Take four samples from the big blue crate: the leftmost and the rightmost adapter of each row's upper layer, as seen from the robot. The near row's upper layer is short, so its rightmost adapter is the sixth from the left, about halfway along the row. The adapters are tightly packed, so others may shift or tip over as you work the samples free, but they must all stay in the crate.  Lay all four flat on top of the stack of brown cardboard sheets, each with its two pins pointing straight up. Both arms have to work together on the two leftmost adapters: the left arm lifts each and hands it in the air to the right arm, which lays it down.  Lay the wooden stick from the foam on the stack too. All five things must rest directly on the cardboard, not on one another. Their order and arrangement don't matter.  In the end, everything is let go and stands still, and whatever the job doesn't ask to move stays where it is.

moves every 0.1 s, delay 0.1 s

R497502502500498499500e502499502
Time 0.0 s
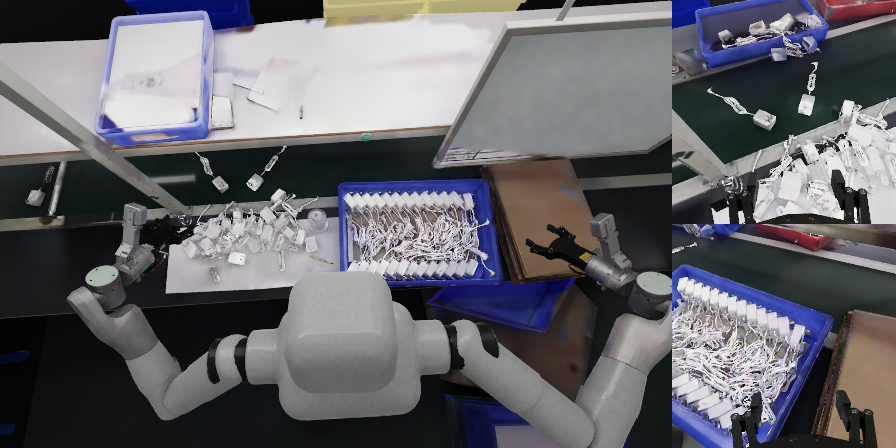C571 R636722319456558568585503552071e622689208 L390725329524557578595501470070e401729217

R487506509499493496500e507497509
R474513518497486491500e513493519
R459518525496479487500e518490529
R446523528496473485500e521487539
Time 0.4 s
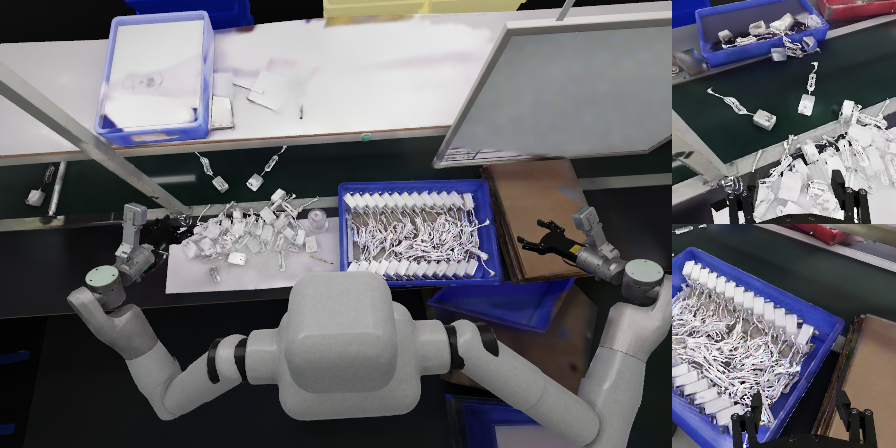C571 R629726323453564561578497563070e625687213 L390725329524557578595501470070e401729217

R436527526497467483500e522484547
R428531520497462481500e520483555
R423534512497458480500e516482561
R422536503498455481500e511481566
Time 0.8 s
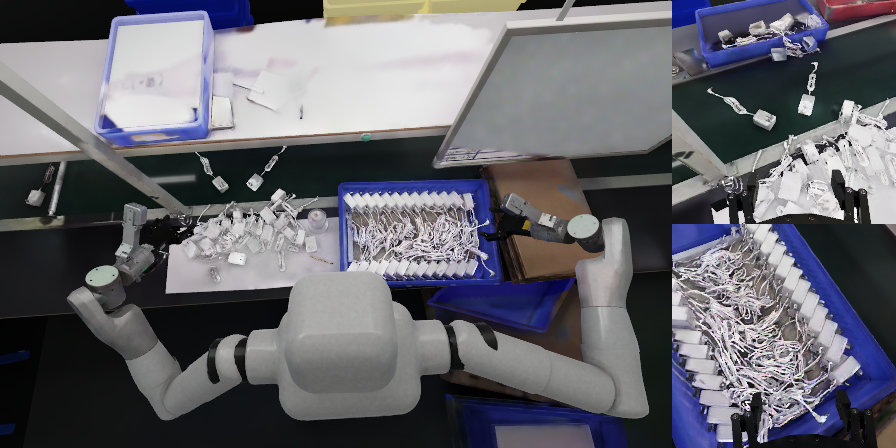C571 R605738333450580534538485591070e633681232 L390725329524557578595501470070e401729217

R424537493499453482500e505481567
R429537482499453484500e498482567
R435536472498454486500e492485564
R445533466498456488500e487486560
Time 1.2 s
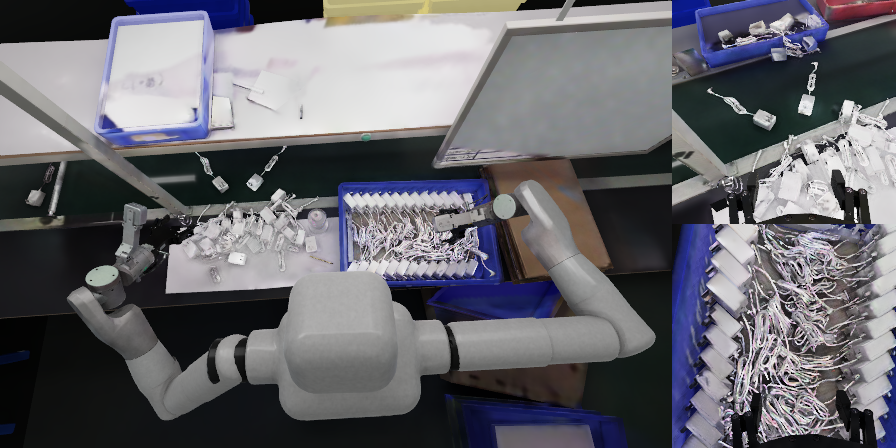C571 R576753330460592502470485594070e634674258 L390725329524557578595501470070e401729217

R456526468500459490500e483486554
R466522469499464492500e482489546
R475518470498471493500e483492538
R483513476499478495500e486495527
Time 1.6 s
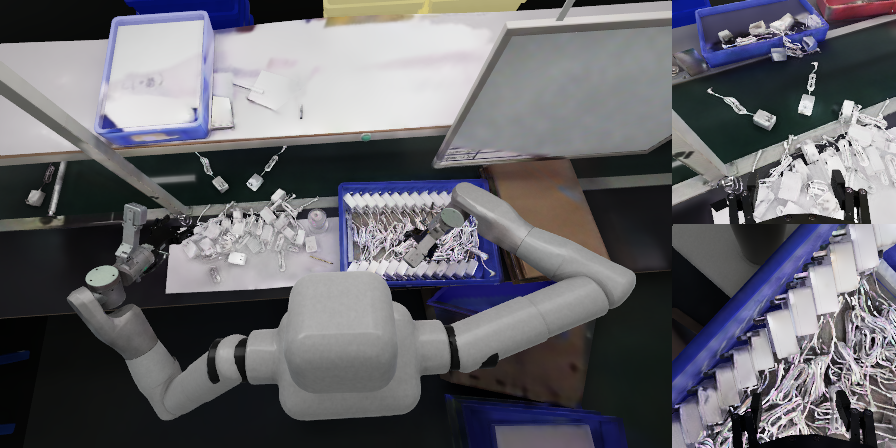C571 R560763318478596484424493565070e629670278 L390725329524557578595501470070e401729217

R490508484499487498500e491497515
R496503493499495500500e496499506
R499501498
hold
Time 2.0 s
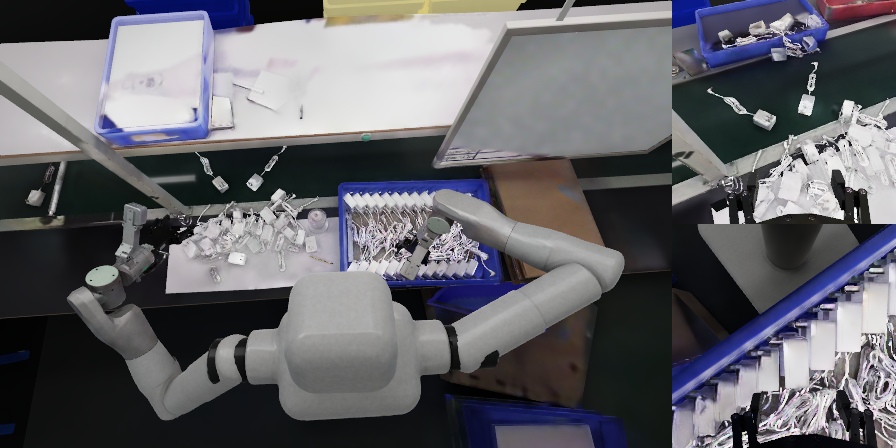C571 R556766312483596480415496552070e626668284 L390725329524557578595501470070e401729217

hold
hold
R500502499500500499465
R499504499500500499465
R499505498499500499476
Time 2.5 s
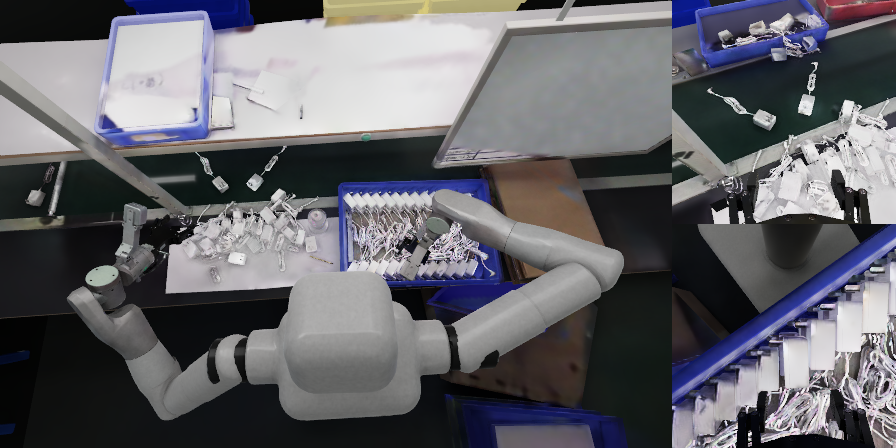C571 R556766312484597480415496552051e625668285 L390725329524557578595501470070e401729217

R500503498499500499493e494491507
R500503499e494490508
R500502502500500498500
R499503501
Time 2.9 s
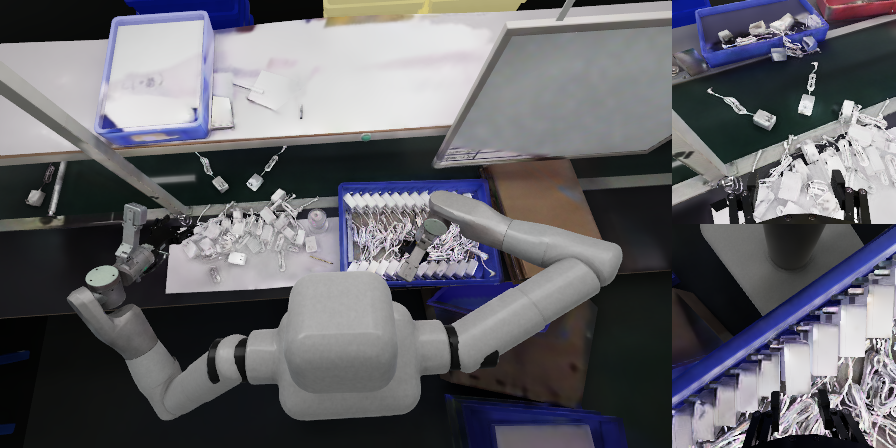C571 R556768312485597479414498552036e624666287 L390725329524557578595501470070e401729217

R499504499
R500505498
R500504499
R500504499
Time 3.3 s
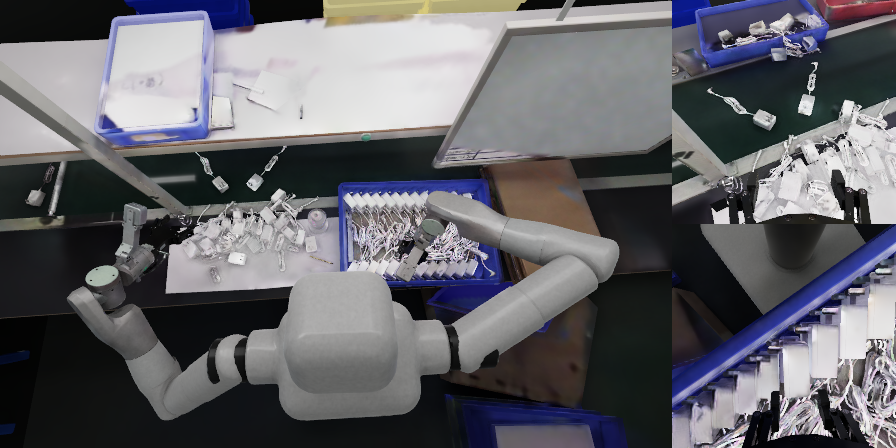C571 R556769311486597479414499552036e623666288 L390725329524557578595501470070e401729217

R500505499499501499500
R500504499
R500504499
R499504499
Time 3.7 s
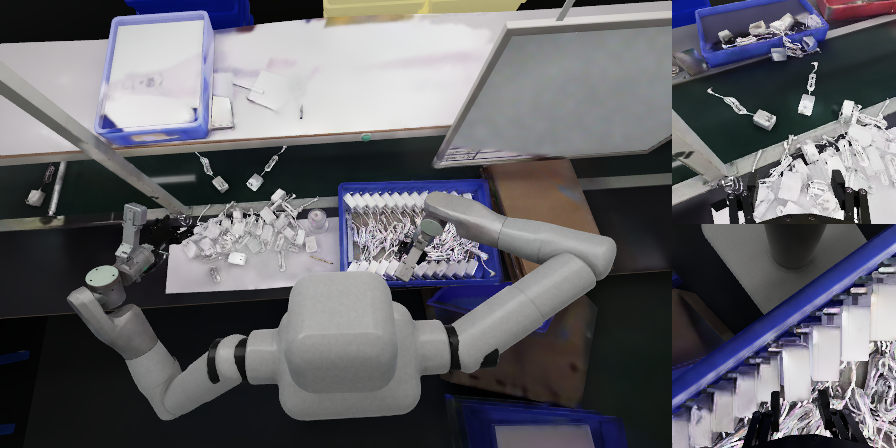C571 R555771311486597478415500552036e622666289 L390725329524557578595501470070e401729217

R500503499
R500504499
R500505499
R500503499
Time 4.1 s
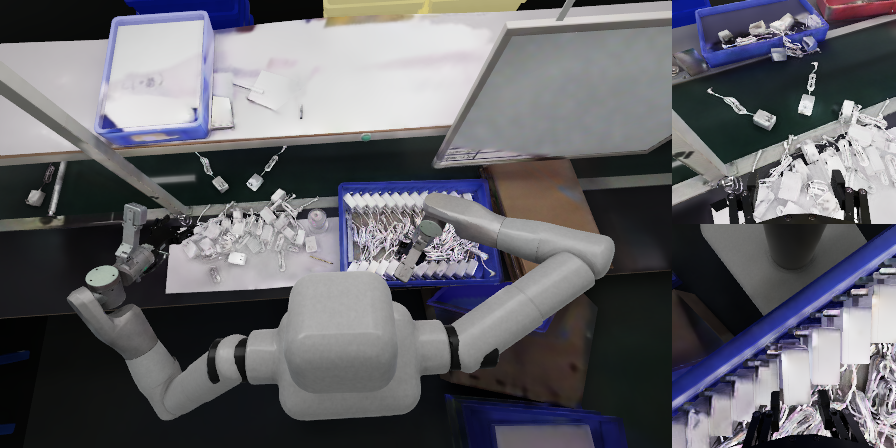C571 R555772311486597478415500552036e622667290 L390725329524557578595501470070e401729217

R500503499
R500504499
R501504499
R501502499
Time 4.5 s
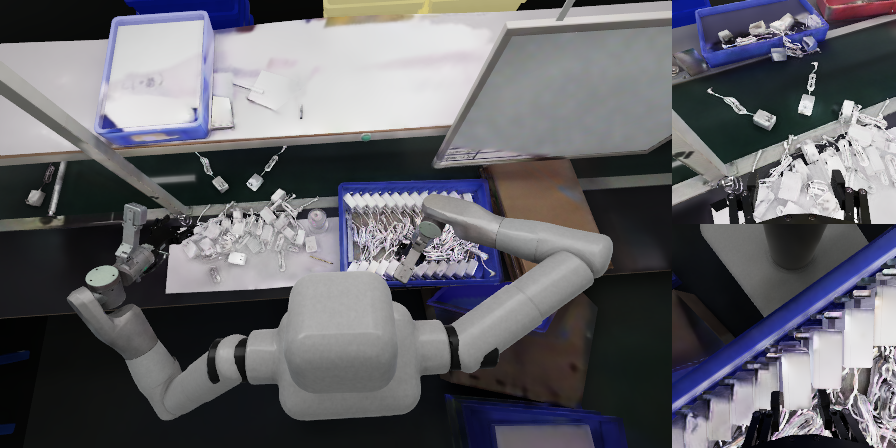C571 R555773311486597478415500552036e621667291 L390725329524557578595501470070e401729217

hold
hold
hold
R500501500500500500476
R500501500500500500476
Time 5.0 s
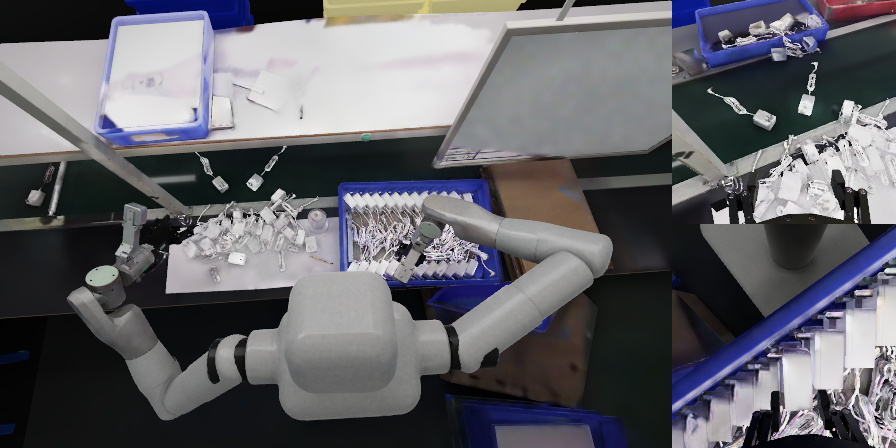C571 R555773311486597478415500553032e621667291 L390725329524557578595501470070e401729217

R500500500500500500484
R500500500500500500487
R500500500500500500487
R500500500500500500487
R500489500
R500478500
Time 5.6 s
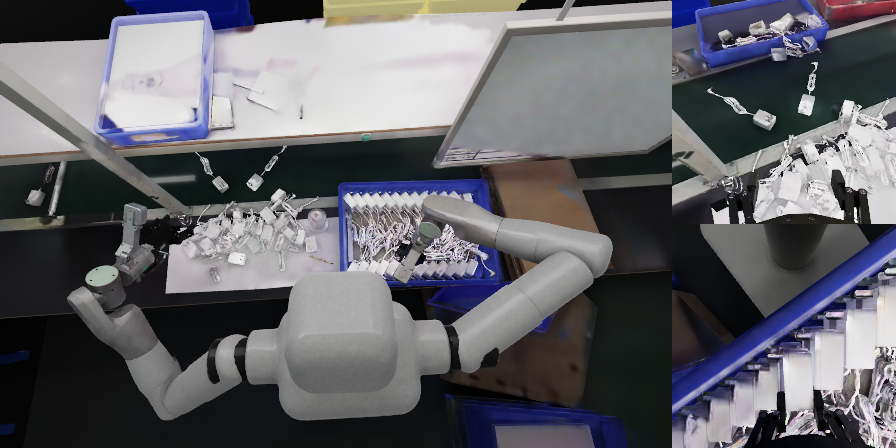C571 R555773310486596477415500552025e622667290 L390725329524557578595501470070e401729217

R506469504503496500490
R513466507505492500490
R521470511506488501490
R527475513507485501490
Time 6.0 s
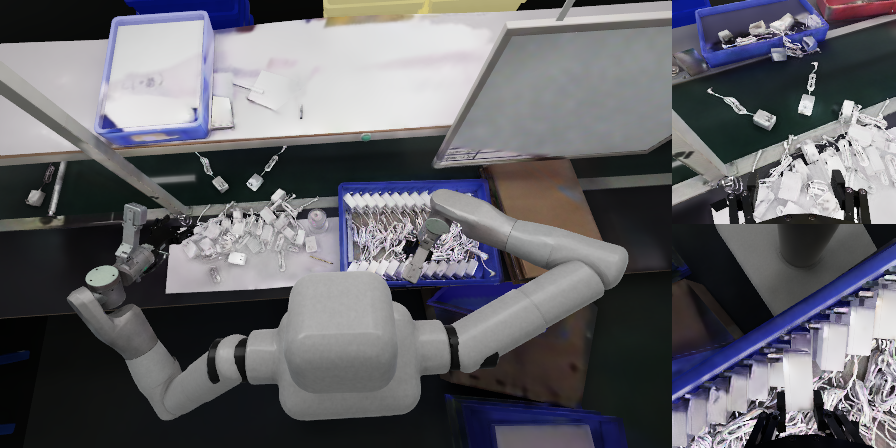C571 R560762311490597479410500544025e625664284 L390725329524557578595501470070e401729217

R529477513508485500490
R529478512508485500490
R529478511508485501490
R529478512508485501490e510504470
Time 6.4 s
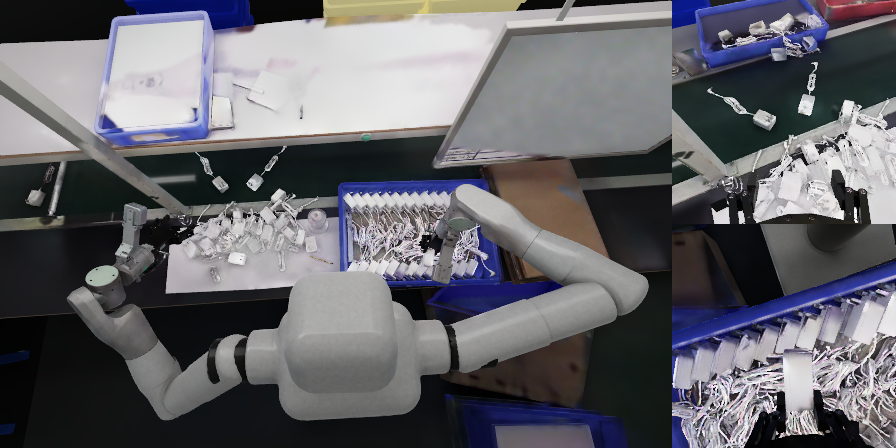C571 R572753315494599487402497521025e630665272 L390725329524557578595501470070e401729217

R529477512508485501490e508506472
R529475515508485500490
R529476515509485500490
R529478513508485501490
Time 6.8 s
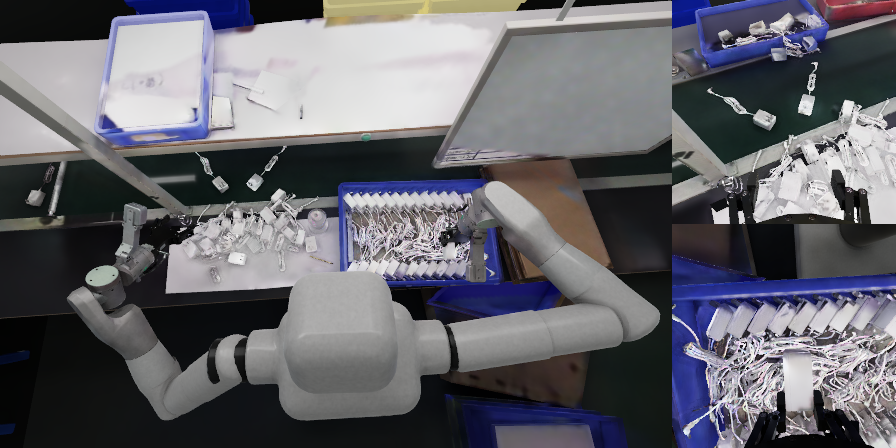C571 R585745318497600494400497496025e634668261 L390725329524557578595501470070e401729217

R528473517510487499490
R521477517509489501490
R525475517510486502490e479410482
R519479513507489502490e479413486
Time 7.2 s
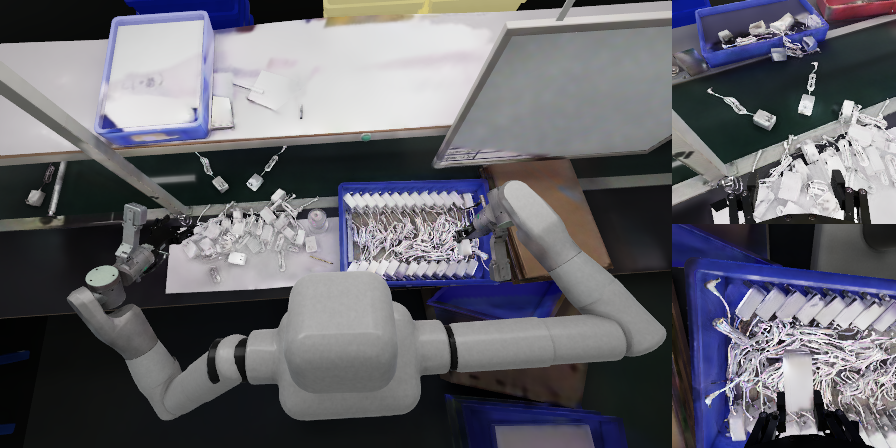C571 R592741322498600501402498483025e634666256 L390725329524557578595501470070e401729217

R520484503503490500490e480426488
R519489496500493499490e483447490
R515492495499496498490e489467493
R509495498
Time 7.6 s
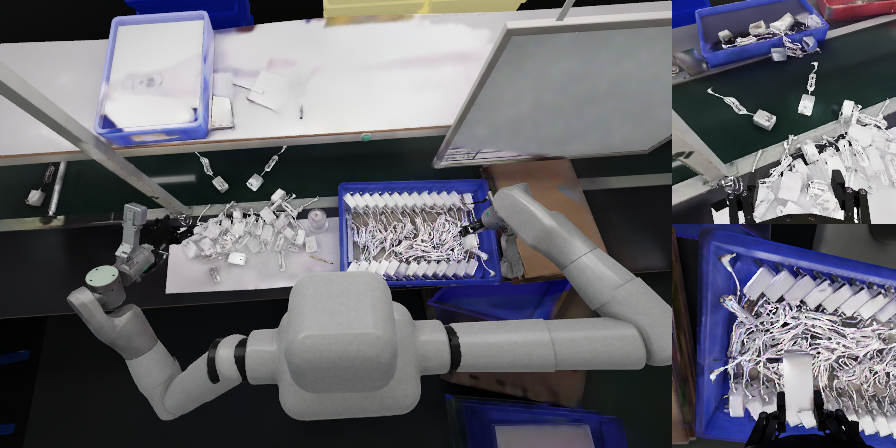C571 R596737324496600506403497474025e630650253 L390725329524557578595501470070e401729217

R502498499
hold
hold
hold
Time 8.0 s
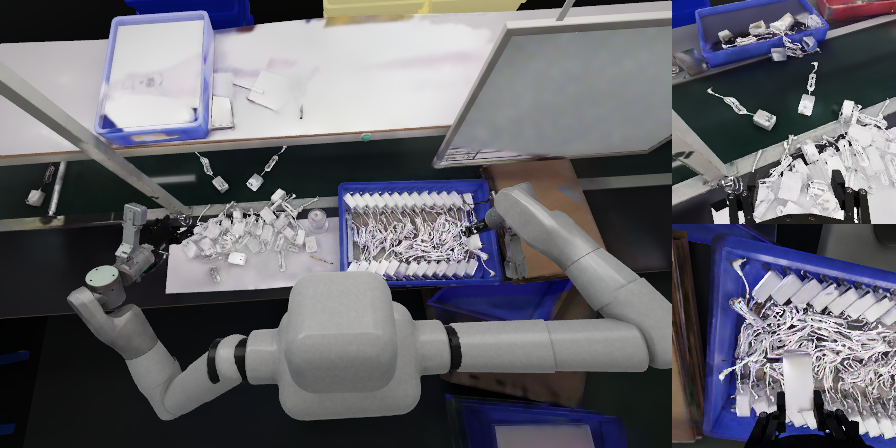C571 R597736324497600505403498474025e629647253 L390725329524557578595501470070e401729217

hold
R503501503e500500501
R515506510502501496490e500500505
R533513518503504491490e499500510
R548519524504505488490e499501516
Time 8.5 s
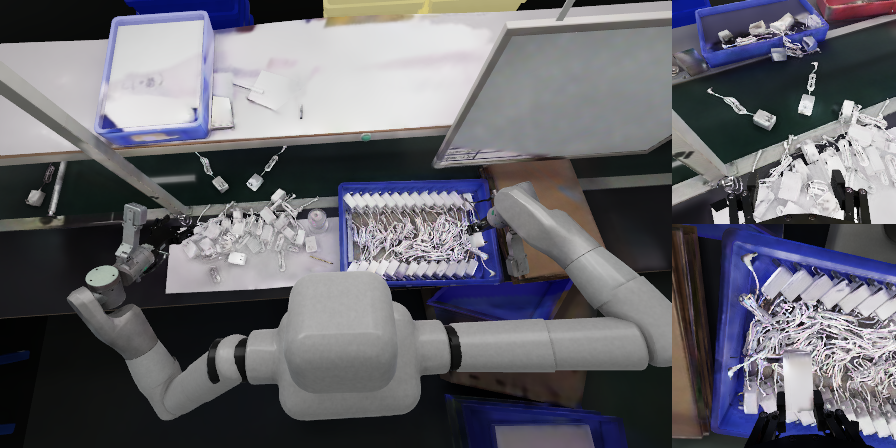C571 R602738327501600508403503475025e629647254 L390725329524557578595501470070e401729217

R561524527504504484490e498503520
R570527527504504482490e498505524
R577529525503502480490e498507526
R583528522502500478490e498510527
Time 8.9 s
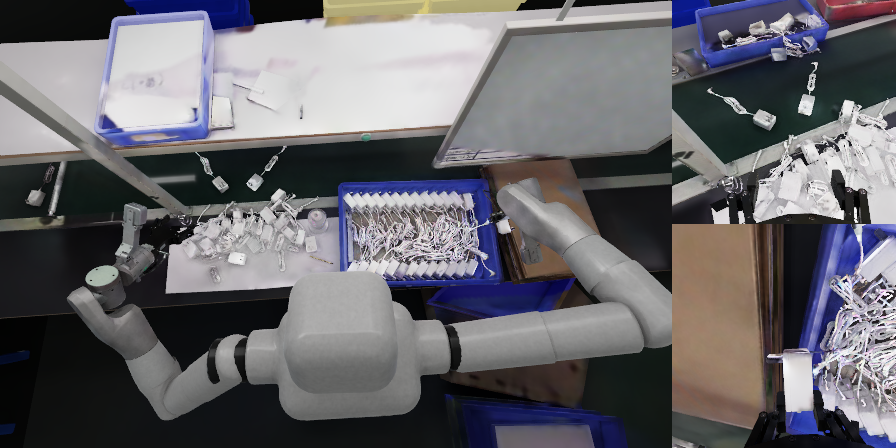C571 R629746339526595515406529481025e628648262 L390725329524557578595501470070e401729217

R582526518501498477490e498513526
R579524513500495477490e498515524
R572522508499493478490e498517522
R563519504497492481490e499518519
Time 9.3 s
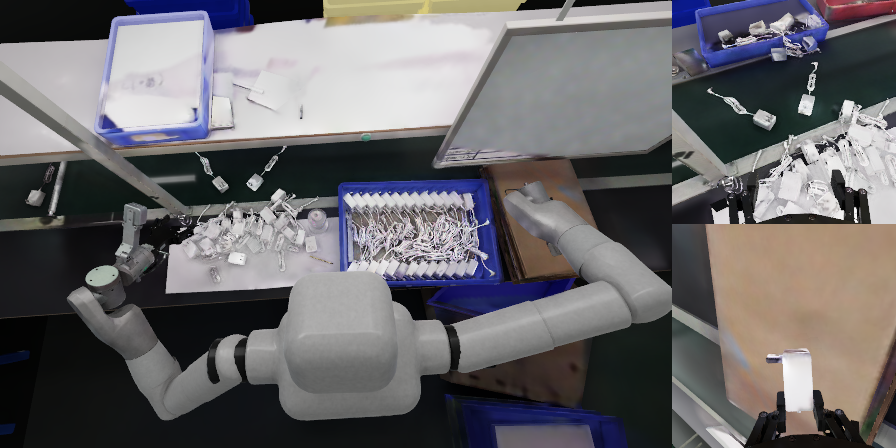C571 R662753349555580522423559477025e628653271 L390725329524557578595501470070e401729217

R553516502496492483490e499517516
R542513501496493486490e499516513
R530511499496494490490e499512509
R517508498498496494490e500507505
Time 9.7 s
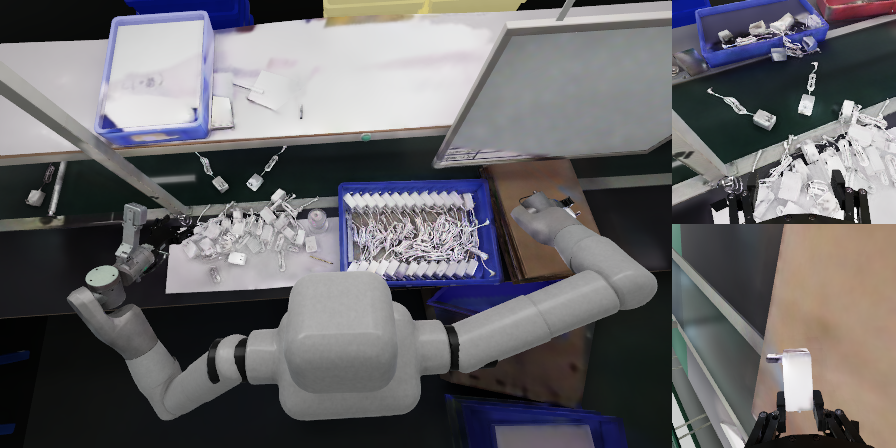C571 R682758351569567527442574466025e627659277 L390725329524557578595501470070e401729217

R507504498e500503502
R502501499
hold
hold
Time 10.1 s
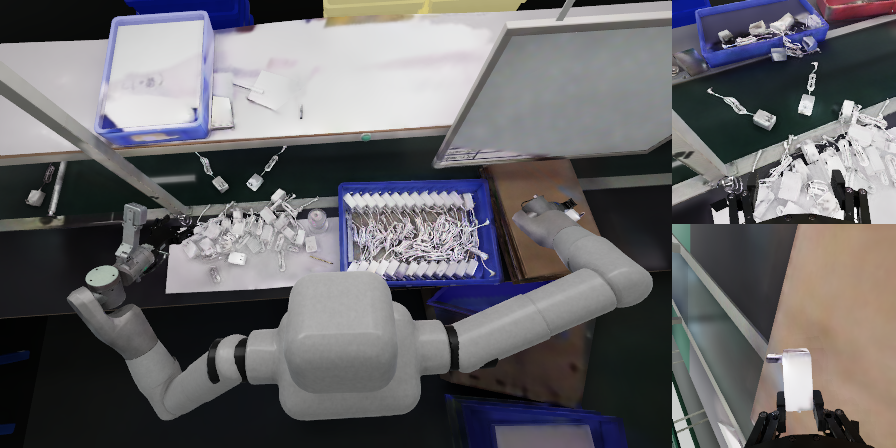C571 R685760350571565528445575464025e627661278 L390725329524557578595501470070e401729217

hold
R501501500
R501503500
R500504500
R500505500e504509496
R500504500e505510494
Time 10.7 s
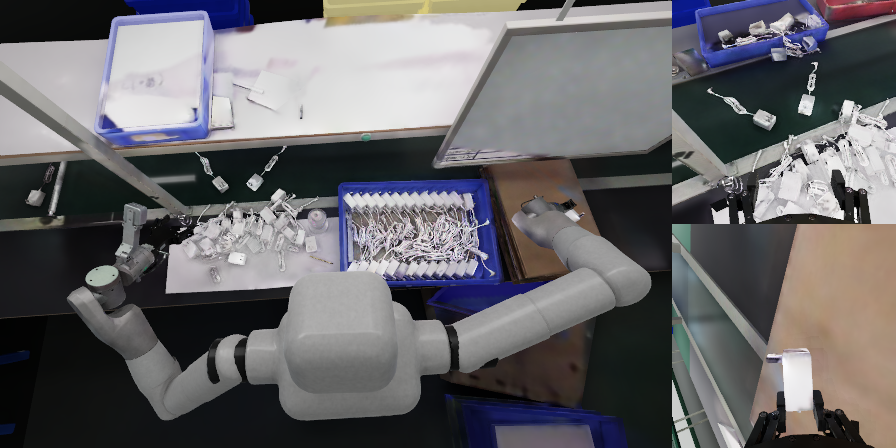C571 R685760351571564528446576464025e627661278 L390725329524557578595501470070e401729217

R500506497
R501506497
R501505499
R500505499
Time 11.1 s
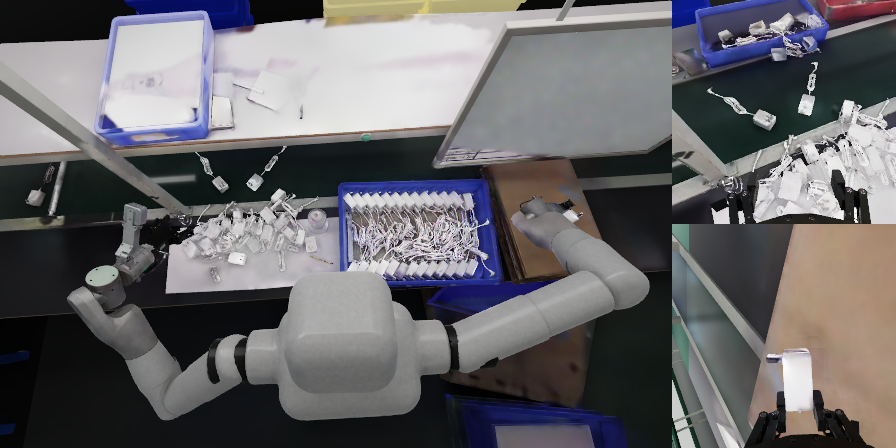C571 R685762350571564528446576464025e628664277 L390725329524557578595501470070e401729217

R499504500e503507496
R500504500e503508495
R501507497
R501507496
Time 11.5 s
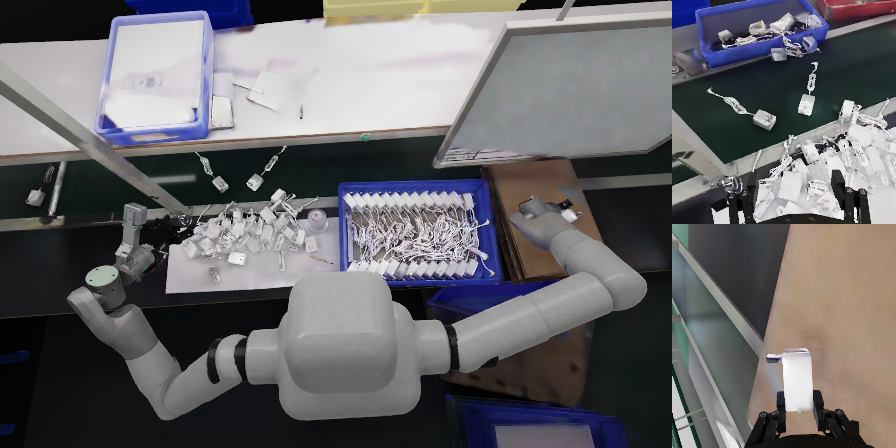C571 R685763351571564528446576464025e629666277 L390725329524557578595501470070e401729217

R500505498
R500503499
R500503500
R500504501
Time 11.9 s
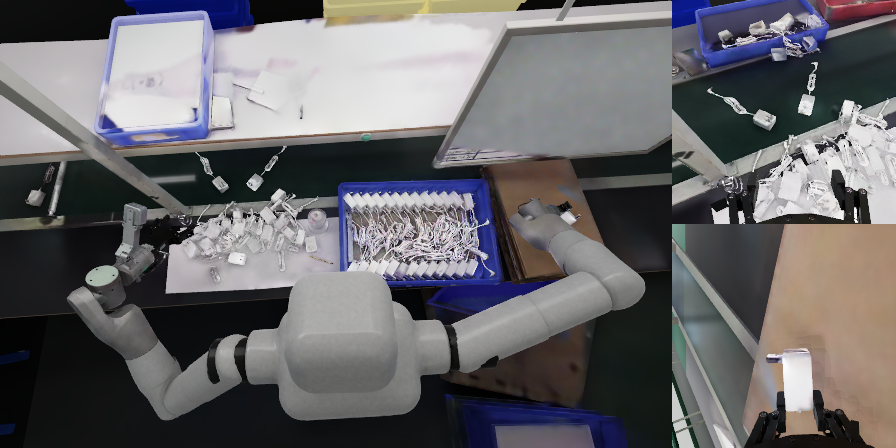C571 R685765350571565528446576464025e629667277 L390725329524557578595501470070e401729217

R500504500e501506499
R500504500e502506498
R501505497
R501505497
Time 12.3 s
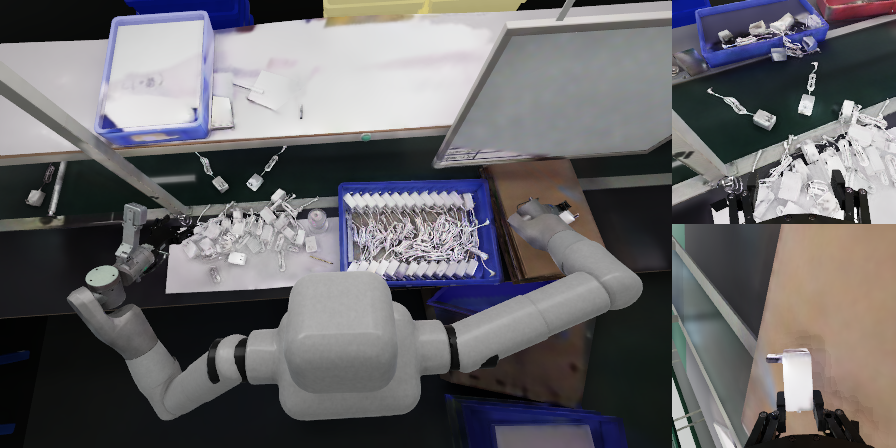C571 R685766351571564528446576464025e629668278 L390725329524557578595501470070e401729217

R501504498
R500504499
R500500500
hold
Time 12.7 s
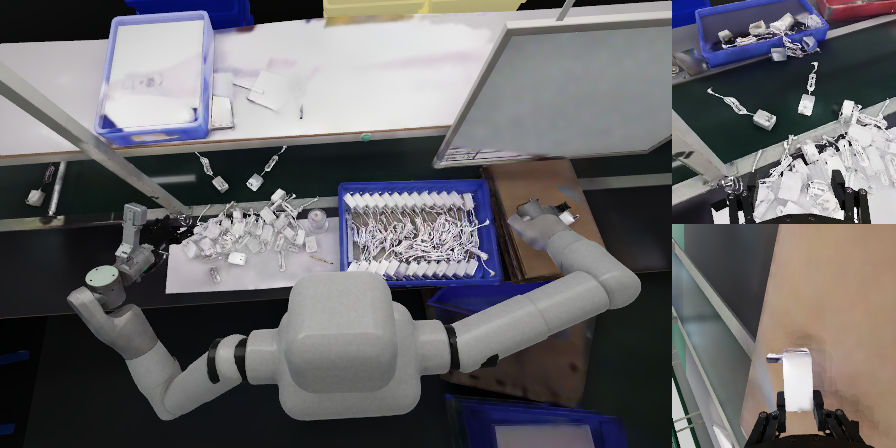C571 R685767351571564528446576464025e629669278 L390725329524557578595501470070e401729217

hold
hold
R500501499500500500514
R500501500500500500509
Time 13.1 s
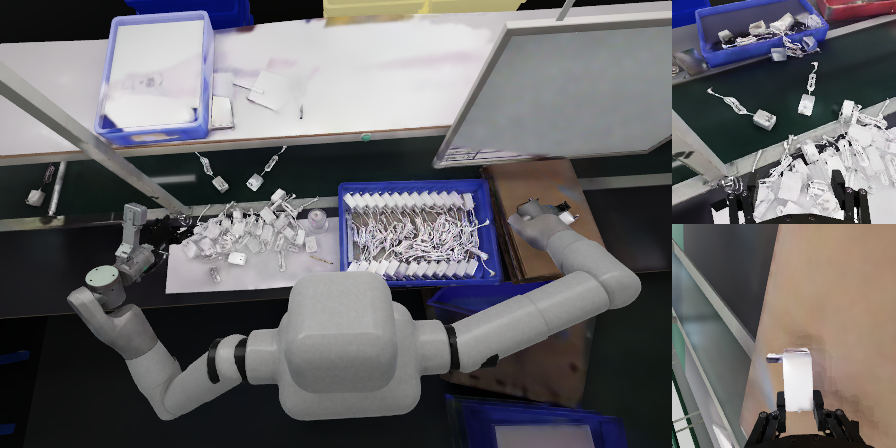C571 R685767351571564528446576464026e629668278 L390725329524557578595501470070e401729217

R500501500500500500506
hold
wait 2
R497500498
R493500495
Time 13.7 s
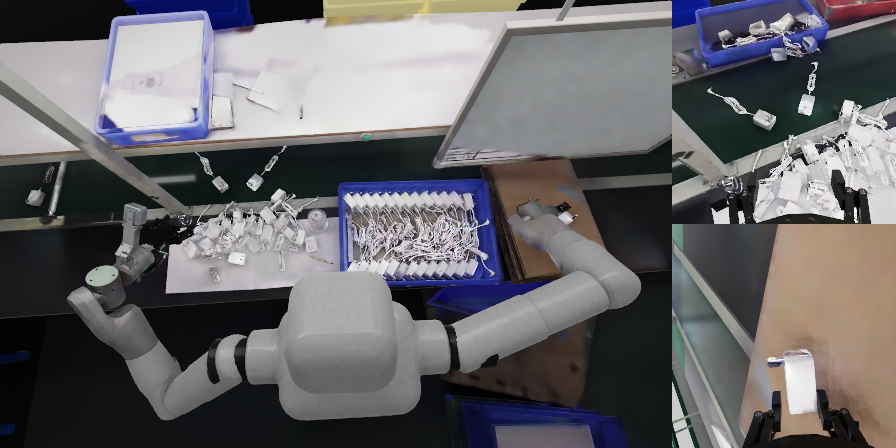C571 R685767351571564528446576464034e629668278 L390725329524557578595501470070e401729217

R490501493
R490500493
R490498493
R490497493
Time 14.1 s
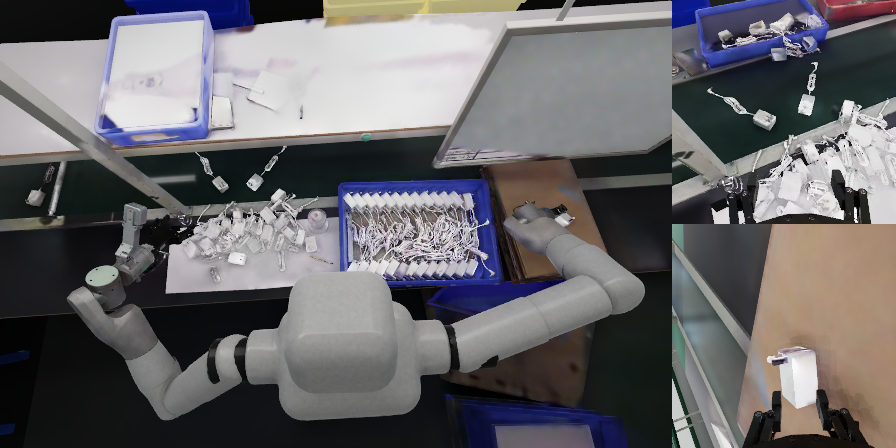C571 R681767348572564528446576464034e630668275 L390725329524557578595501470070e401729217

R489485493500500500512
R488474492500500500512
R491461497502500501508
R494453501502500502500
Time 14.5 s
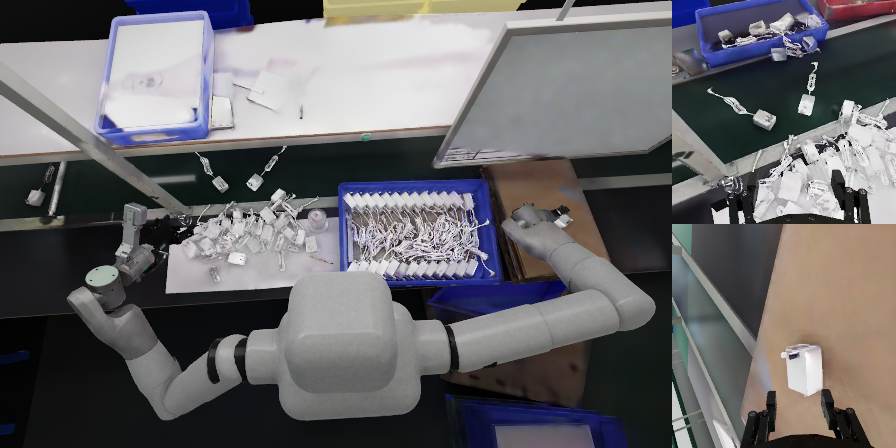C571 R678759344573563527448576462044e633669267 L390725329524557578595501470070e401729217

R495469504504501503500
R494489507505501503500
R497499502e500496502
hold
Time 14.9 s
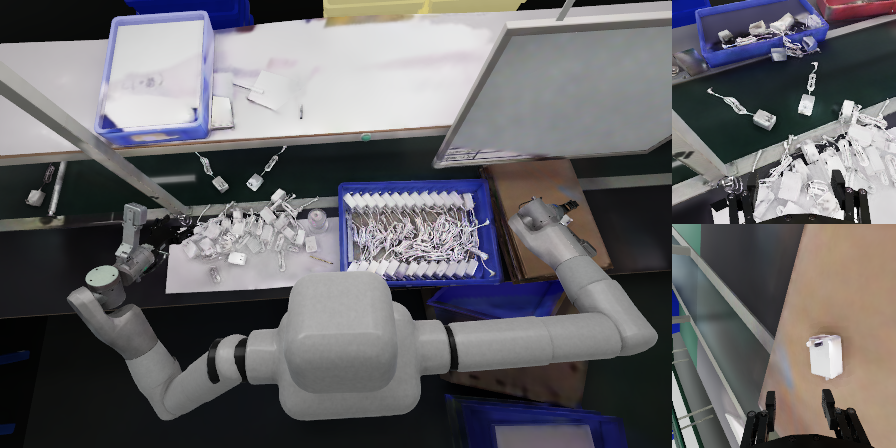C571 R677750345571564528446576464045e635673257 L390725329524557578595501470070e401729217

R500496503
R500498503
R500502499
hold
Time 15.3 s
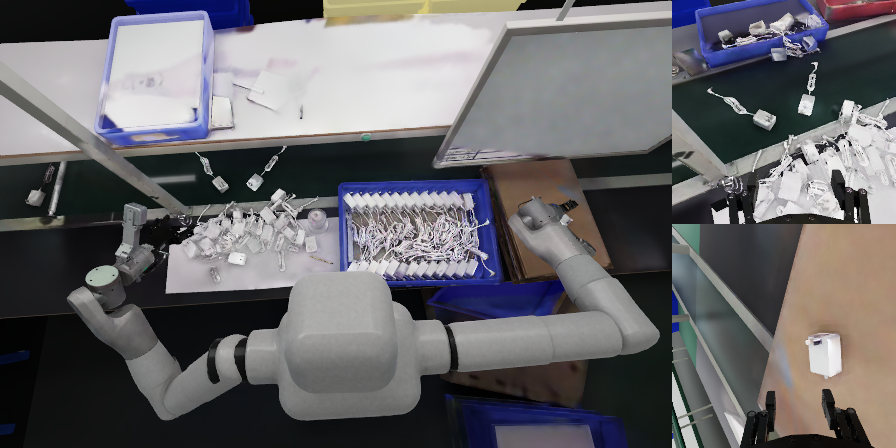C571 R677750345571564528446576464045e635672257 L390725329524557578595501470070e401729217

hold
hold
hold
hold
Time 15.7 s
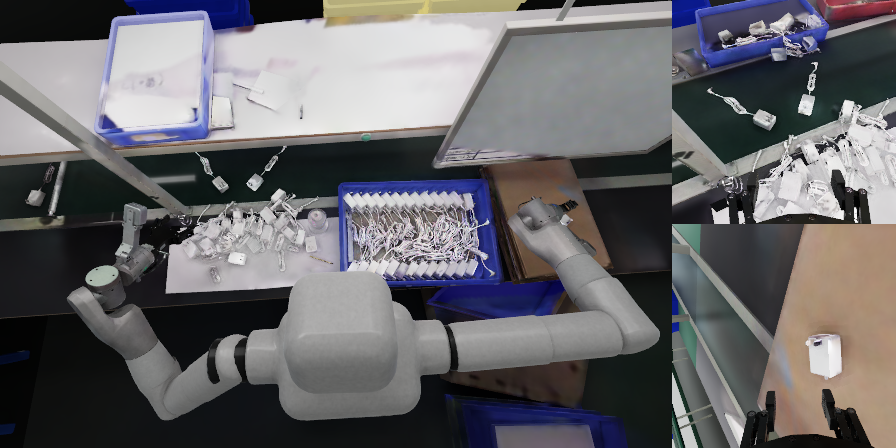C571 R677750345571564528446576464045e635672258 L390725329524557578595501470070e401729217

hold
R490501503499500504500e499495504
R462503511497498513500e497485512
R425505519494495523500e493474522
R390505521490491530500e488468531
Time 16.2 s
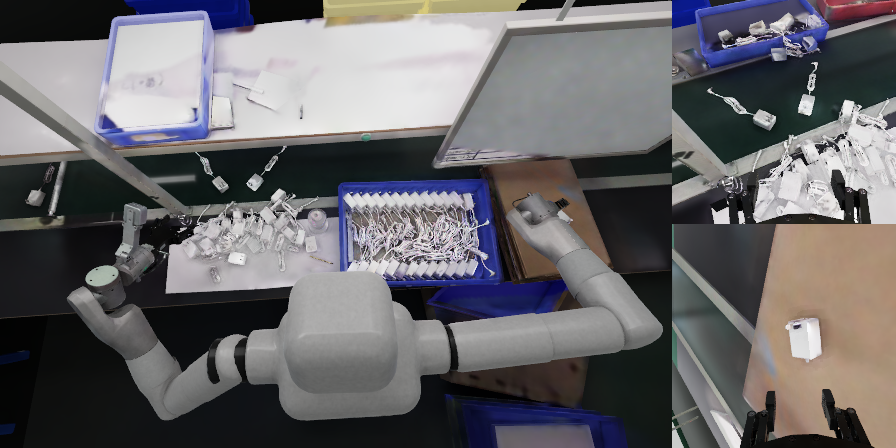C571 R665752347561575526435566461045e634668261 L390725329524557578595501470070e401729217

R373503513487487531500e484469535
R381502502487487526500e484475532
R420500496490491516500e488485522
R468501497496496506500e494494510
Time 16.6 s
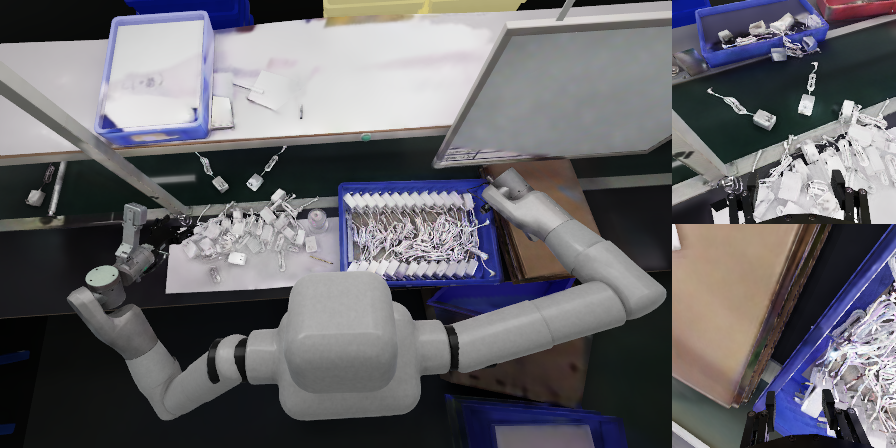C571 R619753352521596518422528443045e629657272 L390725329524557578595501470070e401729217

R494502498
hold
hold
hold
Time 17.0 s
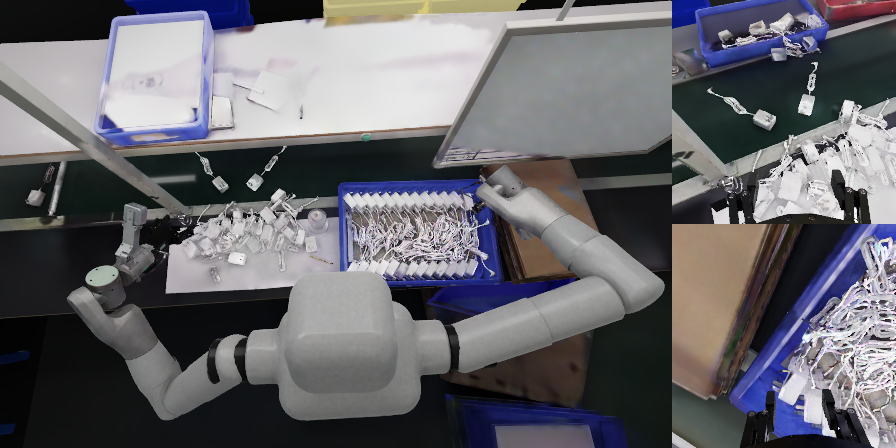C571 R614753351517597517423524441045e628657274 L390725329524557578595501470070e401729217

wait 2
R496504501500501503500e501503501
R490513505502506509500e504513499
R488522509504514516500e508525496
R495527508505520519500e511531490
R507527505505523517500e511530485
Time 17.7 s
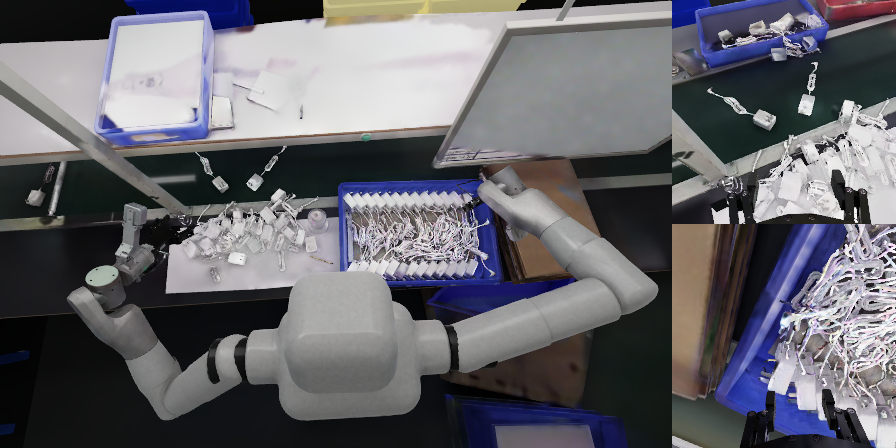C571 R609758355503598521413513453045e629662273 L390725329524557578595501470070e401729217

R516522501504523513500e509524483
R517515498502516508500e506515487
R511508497500507503500e503507493
R505503498
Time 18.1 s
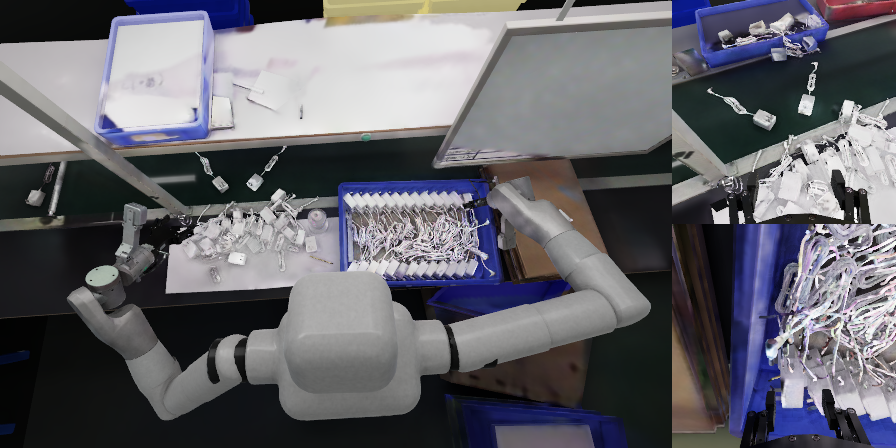C571 R612764357494596527403500476045e632670269 L390725329524557578595501470070e401729217

R502501499
R502501499
R502501499
hold
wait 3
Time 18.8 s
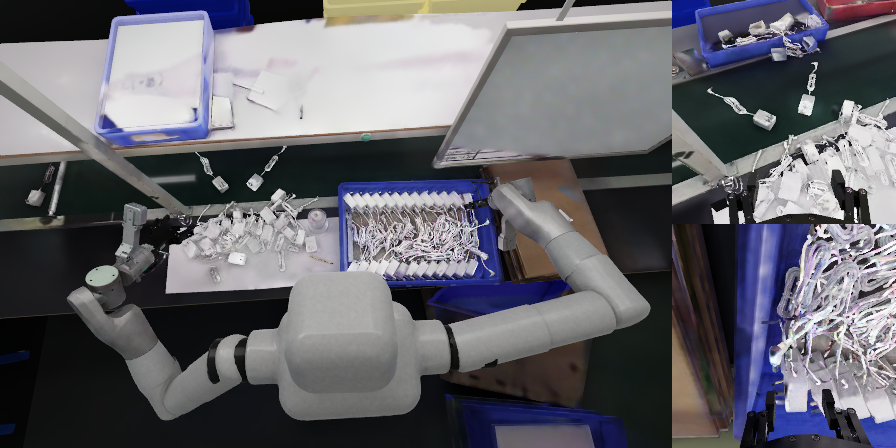C571 R613765356494596527403500478045e632671268 L390725329524557578595501470070e401729217

R500501501500500500491
R500503501500500500491
R500504501500499500494
R499504501
R500504501
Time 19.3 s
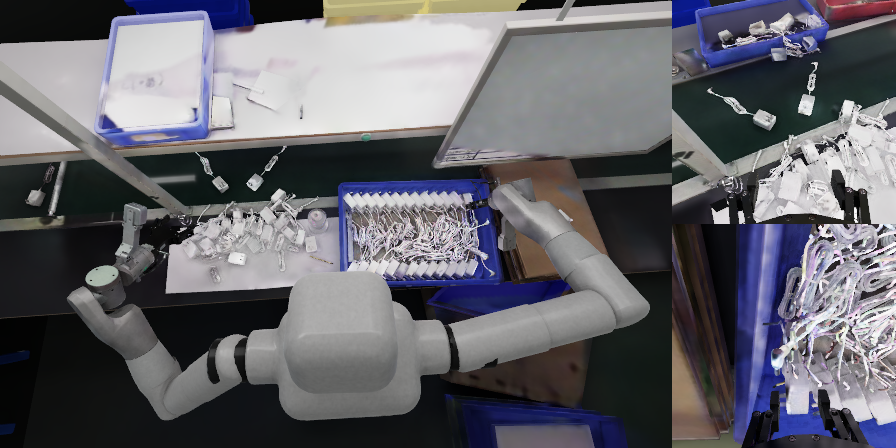C571 R613766357493596527403500478037e632671269 L390725329524557578595501470070e401729217

R499504501
R499505501
R499504501e498494505
R499504500e498493505
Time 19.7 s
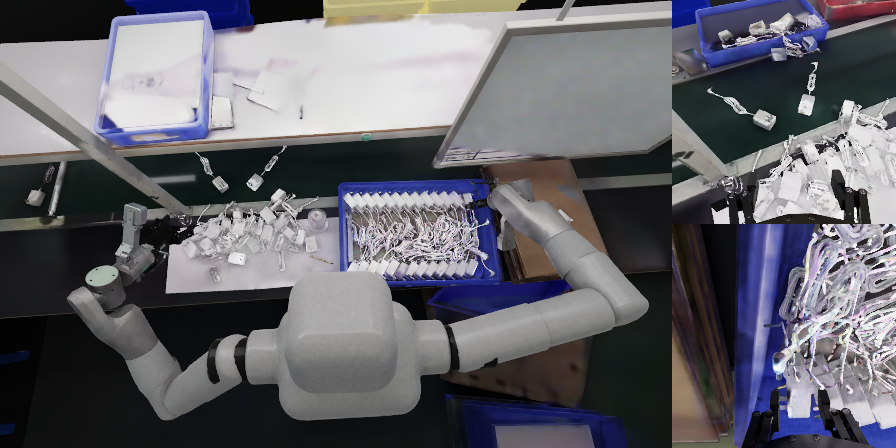C571 R614767357494596527403500477037e632671270 L390725329524557578595501470070e401729217

R500501503
R499501504
R499503502
R498504501
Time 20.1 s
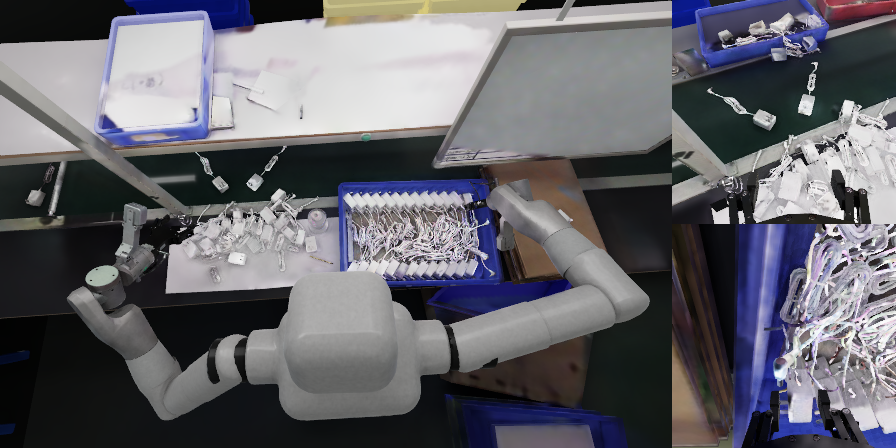C571 R614768357494596527403500477037e631669271 L390725329524557578595501470070e401729217

R499504500
R499504501
R499505501
R499504501
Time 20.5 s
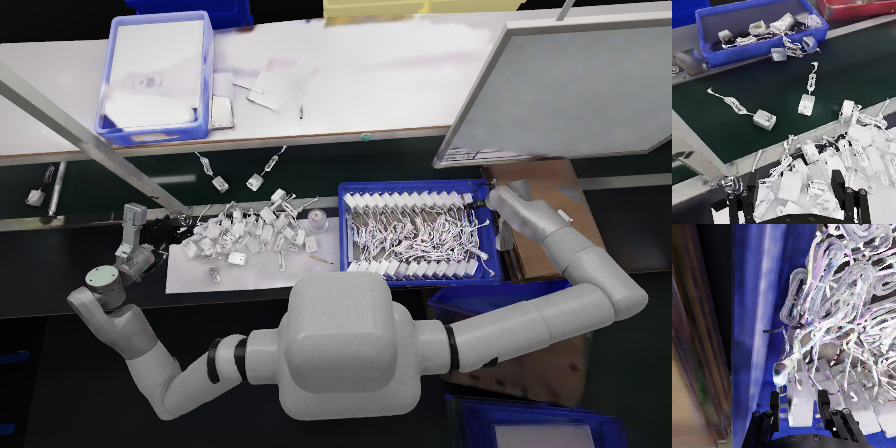C571 R614770358494596527403500477037e631669272 L390725329524557578595501470070e401729217

R499504500
R499504501
R499504501
R498504501
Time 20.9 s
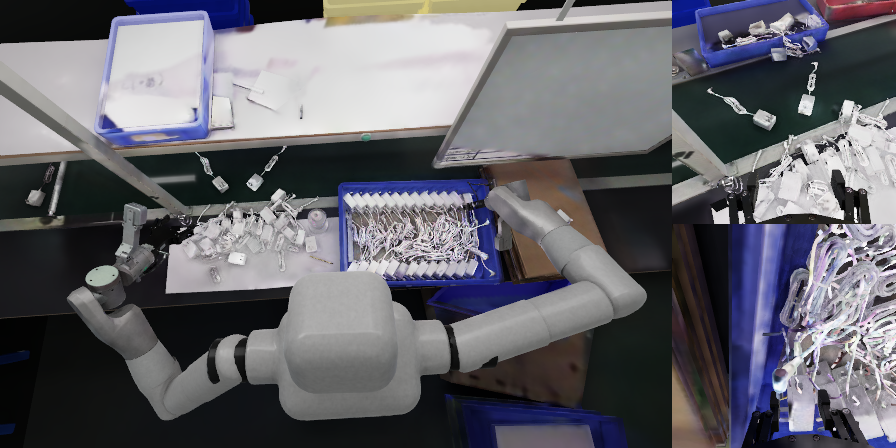C571 R614771358494596527403500477037e631669273 L390725329524557578595501470070e401729217

R498504501
R499503500
hold
hold
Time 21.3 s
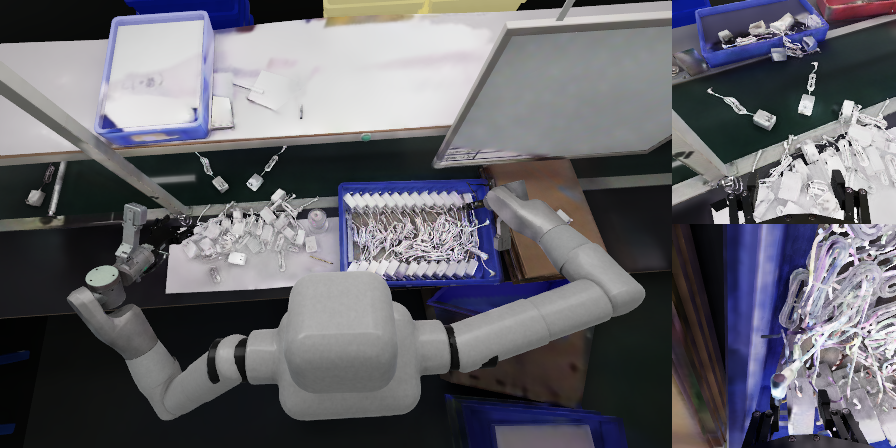C571 R613772358494596527403500477037e630669274 L390725329524557578595501470070e401729217

hold
hold
R499501500500499500475
R499500500500499500475
R500500500500500500484
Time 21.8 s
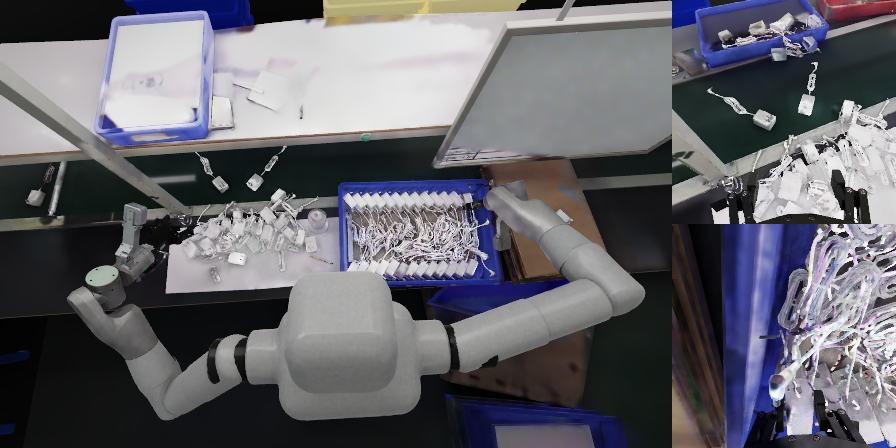C571 R613773358493596527403500477027e630669274 L390725329524557578595501470070e401729217

R500500501500500500487
R500500501500500500487
R500500500500500500487
R501489496
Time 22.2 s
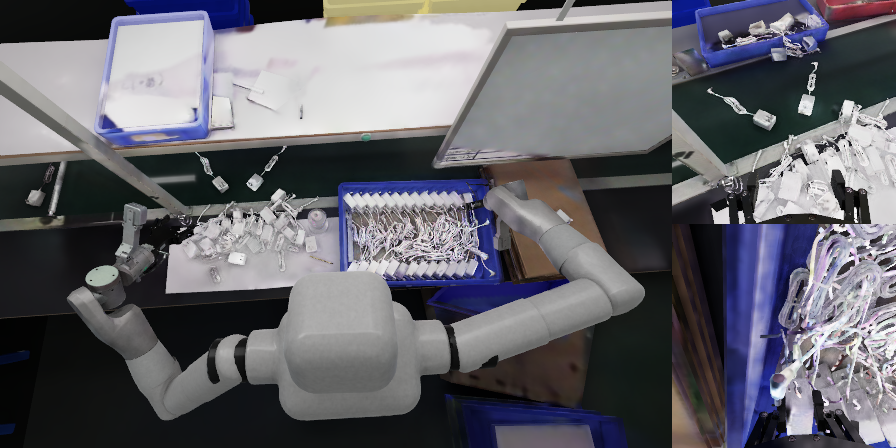C571 R613773359494596527403500477025e630669274 L390725329524557578595501470070e401729217

R502477493
R509468500506500497490
R515465506511500494490
R519470509514501492490
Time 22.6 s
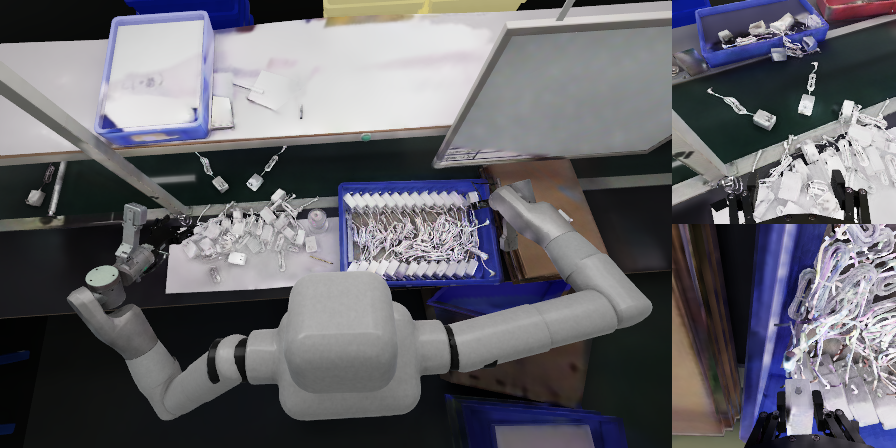C571 R616764357498595530403505476025e633670267 L390725329524557578595501470070e401729217

R522476514516501491490
R523480514516500490490
R523480513515500489490
R523481513515501490490
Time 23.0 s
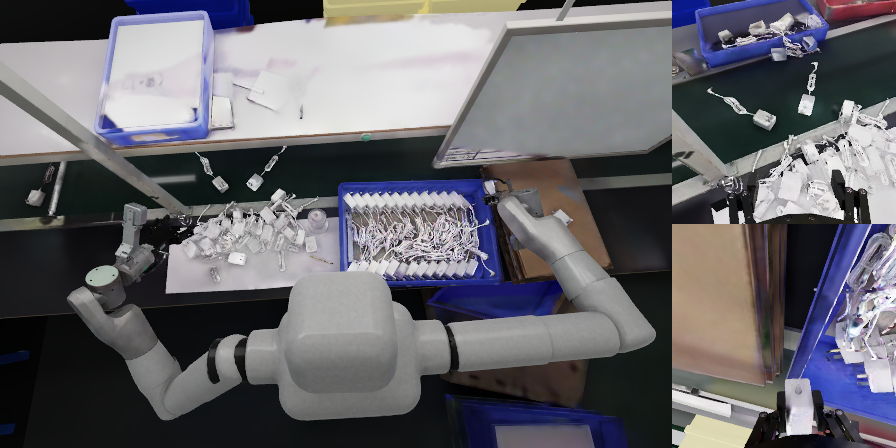C571 R626754362512586550406526480025e635674256 L390725329524557578595501470070e401729217

R523481514516500490490
R524482513516500489490
R524483511515501489490
R513492505508501495490
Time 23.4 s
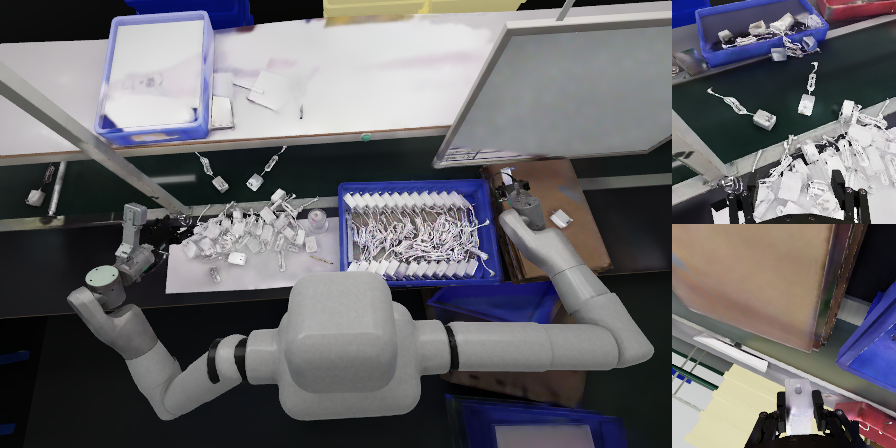C571 R637746369526568568412545488025e635678250 L390725329524557578595501470070e401729217

R503500499
hold
hold
hold
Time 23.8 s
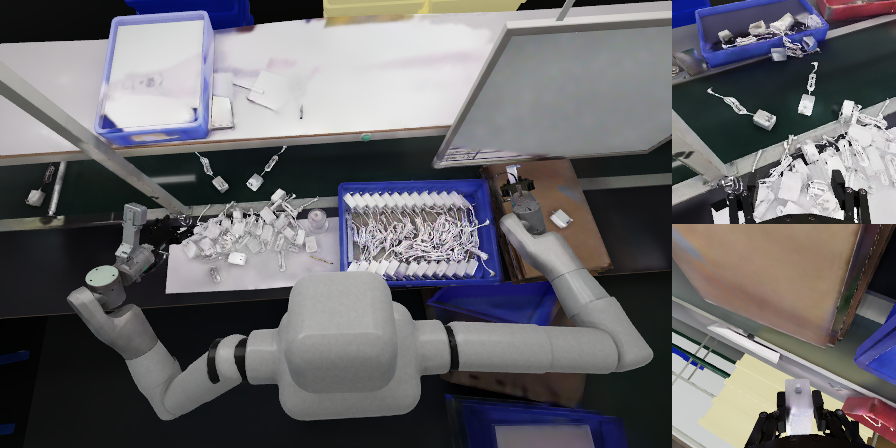C571 R639745369528565571413548491025e635678249 L390725329524557578595501470070e401729217

hold
R504506499498501498490e500497506
R515522495491504493490e499489522
R529536490484508486490e496480541
R538541484479509479490e491477554
R542527484480508475490e486476557
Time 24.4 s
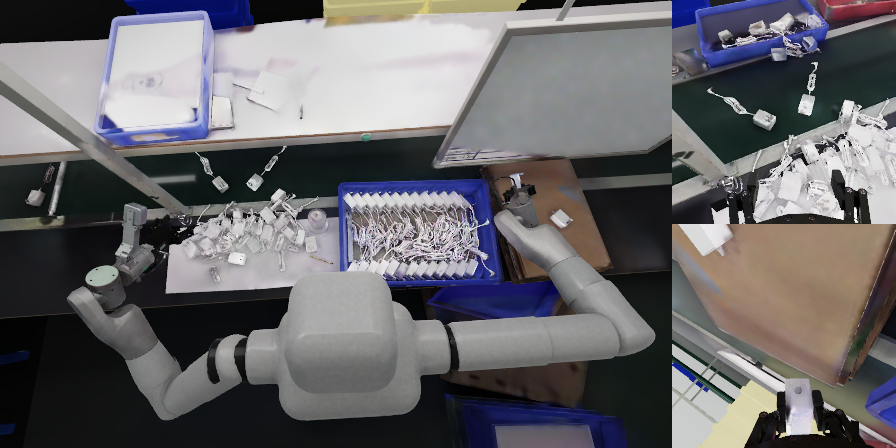C571 R648756365543570557419557490025e634674258 L390725329524557578595501470070e401729217

R539505494485506475490e484480551
R524498499490503483490e487488534
R509499500496500493490e494495515
R503500500
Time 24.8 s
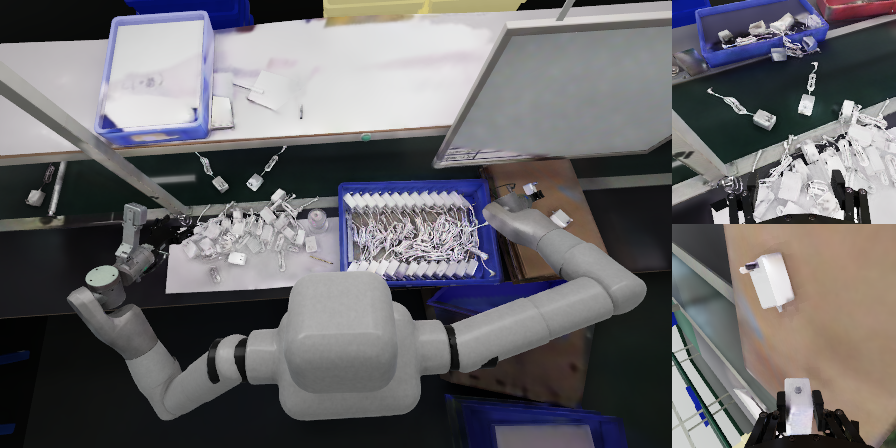C571 R660760361565565539436575483025e630667275 L390725329524557578595501470070e401729217

hold
R500498502
R500499502
hold
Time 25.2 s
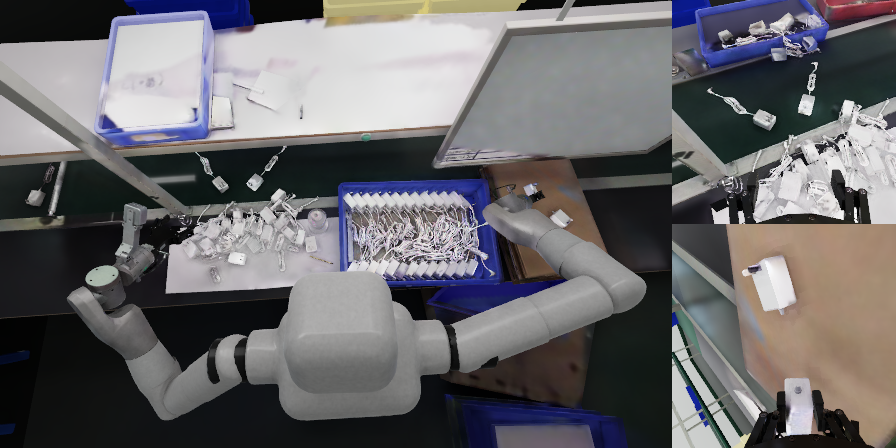C571 R661760361566565539436575483025e630667276 L390725329524557578595501470070e401729217

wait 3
R500501500
R500503500
R500504500
R500505500
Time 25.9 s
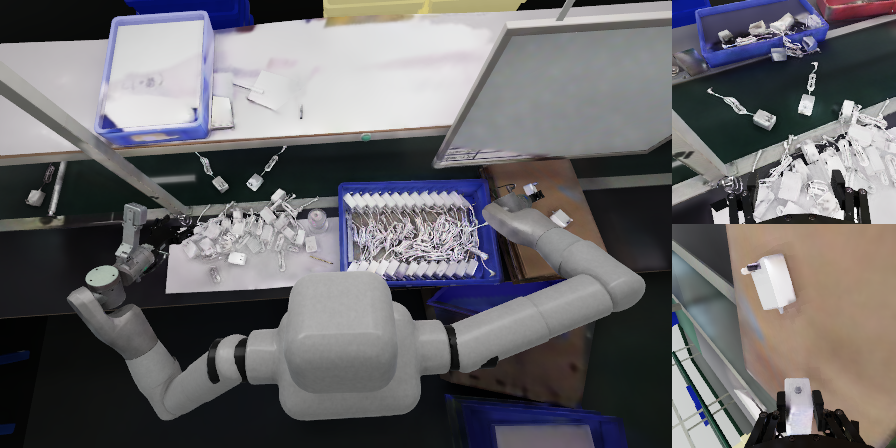C571 R661760361566565539436575483025e629667276 L390725329524557578595501470070e401729217

R500503500
R500503500
R500504500
R500504500
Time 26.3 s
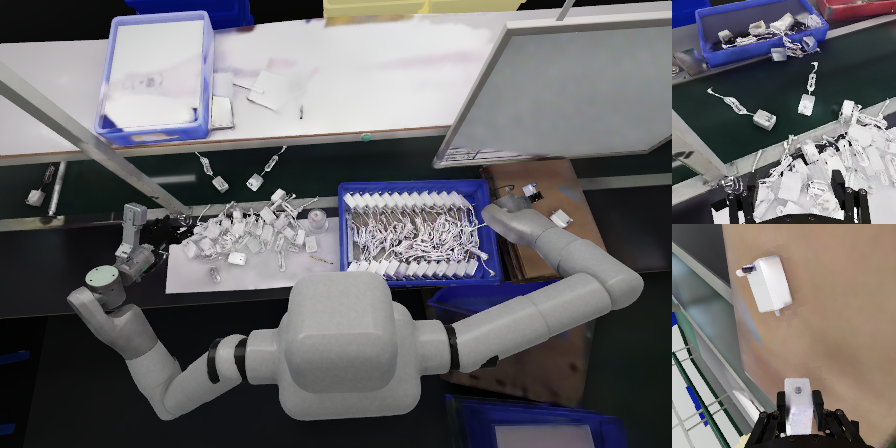C571 R661762361566565539436575483025e629667277 L390725329524557578595501470070e401729217

R500504500
R500503501
R499503501
R499504501
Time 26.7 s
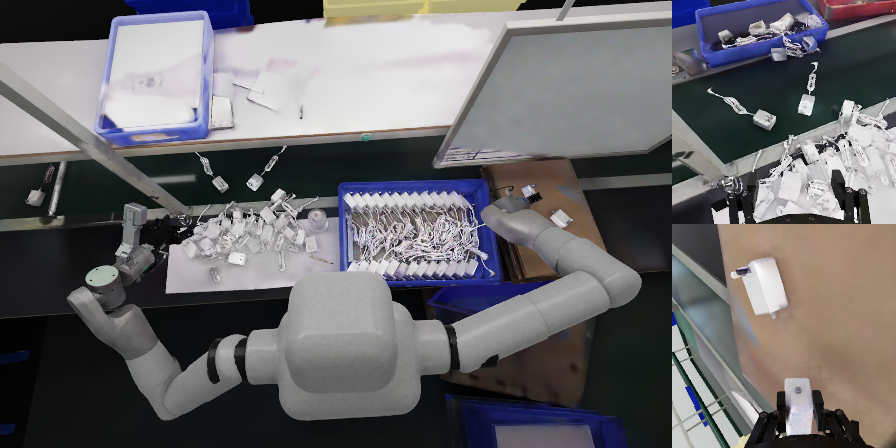C571 R661763361566565539436575483025e629668278 L390725329524557578595501470070e401729217

R500504500
R500504500
R500503500
R500503500
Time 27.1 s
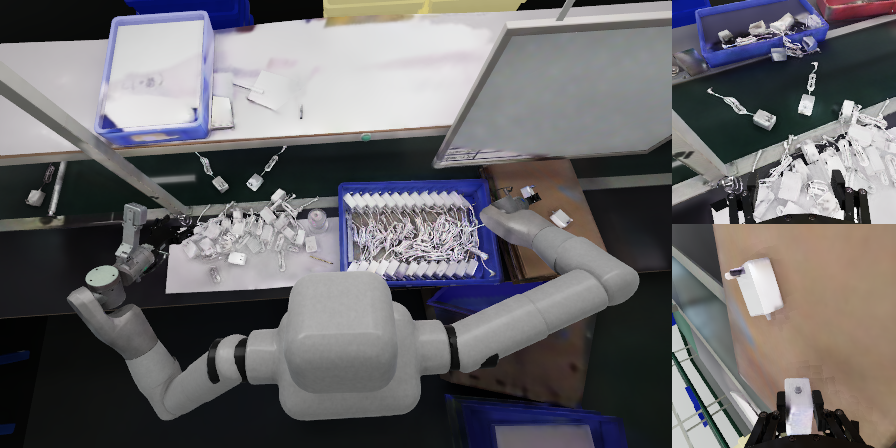C571 R661765361566565539436575483025e628668279 L390725329524557578595501470070e401729217

R500503500
R500503501
R500503501
R499504500
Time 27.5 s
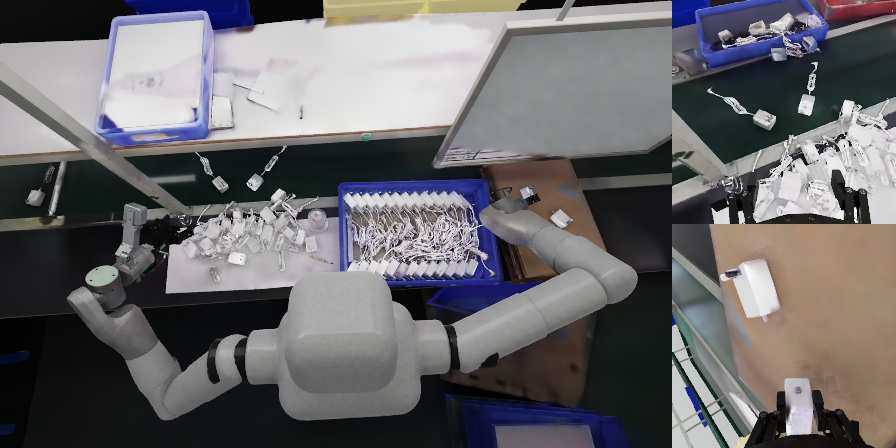C571 R661766361566564539436575483025e628668280 L390725329524557578595501470070e401729217

R499504500
R500503500
R500503501
R500504500
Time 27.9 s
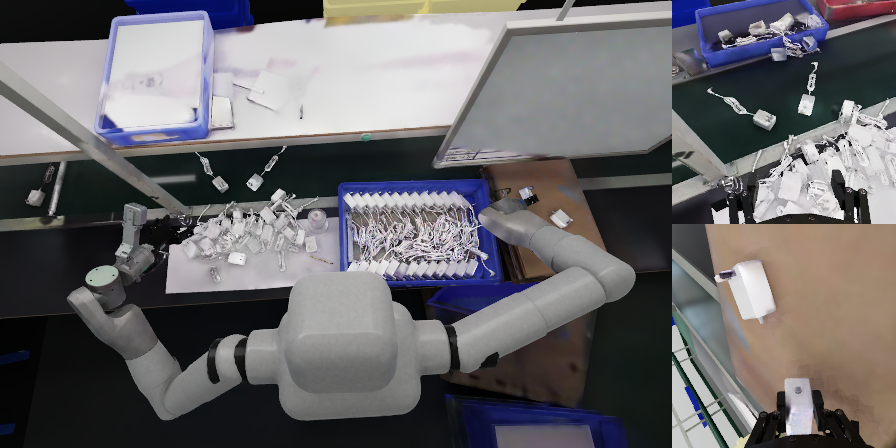C571 R661768361566564539436575483025e627669281 L390725329524557578595501470070e401729217

R499504500
R498505499
R500500500
R500500500500500500490
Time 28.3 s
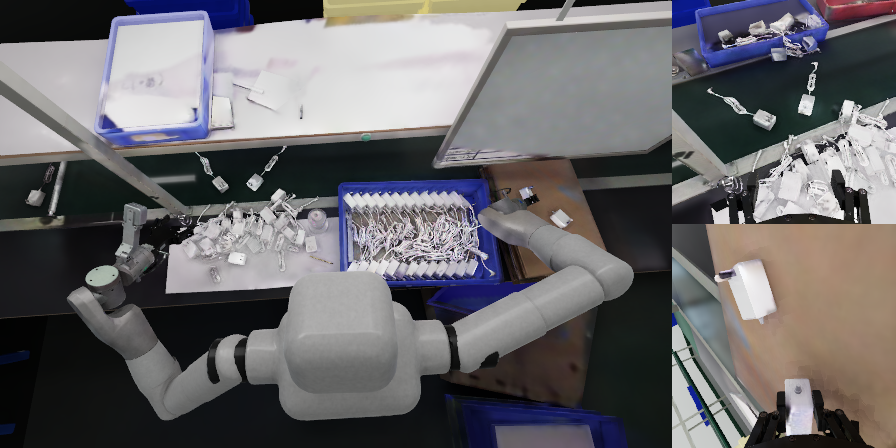C571 R661768361566564539437576483025e627669282 L390725329524557578595501470070e401729217

hold
hold
R499501500500500500514
R499501500500500500509
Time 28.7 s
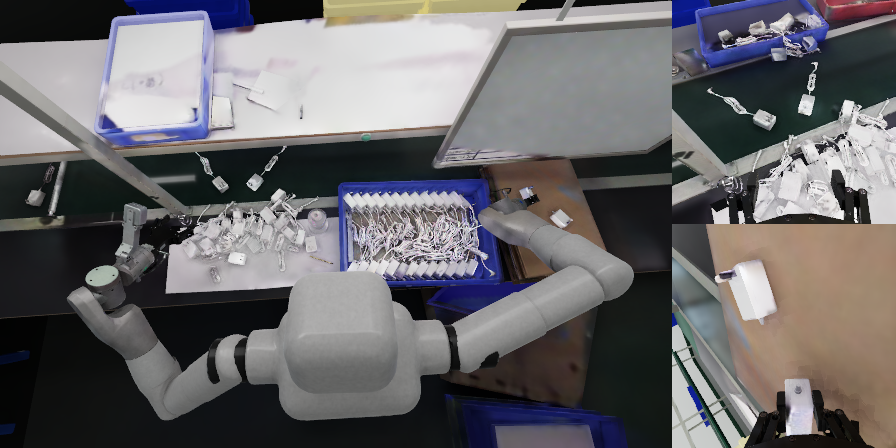C571 R662768361566564539437576483026e627669282 L390725329524557578595501470070e401729217

R499500500500500500506
hold
hold
hold
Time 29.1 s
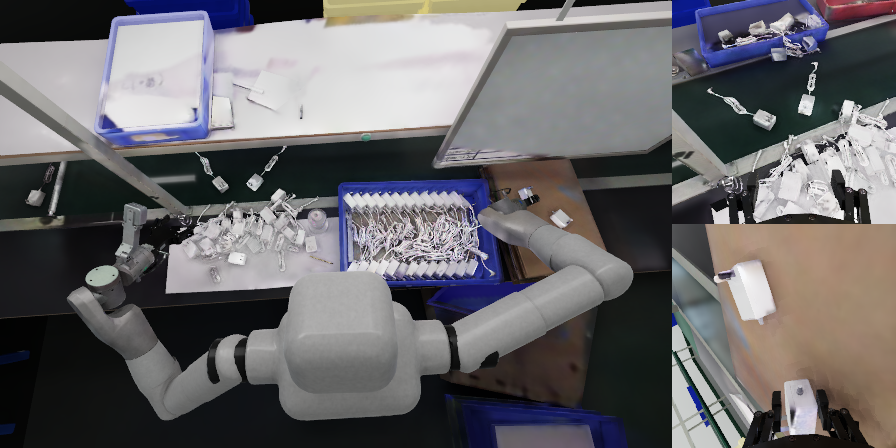C571 R661768361566564539437576483034e627669282 L390725329524557578595501470070e401729217

R496500499
R491500497
R489500497
R489500497
R490498496
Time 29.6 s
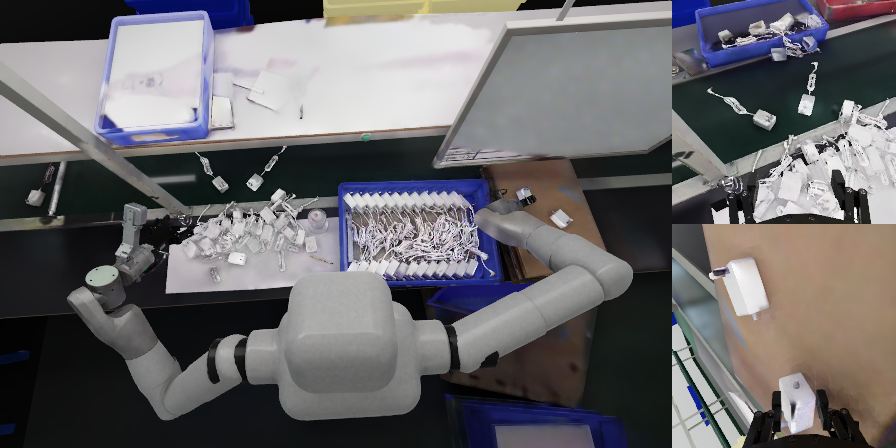C571 R658768360567563539437576484034e627669281 L390725329524557578595501470070e401729217

R490497496
R489483495500500501510
R487470494499499502510
R492456493497496507507
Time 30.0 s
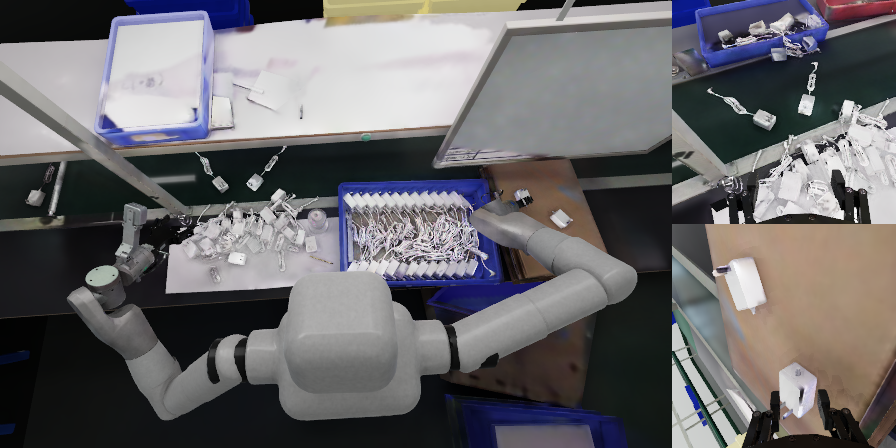C571 R653764358566564539437576482039e629669277 L390725329524557578595501470070e401729217

R497449489494494512500
R502442488494496515500
R494444497493495517500
R501459493498498511500e499473480
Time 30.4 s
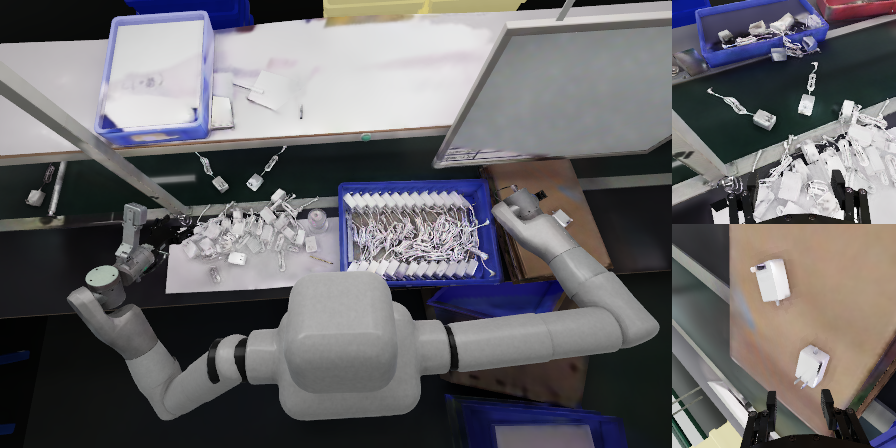C571 R651748354553577536430563467043e634670259 L390725329524557578595501470070e401729217

R506465496500500506500e498471486
R512469495e499480486
R510477498503501501500e500490489
R504485504503500500500
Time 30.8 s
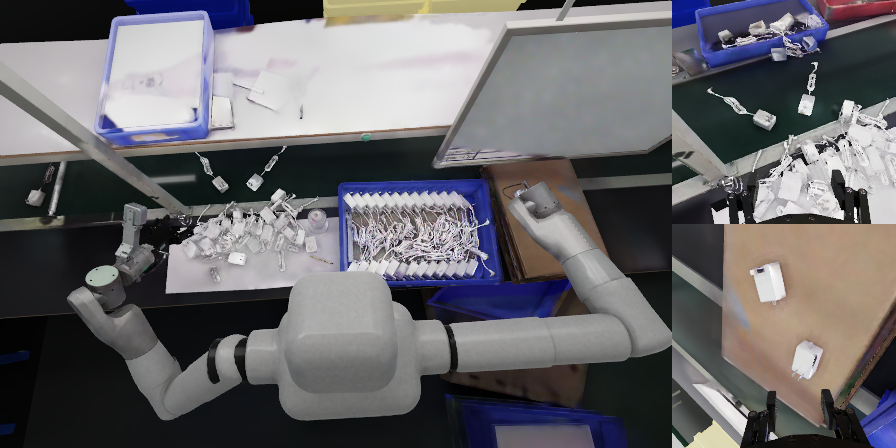C571 R652741351546582534426557465043e634665256 L390725329524557578595501470070e401729217

R500494504
R500499501
R501502499
R501502499
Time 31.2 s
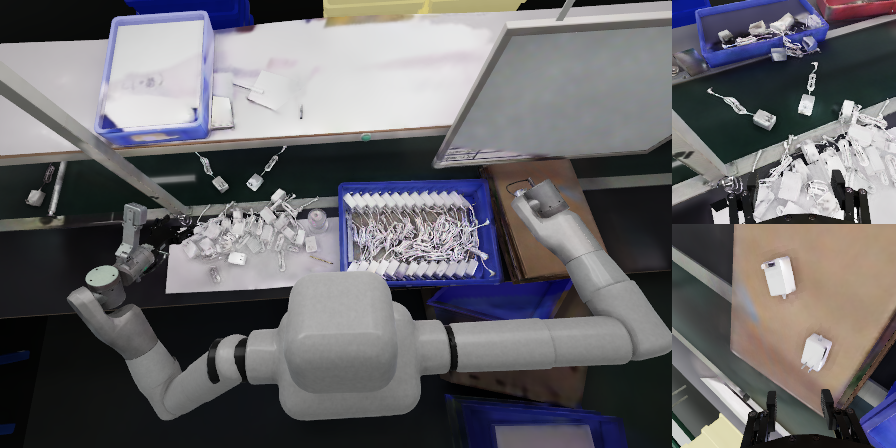C571 R652738352546581536426558465043e634664254 L390725329524557578595501470070e401729217

hold
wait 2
R495504499500500501500e501503499
R481516499501500506500e502511500
R458532499501499512500e502522500
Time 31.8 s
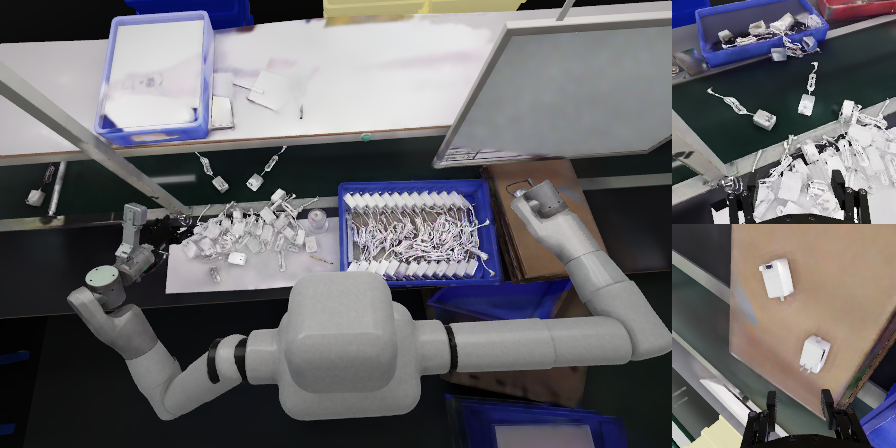C571 R651740352545582536425556466043e634666255 L390725329524557578595501470070e401729217

R434543500500497518500e502533503
R409548500500495523500e500541508
R385542503500493525500e497545514
R368536497498490526500e492548521
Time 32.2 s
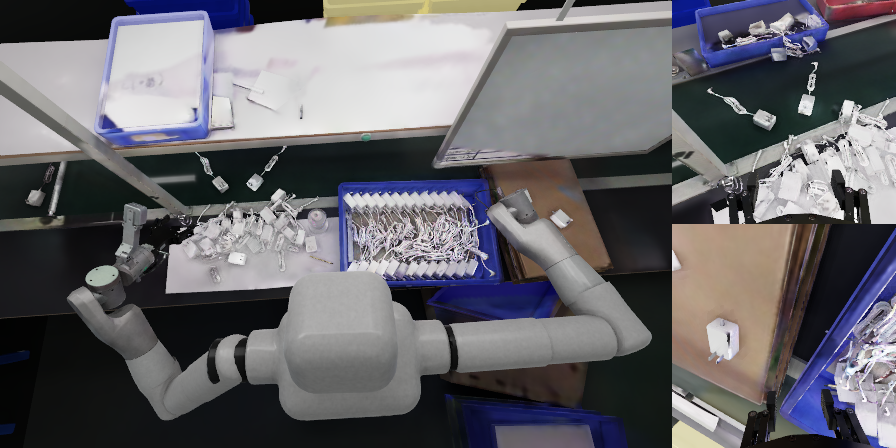C571 R622758351521591536414534463043e634679257 L390725329524557578595501470070e401729217

R351521494498486527500e487547529
R347505486498484526500e481543535
R350492474497481523500e476537540
R363481463496479519500e473530543
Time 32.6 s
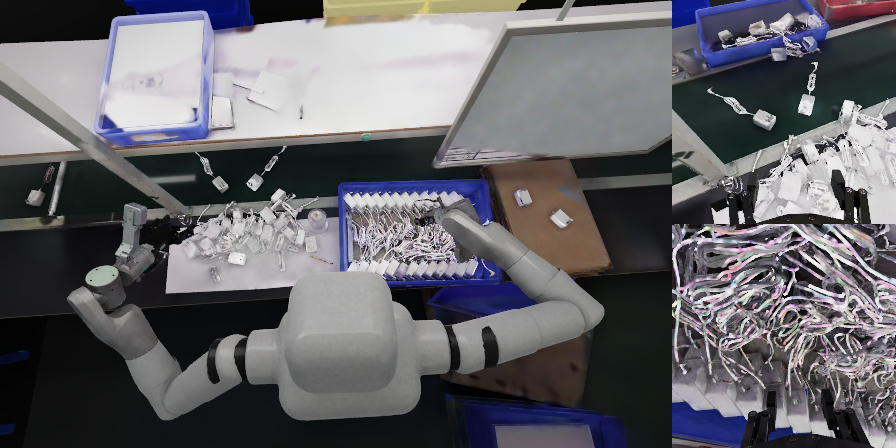C571 R564766346480593531415500447043e629697268 L390725329524557578595501470070e401729217

R381475455496479514500e471522544
R403474452497480510500e471514541
R426477455499481507500e474508534
R450482463499485504500e480503525
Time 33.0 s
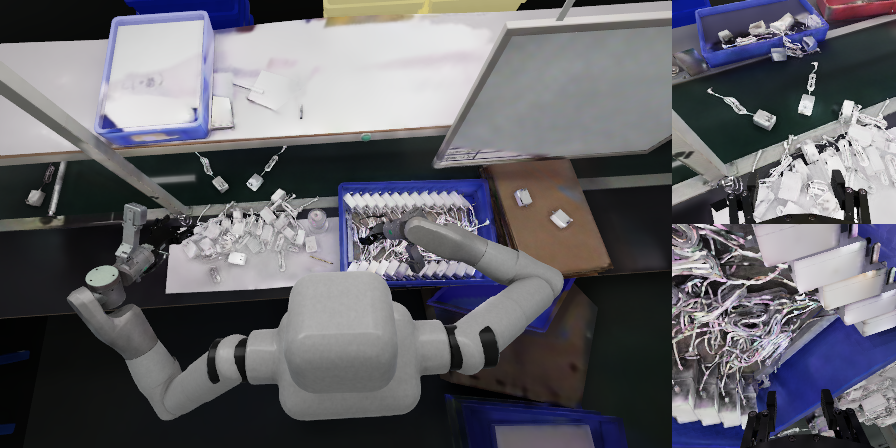C571 R519759327457589516435481427043e619705284 L390725329524557578595501470070e401729217

R472489477500491502500e487501516
R489494492501496501500e495500506
R498498498
hold
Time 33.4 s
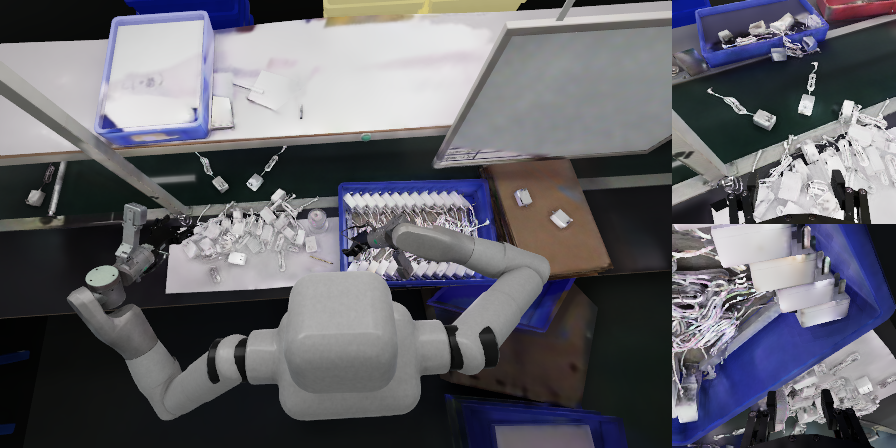C571 R509755320453587510444479420043e614706290 L390725329524557578595501470070e401729217

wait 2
R496501499499499500500e496500504
R485505495497497500500e488501513
R472510490494494499500e475501525
R461514485493491497500e462498536
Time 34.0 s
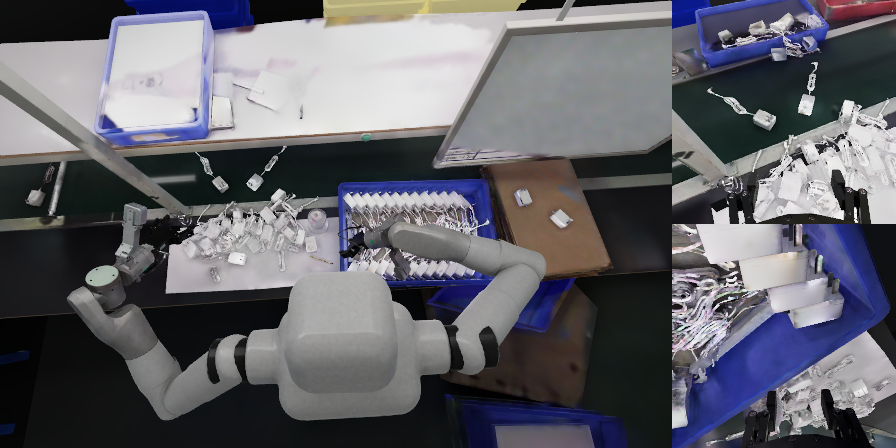C571 R505757318453588505446476419043e610706294 L390725329524557578595501470070e401729217

R457518484494489493500e450492542
R458521483495486490500e441484544
R464524486498486486500e435476542
R474527493502487483500e431468536
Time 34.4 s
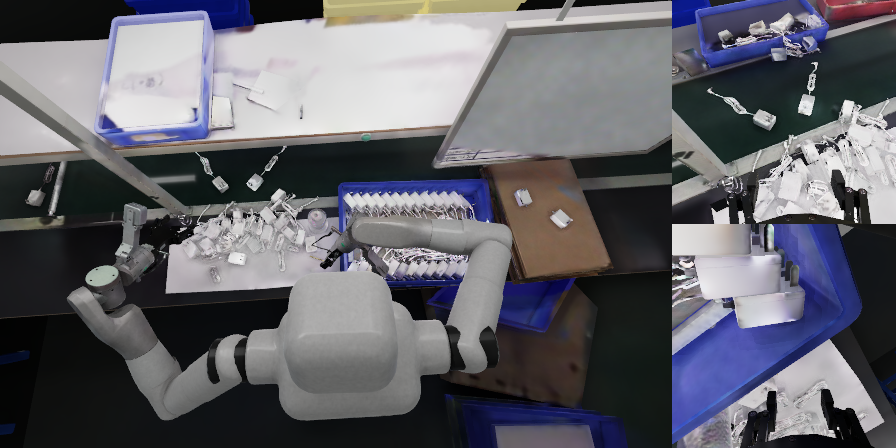C571 R490766310464592489457473414043e591702309 L390725329524557578595501470070e401729217

R483526503507488481500e432463527
R492522513510491481500e437462518
R497516520511493484500e446465510
R501510522510495487500e460472504
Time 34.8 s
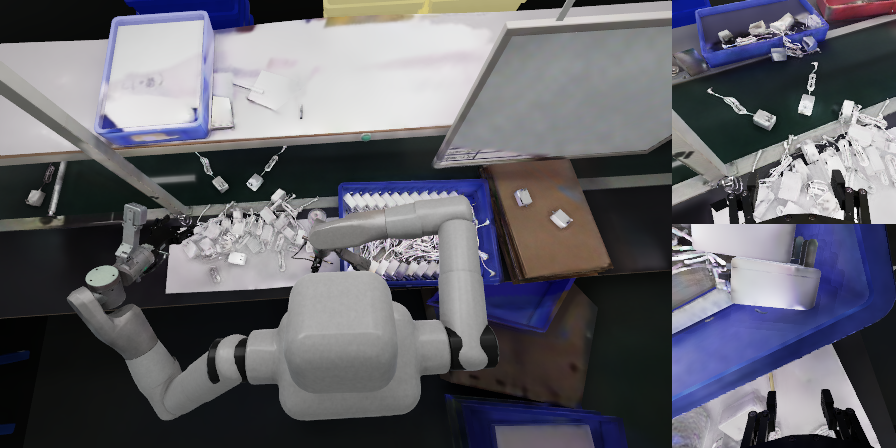C571 R484776311490599492465489407043e567690319 L390725329524557578595501470070e401729217

R501504516507498492500e475482501
R500501508503499497500e490492500
R500500503
hold
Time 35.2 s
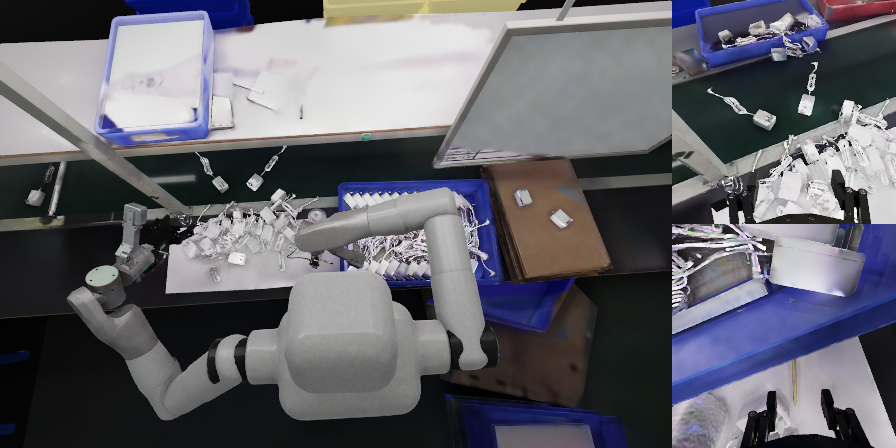C571 R485778316500600499467499405043e557683320 L390725329524557578595501470070e401729217

hold
hold
R500502500500500500473
R500504500500500500473
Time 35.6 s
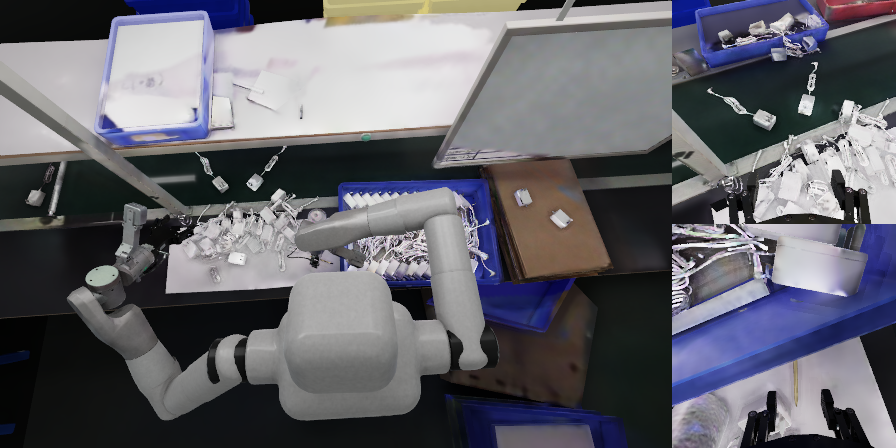C571 R485778316500600500467500405039e557683320 L390725329524557578595501470070e401729217

R501505500500500500482
R501504499500500500495e495492500
R500503499e494490500
R500502502
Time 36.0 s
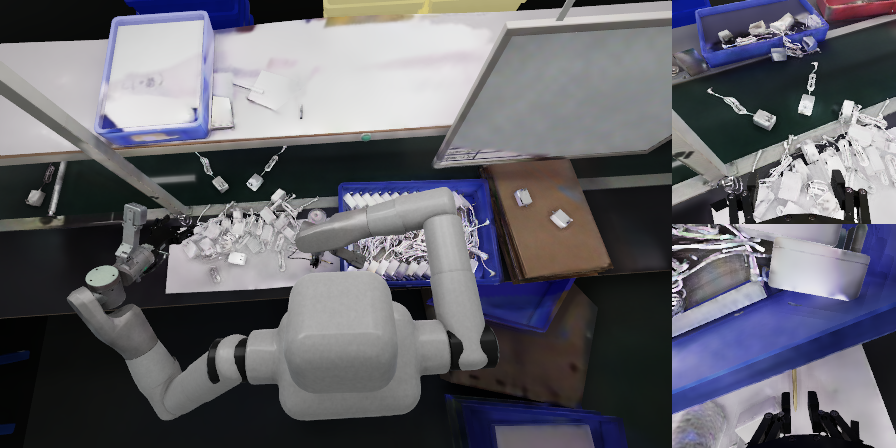C571 R485780316500600499467499406016e556682320 L390725329524557578595501470070e401729217

R500504501
R500503500
R500504499
R500504499e495495500
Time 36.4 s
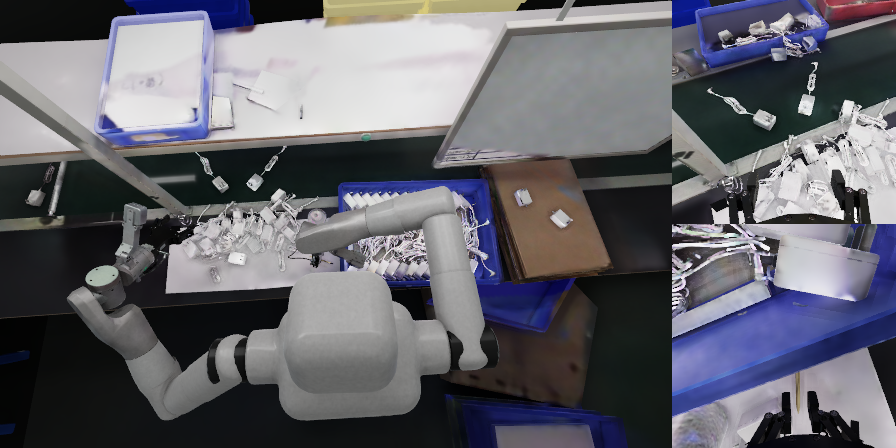C571 R485781316500600500468500405016e556681320 L390725329524557578595501470070e401729217

R500505499e495495500
R500502502
R500503501
R500504500
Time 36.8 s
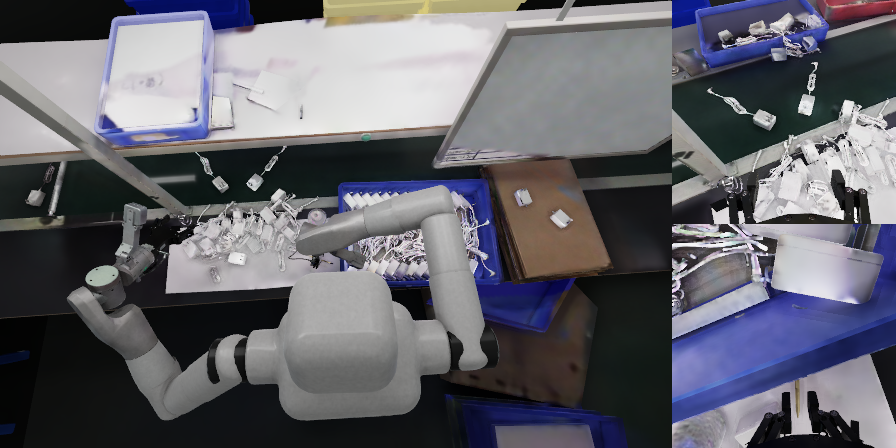C571 R485782316500600500468500405016e555681320 L390725329524557578595501470070e401729217

R500505499
R500504499
R500504499
R500504499e496498500
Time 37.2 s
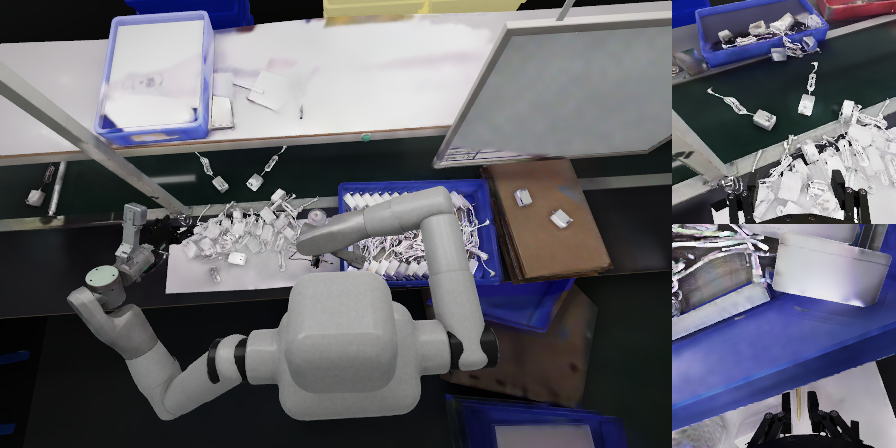C571 R485784316500600500468500405016e554681320 L390725329524557578595501470070e401729217

R500505499e496498500
R500502501
R500503501500499500500
R500504500
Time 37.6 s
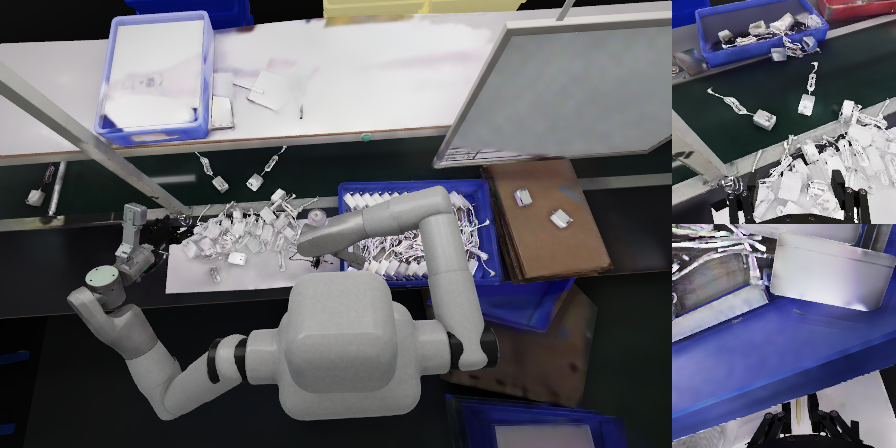C571 R485785316500600500468500405016e554681320 L390725329524557578595501470070e401729217

R500504499
R500504499
R500505499
R500505499
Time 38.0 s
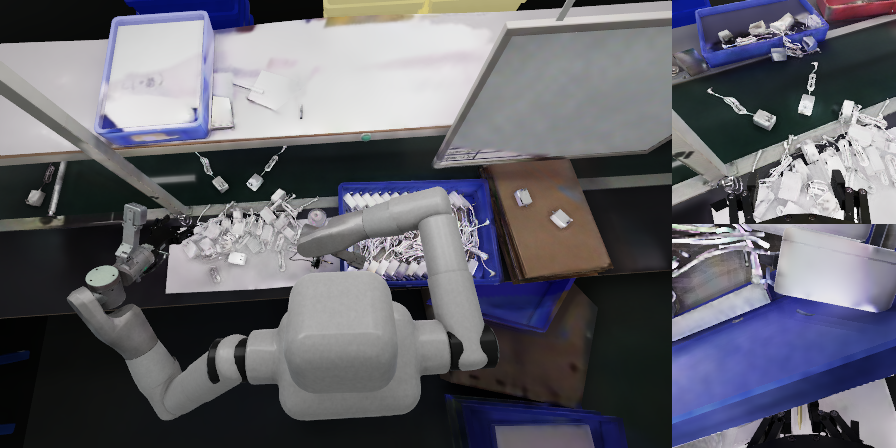C571 R485787316500600500468500405016e553682320 L390725329524557578595501470070e401729217

R500504499
R500504499
R500504499
R500504499
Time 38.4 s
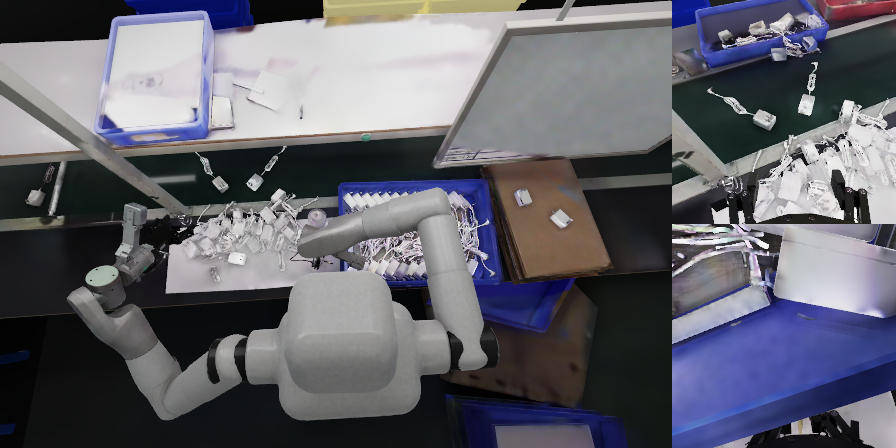C571 R485788316500600500468500405016e553683320 L390725329524557578595501470070e401729217

R499504500
R499504499
R500500500
hold
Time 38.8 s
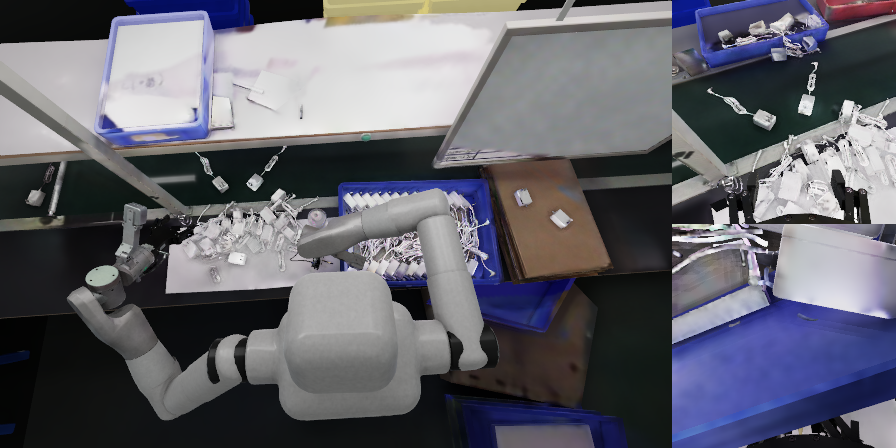C571 R485789316500600500468500405015e553684320 L390725329524557578595501470070e401729217

hold
hold
R500500500500500500484
R500500500500500500484
R500500500500500500493
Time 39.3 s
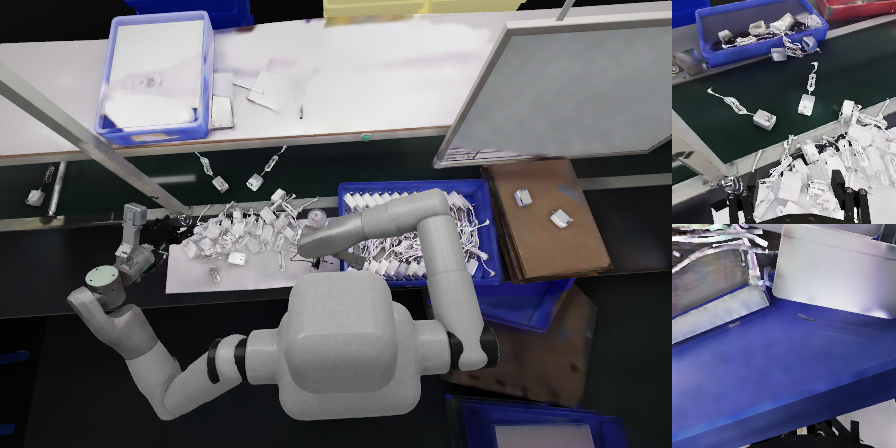C571 R485789316500600500468500405006e553684320 L390725329524557578595501470070e401729217

hold
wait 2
R500477500
R500453500
R498440504
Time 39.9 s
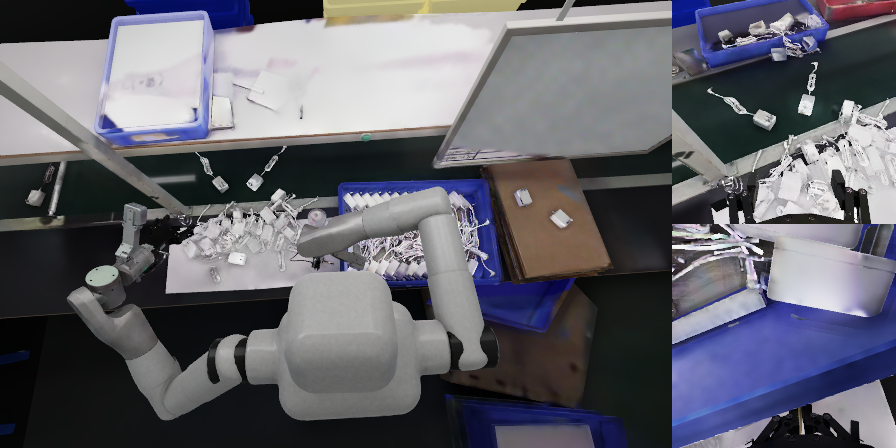C571 R486783315500600498468499405004e554680320 L390725329524557578595501470070e401729217

R499439505
R509445507501499506497
R520450509499498511497
R532462508496499515497e576486492
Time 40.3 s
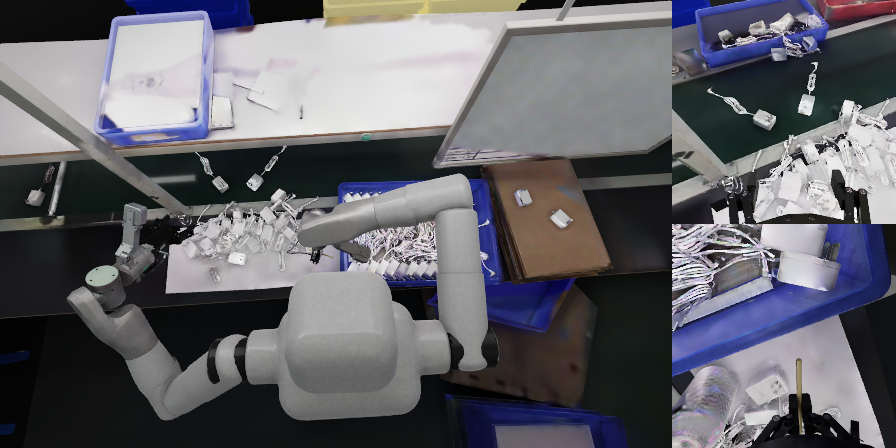C571 R487761316495600498470497405004e564666319 L390725329524557578595501470070e401729217

R536471508496500519497e585497483
R541474508496500519497
R540474507494500519497
R540476506494500519497
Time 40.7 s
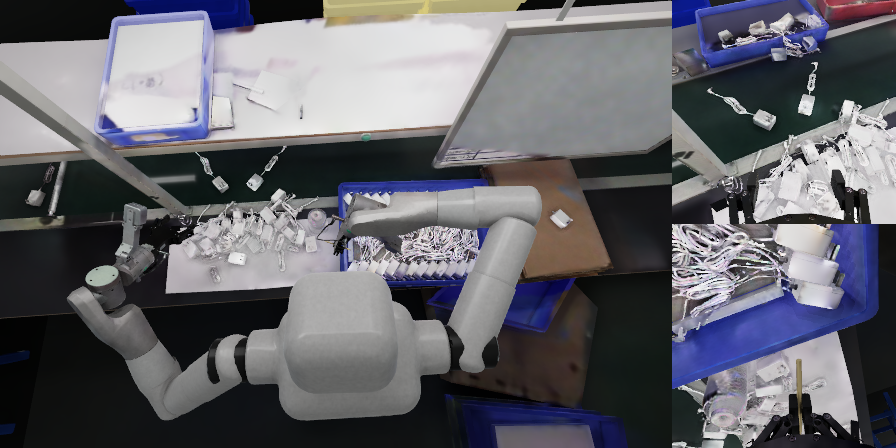C571 R501748318469595492477484404004e595665312 L390725329524557578595501470070e401729217

R541477507494501518497e560496452
R525486505496502510497e532490470
R511494507501502502497
R500498501
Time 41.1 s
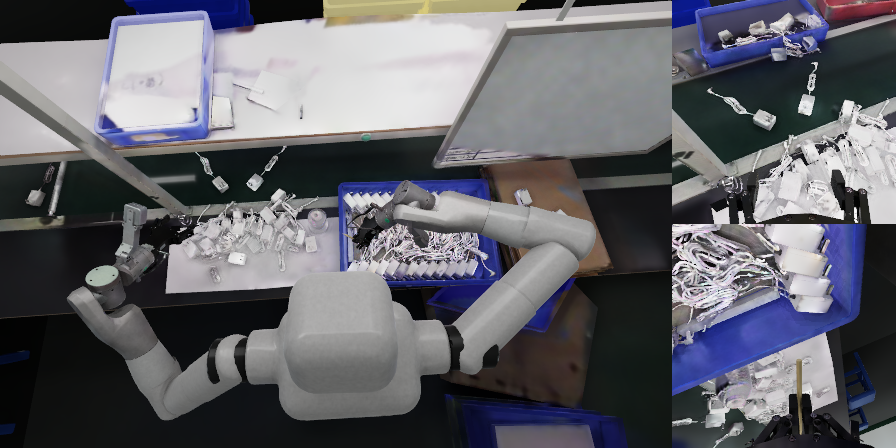C571 R513741320452586487481474405004e615667298 L390725329524557578595501470070e401729217

hold
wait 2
R501500501499502501497e503502498
R504498507497508504497e510508491
R509497516495516508497e518516482
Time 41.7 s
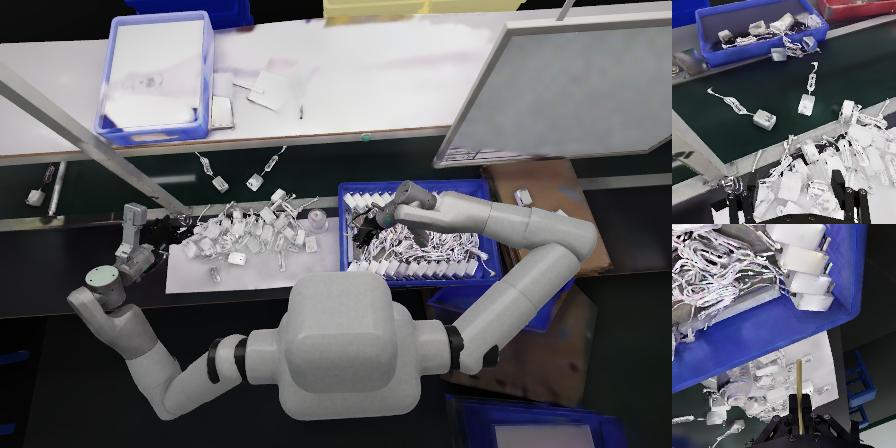C571 R513740321450586487479474406004e616668296 L390725329524557578595501470070e401729217

R519498525493524510497e526522471
R534502532491532510497e530524460
R552507536490537508497e531521450
R571513535489541505497e529514441
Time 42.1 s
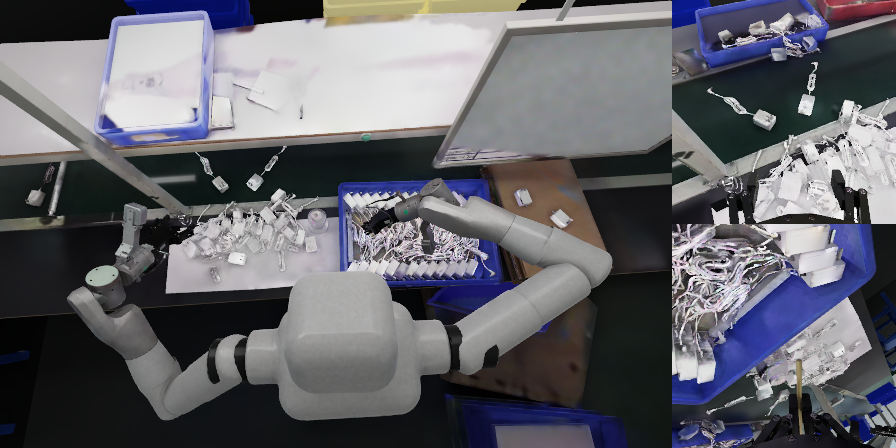C571 R522739331436577501451460422004e625675284 L390725329524557578595501470070e401729217

R589517530489543502497e525505436
R603520519489542498497e519495434
R611520507488541495497e512485436
R610515497489538492497e505478442
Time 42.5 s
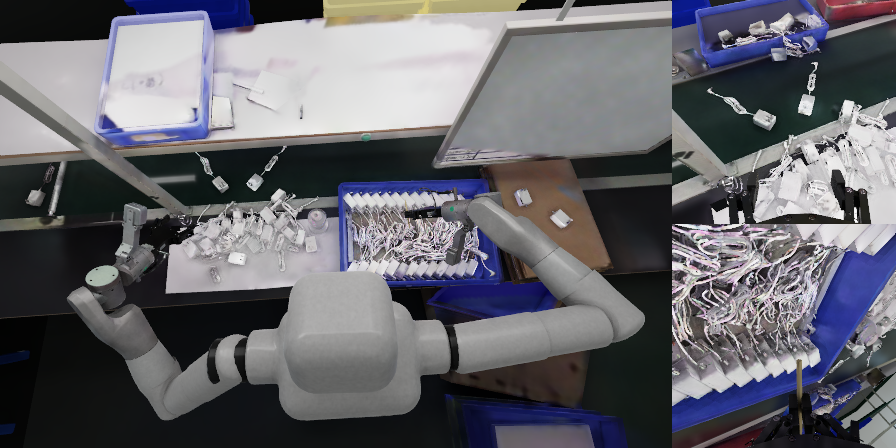C571 R558745342443578526419451469004e634676259 L390725329524557578595501470070e401729217

R601509489491532490497e500473451
R586507481492526490497e496471462
R565504480493519492497e495475472
R539501487496511495497e496484484
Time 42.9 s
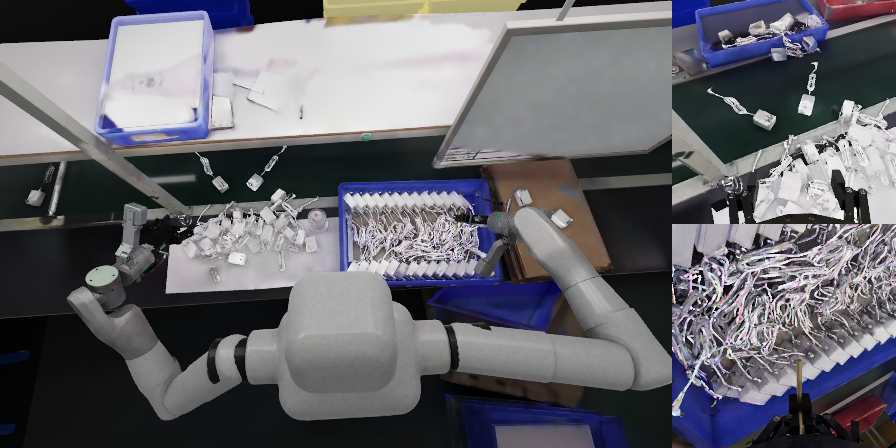C571 R595747337466587536409460512004e634667242 L390725329524557578595501470070e401729217

R517500494498504498497e498494494
R505500498
hold
hold
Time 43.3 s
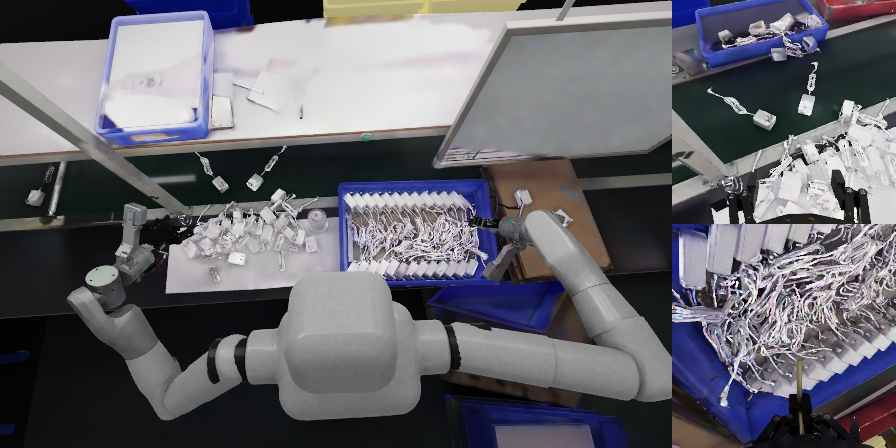C571 R602747335471589536409463519004e634663238 L390725329524557578595501470070e401729217

hold
R506500506501503500497e500500502
R521500521501511499497e501501509
R541502537502521498497e502503518
R558506545501530499497e503507524
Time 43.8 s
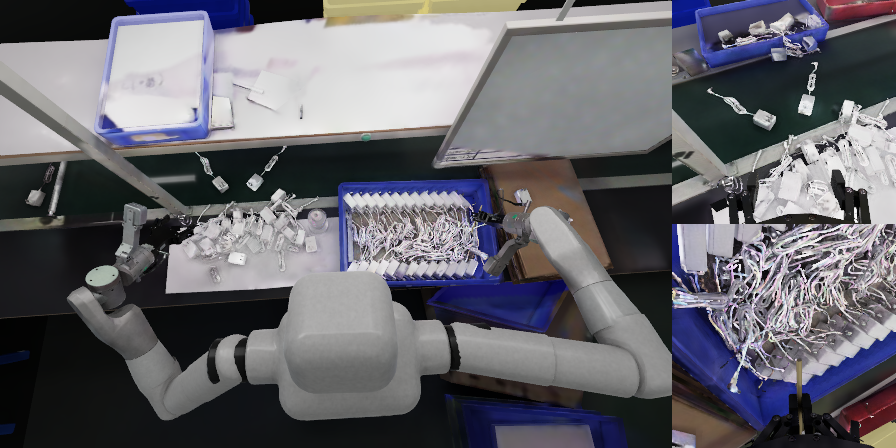C571 R608747341477588541412463529004e634664241 L390725329524557578595501470070e401729217

R572513541498538501497e503512528
R579521530496544504497e502518528
R579533511492547507497e501523525
R572541490488548510497e500526521
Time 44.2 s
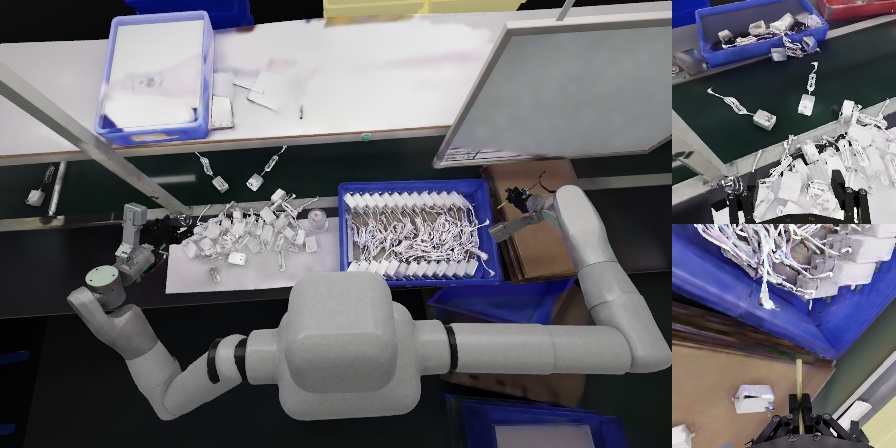C571 R639751356500589545444463574004e635669250 L390725329524557578595501470070e401729217

R558544474487546513497e499526516
R542541466487540513497e499524510
R528534466489531511497e499521505
R514527472492519508497e499516500
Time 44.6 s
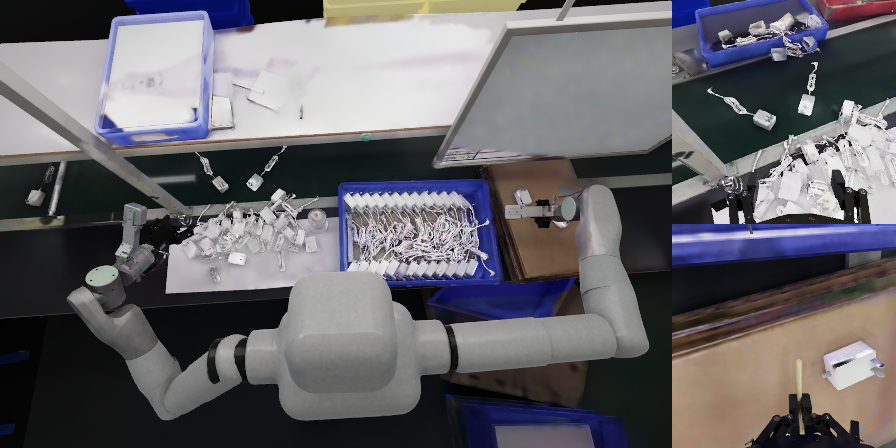C571 R661765346506596527506473596004e635677256 L390725329524557578595501470070e401729217

R505519481494508503497e500509499
R500510492498502501497
R499503499
hold
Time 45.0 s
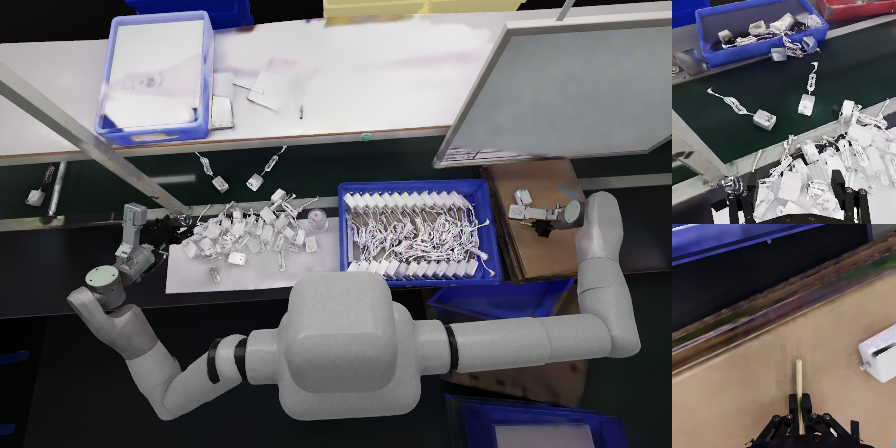C571 R663771341504598521519479596004e635681256 L390725329524557578595501470070e401729217

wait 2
R500502500
R500504500
R500505500
R499504500
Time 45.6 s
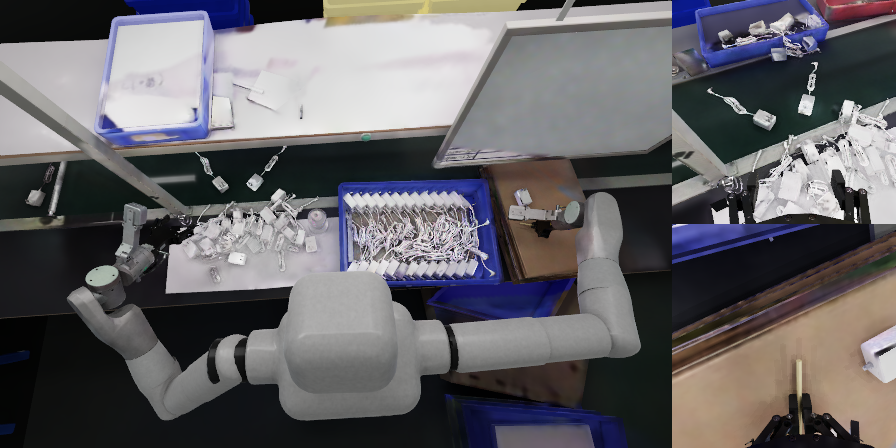C571 R663772341504598521519479596004e635681256 L390725329524557578595501470070e401729217

R500504500
R500504500
R500504500
R500504500
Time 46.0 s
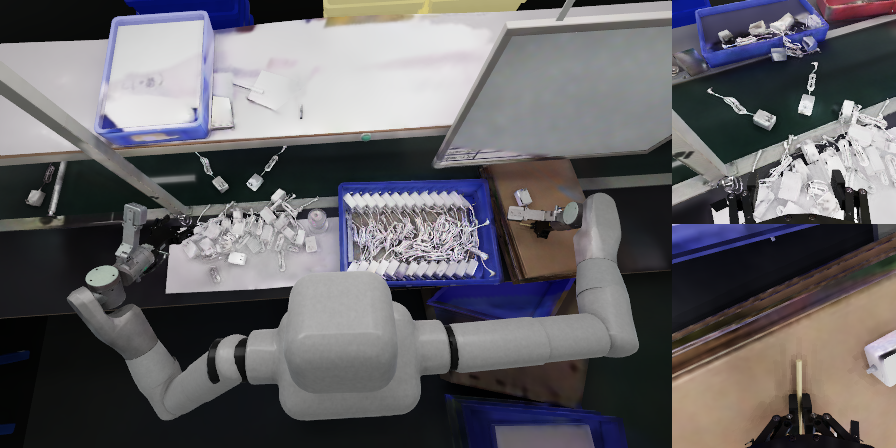C571 R663773340504598521519479596004e635682257 L390725329524557578595501470070e401729217

R500505500
R500505500
R500504500
R500504500
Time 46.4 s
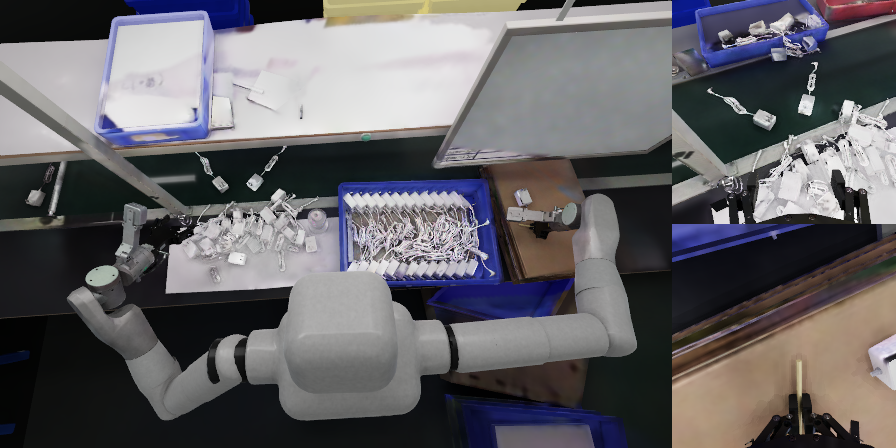C571 R663774340504598521519479596004e635683257 L390725329524557578595501470070e401729217

R500504500
R500504500
R500500500
hold
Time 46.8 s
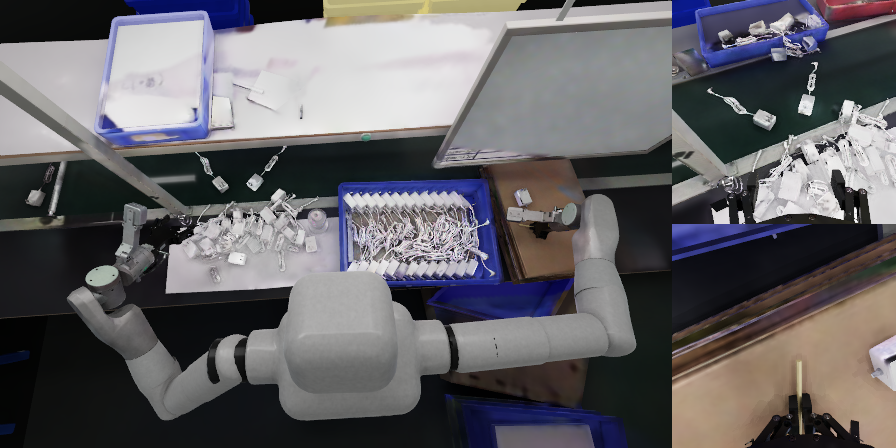C571 R663774340504598521519479596004e634683257 L390725329524557578595501470070e401729217

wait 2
R500500500500500500514
R500499500500500500513
R498488499500500500540
R496478497499499500537
R486471494497497501525
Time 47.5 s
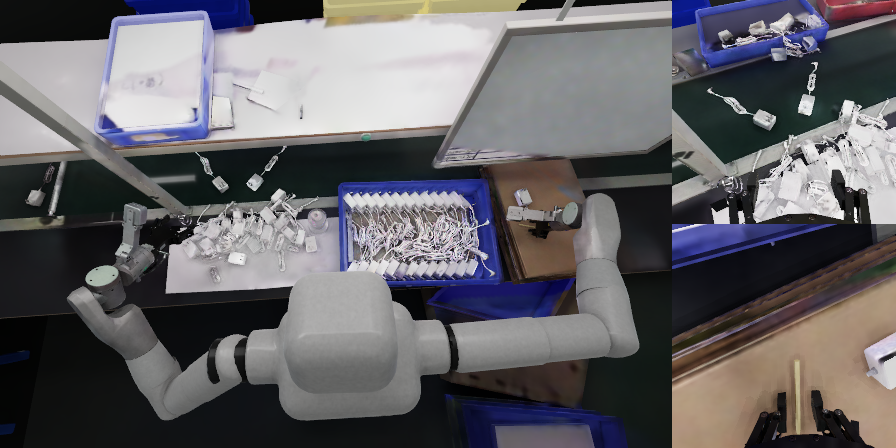C571 R662772340503598521519479596033e635680256 L390725329524557578595501470070e401729217

R474468492495495503508
R468468490494493503500
R466468491495493503500
R465469491495494503500
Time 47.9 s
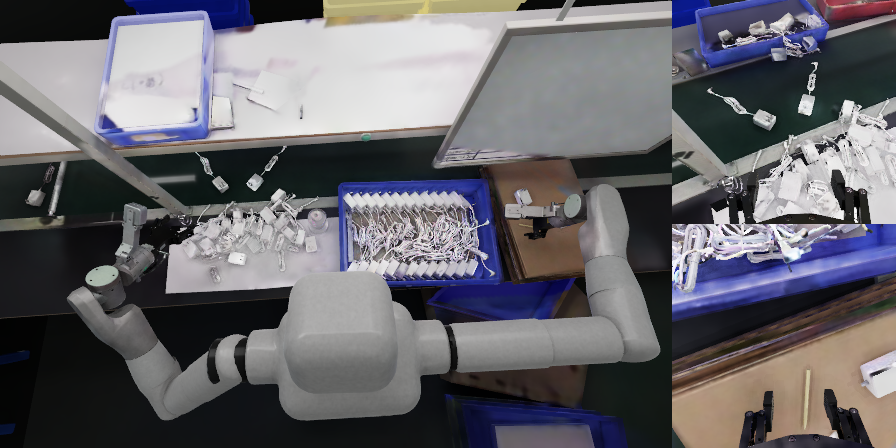C571 R651760336497599513513487598049e635671254 L390725329524557578595501470070e401729217

R466469490495494503500
R480480495498496501500
R496492500
hold
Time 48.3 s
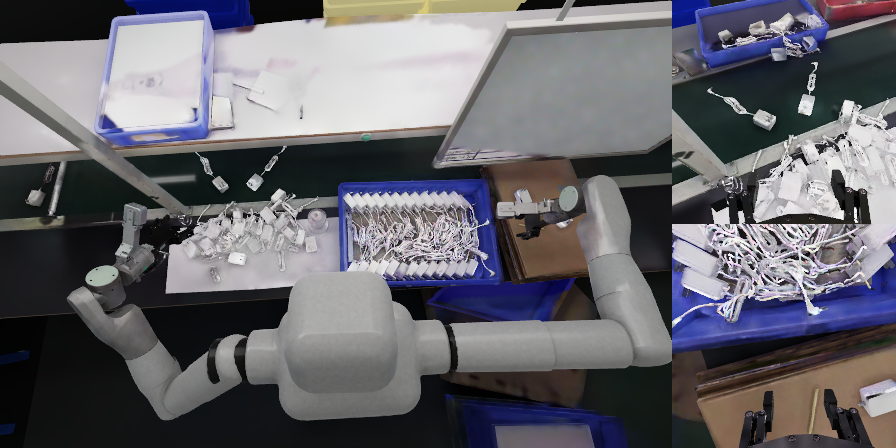C571 R640751333493599508507493600049e634665252 L390725329524557578595501470070e401729217

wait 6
L502500501e500500501
L506501504500502499500e500501503
L513502507500504498500e500503507
L520502511501505497500e500504510
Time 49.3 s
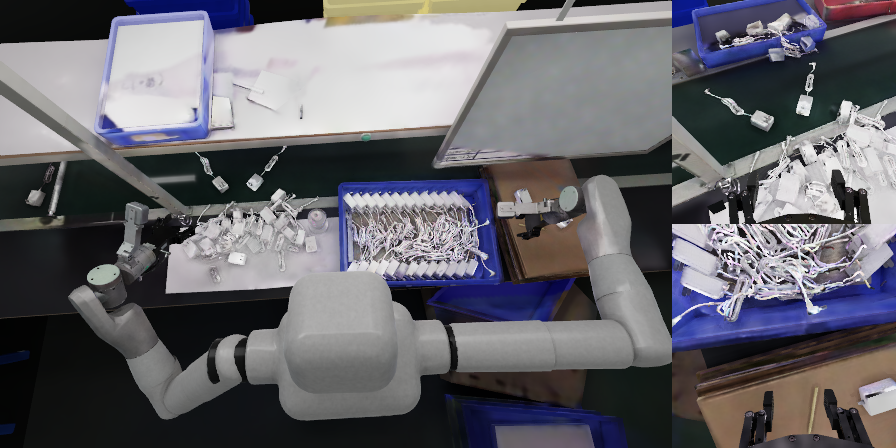C571 R640751333493599508507492599049e634664252 L392725329526557578595500468070e400729218

L527502515501507496500e500505513
L533502517501509496500e499506517
L539501519501510495500e499506520
L545500520501512495500e499506523
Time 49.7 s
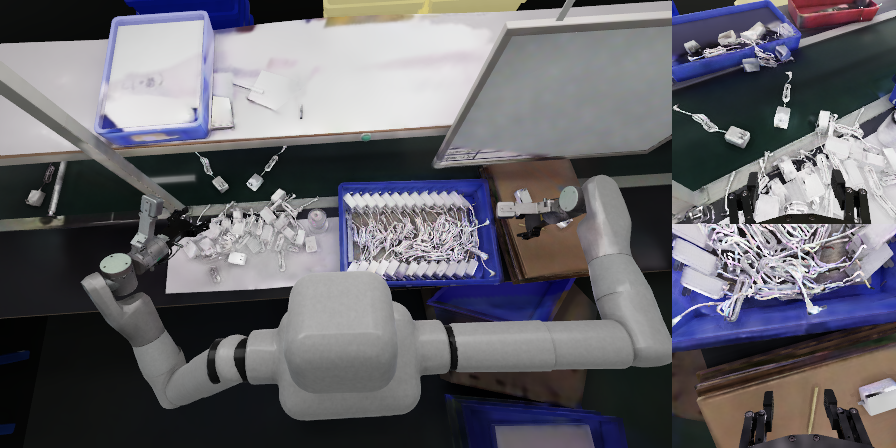C571 R640751333493599508507492599049e634664252 L404726335537555575591495458070e400731224

L550499520501513495500e499506526
L555497519501515495500e499505528
L559496517501516496500e499503530
L563495515501517497500e499502532
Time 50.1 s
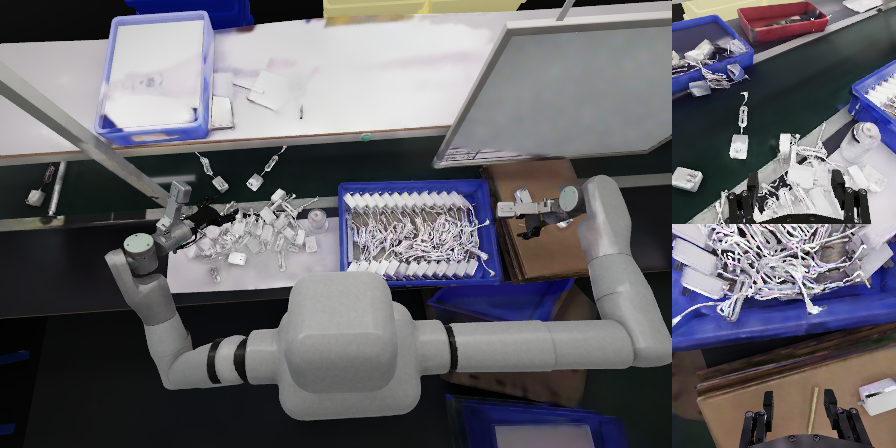C571 R640751333493599508507492599049e634664252 L425726343555551566580490441070e400733234

L565494512501518498500e499500534
L565493508500518499500e499498536
L565493503500519500500e499495536
L565494498500519501500e499493536
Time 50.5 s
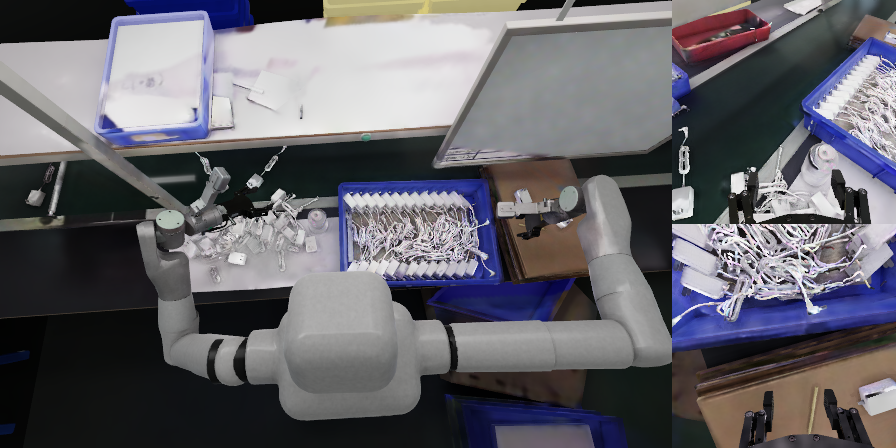C571 R640751333493599508507492599049e634664252 L451724346571549550563488423070e400733248

L563496494500519503500e500490536
L559499490499519505500e500488536
L554501486499519506500e500485535
L549504483499518507500e500483533
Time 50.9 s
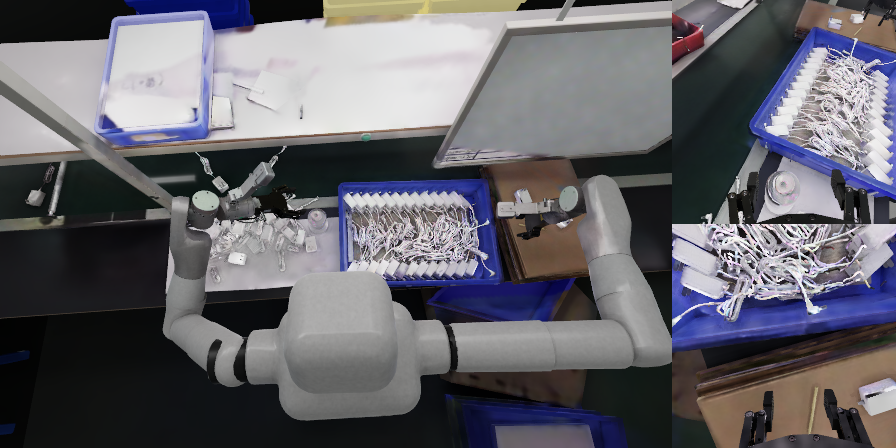C571 R640751333493599508507492599049e634664252 L476724343579554529540489409070e400729262

L544507481499517508500e499481532
L537510480499516510500e500479530
L529514481499514511500e500477528
L523516481499513511500e500476526
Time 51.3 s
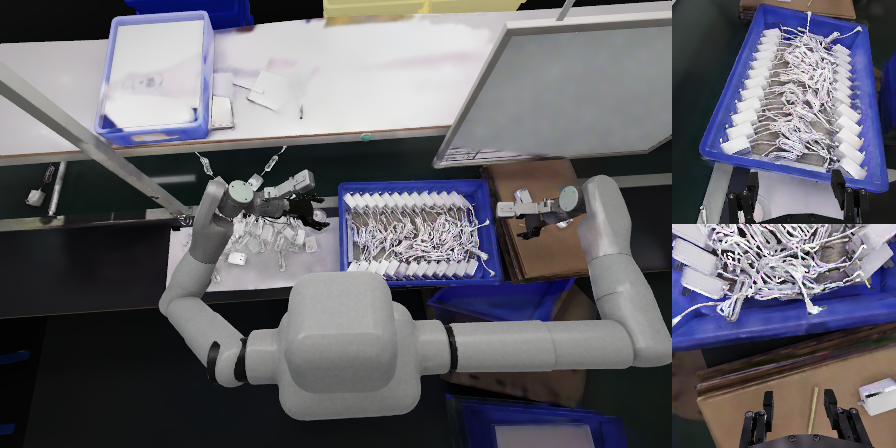C571 R640751333493599508507492599049e634664252 L493728334577564509518491402070e400721274

L516518482498512512500e500475524
L509519484499510513500e500475522
L504520485499509513500e500475519
L500520487499508512500e500476516
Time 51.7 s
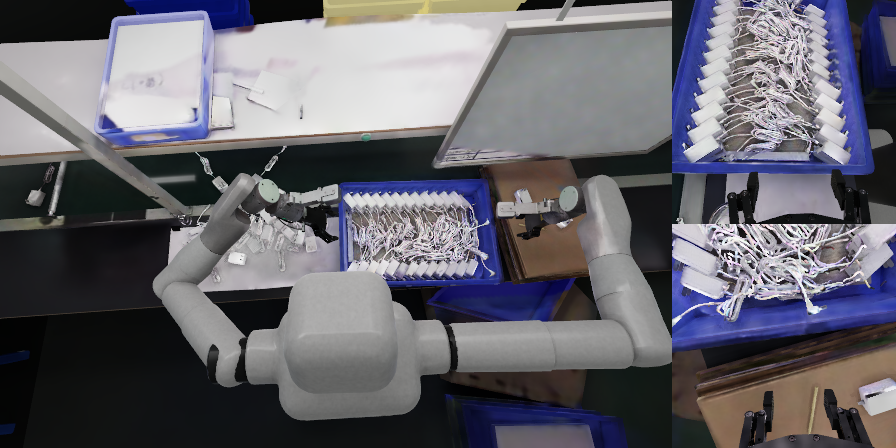C571 R640751333493599508507492599049e634664252 L499736326565576495504490401070e400712283

L496518490499506512500e500477514
L493517492499505511500e500478512
L491515493499504510500e500480510
L490514495499503509500e500482508
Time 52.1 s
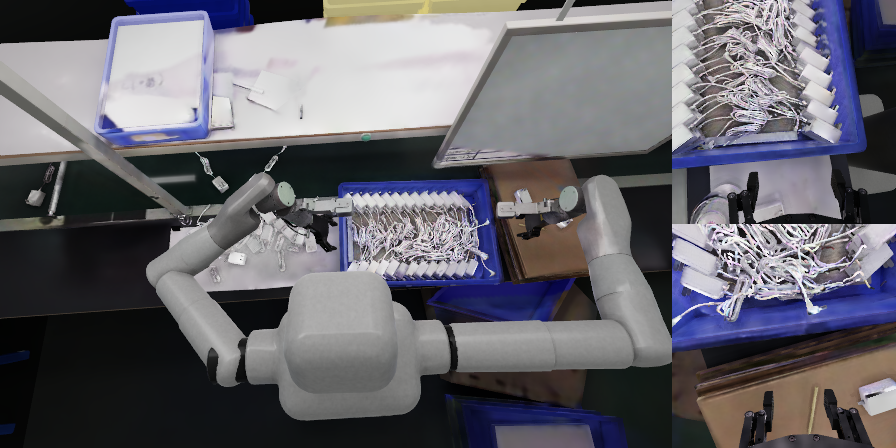C571 R640751333493599508507492599049e634664252 L498743322551585488496488401070e400703288

L490511497499502508500e500485506
L491509499500502507500e500488505
L493506499500501505500e500491503
L496504499e500495502
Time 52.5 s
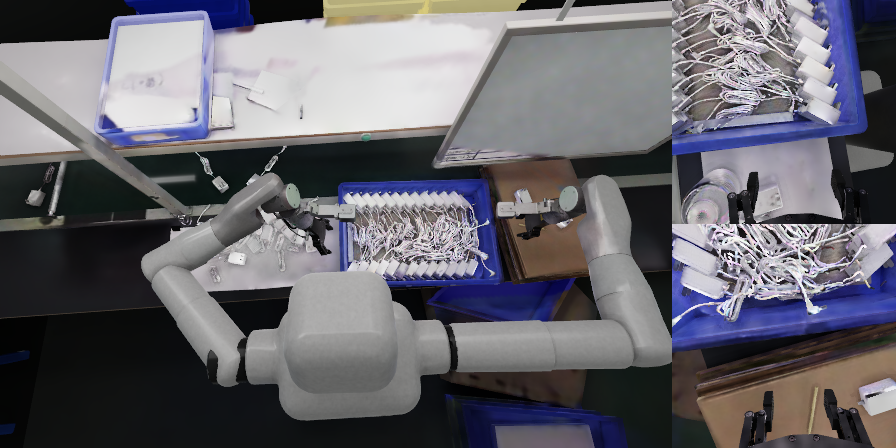C571 R640751333493599508507492599049e634664252 L494748320542590486495487401070e400698290

Le500498501
hold
hold
hold
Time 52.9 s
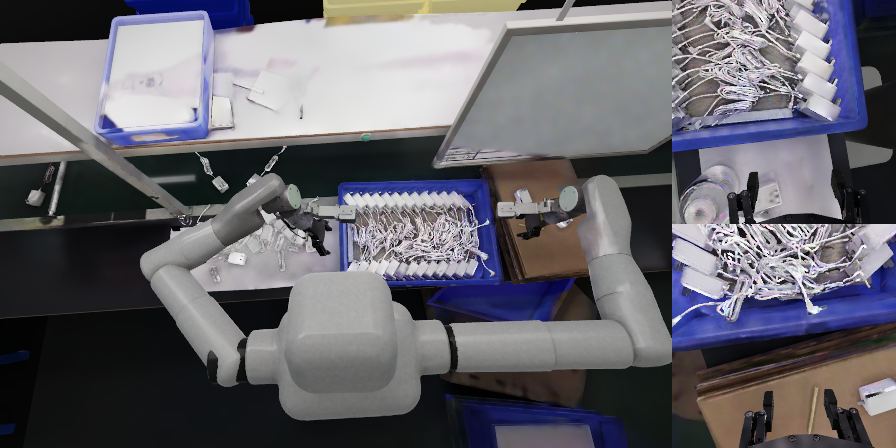C571 R640751333493599508507492599049e634664252 L494748320541590486495487401070e401697291

hold
L505500498500502500500e503498504
L517501493499505500500e512494513
L532503486498509501500e523487524
L541506480498512503500e535479532
L542510475499514507500e544471535
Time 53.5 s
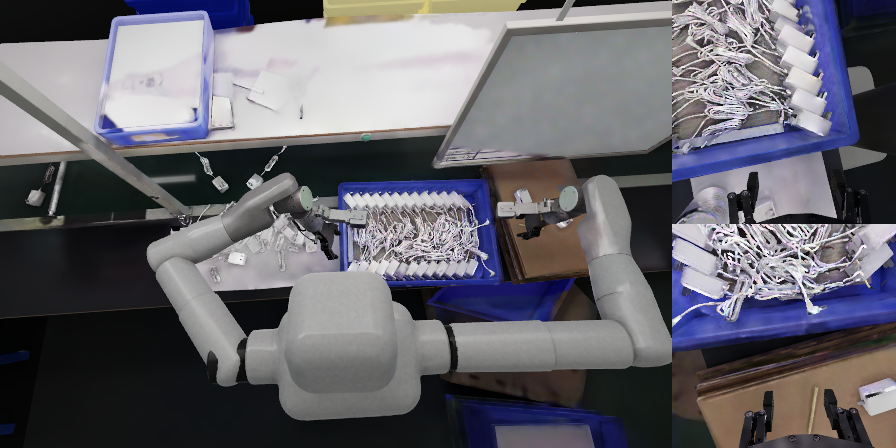C571 R640751333493599508507492599049e634664252 L502749316539590480486484402070e407693297

L535516475500514511500e552464534
L525522478502513514500e556459528
L512526486505510516500e556456520
L501526494506507518500e554458512
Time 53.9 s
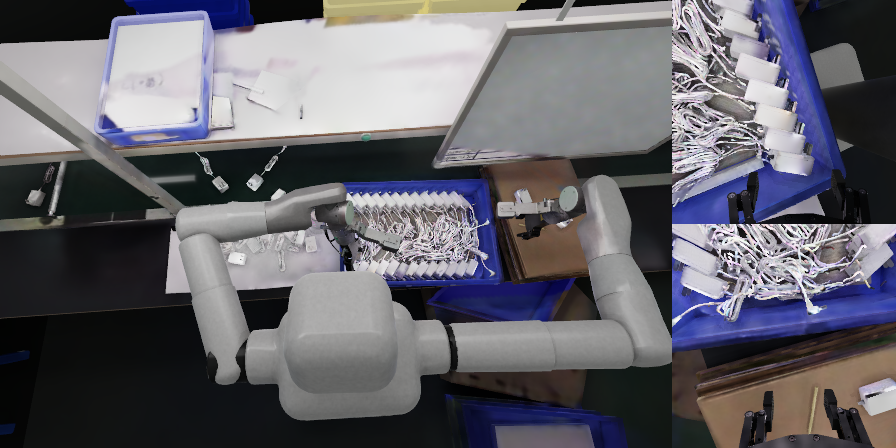C571 R640751333493599508507492599049e634664252 L515757305521594474472481406070e426679308

L492523503508505517500e548463505
L490517508508503513500e537471501
L492510507505502508500e523482499
L497504504502501504500e510493499
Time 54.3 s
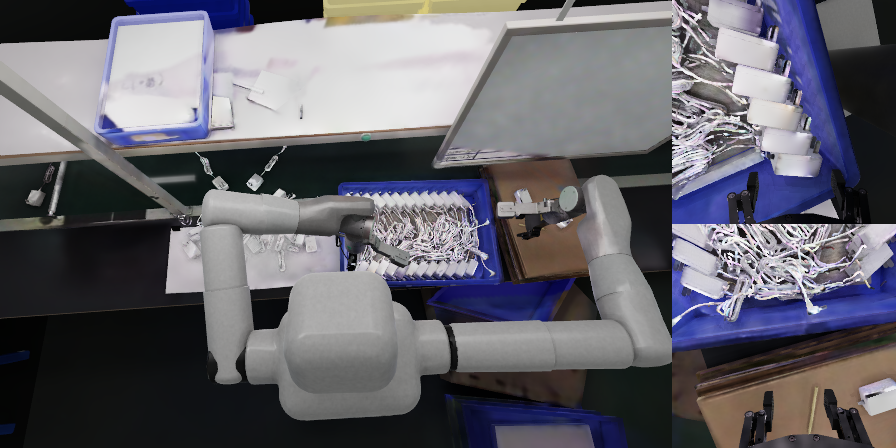C571 R640751333493599508507492599049e634664252 L513765305500598482470483406070e443666311

L499501502
hold
hold
hold
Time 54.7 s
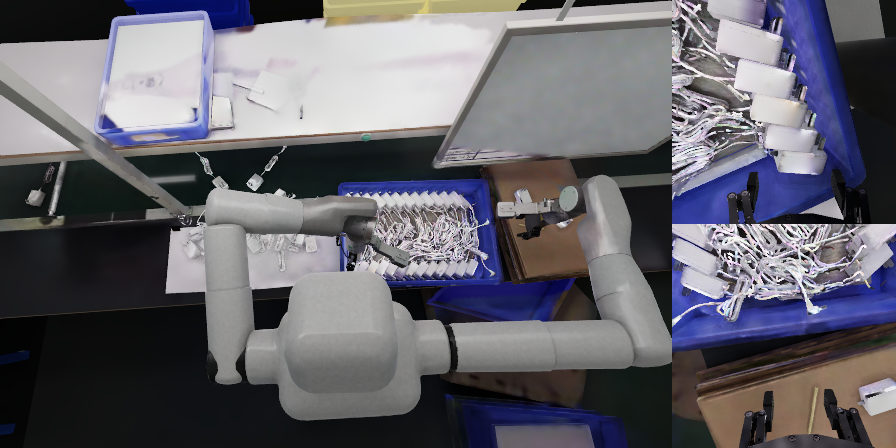C571 R640751333493599508507492599049e634664252 L513765306498599483470484406070e445665311

L500501499500500500494
L500503498500499500494
L500504497
L500503495e502496499
L500502497e503493499
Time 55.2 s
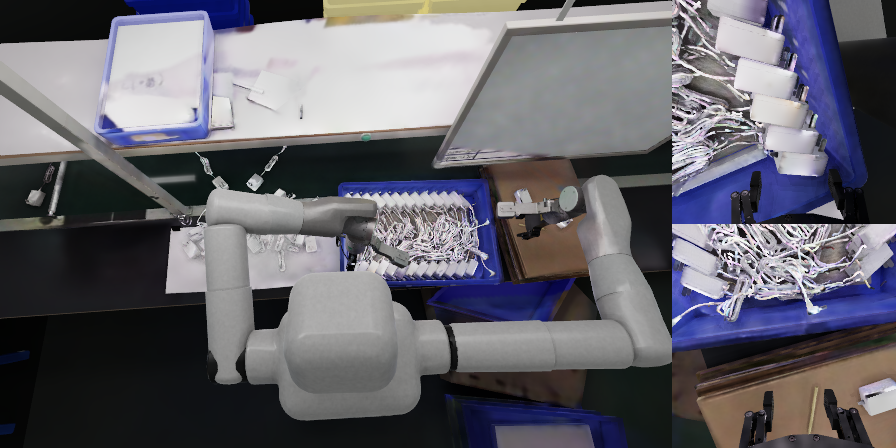C571 R640751333493599508507492599049e634664252 L513766306498599483471484406065e445665311

L499502499
L499503498
L499504497
L499505496500499500500
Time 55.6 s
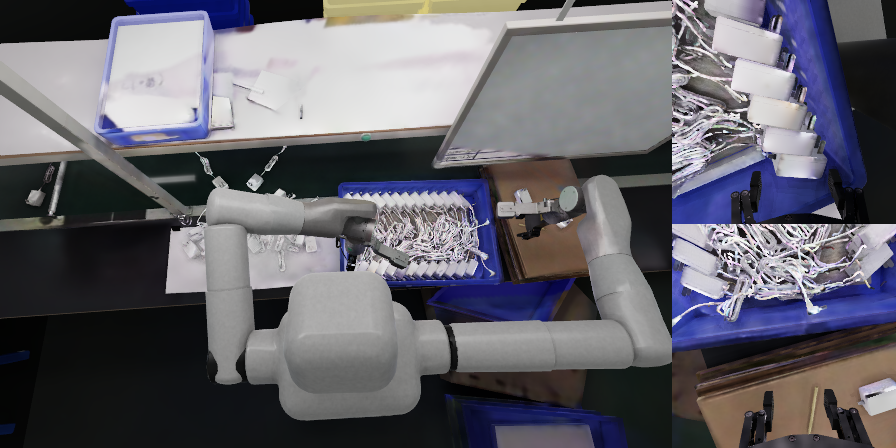C571 R640751333493599508507492599049e634664252 L512767305498599484471484406065e446664311

L500503496
L500503496e504494499
L500503497e505493499
L498503499
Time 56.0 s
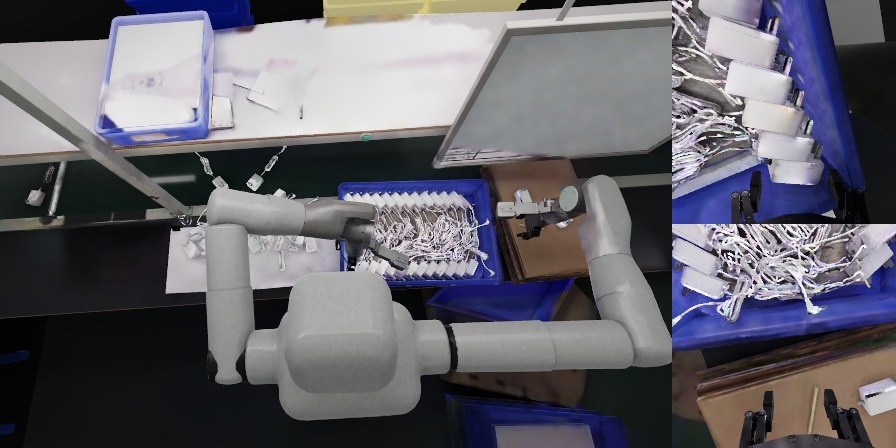C571 R640751333493599508507492599049e634664252 L512769304499599483473484405065e446664311

L500503497
L500503497
L500504497
L500504497500499500500
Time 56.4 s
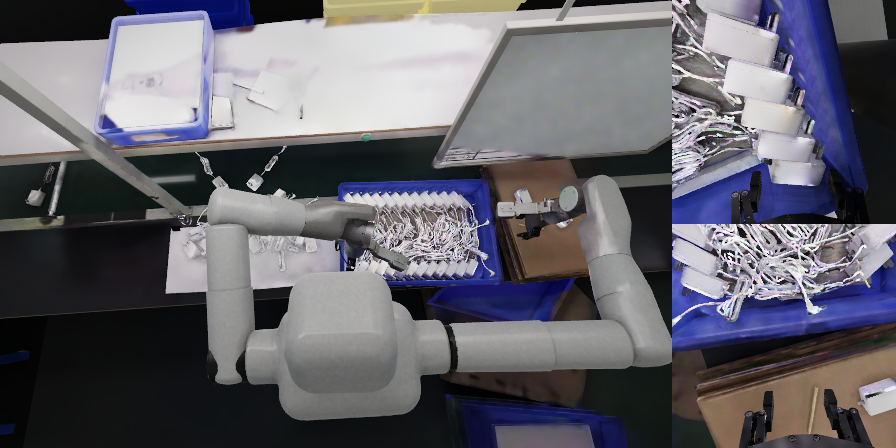C571 R640751333493599508507492599049e634664252 L512770304498599484472484405065e447664311

L500504497e504498500
L500504496e504496499
L499504500
L500504499
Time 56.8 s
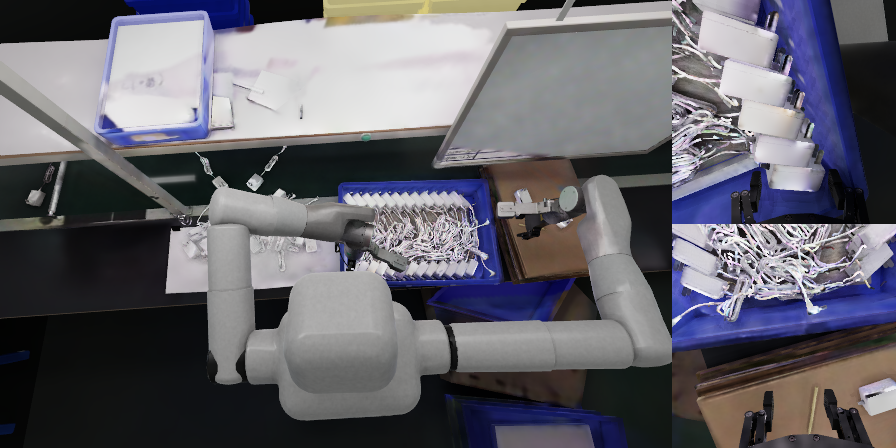C571 R640751333493599508507492599049e634664252 L512771303499599484473484405065e448663311

L501504499
L501504499
L501504499
L500505499
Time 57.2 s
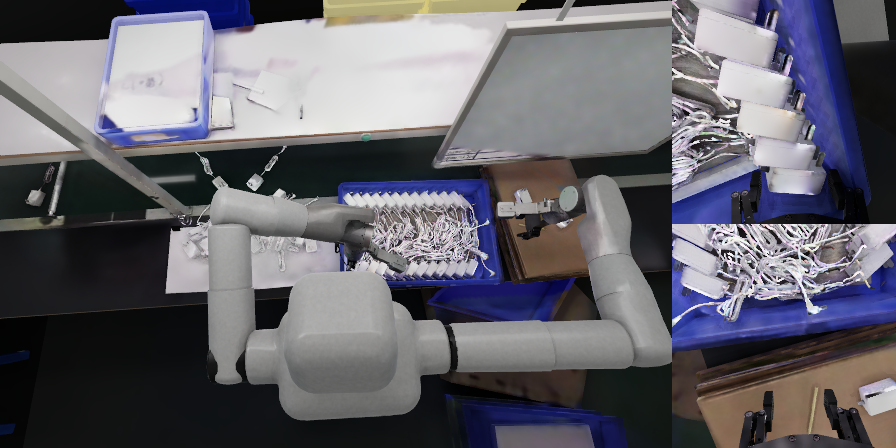C571 R640751333493599508507492599049e634664252 L512772303498599484473484405065e448664311

L500505499
L501503499
L500500500
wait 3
L501500501
L502500503
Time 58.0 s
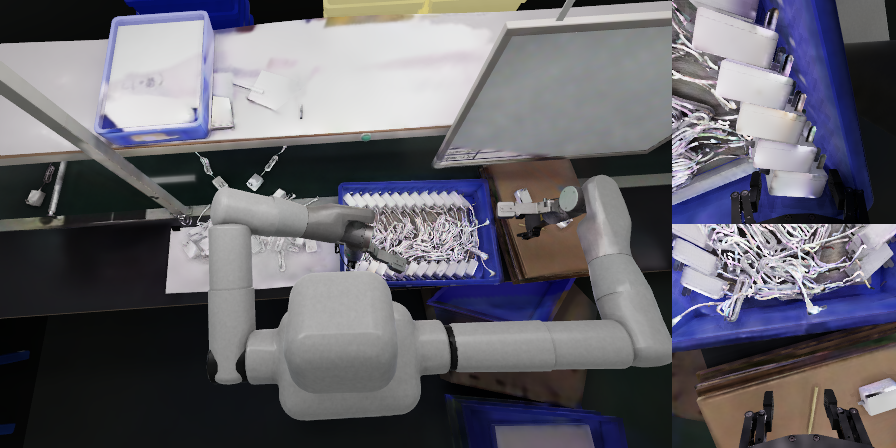C571 R640751333493599508507492599049e634664252 L512773303498599484473484405065e448665311

L502500503
L502500502
L502500503
L502500502
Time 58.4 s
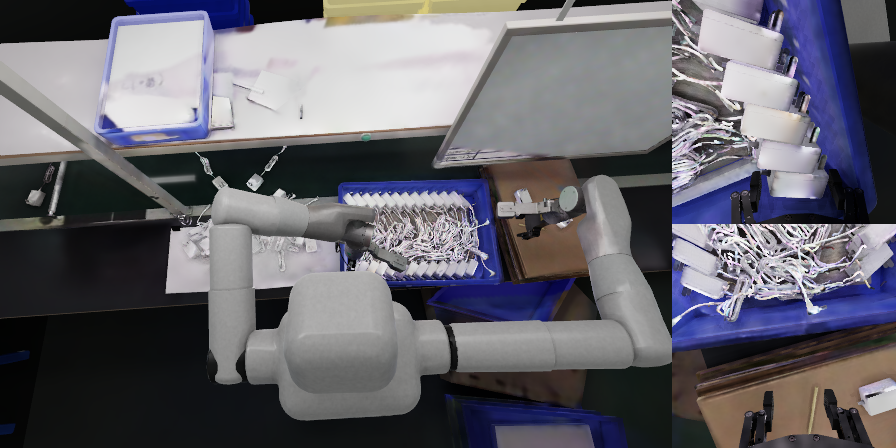C571 R640751333493599508507492599049e634664252 L512773304499599484473484405065e449665311

L502500503500500500493
L503500503500500500493
L502500503500500500495
L503500501503504500500
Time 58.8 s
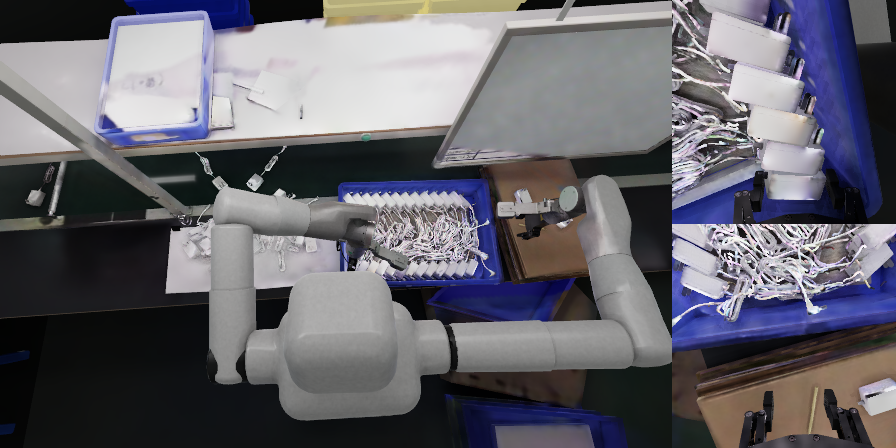C571 R640751333493599508507492599049e634664252 L513773305499599484473484405059e450664311

L504500501505508499500
L504500499506510499500
L504500499507510499500
L503500498504507500500
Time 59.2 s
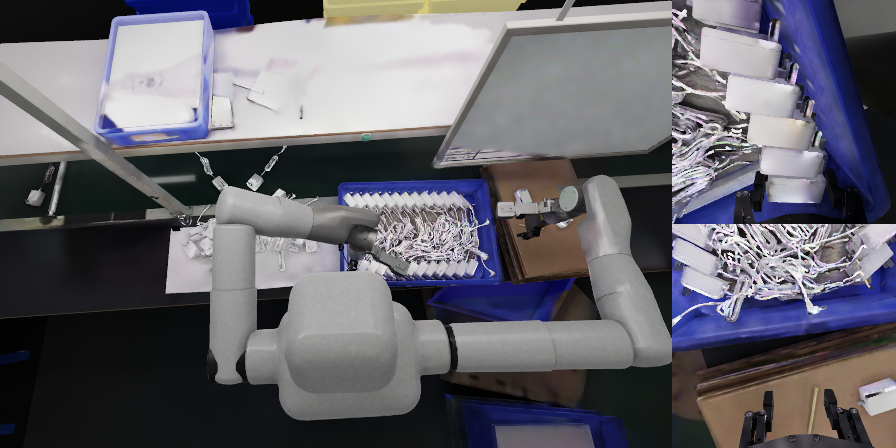C571 R640751333493599508507492599049e634664252 L514774306499600491463491407058e451663310

L501500498
Le497504501
Le496505501
L501500498
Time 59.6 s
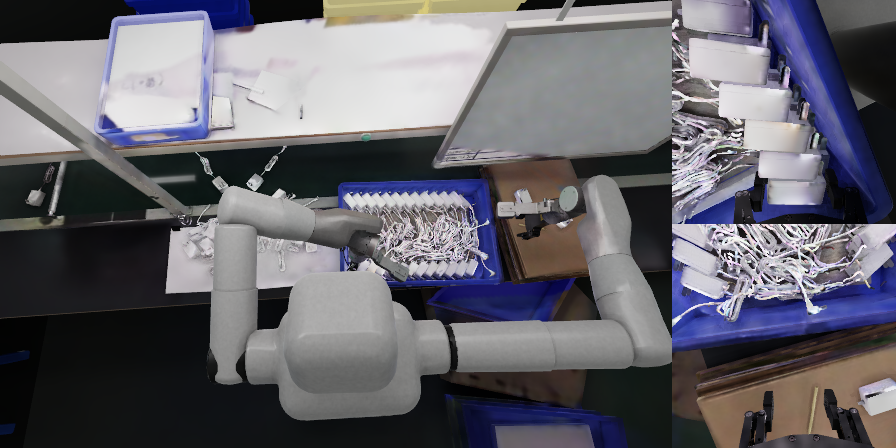C571 R640751333493599508507492599049e634664252 L515774305498600494459494409058e452663310

hold
hold
hold
L500500500500500500481
L500500500500500500481
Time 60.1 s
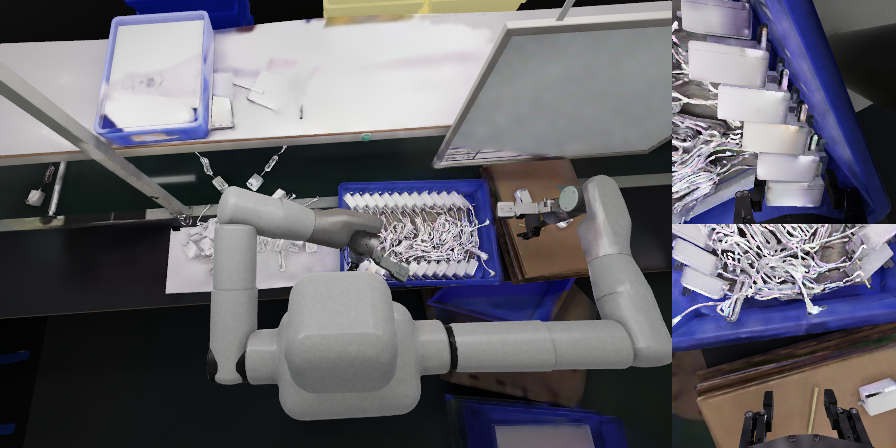C571 R640751333493599508507492599049e634664252 L515774305498600494459493409057e452663310

L500500500500500500484
L500500500500500500484
L500500500500500500484
L500489500
L500479500
L505470505501498497490
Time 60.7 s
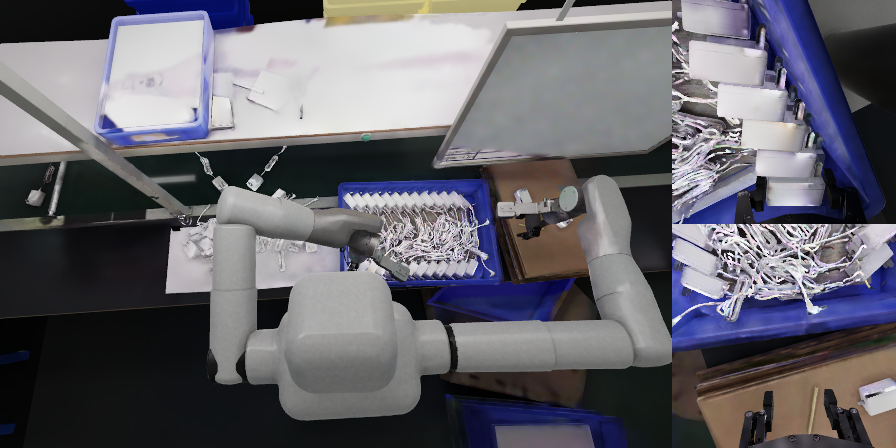C571 R640751333493599508507492599049e634664252 L515771305498600493459493409055e451662310

L509467507501496496490
L520468514502492492490
L529470518502489487490
L532472521502487486490
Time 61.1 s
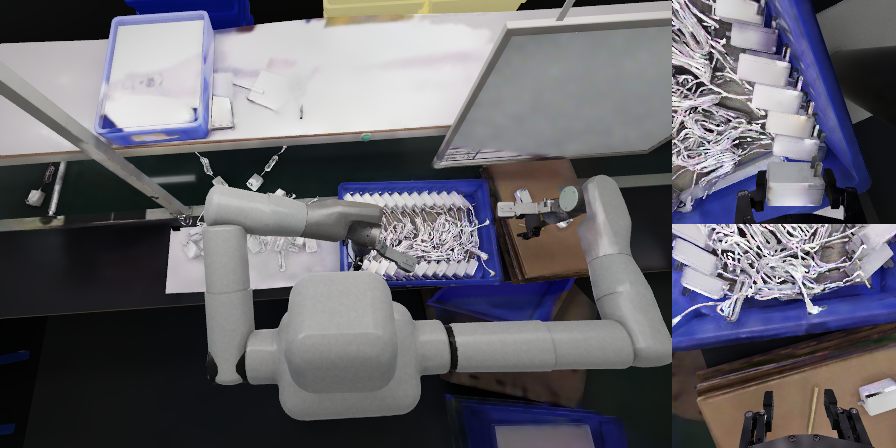C571 R640751333493599508507492599049e634664252 L521759308507600495467497406055e447658309

L531474520502487486490e490501499
L532474519502488486490e493499499
L530473521503488487490
L531473521502487486490
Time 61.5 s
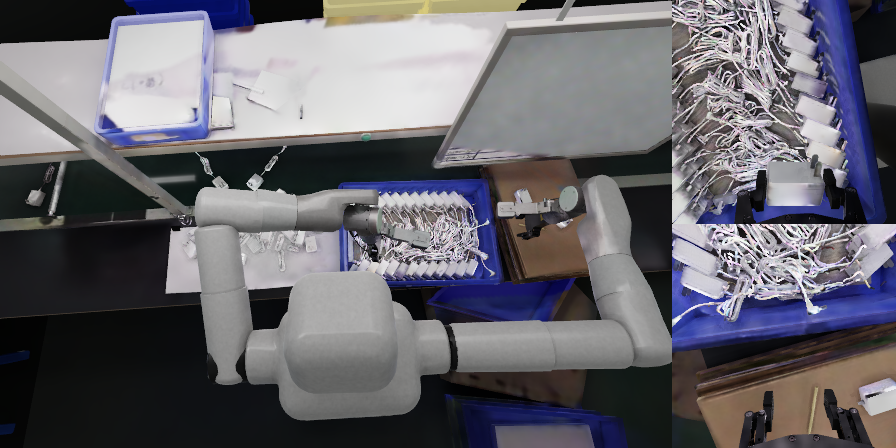C571 R640751333493599508507492599049e634664252 L534748316527596501485505401055e442659309

L531474519501487486490
L531474519502488486490e501498499
L532474519502488486490e504494499
L530474522503488487490
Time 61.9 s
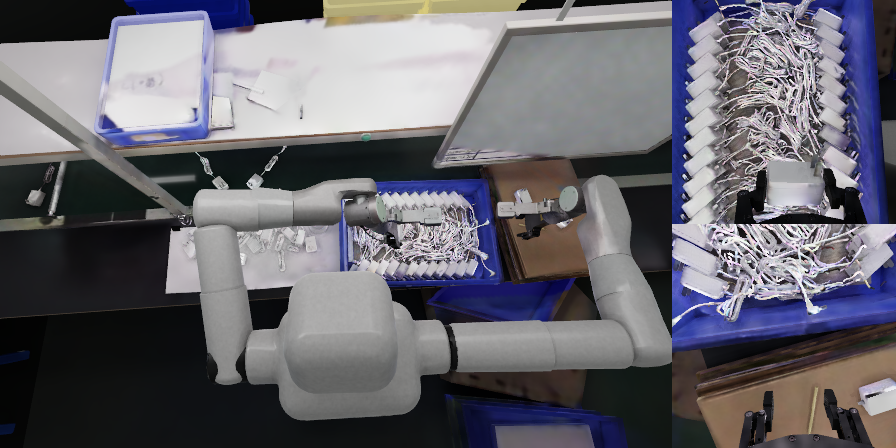C571 R640751333493599508507492599049e634664252 L547737324546588509505508400055e441662310

L531473519502488487490
L532474517501488487490
L532474518502488486490
L519485510501493492490
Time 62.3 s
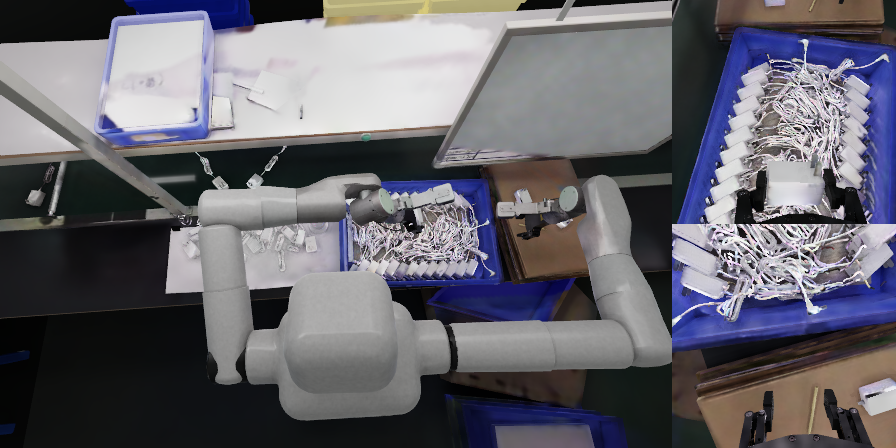C571 R640751333493599508507492599049e634664252 L559726333559578522525508404055e443663310

L506496500
hold
hold
hold
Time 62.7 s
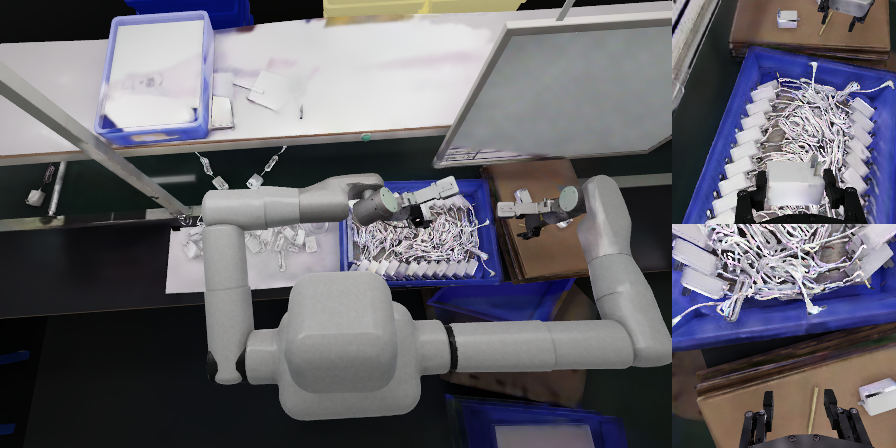C571 R640751333493599508507492599049e634664252 L562724334561575524529507405055e444664311

R498499501e500501500
R493498503501502503500e500500499
R485495505503504506500e500498498
R479493506503506508500e500497496
R474489507504508510500e499495494
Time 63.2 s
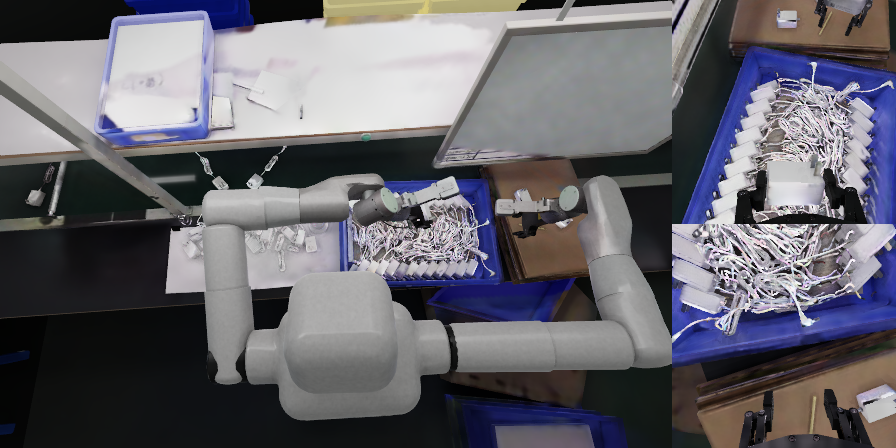C571 R636750335488599511512491599049e634664252 L562724334561575524529507405055e444664311

R470487508505510512500e499493492
R468485507505512514500e499493490
R467482506504514515500e499493488
R466480505503516516500e499494487
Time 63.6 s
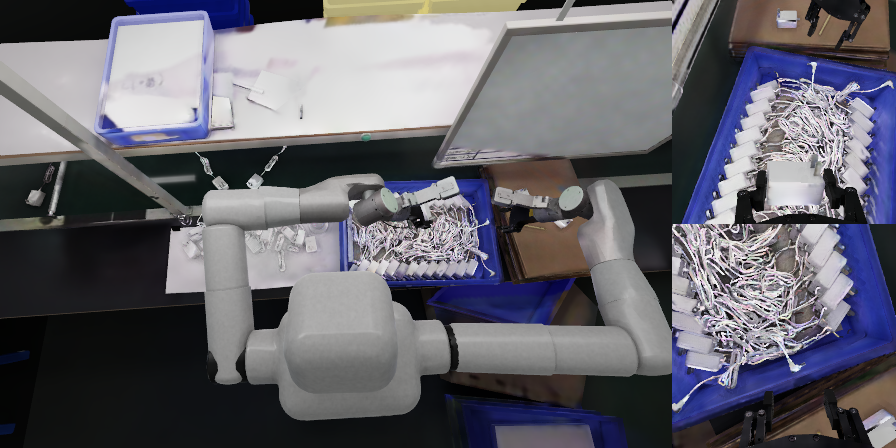C571 R623745338471594520530489595049e634661248 L562724334561575524529507405055e444664311

R466479504502517517500e499494485
R467478501500518518500e498496484
R469478498498519519500e498497482
R470479497497519520500e498499480
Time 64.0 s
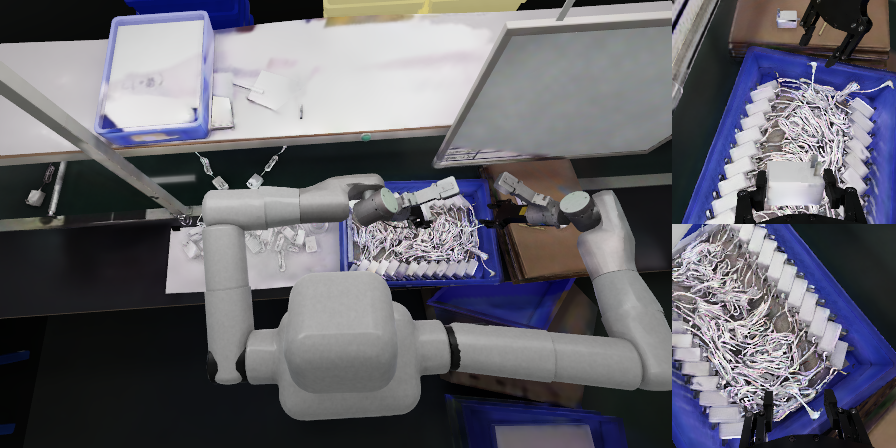C571 R608737339454583531556500583049e633659242 L562724334561575524529507405055e444664311

R472480495496519521500e498500480
R473481492494518521500e497502479
R474482490492517520500e497504479
R473483489492515520500e497506480
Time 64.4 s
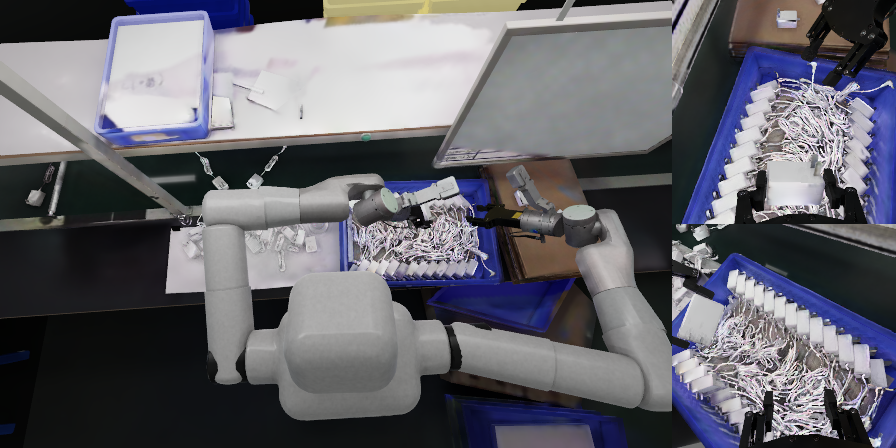C571 R596729336440569540573527562049e632660235 L562724334561575524529507405055e444664311

R473484488492513520500e497508481
R475485488491511520500e497509483
R476485488491509518500e497509485
R478486489492507516500e497509486
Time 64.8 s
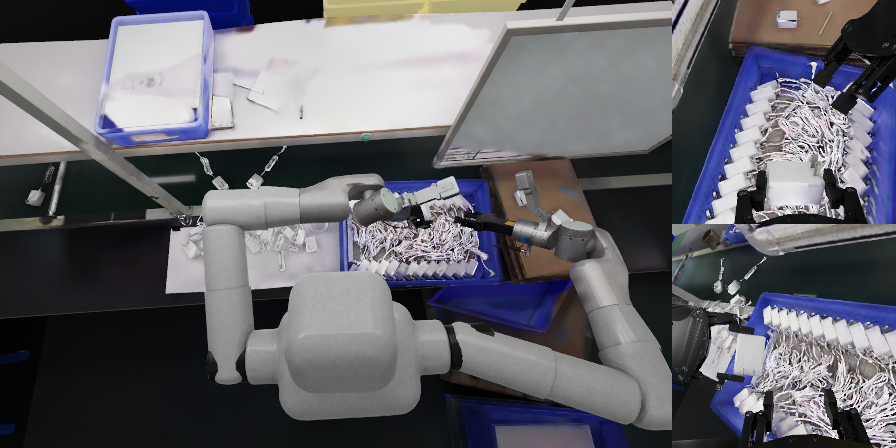C571 R585723331429556544571557542049e631662227 L562724334561575524529507405055e444664311

R480487490494505514500e498508488
R484490491495503511500e498507491
R487492493496502508500e499506494
R492495497498501505500e499504496
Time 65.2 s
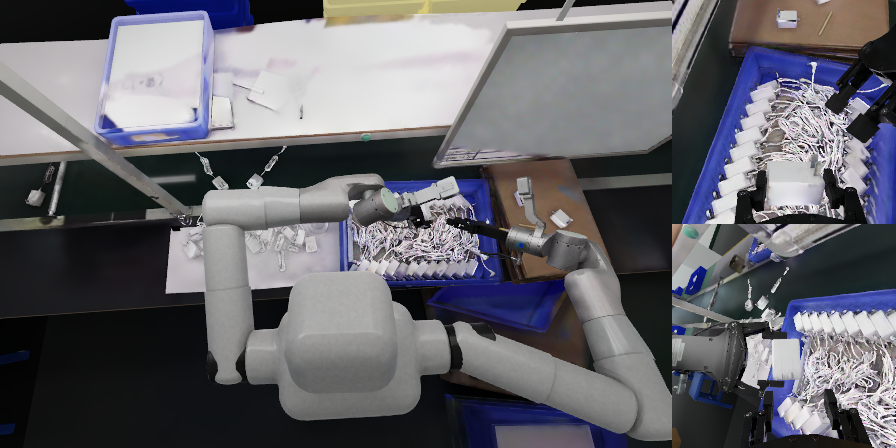C571 R578719328423546544561573532049e630665223 L562724334561575524529507405055e444664311

R497498498e500501499
hold
hold
hold
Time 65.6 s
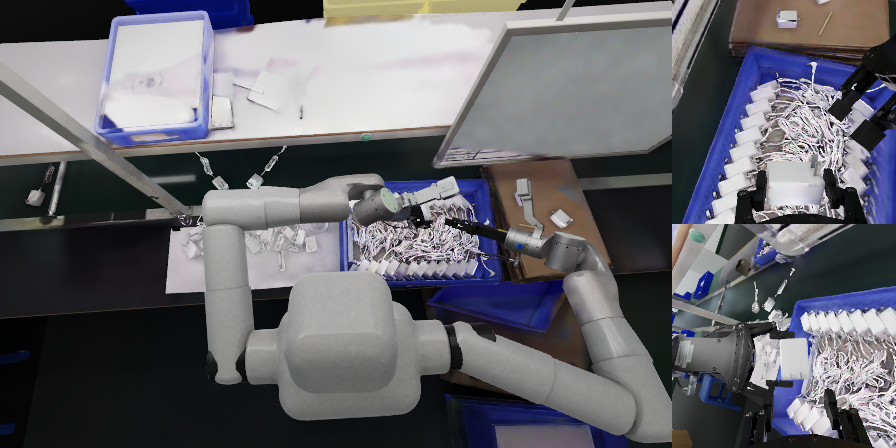C571 R576718327422544544559575531049e630666223 L562724334561575524529507405055e444664311

hold
R490505507e503500510
R469516521e510502530
R449526527e513506546
R452523518498498501500e510508541
R474512505498498501500e504505521
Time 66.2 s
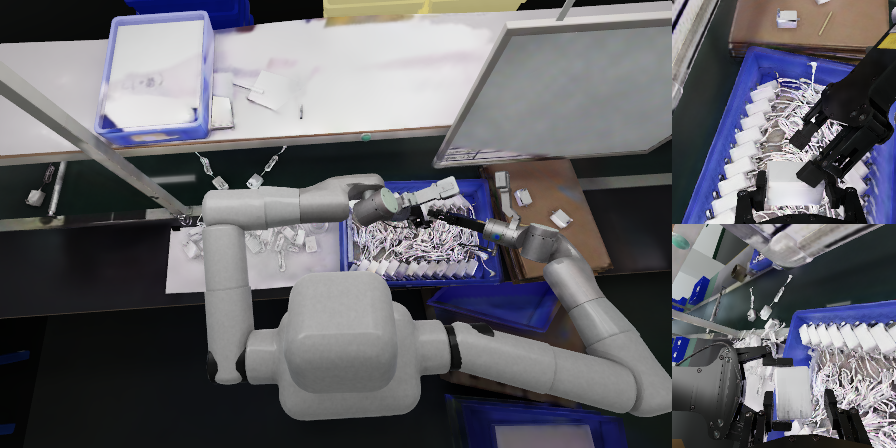C571 R565724336423544546560574530049e633667232 L562724334561575524529507405055e444664311

R493503500
hold
hold
hold
R499501500500499500473
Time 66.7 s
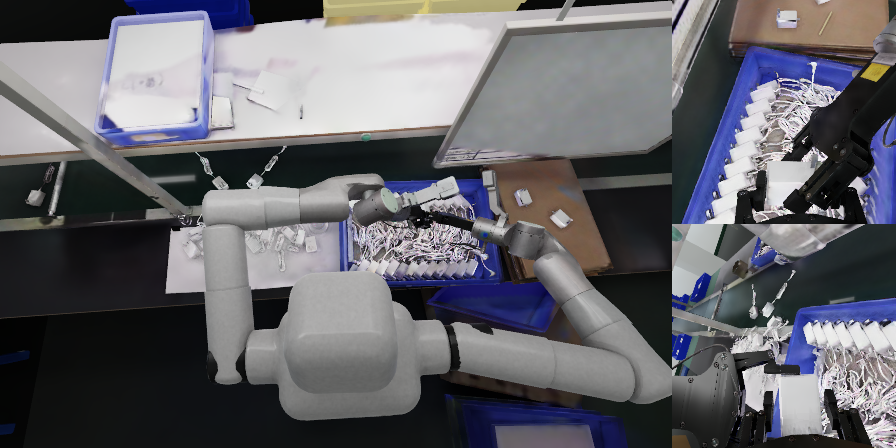C571 R561726336422544544559575530049e634668237 L562724334561575524529507405055e444664311

R499501500500499500473
R500500500500500500482
R500500500500500500487
R500500500500500500487
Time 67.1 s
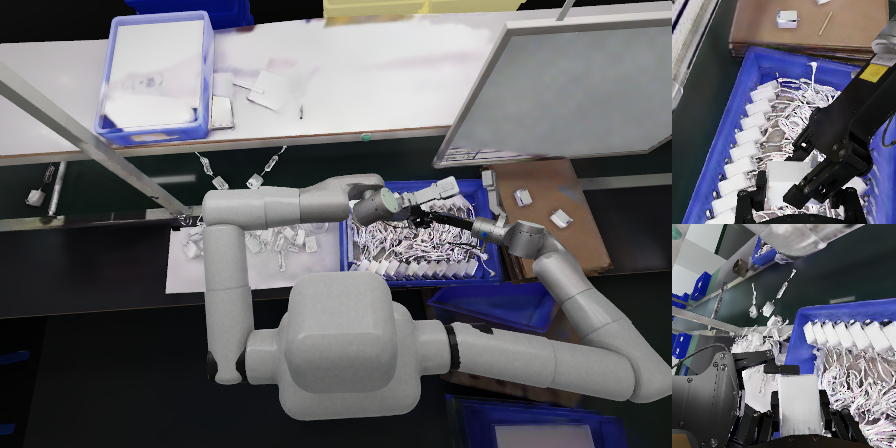C571 R561726337422544544559575530036e634668237 L562724334561575524529507405055e444664311

R500500500500500500487
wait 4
L500500500500500500517
L500500500500500500517
L500500500500500500513
L500500500
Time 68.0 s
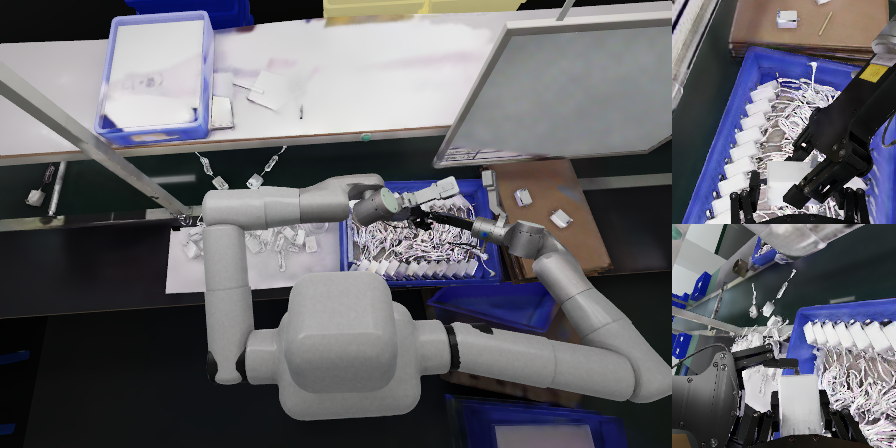C571 R561726337422544544559575530036e634668237 L562724334561575524529507405068e444664311

hold
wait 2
L487485495
L475469490
L481474496
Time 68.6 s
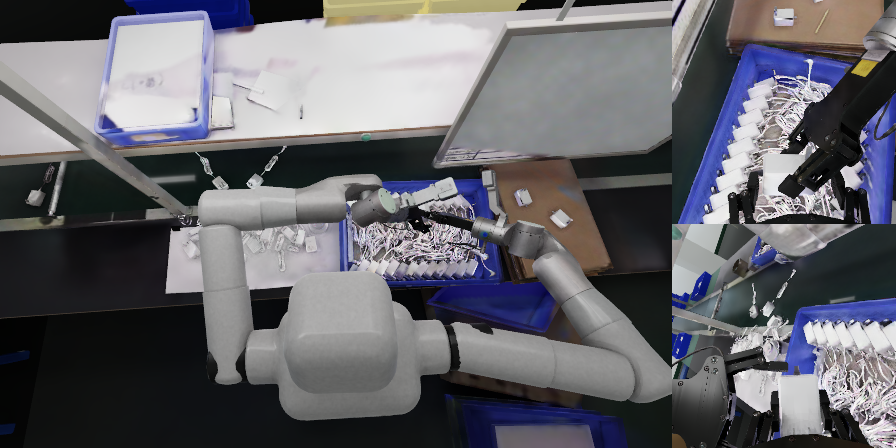C571 R561726337422544544559575530036e634668237 L559720332561576523529506404070e442663310

L494490501
hold
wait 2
R512507506500503497490e500500499
R545525518499511490490e500500497
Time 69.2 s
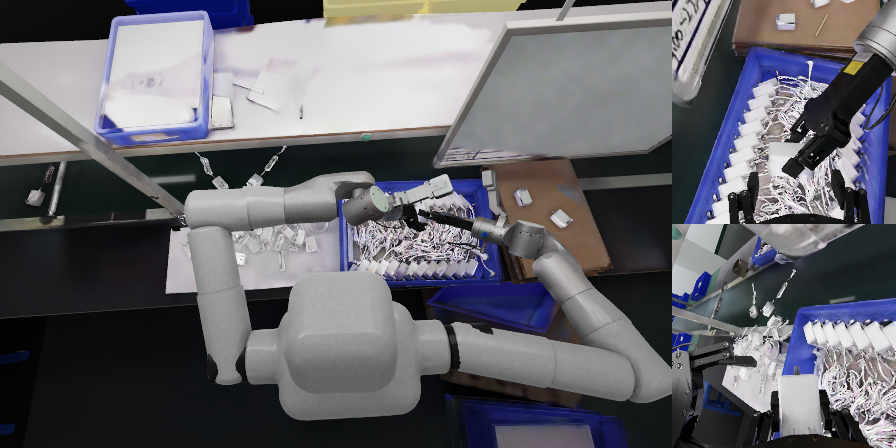C571 R561727337422544544560575530036e634668237 L556716331562575524529507405070e438660309

R593546529497522481490e499500494
R638560528495530474490e498500491
R671563511492534469490e498500489
R609535500495521481490e499500493
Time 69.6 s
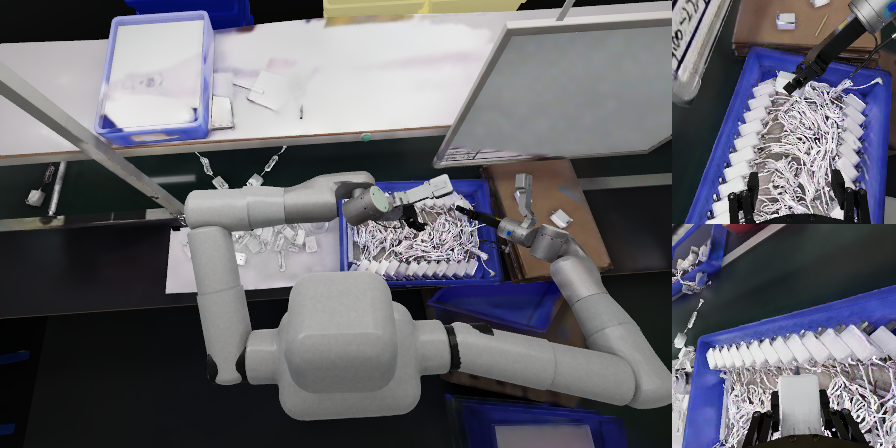C571 R604747346457567561585553502036e634668235 L556716331562575524529507405070e438660309

R613528483494522481490e498500492
R651534462490528473490e498501491
R610521467493520481490e498501492
R589510462494517484490e498501493
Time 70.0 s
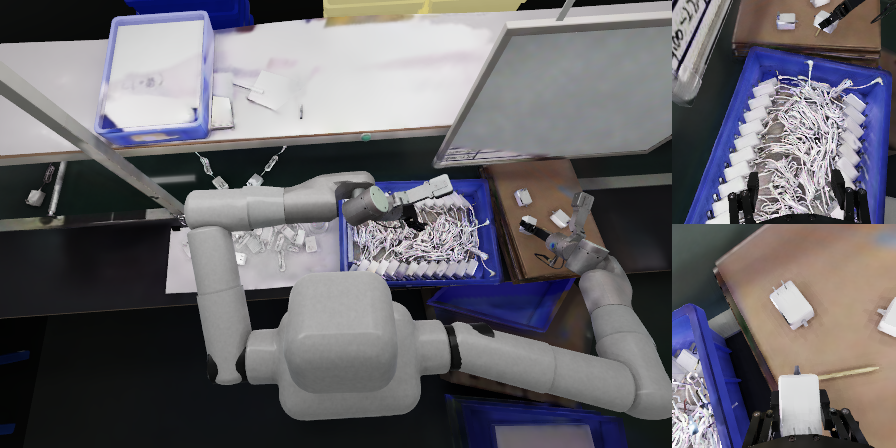C571 R656761336502580559592522466036e633668232 L556716331562575524529507405070e438660309

R595508453492518482490e499501494
R579505455493515486490e499500494
R531500482498506494490e499500497
R505500497
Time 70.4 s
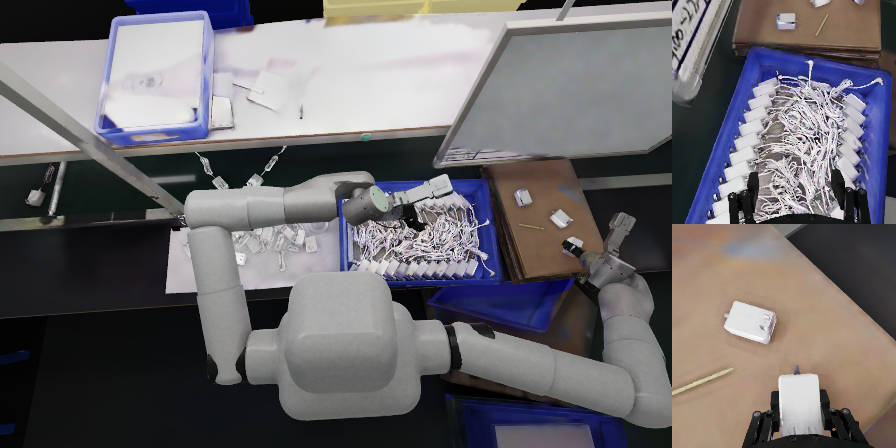C571 R687763320530582549585500447036e633669230 L556716332562575524529507405070e438660309

hold
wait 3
R501501500
R501503500
R500505500
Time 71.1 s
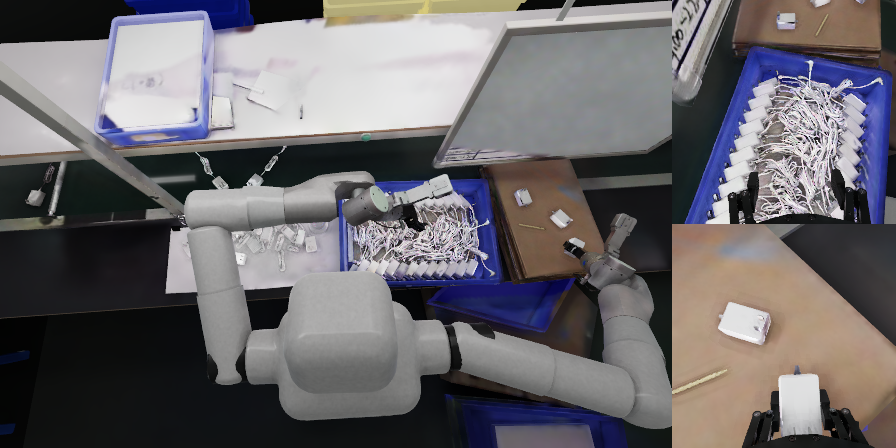C571 R687764320531582549585500447036e633669229 L556716332561575524529507405070e438660309

R499505501
R499504501
R500503501
R500504501
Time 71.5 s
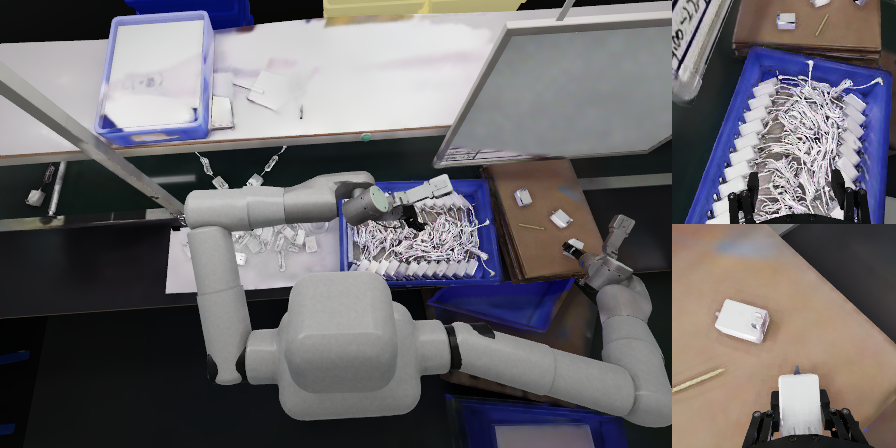C571 R687765320531582548585499447036e633669230 L556716332561575524529507405070e438660309

R500505501
R499505501
R499504501
R500504501
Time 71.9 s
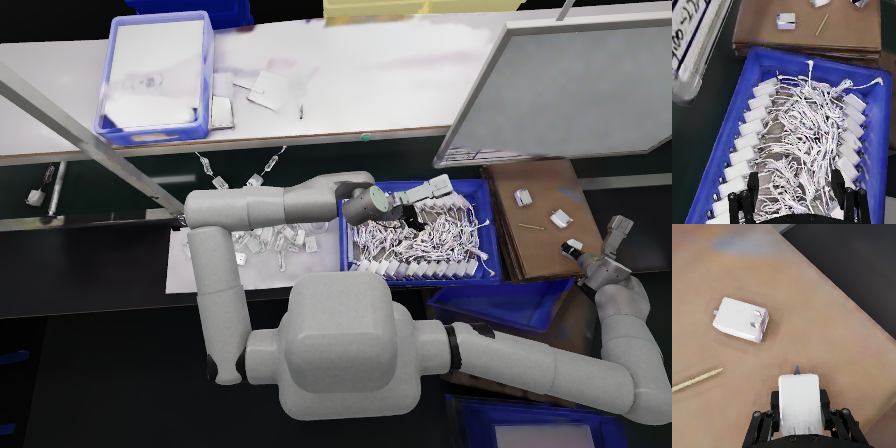C571 R687767320531582549585499447036e633669231 L556716332561575524529507405070e438660309

R500504501
R499505501
R499505501
R500504501
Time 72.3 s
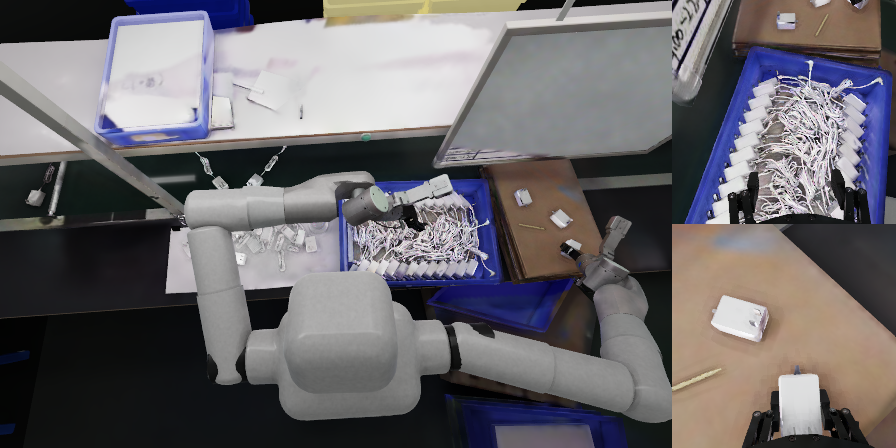C571 R687768320531582549585499447036e633669232 L556716332561575524529507405070e438660309

R500504501
R500504500
R499504500
R500504500e501496506
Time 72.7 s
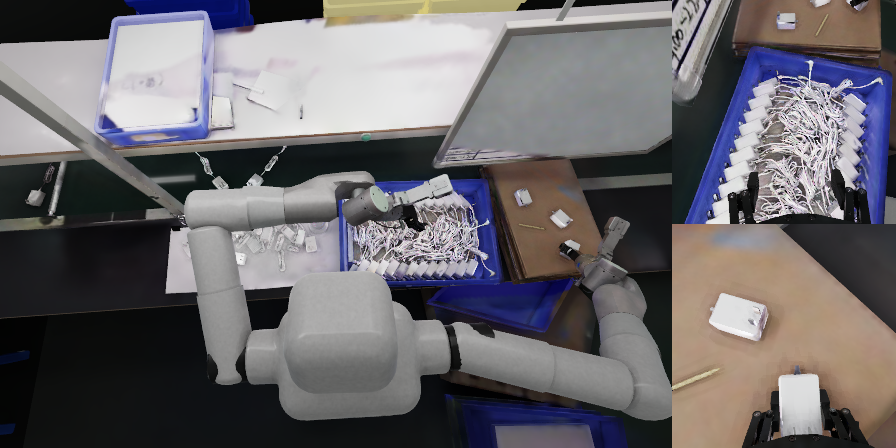C571 R687770320531582549585499447036e633669233 L556716332561575524529507405070e438660309

R500504501e501496507
R500505499
R499505500
R499505500
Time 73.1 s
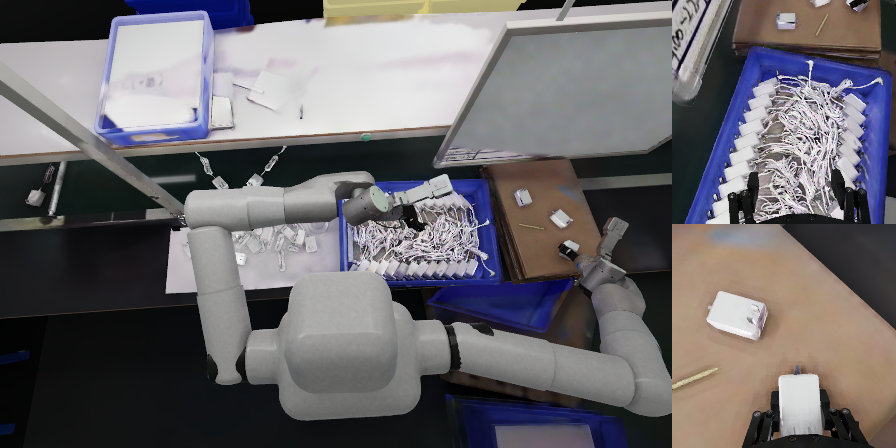C571 R688771320531582549585499447036e634669234 L556716332561575524529507405070e438660309

R500500500
R500500500
hold
hold
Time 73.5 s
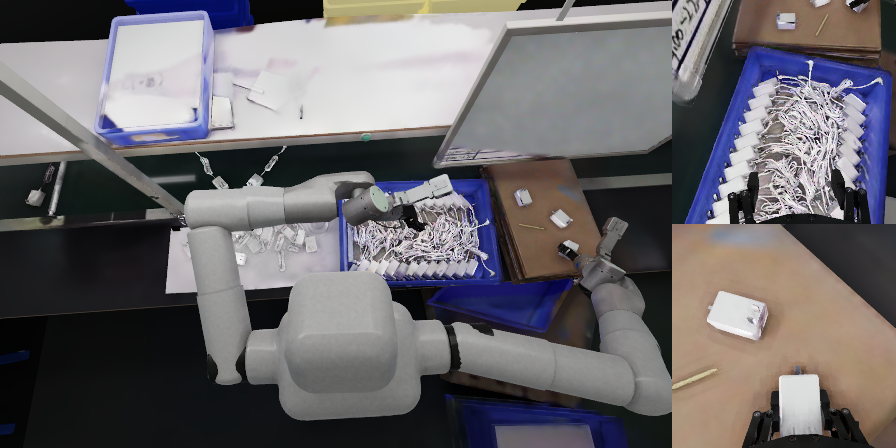C571 R688771320531582549585500447036e634669234 L556716332561575524529507405070e438660309

R500500500500500500517
R500500500500500500517
R500501500500500500513
hold
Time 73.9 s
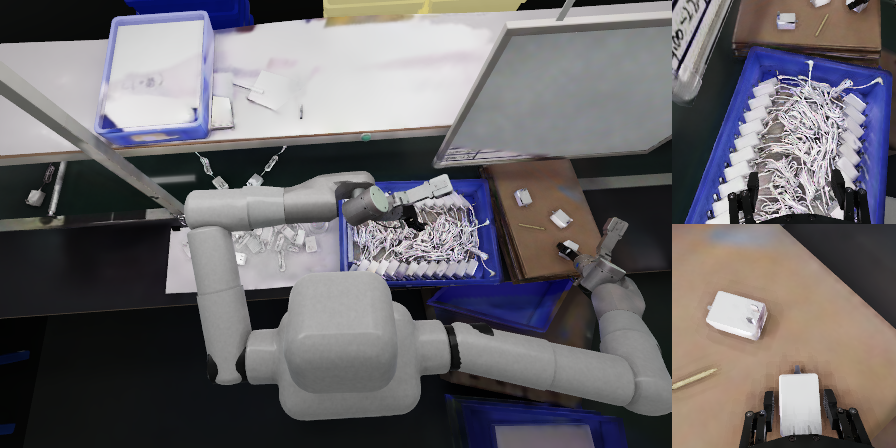C571 R688771320531582549585500447049e634669234 L556716332561575524529507405070e438660309

hold
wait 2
R497487495500499501500
R493474490500499502500
R498462493498496508500
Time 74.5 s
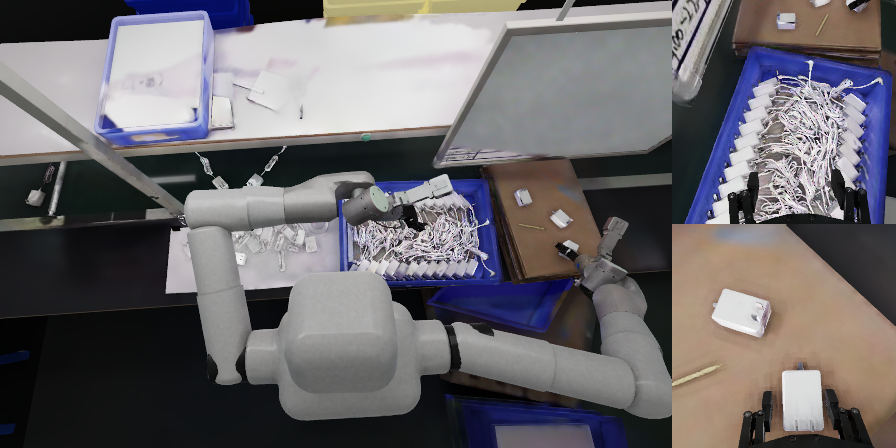C571 R686768319529582549585500448051e633668233 L556716332561575524529507405070e438660309

R502457500496492513500
R509470503499496507500
R508490501
hold
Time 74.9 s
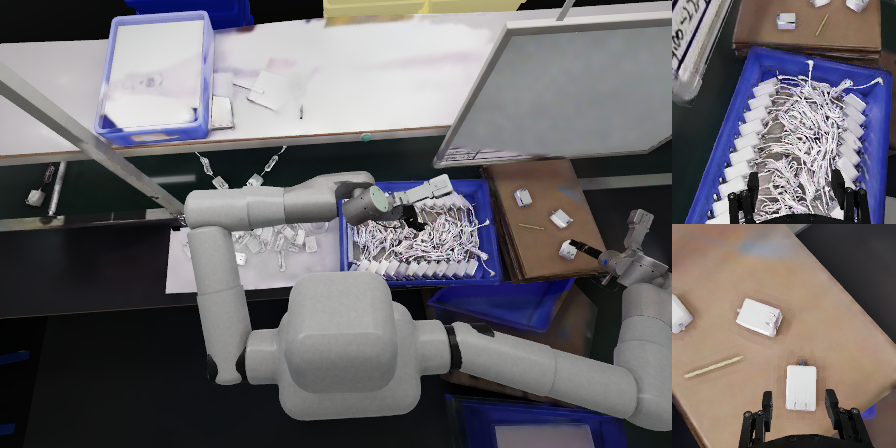C571 R686756318515586548588510454051e632666230 L556716332561575524529507405070e438660309

hold
hold
L494512509499498503500e501502501
L476544531497493511500e506509503
L450580553494488521500e512517506
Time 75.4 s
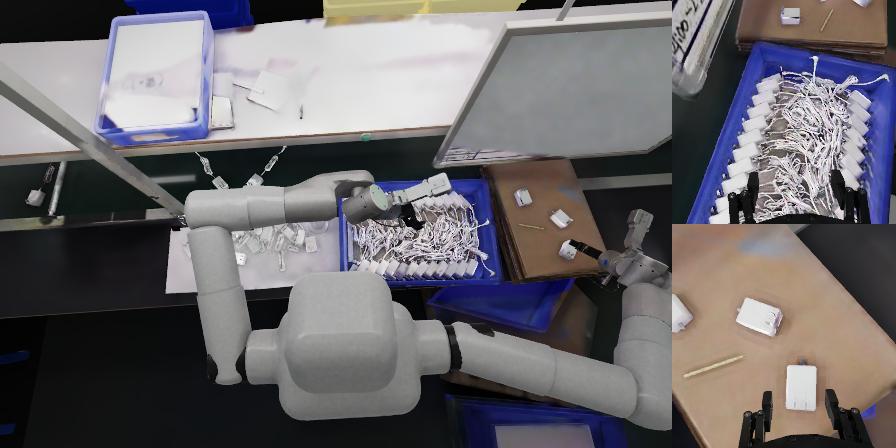C571 R686756318515586548588510454051e632666230 L554720335558578525532508405070e439661309

L426601561492485528500e515522507
L412599556493484530500e517523507
L416580541494486527500e515521505
L443549523496491517500e510514503
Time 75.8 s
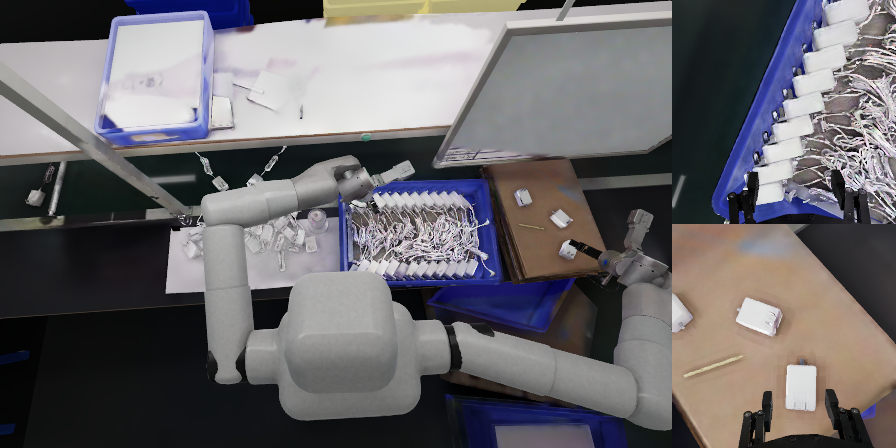C571 R686756318515587548588510454051e632666230 L523756359518595526546515413070e443668311

L479519508499497506500e505506501
L497505500
L502501498
L502501499
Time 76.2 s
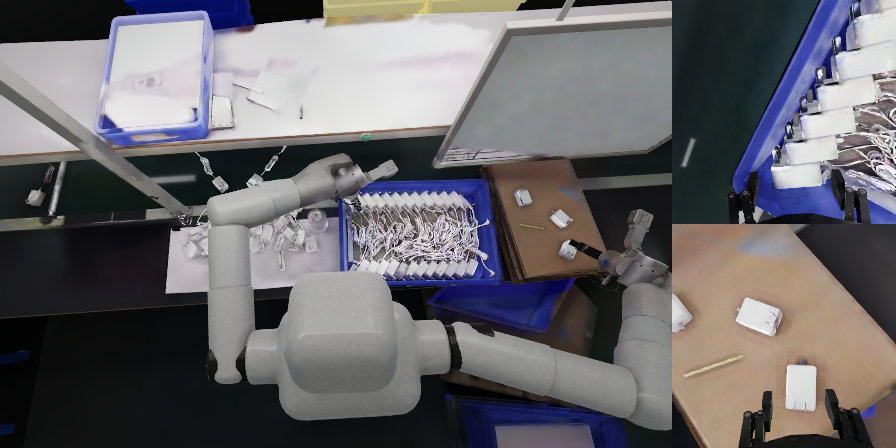C571 R686756318515587548588510454051e632666230 L513765363507597525549519415070e445671312

L502501499
L502501498
L501501499
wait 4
L500502500500499500495
L500503500500499500495
L500504500
L499504501e506493499
L498503501e507491499
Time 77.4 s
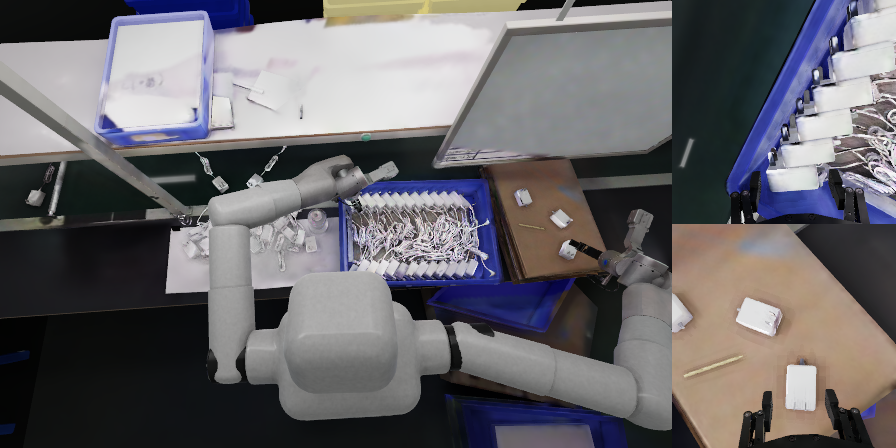C571 R686756318515587548588510454051e632666230 L513766362507597525550518415065e446671312

L497501503
L498502502500499501500
L499503501
L499504501
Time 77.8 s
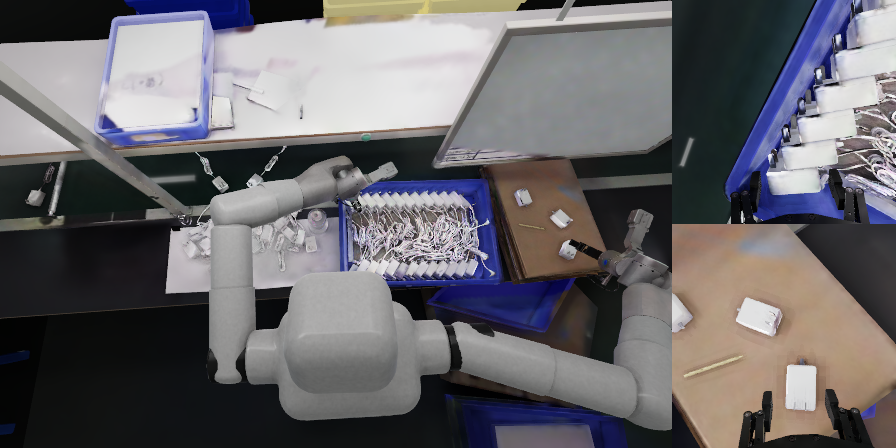C571 R686756318515587548588510454051e632666230 L513768363507597525550518415065e447670312

L499503501
L499503501
L499503501
L499504501500499500500e503497500
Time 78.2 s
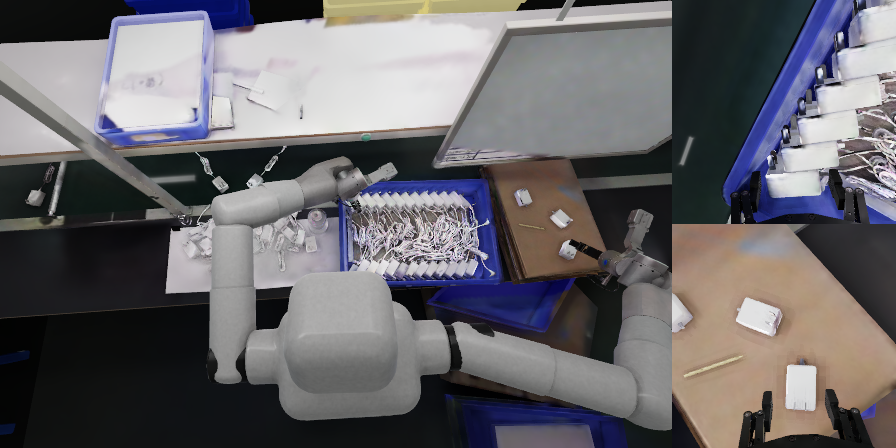C571 R686756318515587548588510454051e632666230 L513769363506597525550518415065e448670312

L499503501e503496500
L499501502
L499501502
L499501502
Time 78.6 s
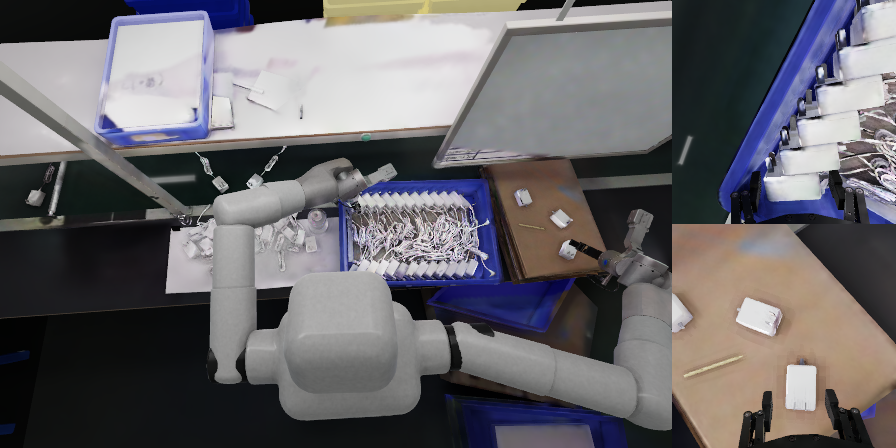C571 R686756318515587548588510454051e632666230 L513770363506597525551518416065e449670312

L499502501
L499503501
L498504501
L498504501
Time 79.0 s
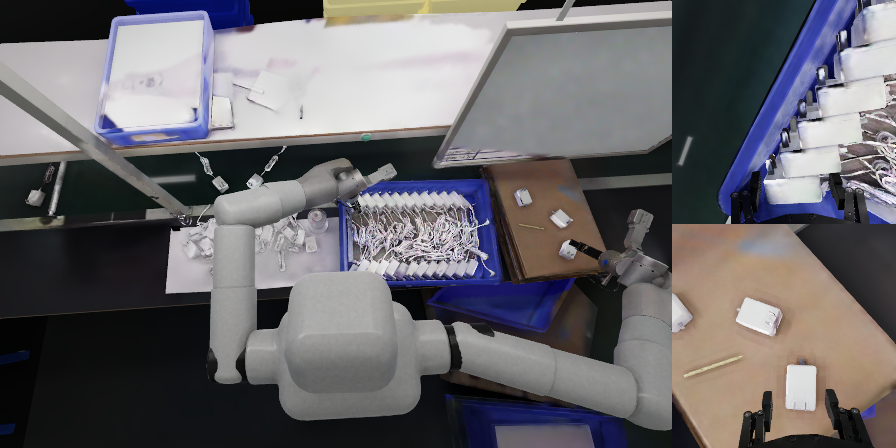C571 R686756318515587548588510454051e632666230 L513771363506597525551518416065e449671312

L500500500
L500500500
hold
hold
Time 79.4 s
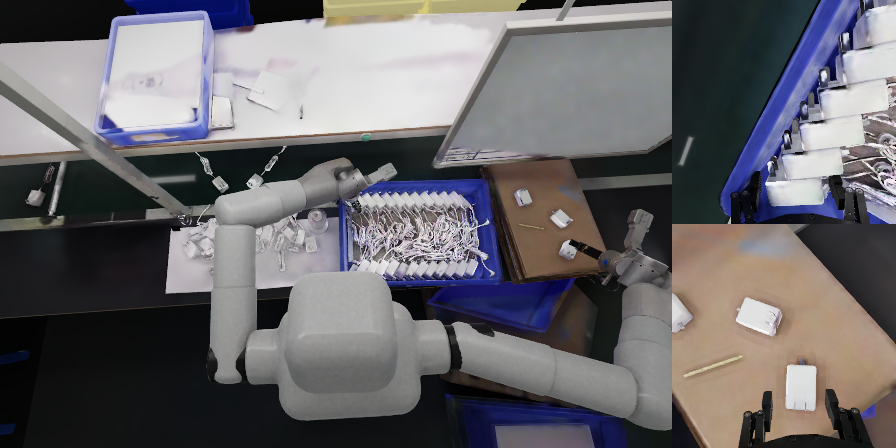C571 R686756318515587548588510454051e632666230 L513771363506597525551518416065e449671312

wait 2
L500500499
L501500497
L502500497
L503500496
L503500495
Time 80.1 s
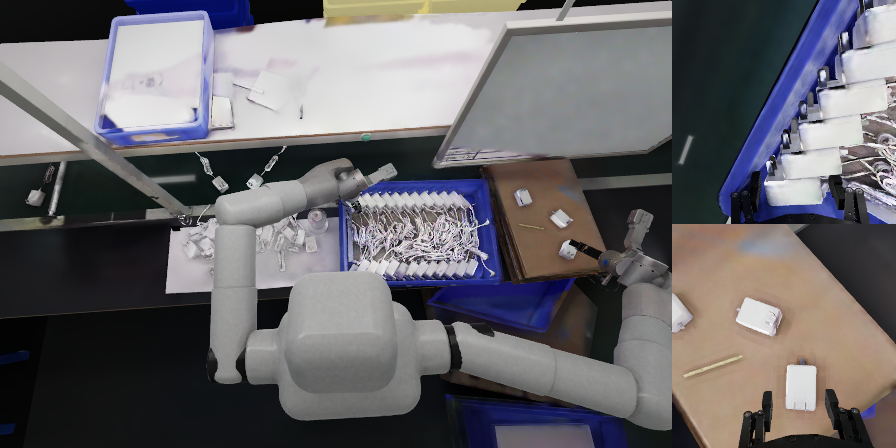C571 R686756318515587548588510454051e632666230 L513771363506597525551519416065e450671312

L504500496
L504500497
L504500497
L504499496
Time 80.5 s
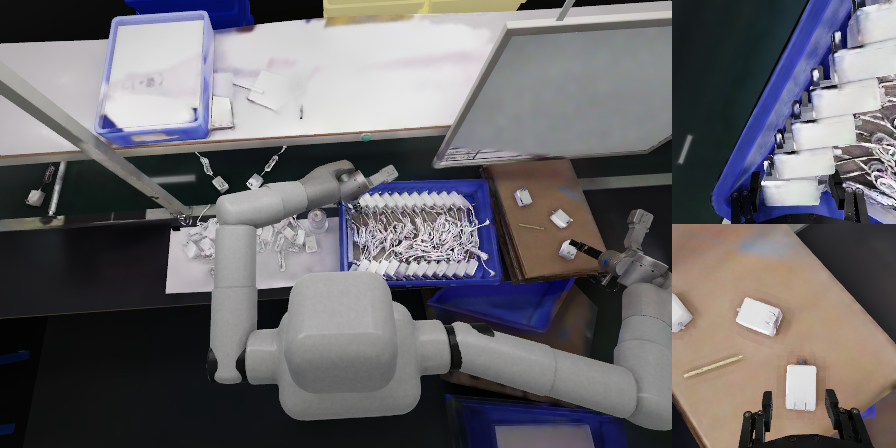C571 R686756318515587548588510454051e632666230 L514771362506597525551518416065e450671312

L505499496
L505499497
L504499497
L504499496
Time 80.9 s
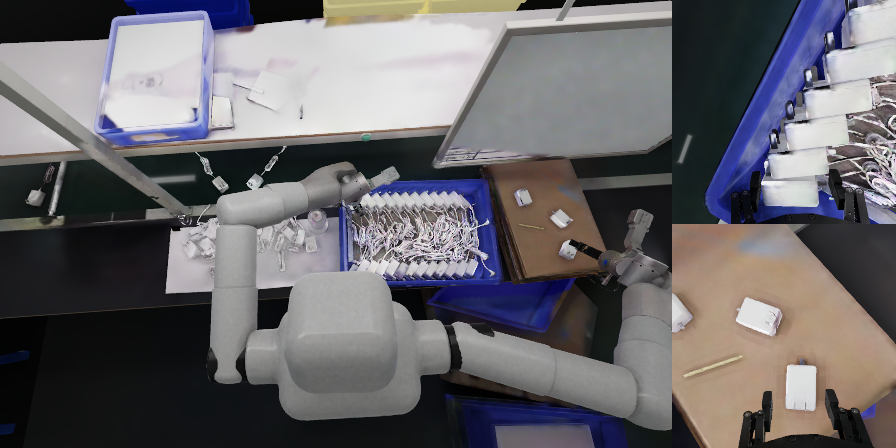C571 R686756318515587548588510454051e632666230 L515771360505597525551519416065e450671312

L505499496
L505499498
L503500499497499498492
L501501500494497497492
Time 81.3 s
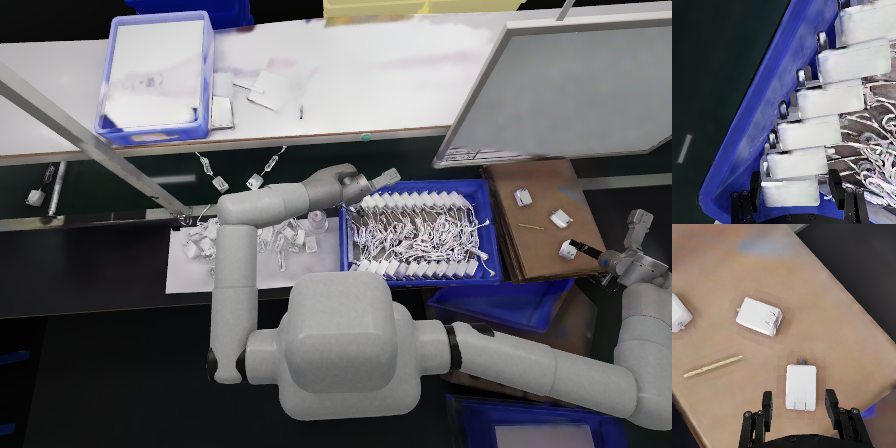C571 R686756318515587548588510454051e632666230 L515772359506597523551517416064e450671312

L499501502493496496495
L499501503492496496500
L498500503495497498500
L500499504
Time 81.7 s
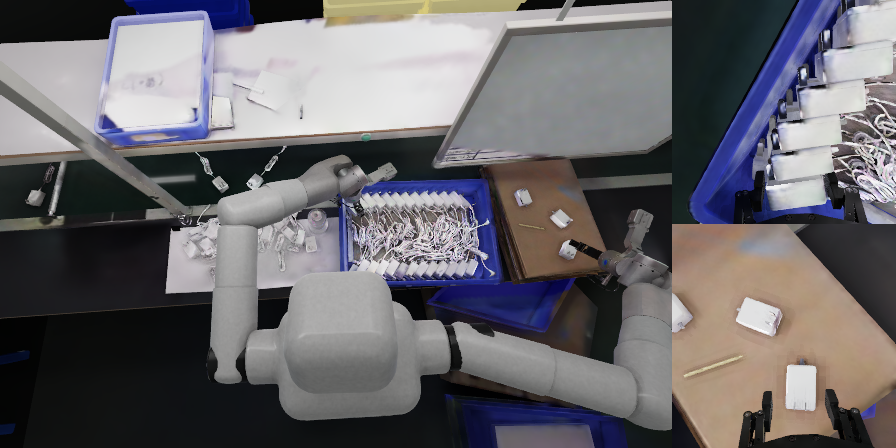C571 R686756318515587548588510454051e632666230 L515773359509599513555506417058e450673312

L502499500
hold
hold
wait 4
L500500501500500500480
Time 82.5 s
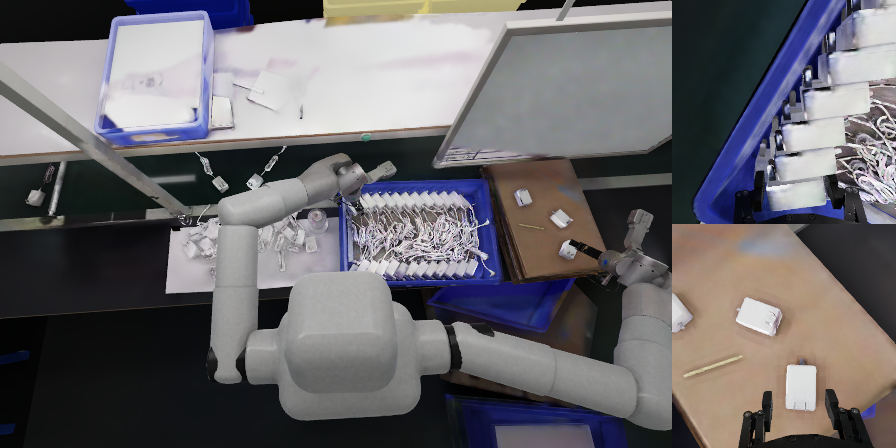C571 R686756318515587548588510454051e632666230 L515772359509599513556505417058e451673312

L500500501500500500480
L500500501500500500486
L500500500500500500486
L500500500500500500486
L500489500
L500479500
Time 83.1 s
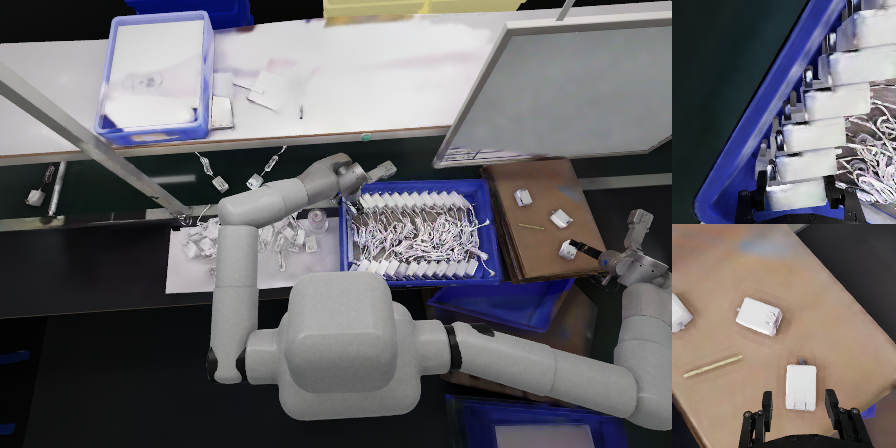C571 R686756318515587548588510454051e632666230 L515772359509599513556505417054e450672312

L505469499503502498490
L509465497504503496490
L523465489507506492490
L532467485510509490490e489475493
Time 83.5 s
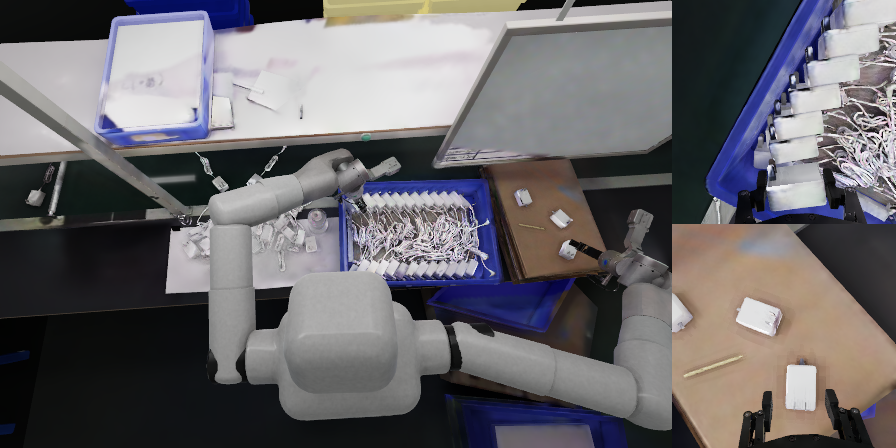C571 R686756318515587548588510454051e632666230 L519760357514598516553506416054e447666311

L536469479510512489490e490479494
L534469481511511489490
L534470480511510489490
L535470479511511489490
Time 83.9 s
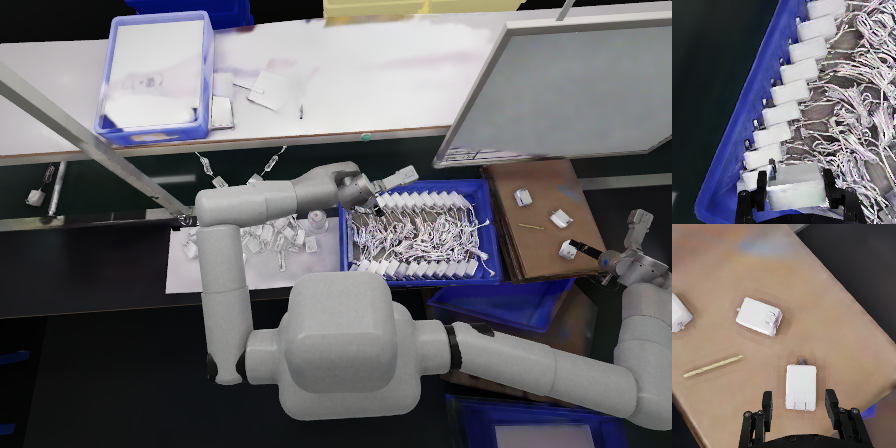C571 R686756318515587548588510454051e632666230 L533748350533591527542512410054e443659309

L536470479510511488490
L535470480510511488490e493502500
L535470480511511489490e496504501
L536471478510511489490
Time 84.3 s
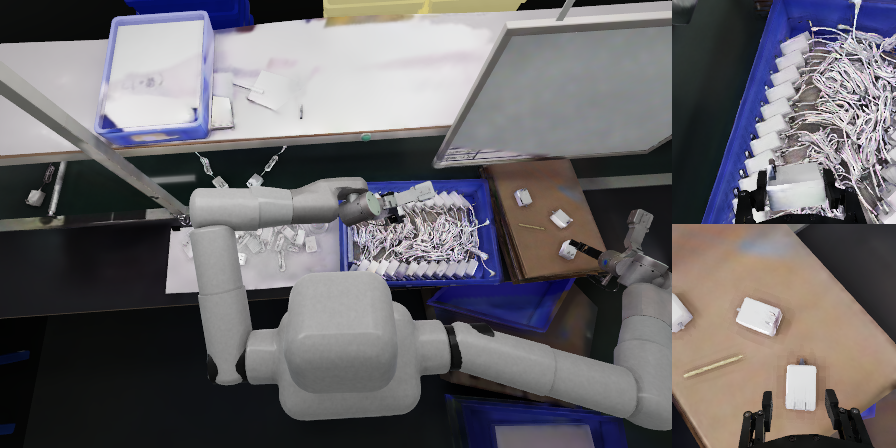C571 R686756318515587548588510454051e632666230 L548735342552578534529521407054e441658308

L536471478510511488490
L536472478510511488490
L521485486505506494490
L506497494
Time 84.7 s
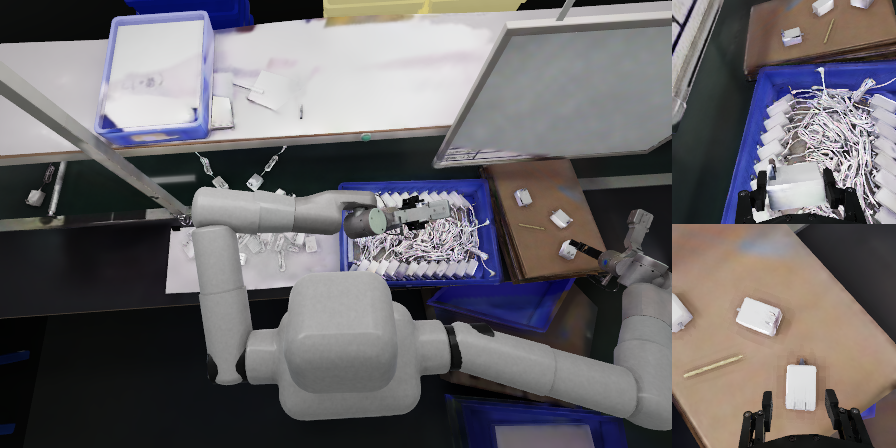C571 R686756318515587548588510454051e632666230 L562724334569564535520530407054e442658309

hold
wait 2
R491499505501498502500e500500499
R466498518504494506500e500499499
R431493533508488512500e499499498
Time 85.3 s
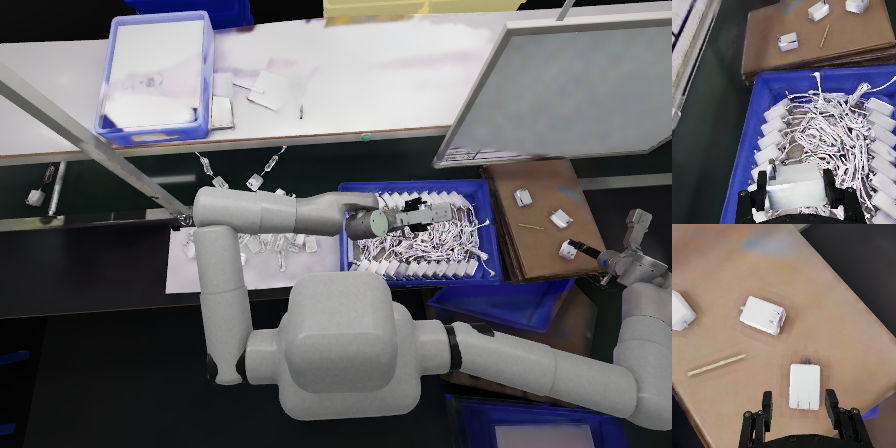C571 R683756320512586549589512456051e632666230 L563724333569563535519530407054e442658309

R399486541510482518500e499498497
R378477539512478521500e499498497
R363467530512476523500e499498497
R358458515511475525500e499498496
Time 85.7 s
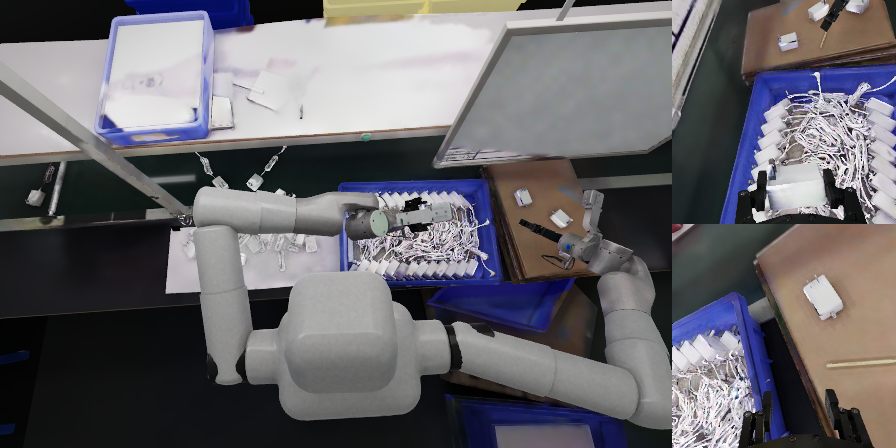C571 R640749336475576560590541485051e632665229 L563724333569564535519530407054e442658309

R362451500510475524500e499498496
R377450487509477522500e499498496
R398454478507480519500e499498497
R425463477504484514500e499498497
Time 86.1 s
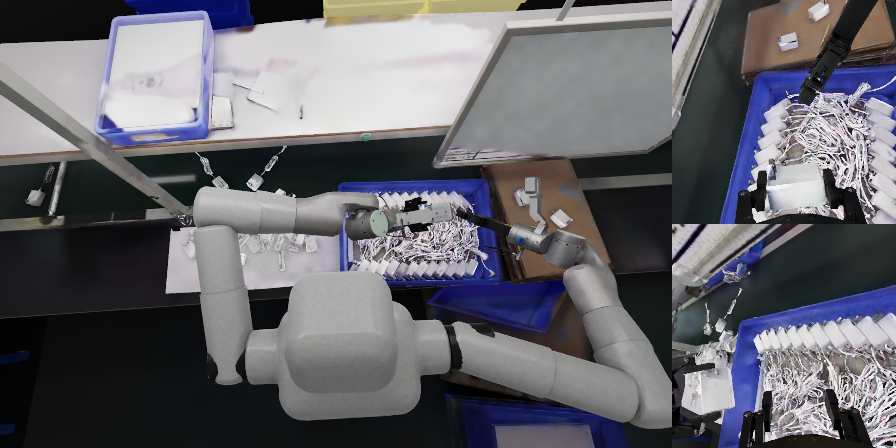C571 R586729336433552553570569521051e632665228 L563724333569564535519530407054e442658309

R456477484502490508500e499499498
R483491493501496503500e500499499
R496498498
hold
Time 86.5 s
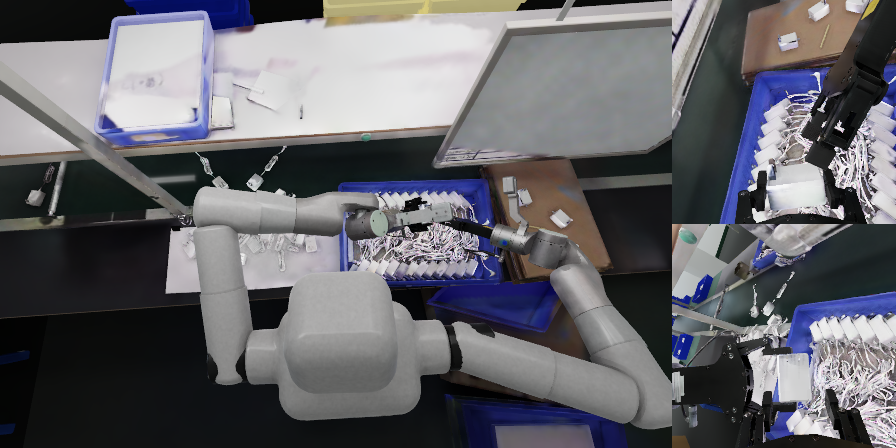C571 R570722331422543546559575530051e632665228 L563724333569564535519530407054e442658309

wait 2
R489504507e503504508
R470514520e508513527
R461516520e509515534
R474507508e504508520
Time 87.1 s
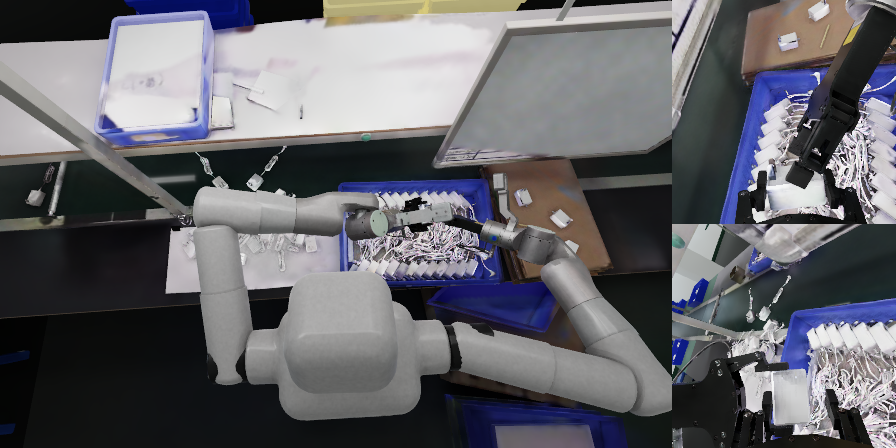C571 R564725336423543547560574530051e633667233 L563724333569564535519530407054e442658309

R491502501
hold
hold
hold
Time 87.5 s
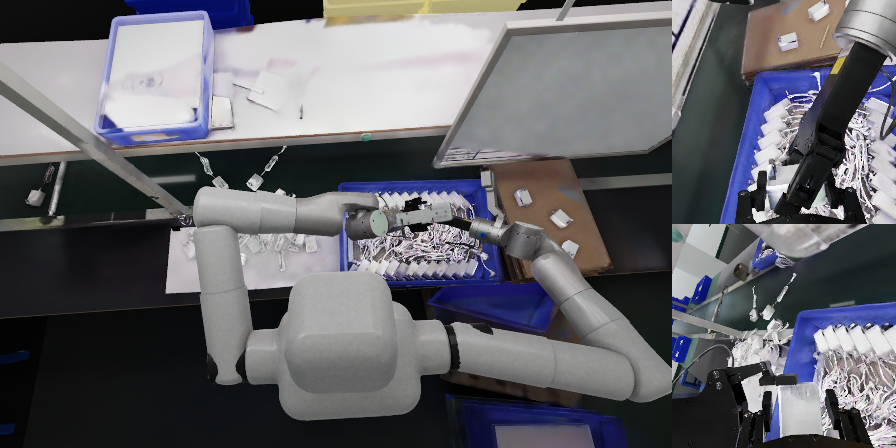C571 R560726337422543546559575531051e634668237 L563724333569564535519530407054e442658309

hold
R500500500500500500471
R500500500500501500471
R500500500500501500480
R500500500500500500487
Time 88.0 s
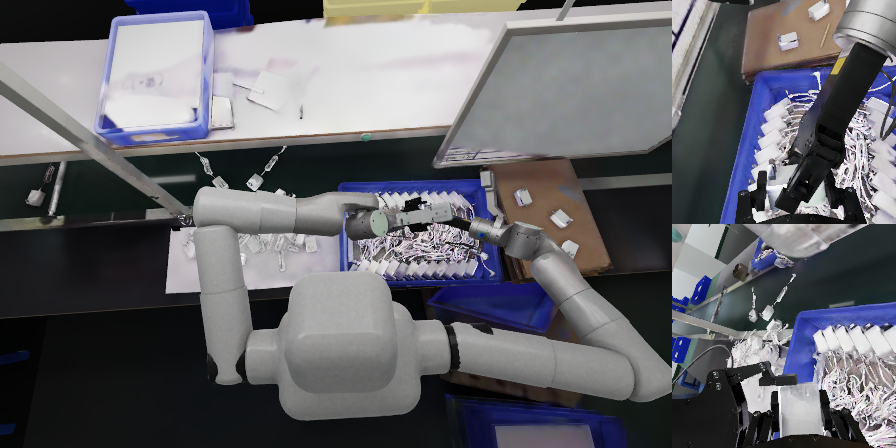C571 R560727337422543546559575531036e634668237 L563724333569564535519530407054e442658309

R500499500500500500487
R501499500500500500487
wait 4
L500499500500500500518
L500500500500500500518
L500500500500500500514
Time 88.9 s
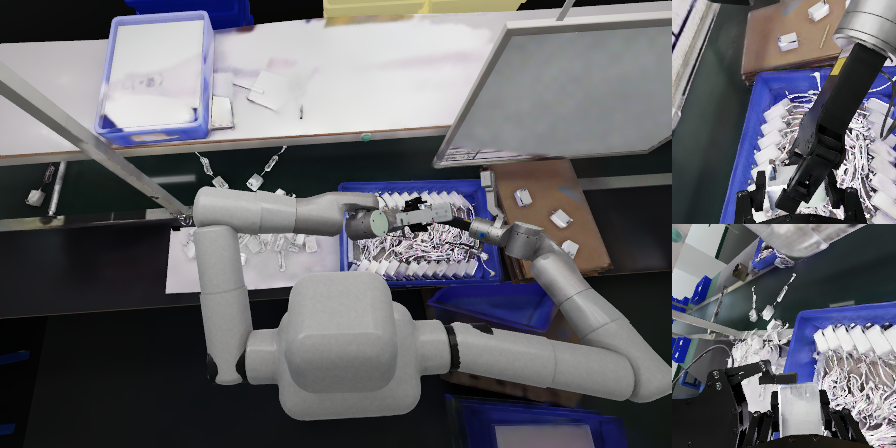C571 R560727337422543546559575530036e634668237 L563724333569564535519530407061e442658309

hold
hold
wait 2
L485487493
L471473485
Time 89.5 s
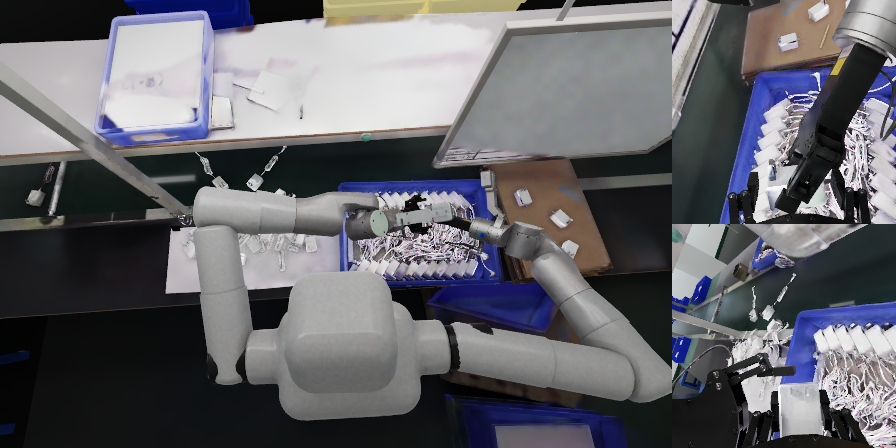C571 R560726337422543546559575531036e634668237 L562723332569564534519530406070e441658308

L479478491
L493492498
hold
hold
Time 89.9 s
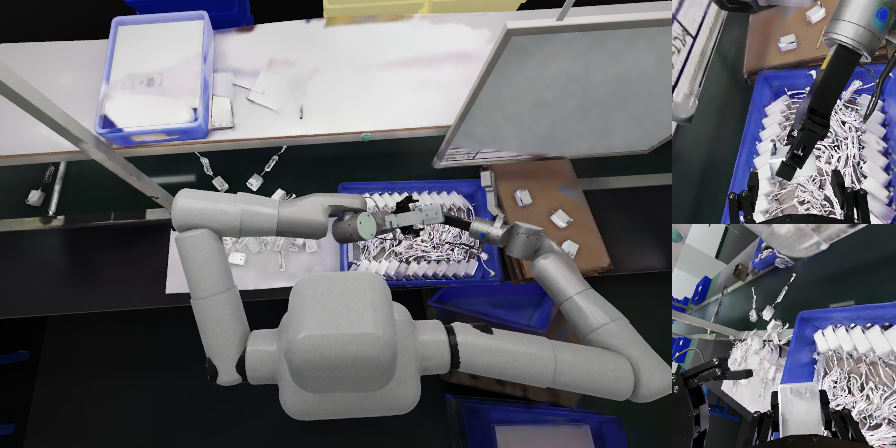C571 R560726337422543546559575531036e634668237 L556717329569563535519530407070e434654306

hold
R507504503500501499490e500500499
R528515510502504494490e500499498
R557530517503509487490e499498495
R585542518503512481490e499497492
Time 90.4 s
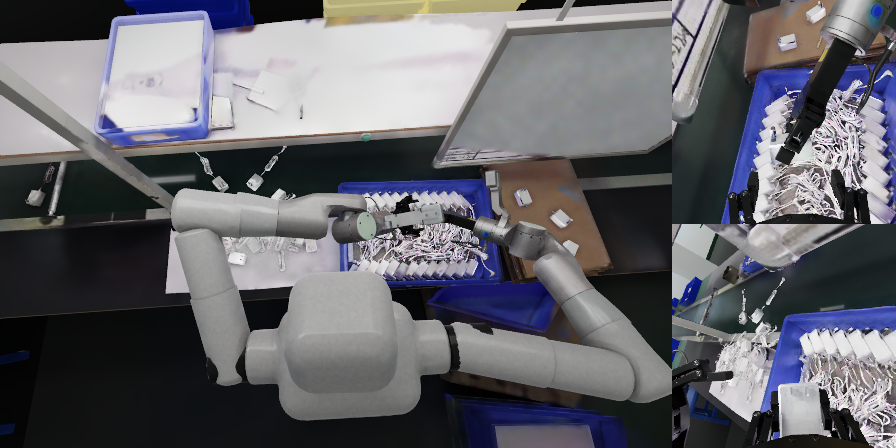C571 R568731340427547550565569530036e634668237 L556717330569563535519530407070e434654306

R607548512503513476490e498497491
R622549500501513473490e498497490
R629547486499512472490e498496489
R627541473497510472490e497496490
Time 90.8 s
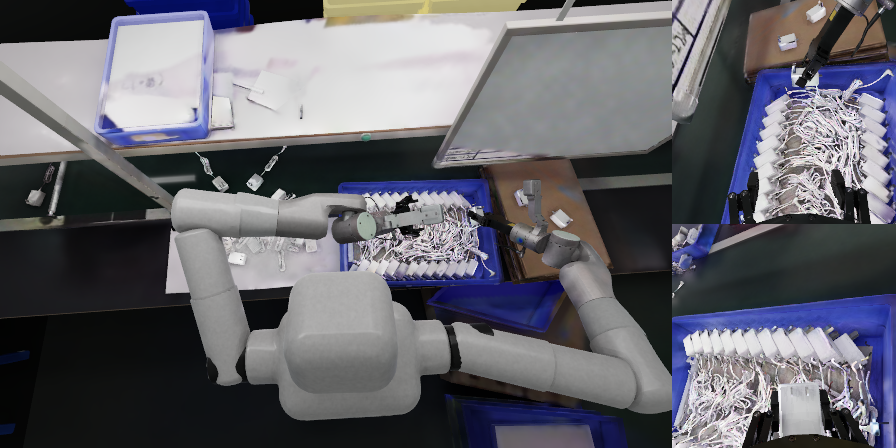C571 R613750343458566562590539519036e633667233 L556717330569563535519530407070e434654306

R617533462495508473490e497496490
R599524457494506477490e498497491
R575516461494504484490e498498494
R545509475496503491490e499499497
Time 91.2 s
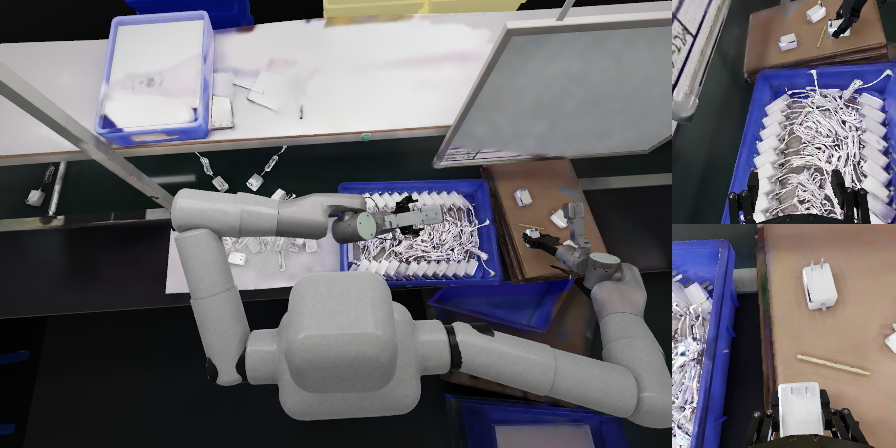C571 R657762328490580559599505509036e632666230 L556717330569563535519530407070e434654306

R517503490498502496490e500499499
R502501498
hold
R498501499
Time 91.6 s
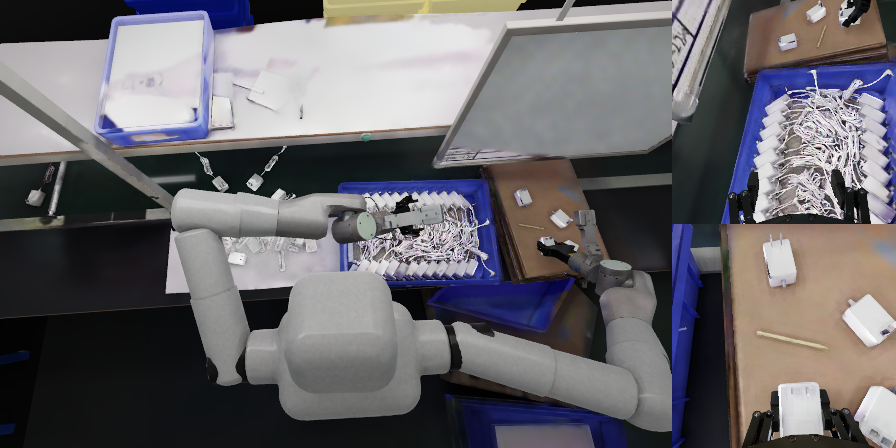C571 R665763323497582557600500507036e632666229 L556717330569563535519530407070e434654306

R498501499
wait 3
R500502500
R500504500
R500505500
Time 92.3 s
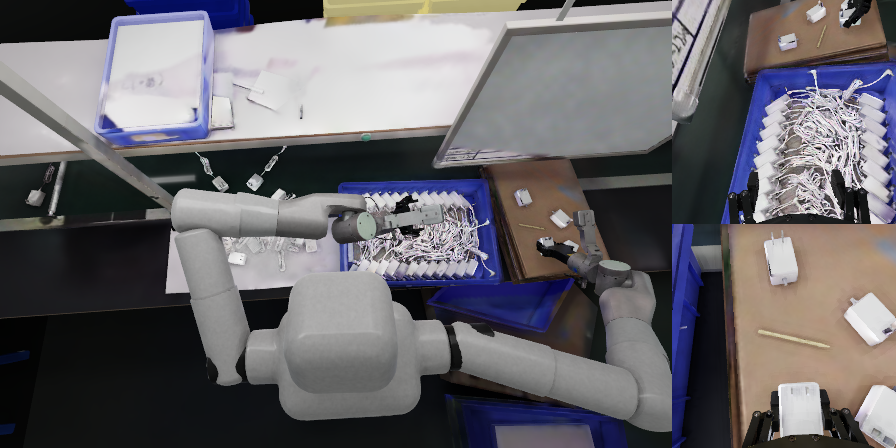C571 R665764323497582557600500507036e632666229 L556717330569563535519530407070e434654306

R500505501
R500503501
R500503501
R500504501
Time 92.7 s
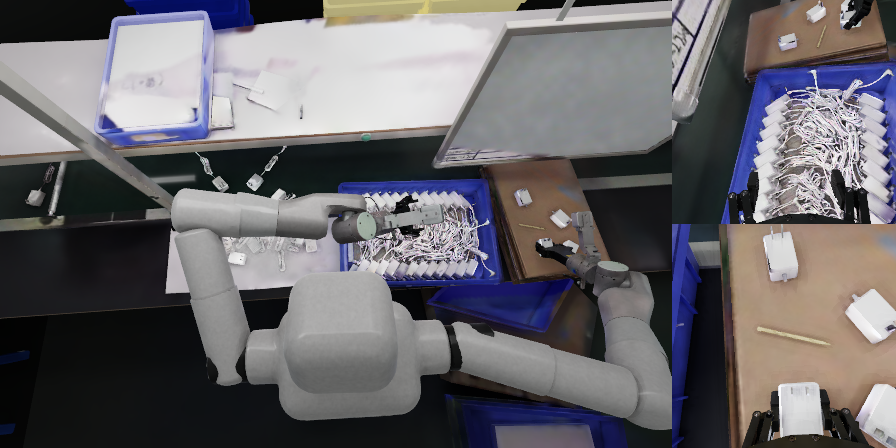C571 R665765323497582557600500507036e632666230 L556717330569563535519530407070e434654306

R500505501
R500505502
R499503502
R499503501
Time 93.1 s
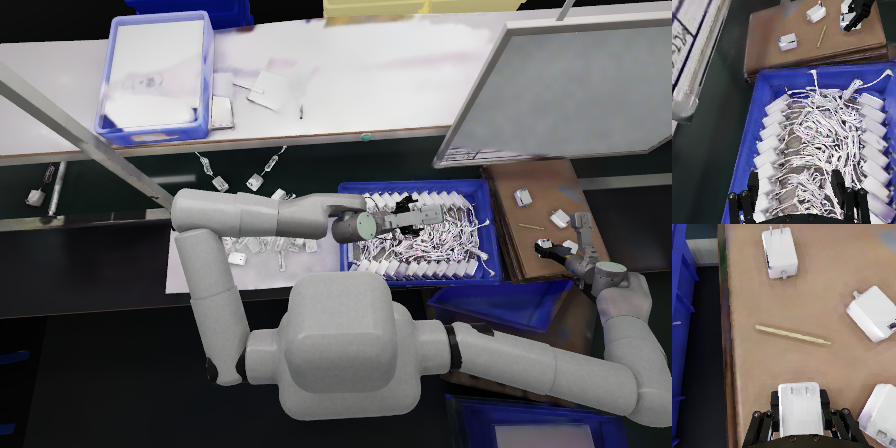C571 R665767323497582557600499507036e633666231 L556717330569563535519530407070e434654306

R499504501
R499505501
R500505502
R500503502
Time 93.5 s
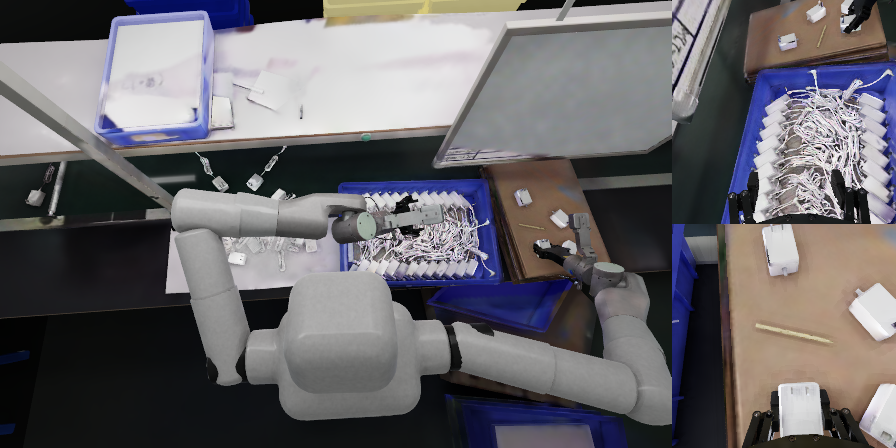C571 R665768323497582557600500507036e633667231 L556717330569563535519530407070e434654306

R500503501
R500503501e501497506
R500504501e501497507
R500505500
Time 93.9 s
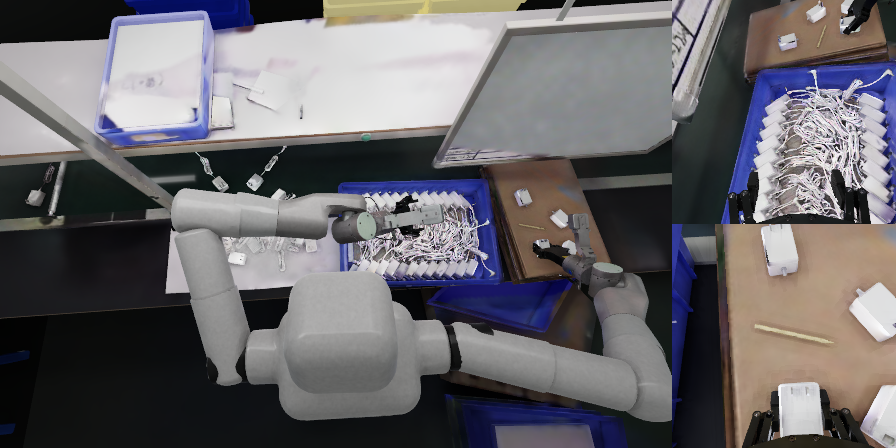C571 R665769323496582557600500507036e633666233 L556717330569563535519530407070e434654306

R500505500
R500504501
R500504501
R500504501
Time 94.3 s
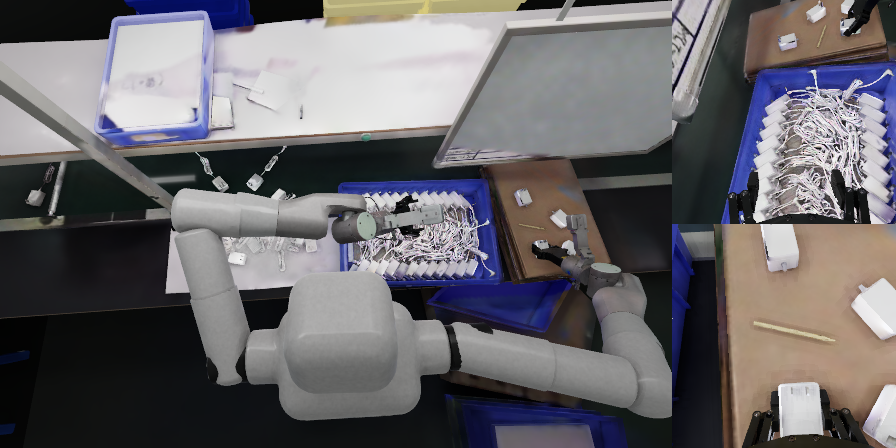C571 R665771323496582557600500507036e633666234 L556717330569563535519530407070e434654306

R499504501
R499504501
R500504501
R500500500
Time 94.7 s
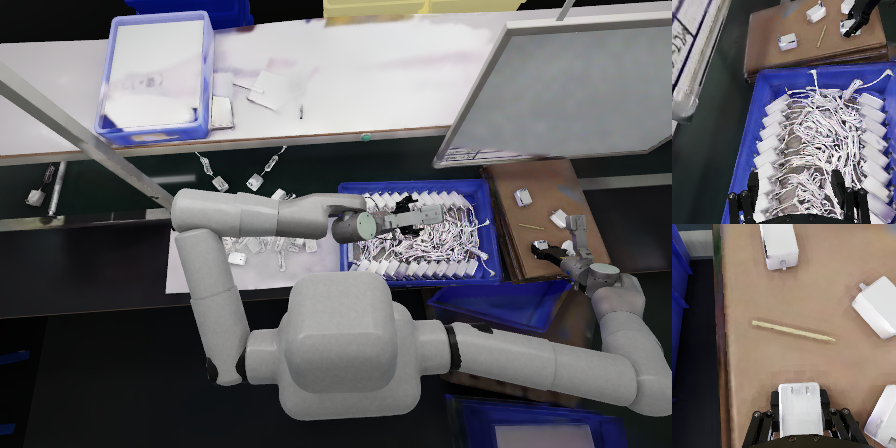C571 R665772323497582557600500507036e634667235 L556717330569563535519530407070e434654306

hold
hold
hold
R500501500500500500518
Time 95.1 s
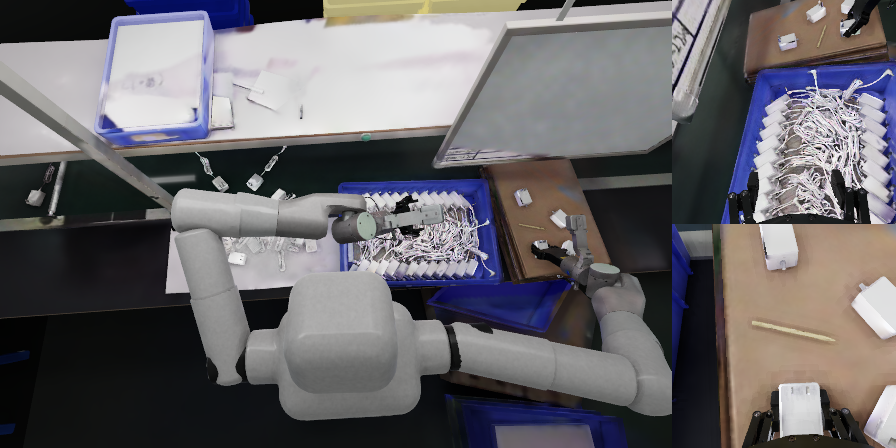C571 R665772323497582557600500507036e634667235 L556717330569563535519530407070e434654306

R500501500500500500518
R500500500500500500514
hold
hold
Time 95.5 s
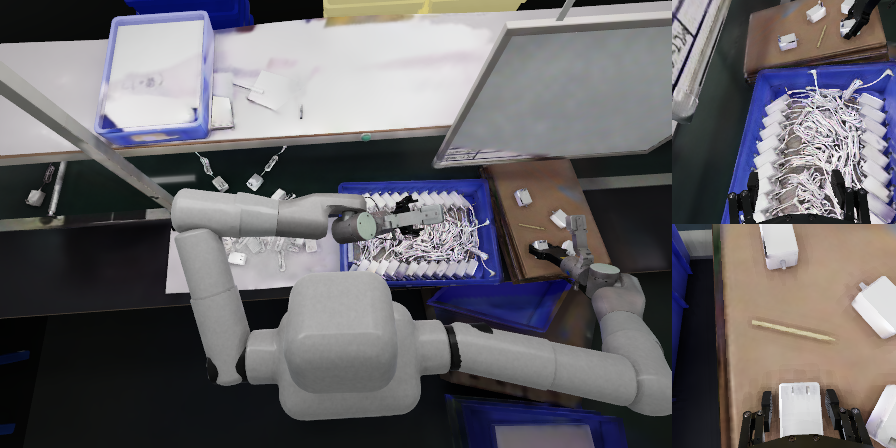C571 R665772323497582557600500507052e633666234 L556717330569563535519530407070e434654306

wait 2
R501489493
R501478486
R504464479
R504455476
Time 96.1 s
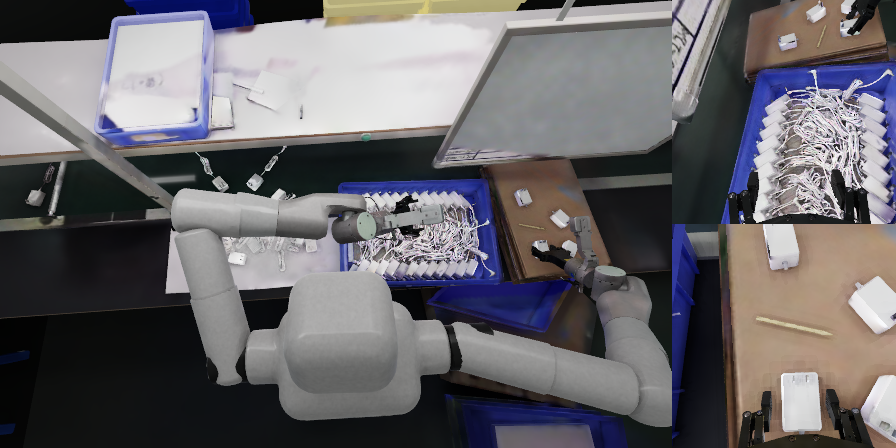C571 R665766319496582557600500507052e632664230 L556717330569563535519530407070e434654306

R504470485
R503490495
hold
hold
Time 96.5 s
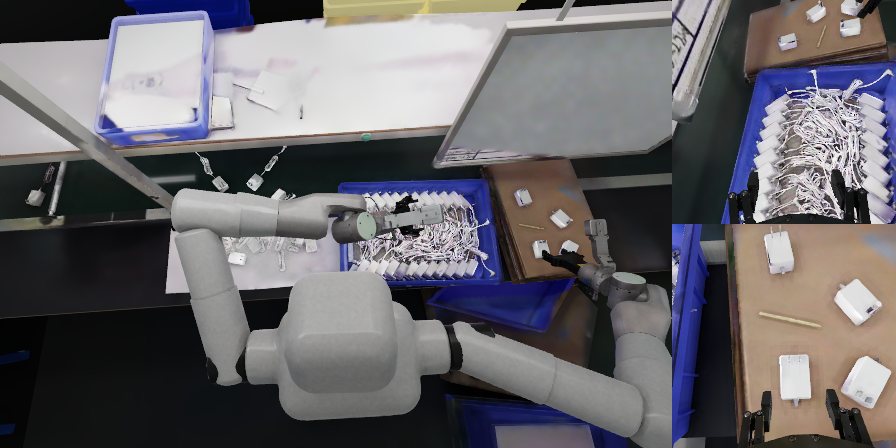C571 R666757315497582557600499506052e629660223 L556717330569563535519530407070e434654306

hold
hold
hold
hold
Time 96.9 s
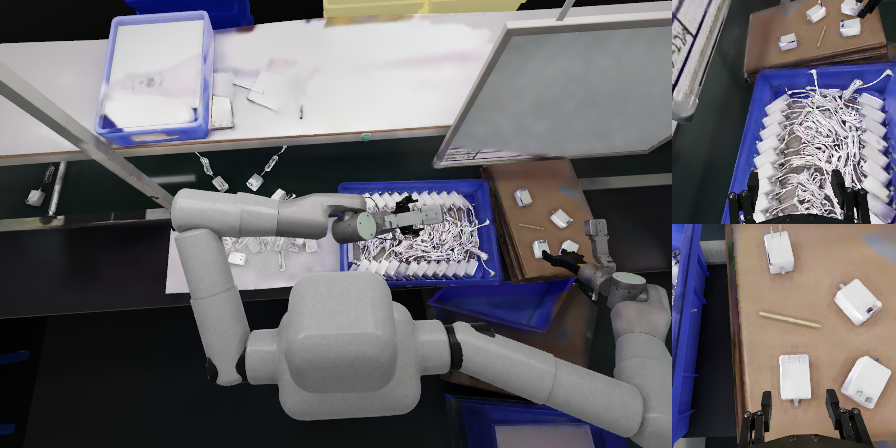C571 R666757315497582557600499506052e629660223 L556717330569563535519530407070e434654306

hold
hold
hold
hold
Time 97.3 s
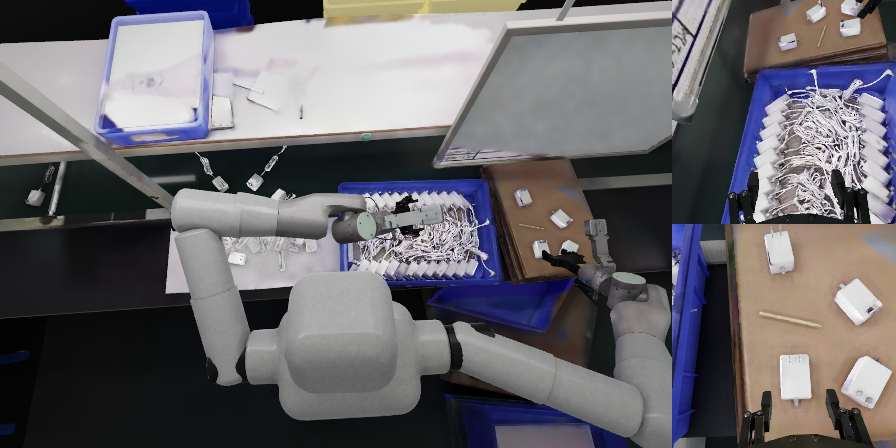C571 R666757315497582557600500507052e629660223 L556717330569563535519530407070e434654306

hold
hold
hold
hold
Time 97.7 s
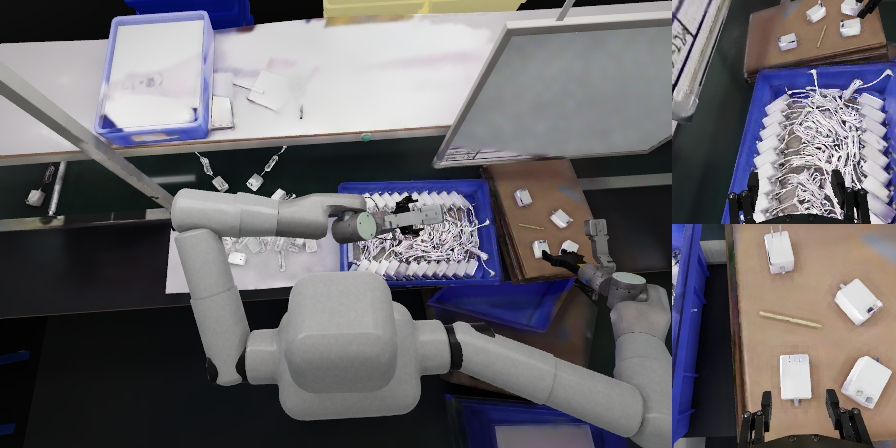C571 R666757315497582557600500507052e629660223 L556717330569563535519530407070e434654306

done
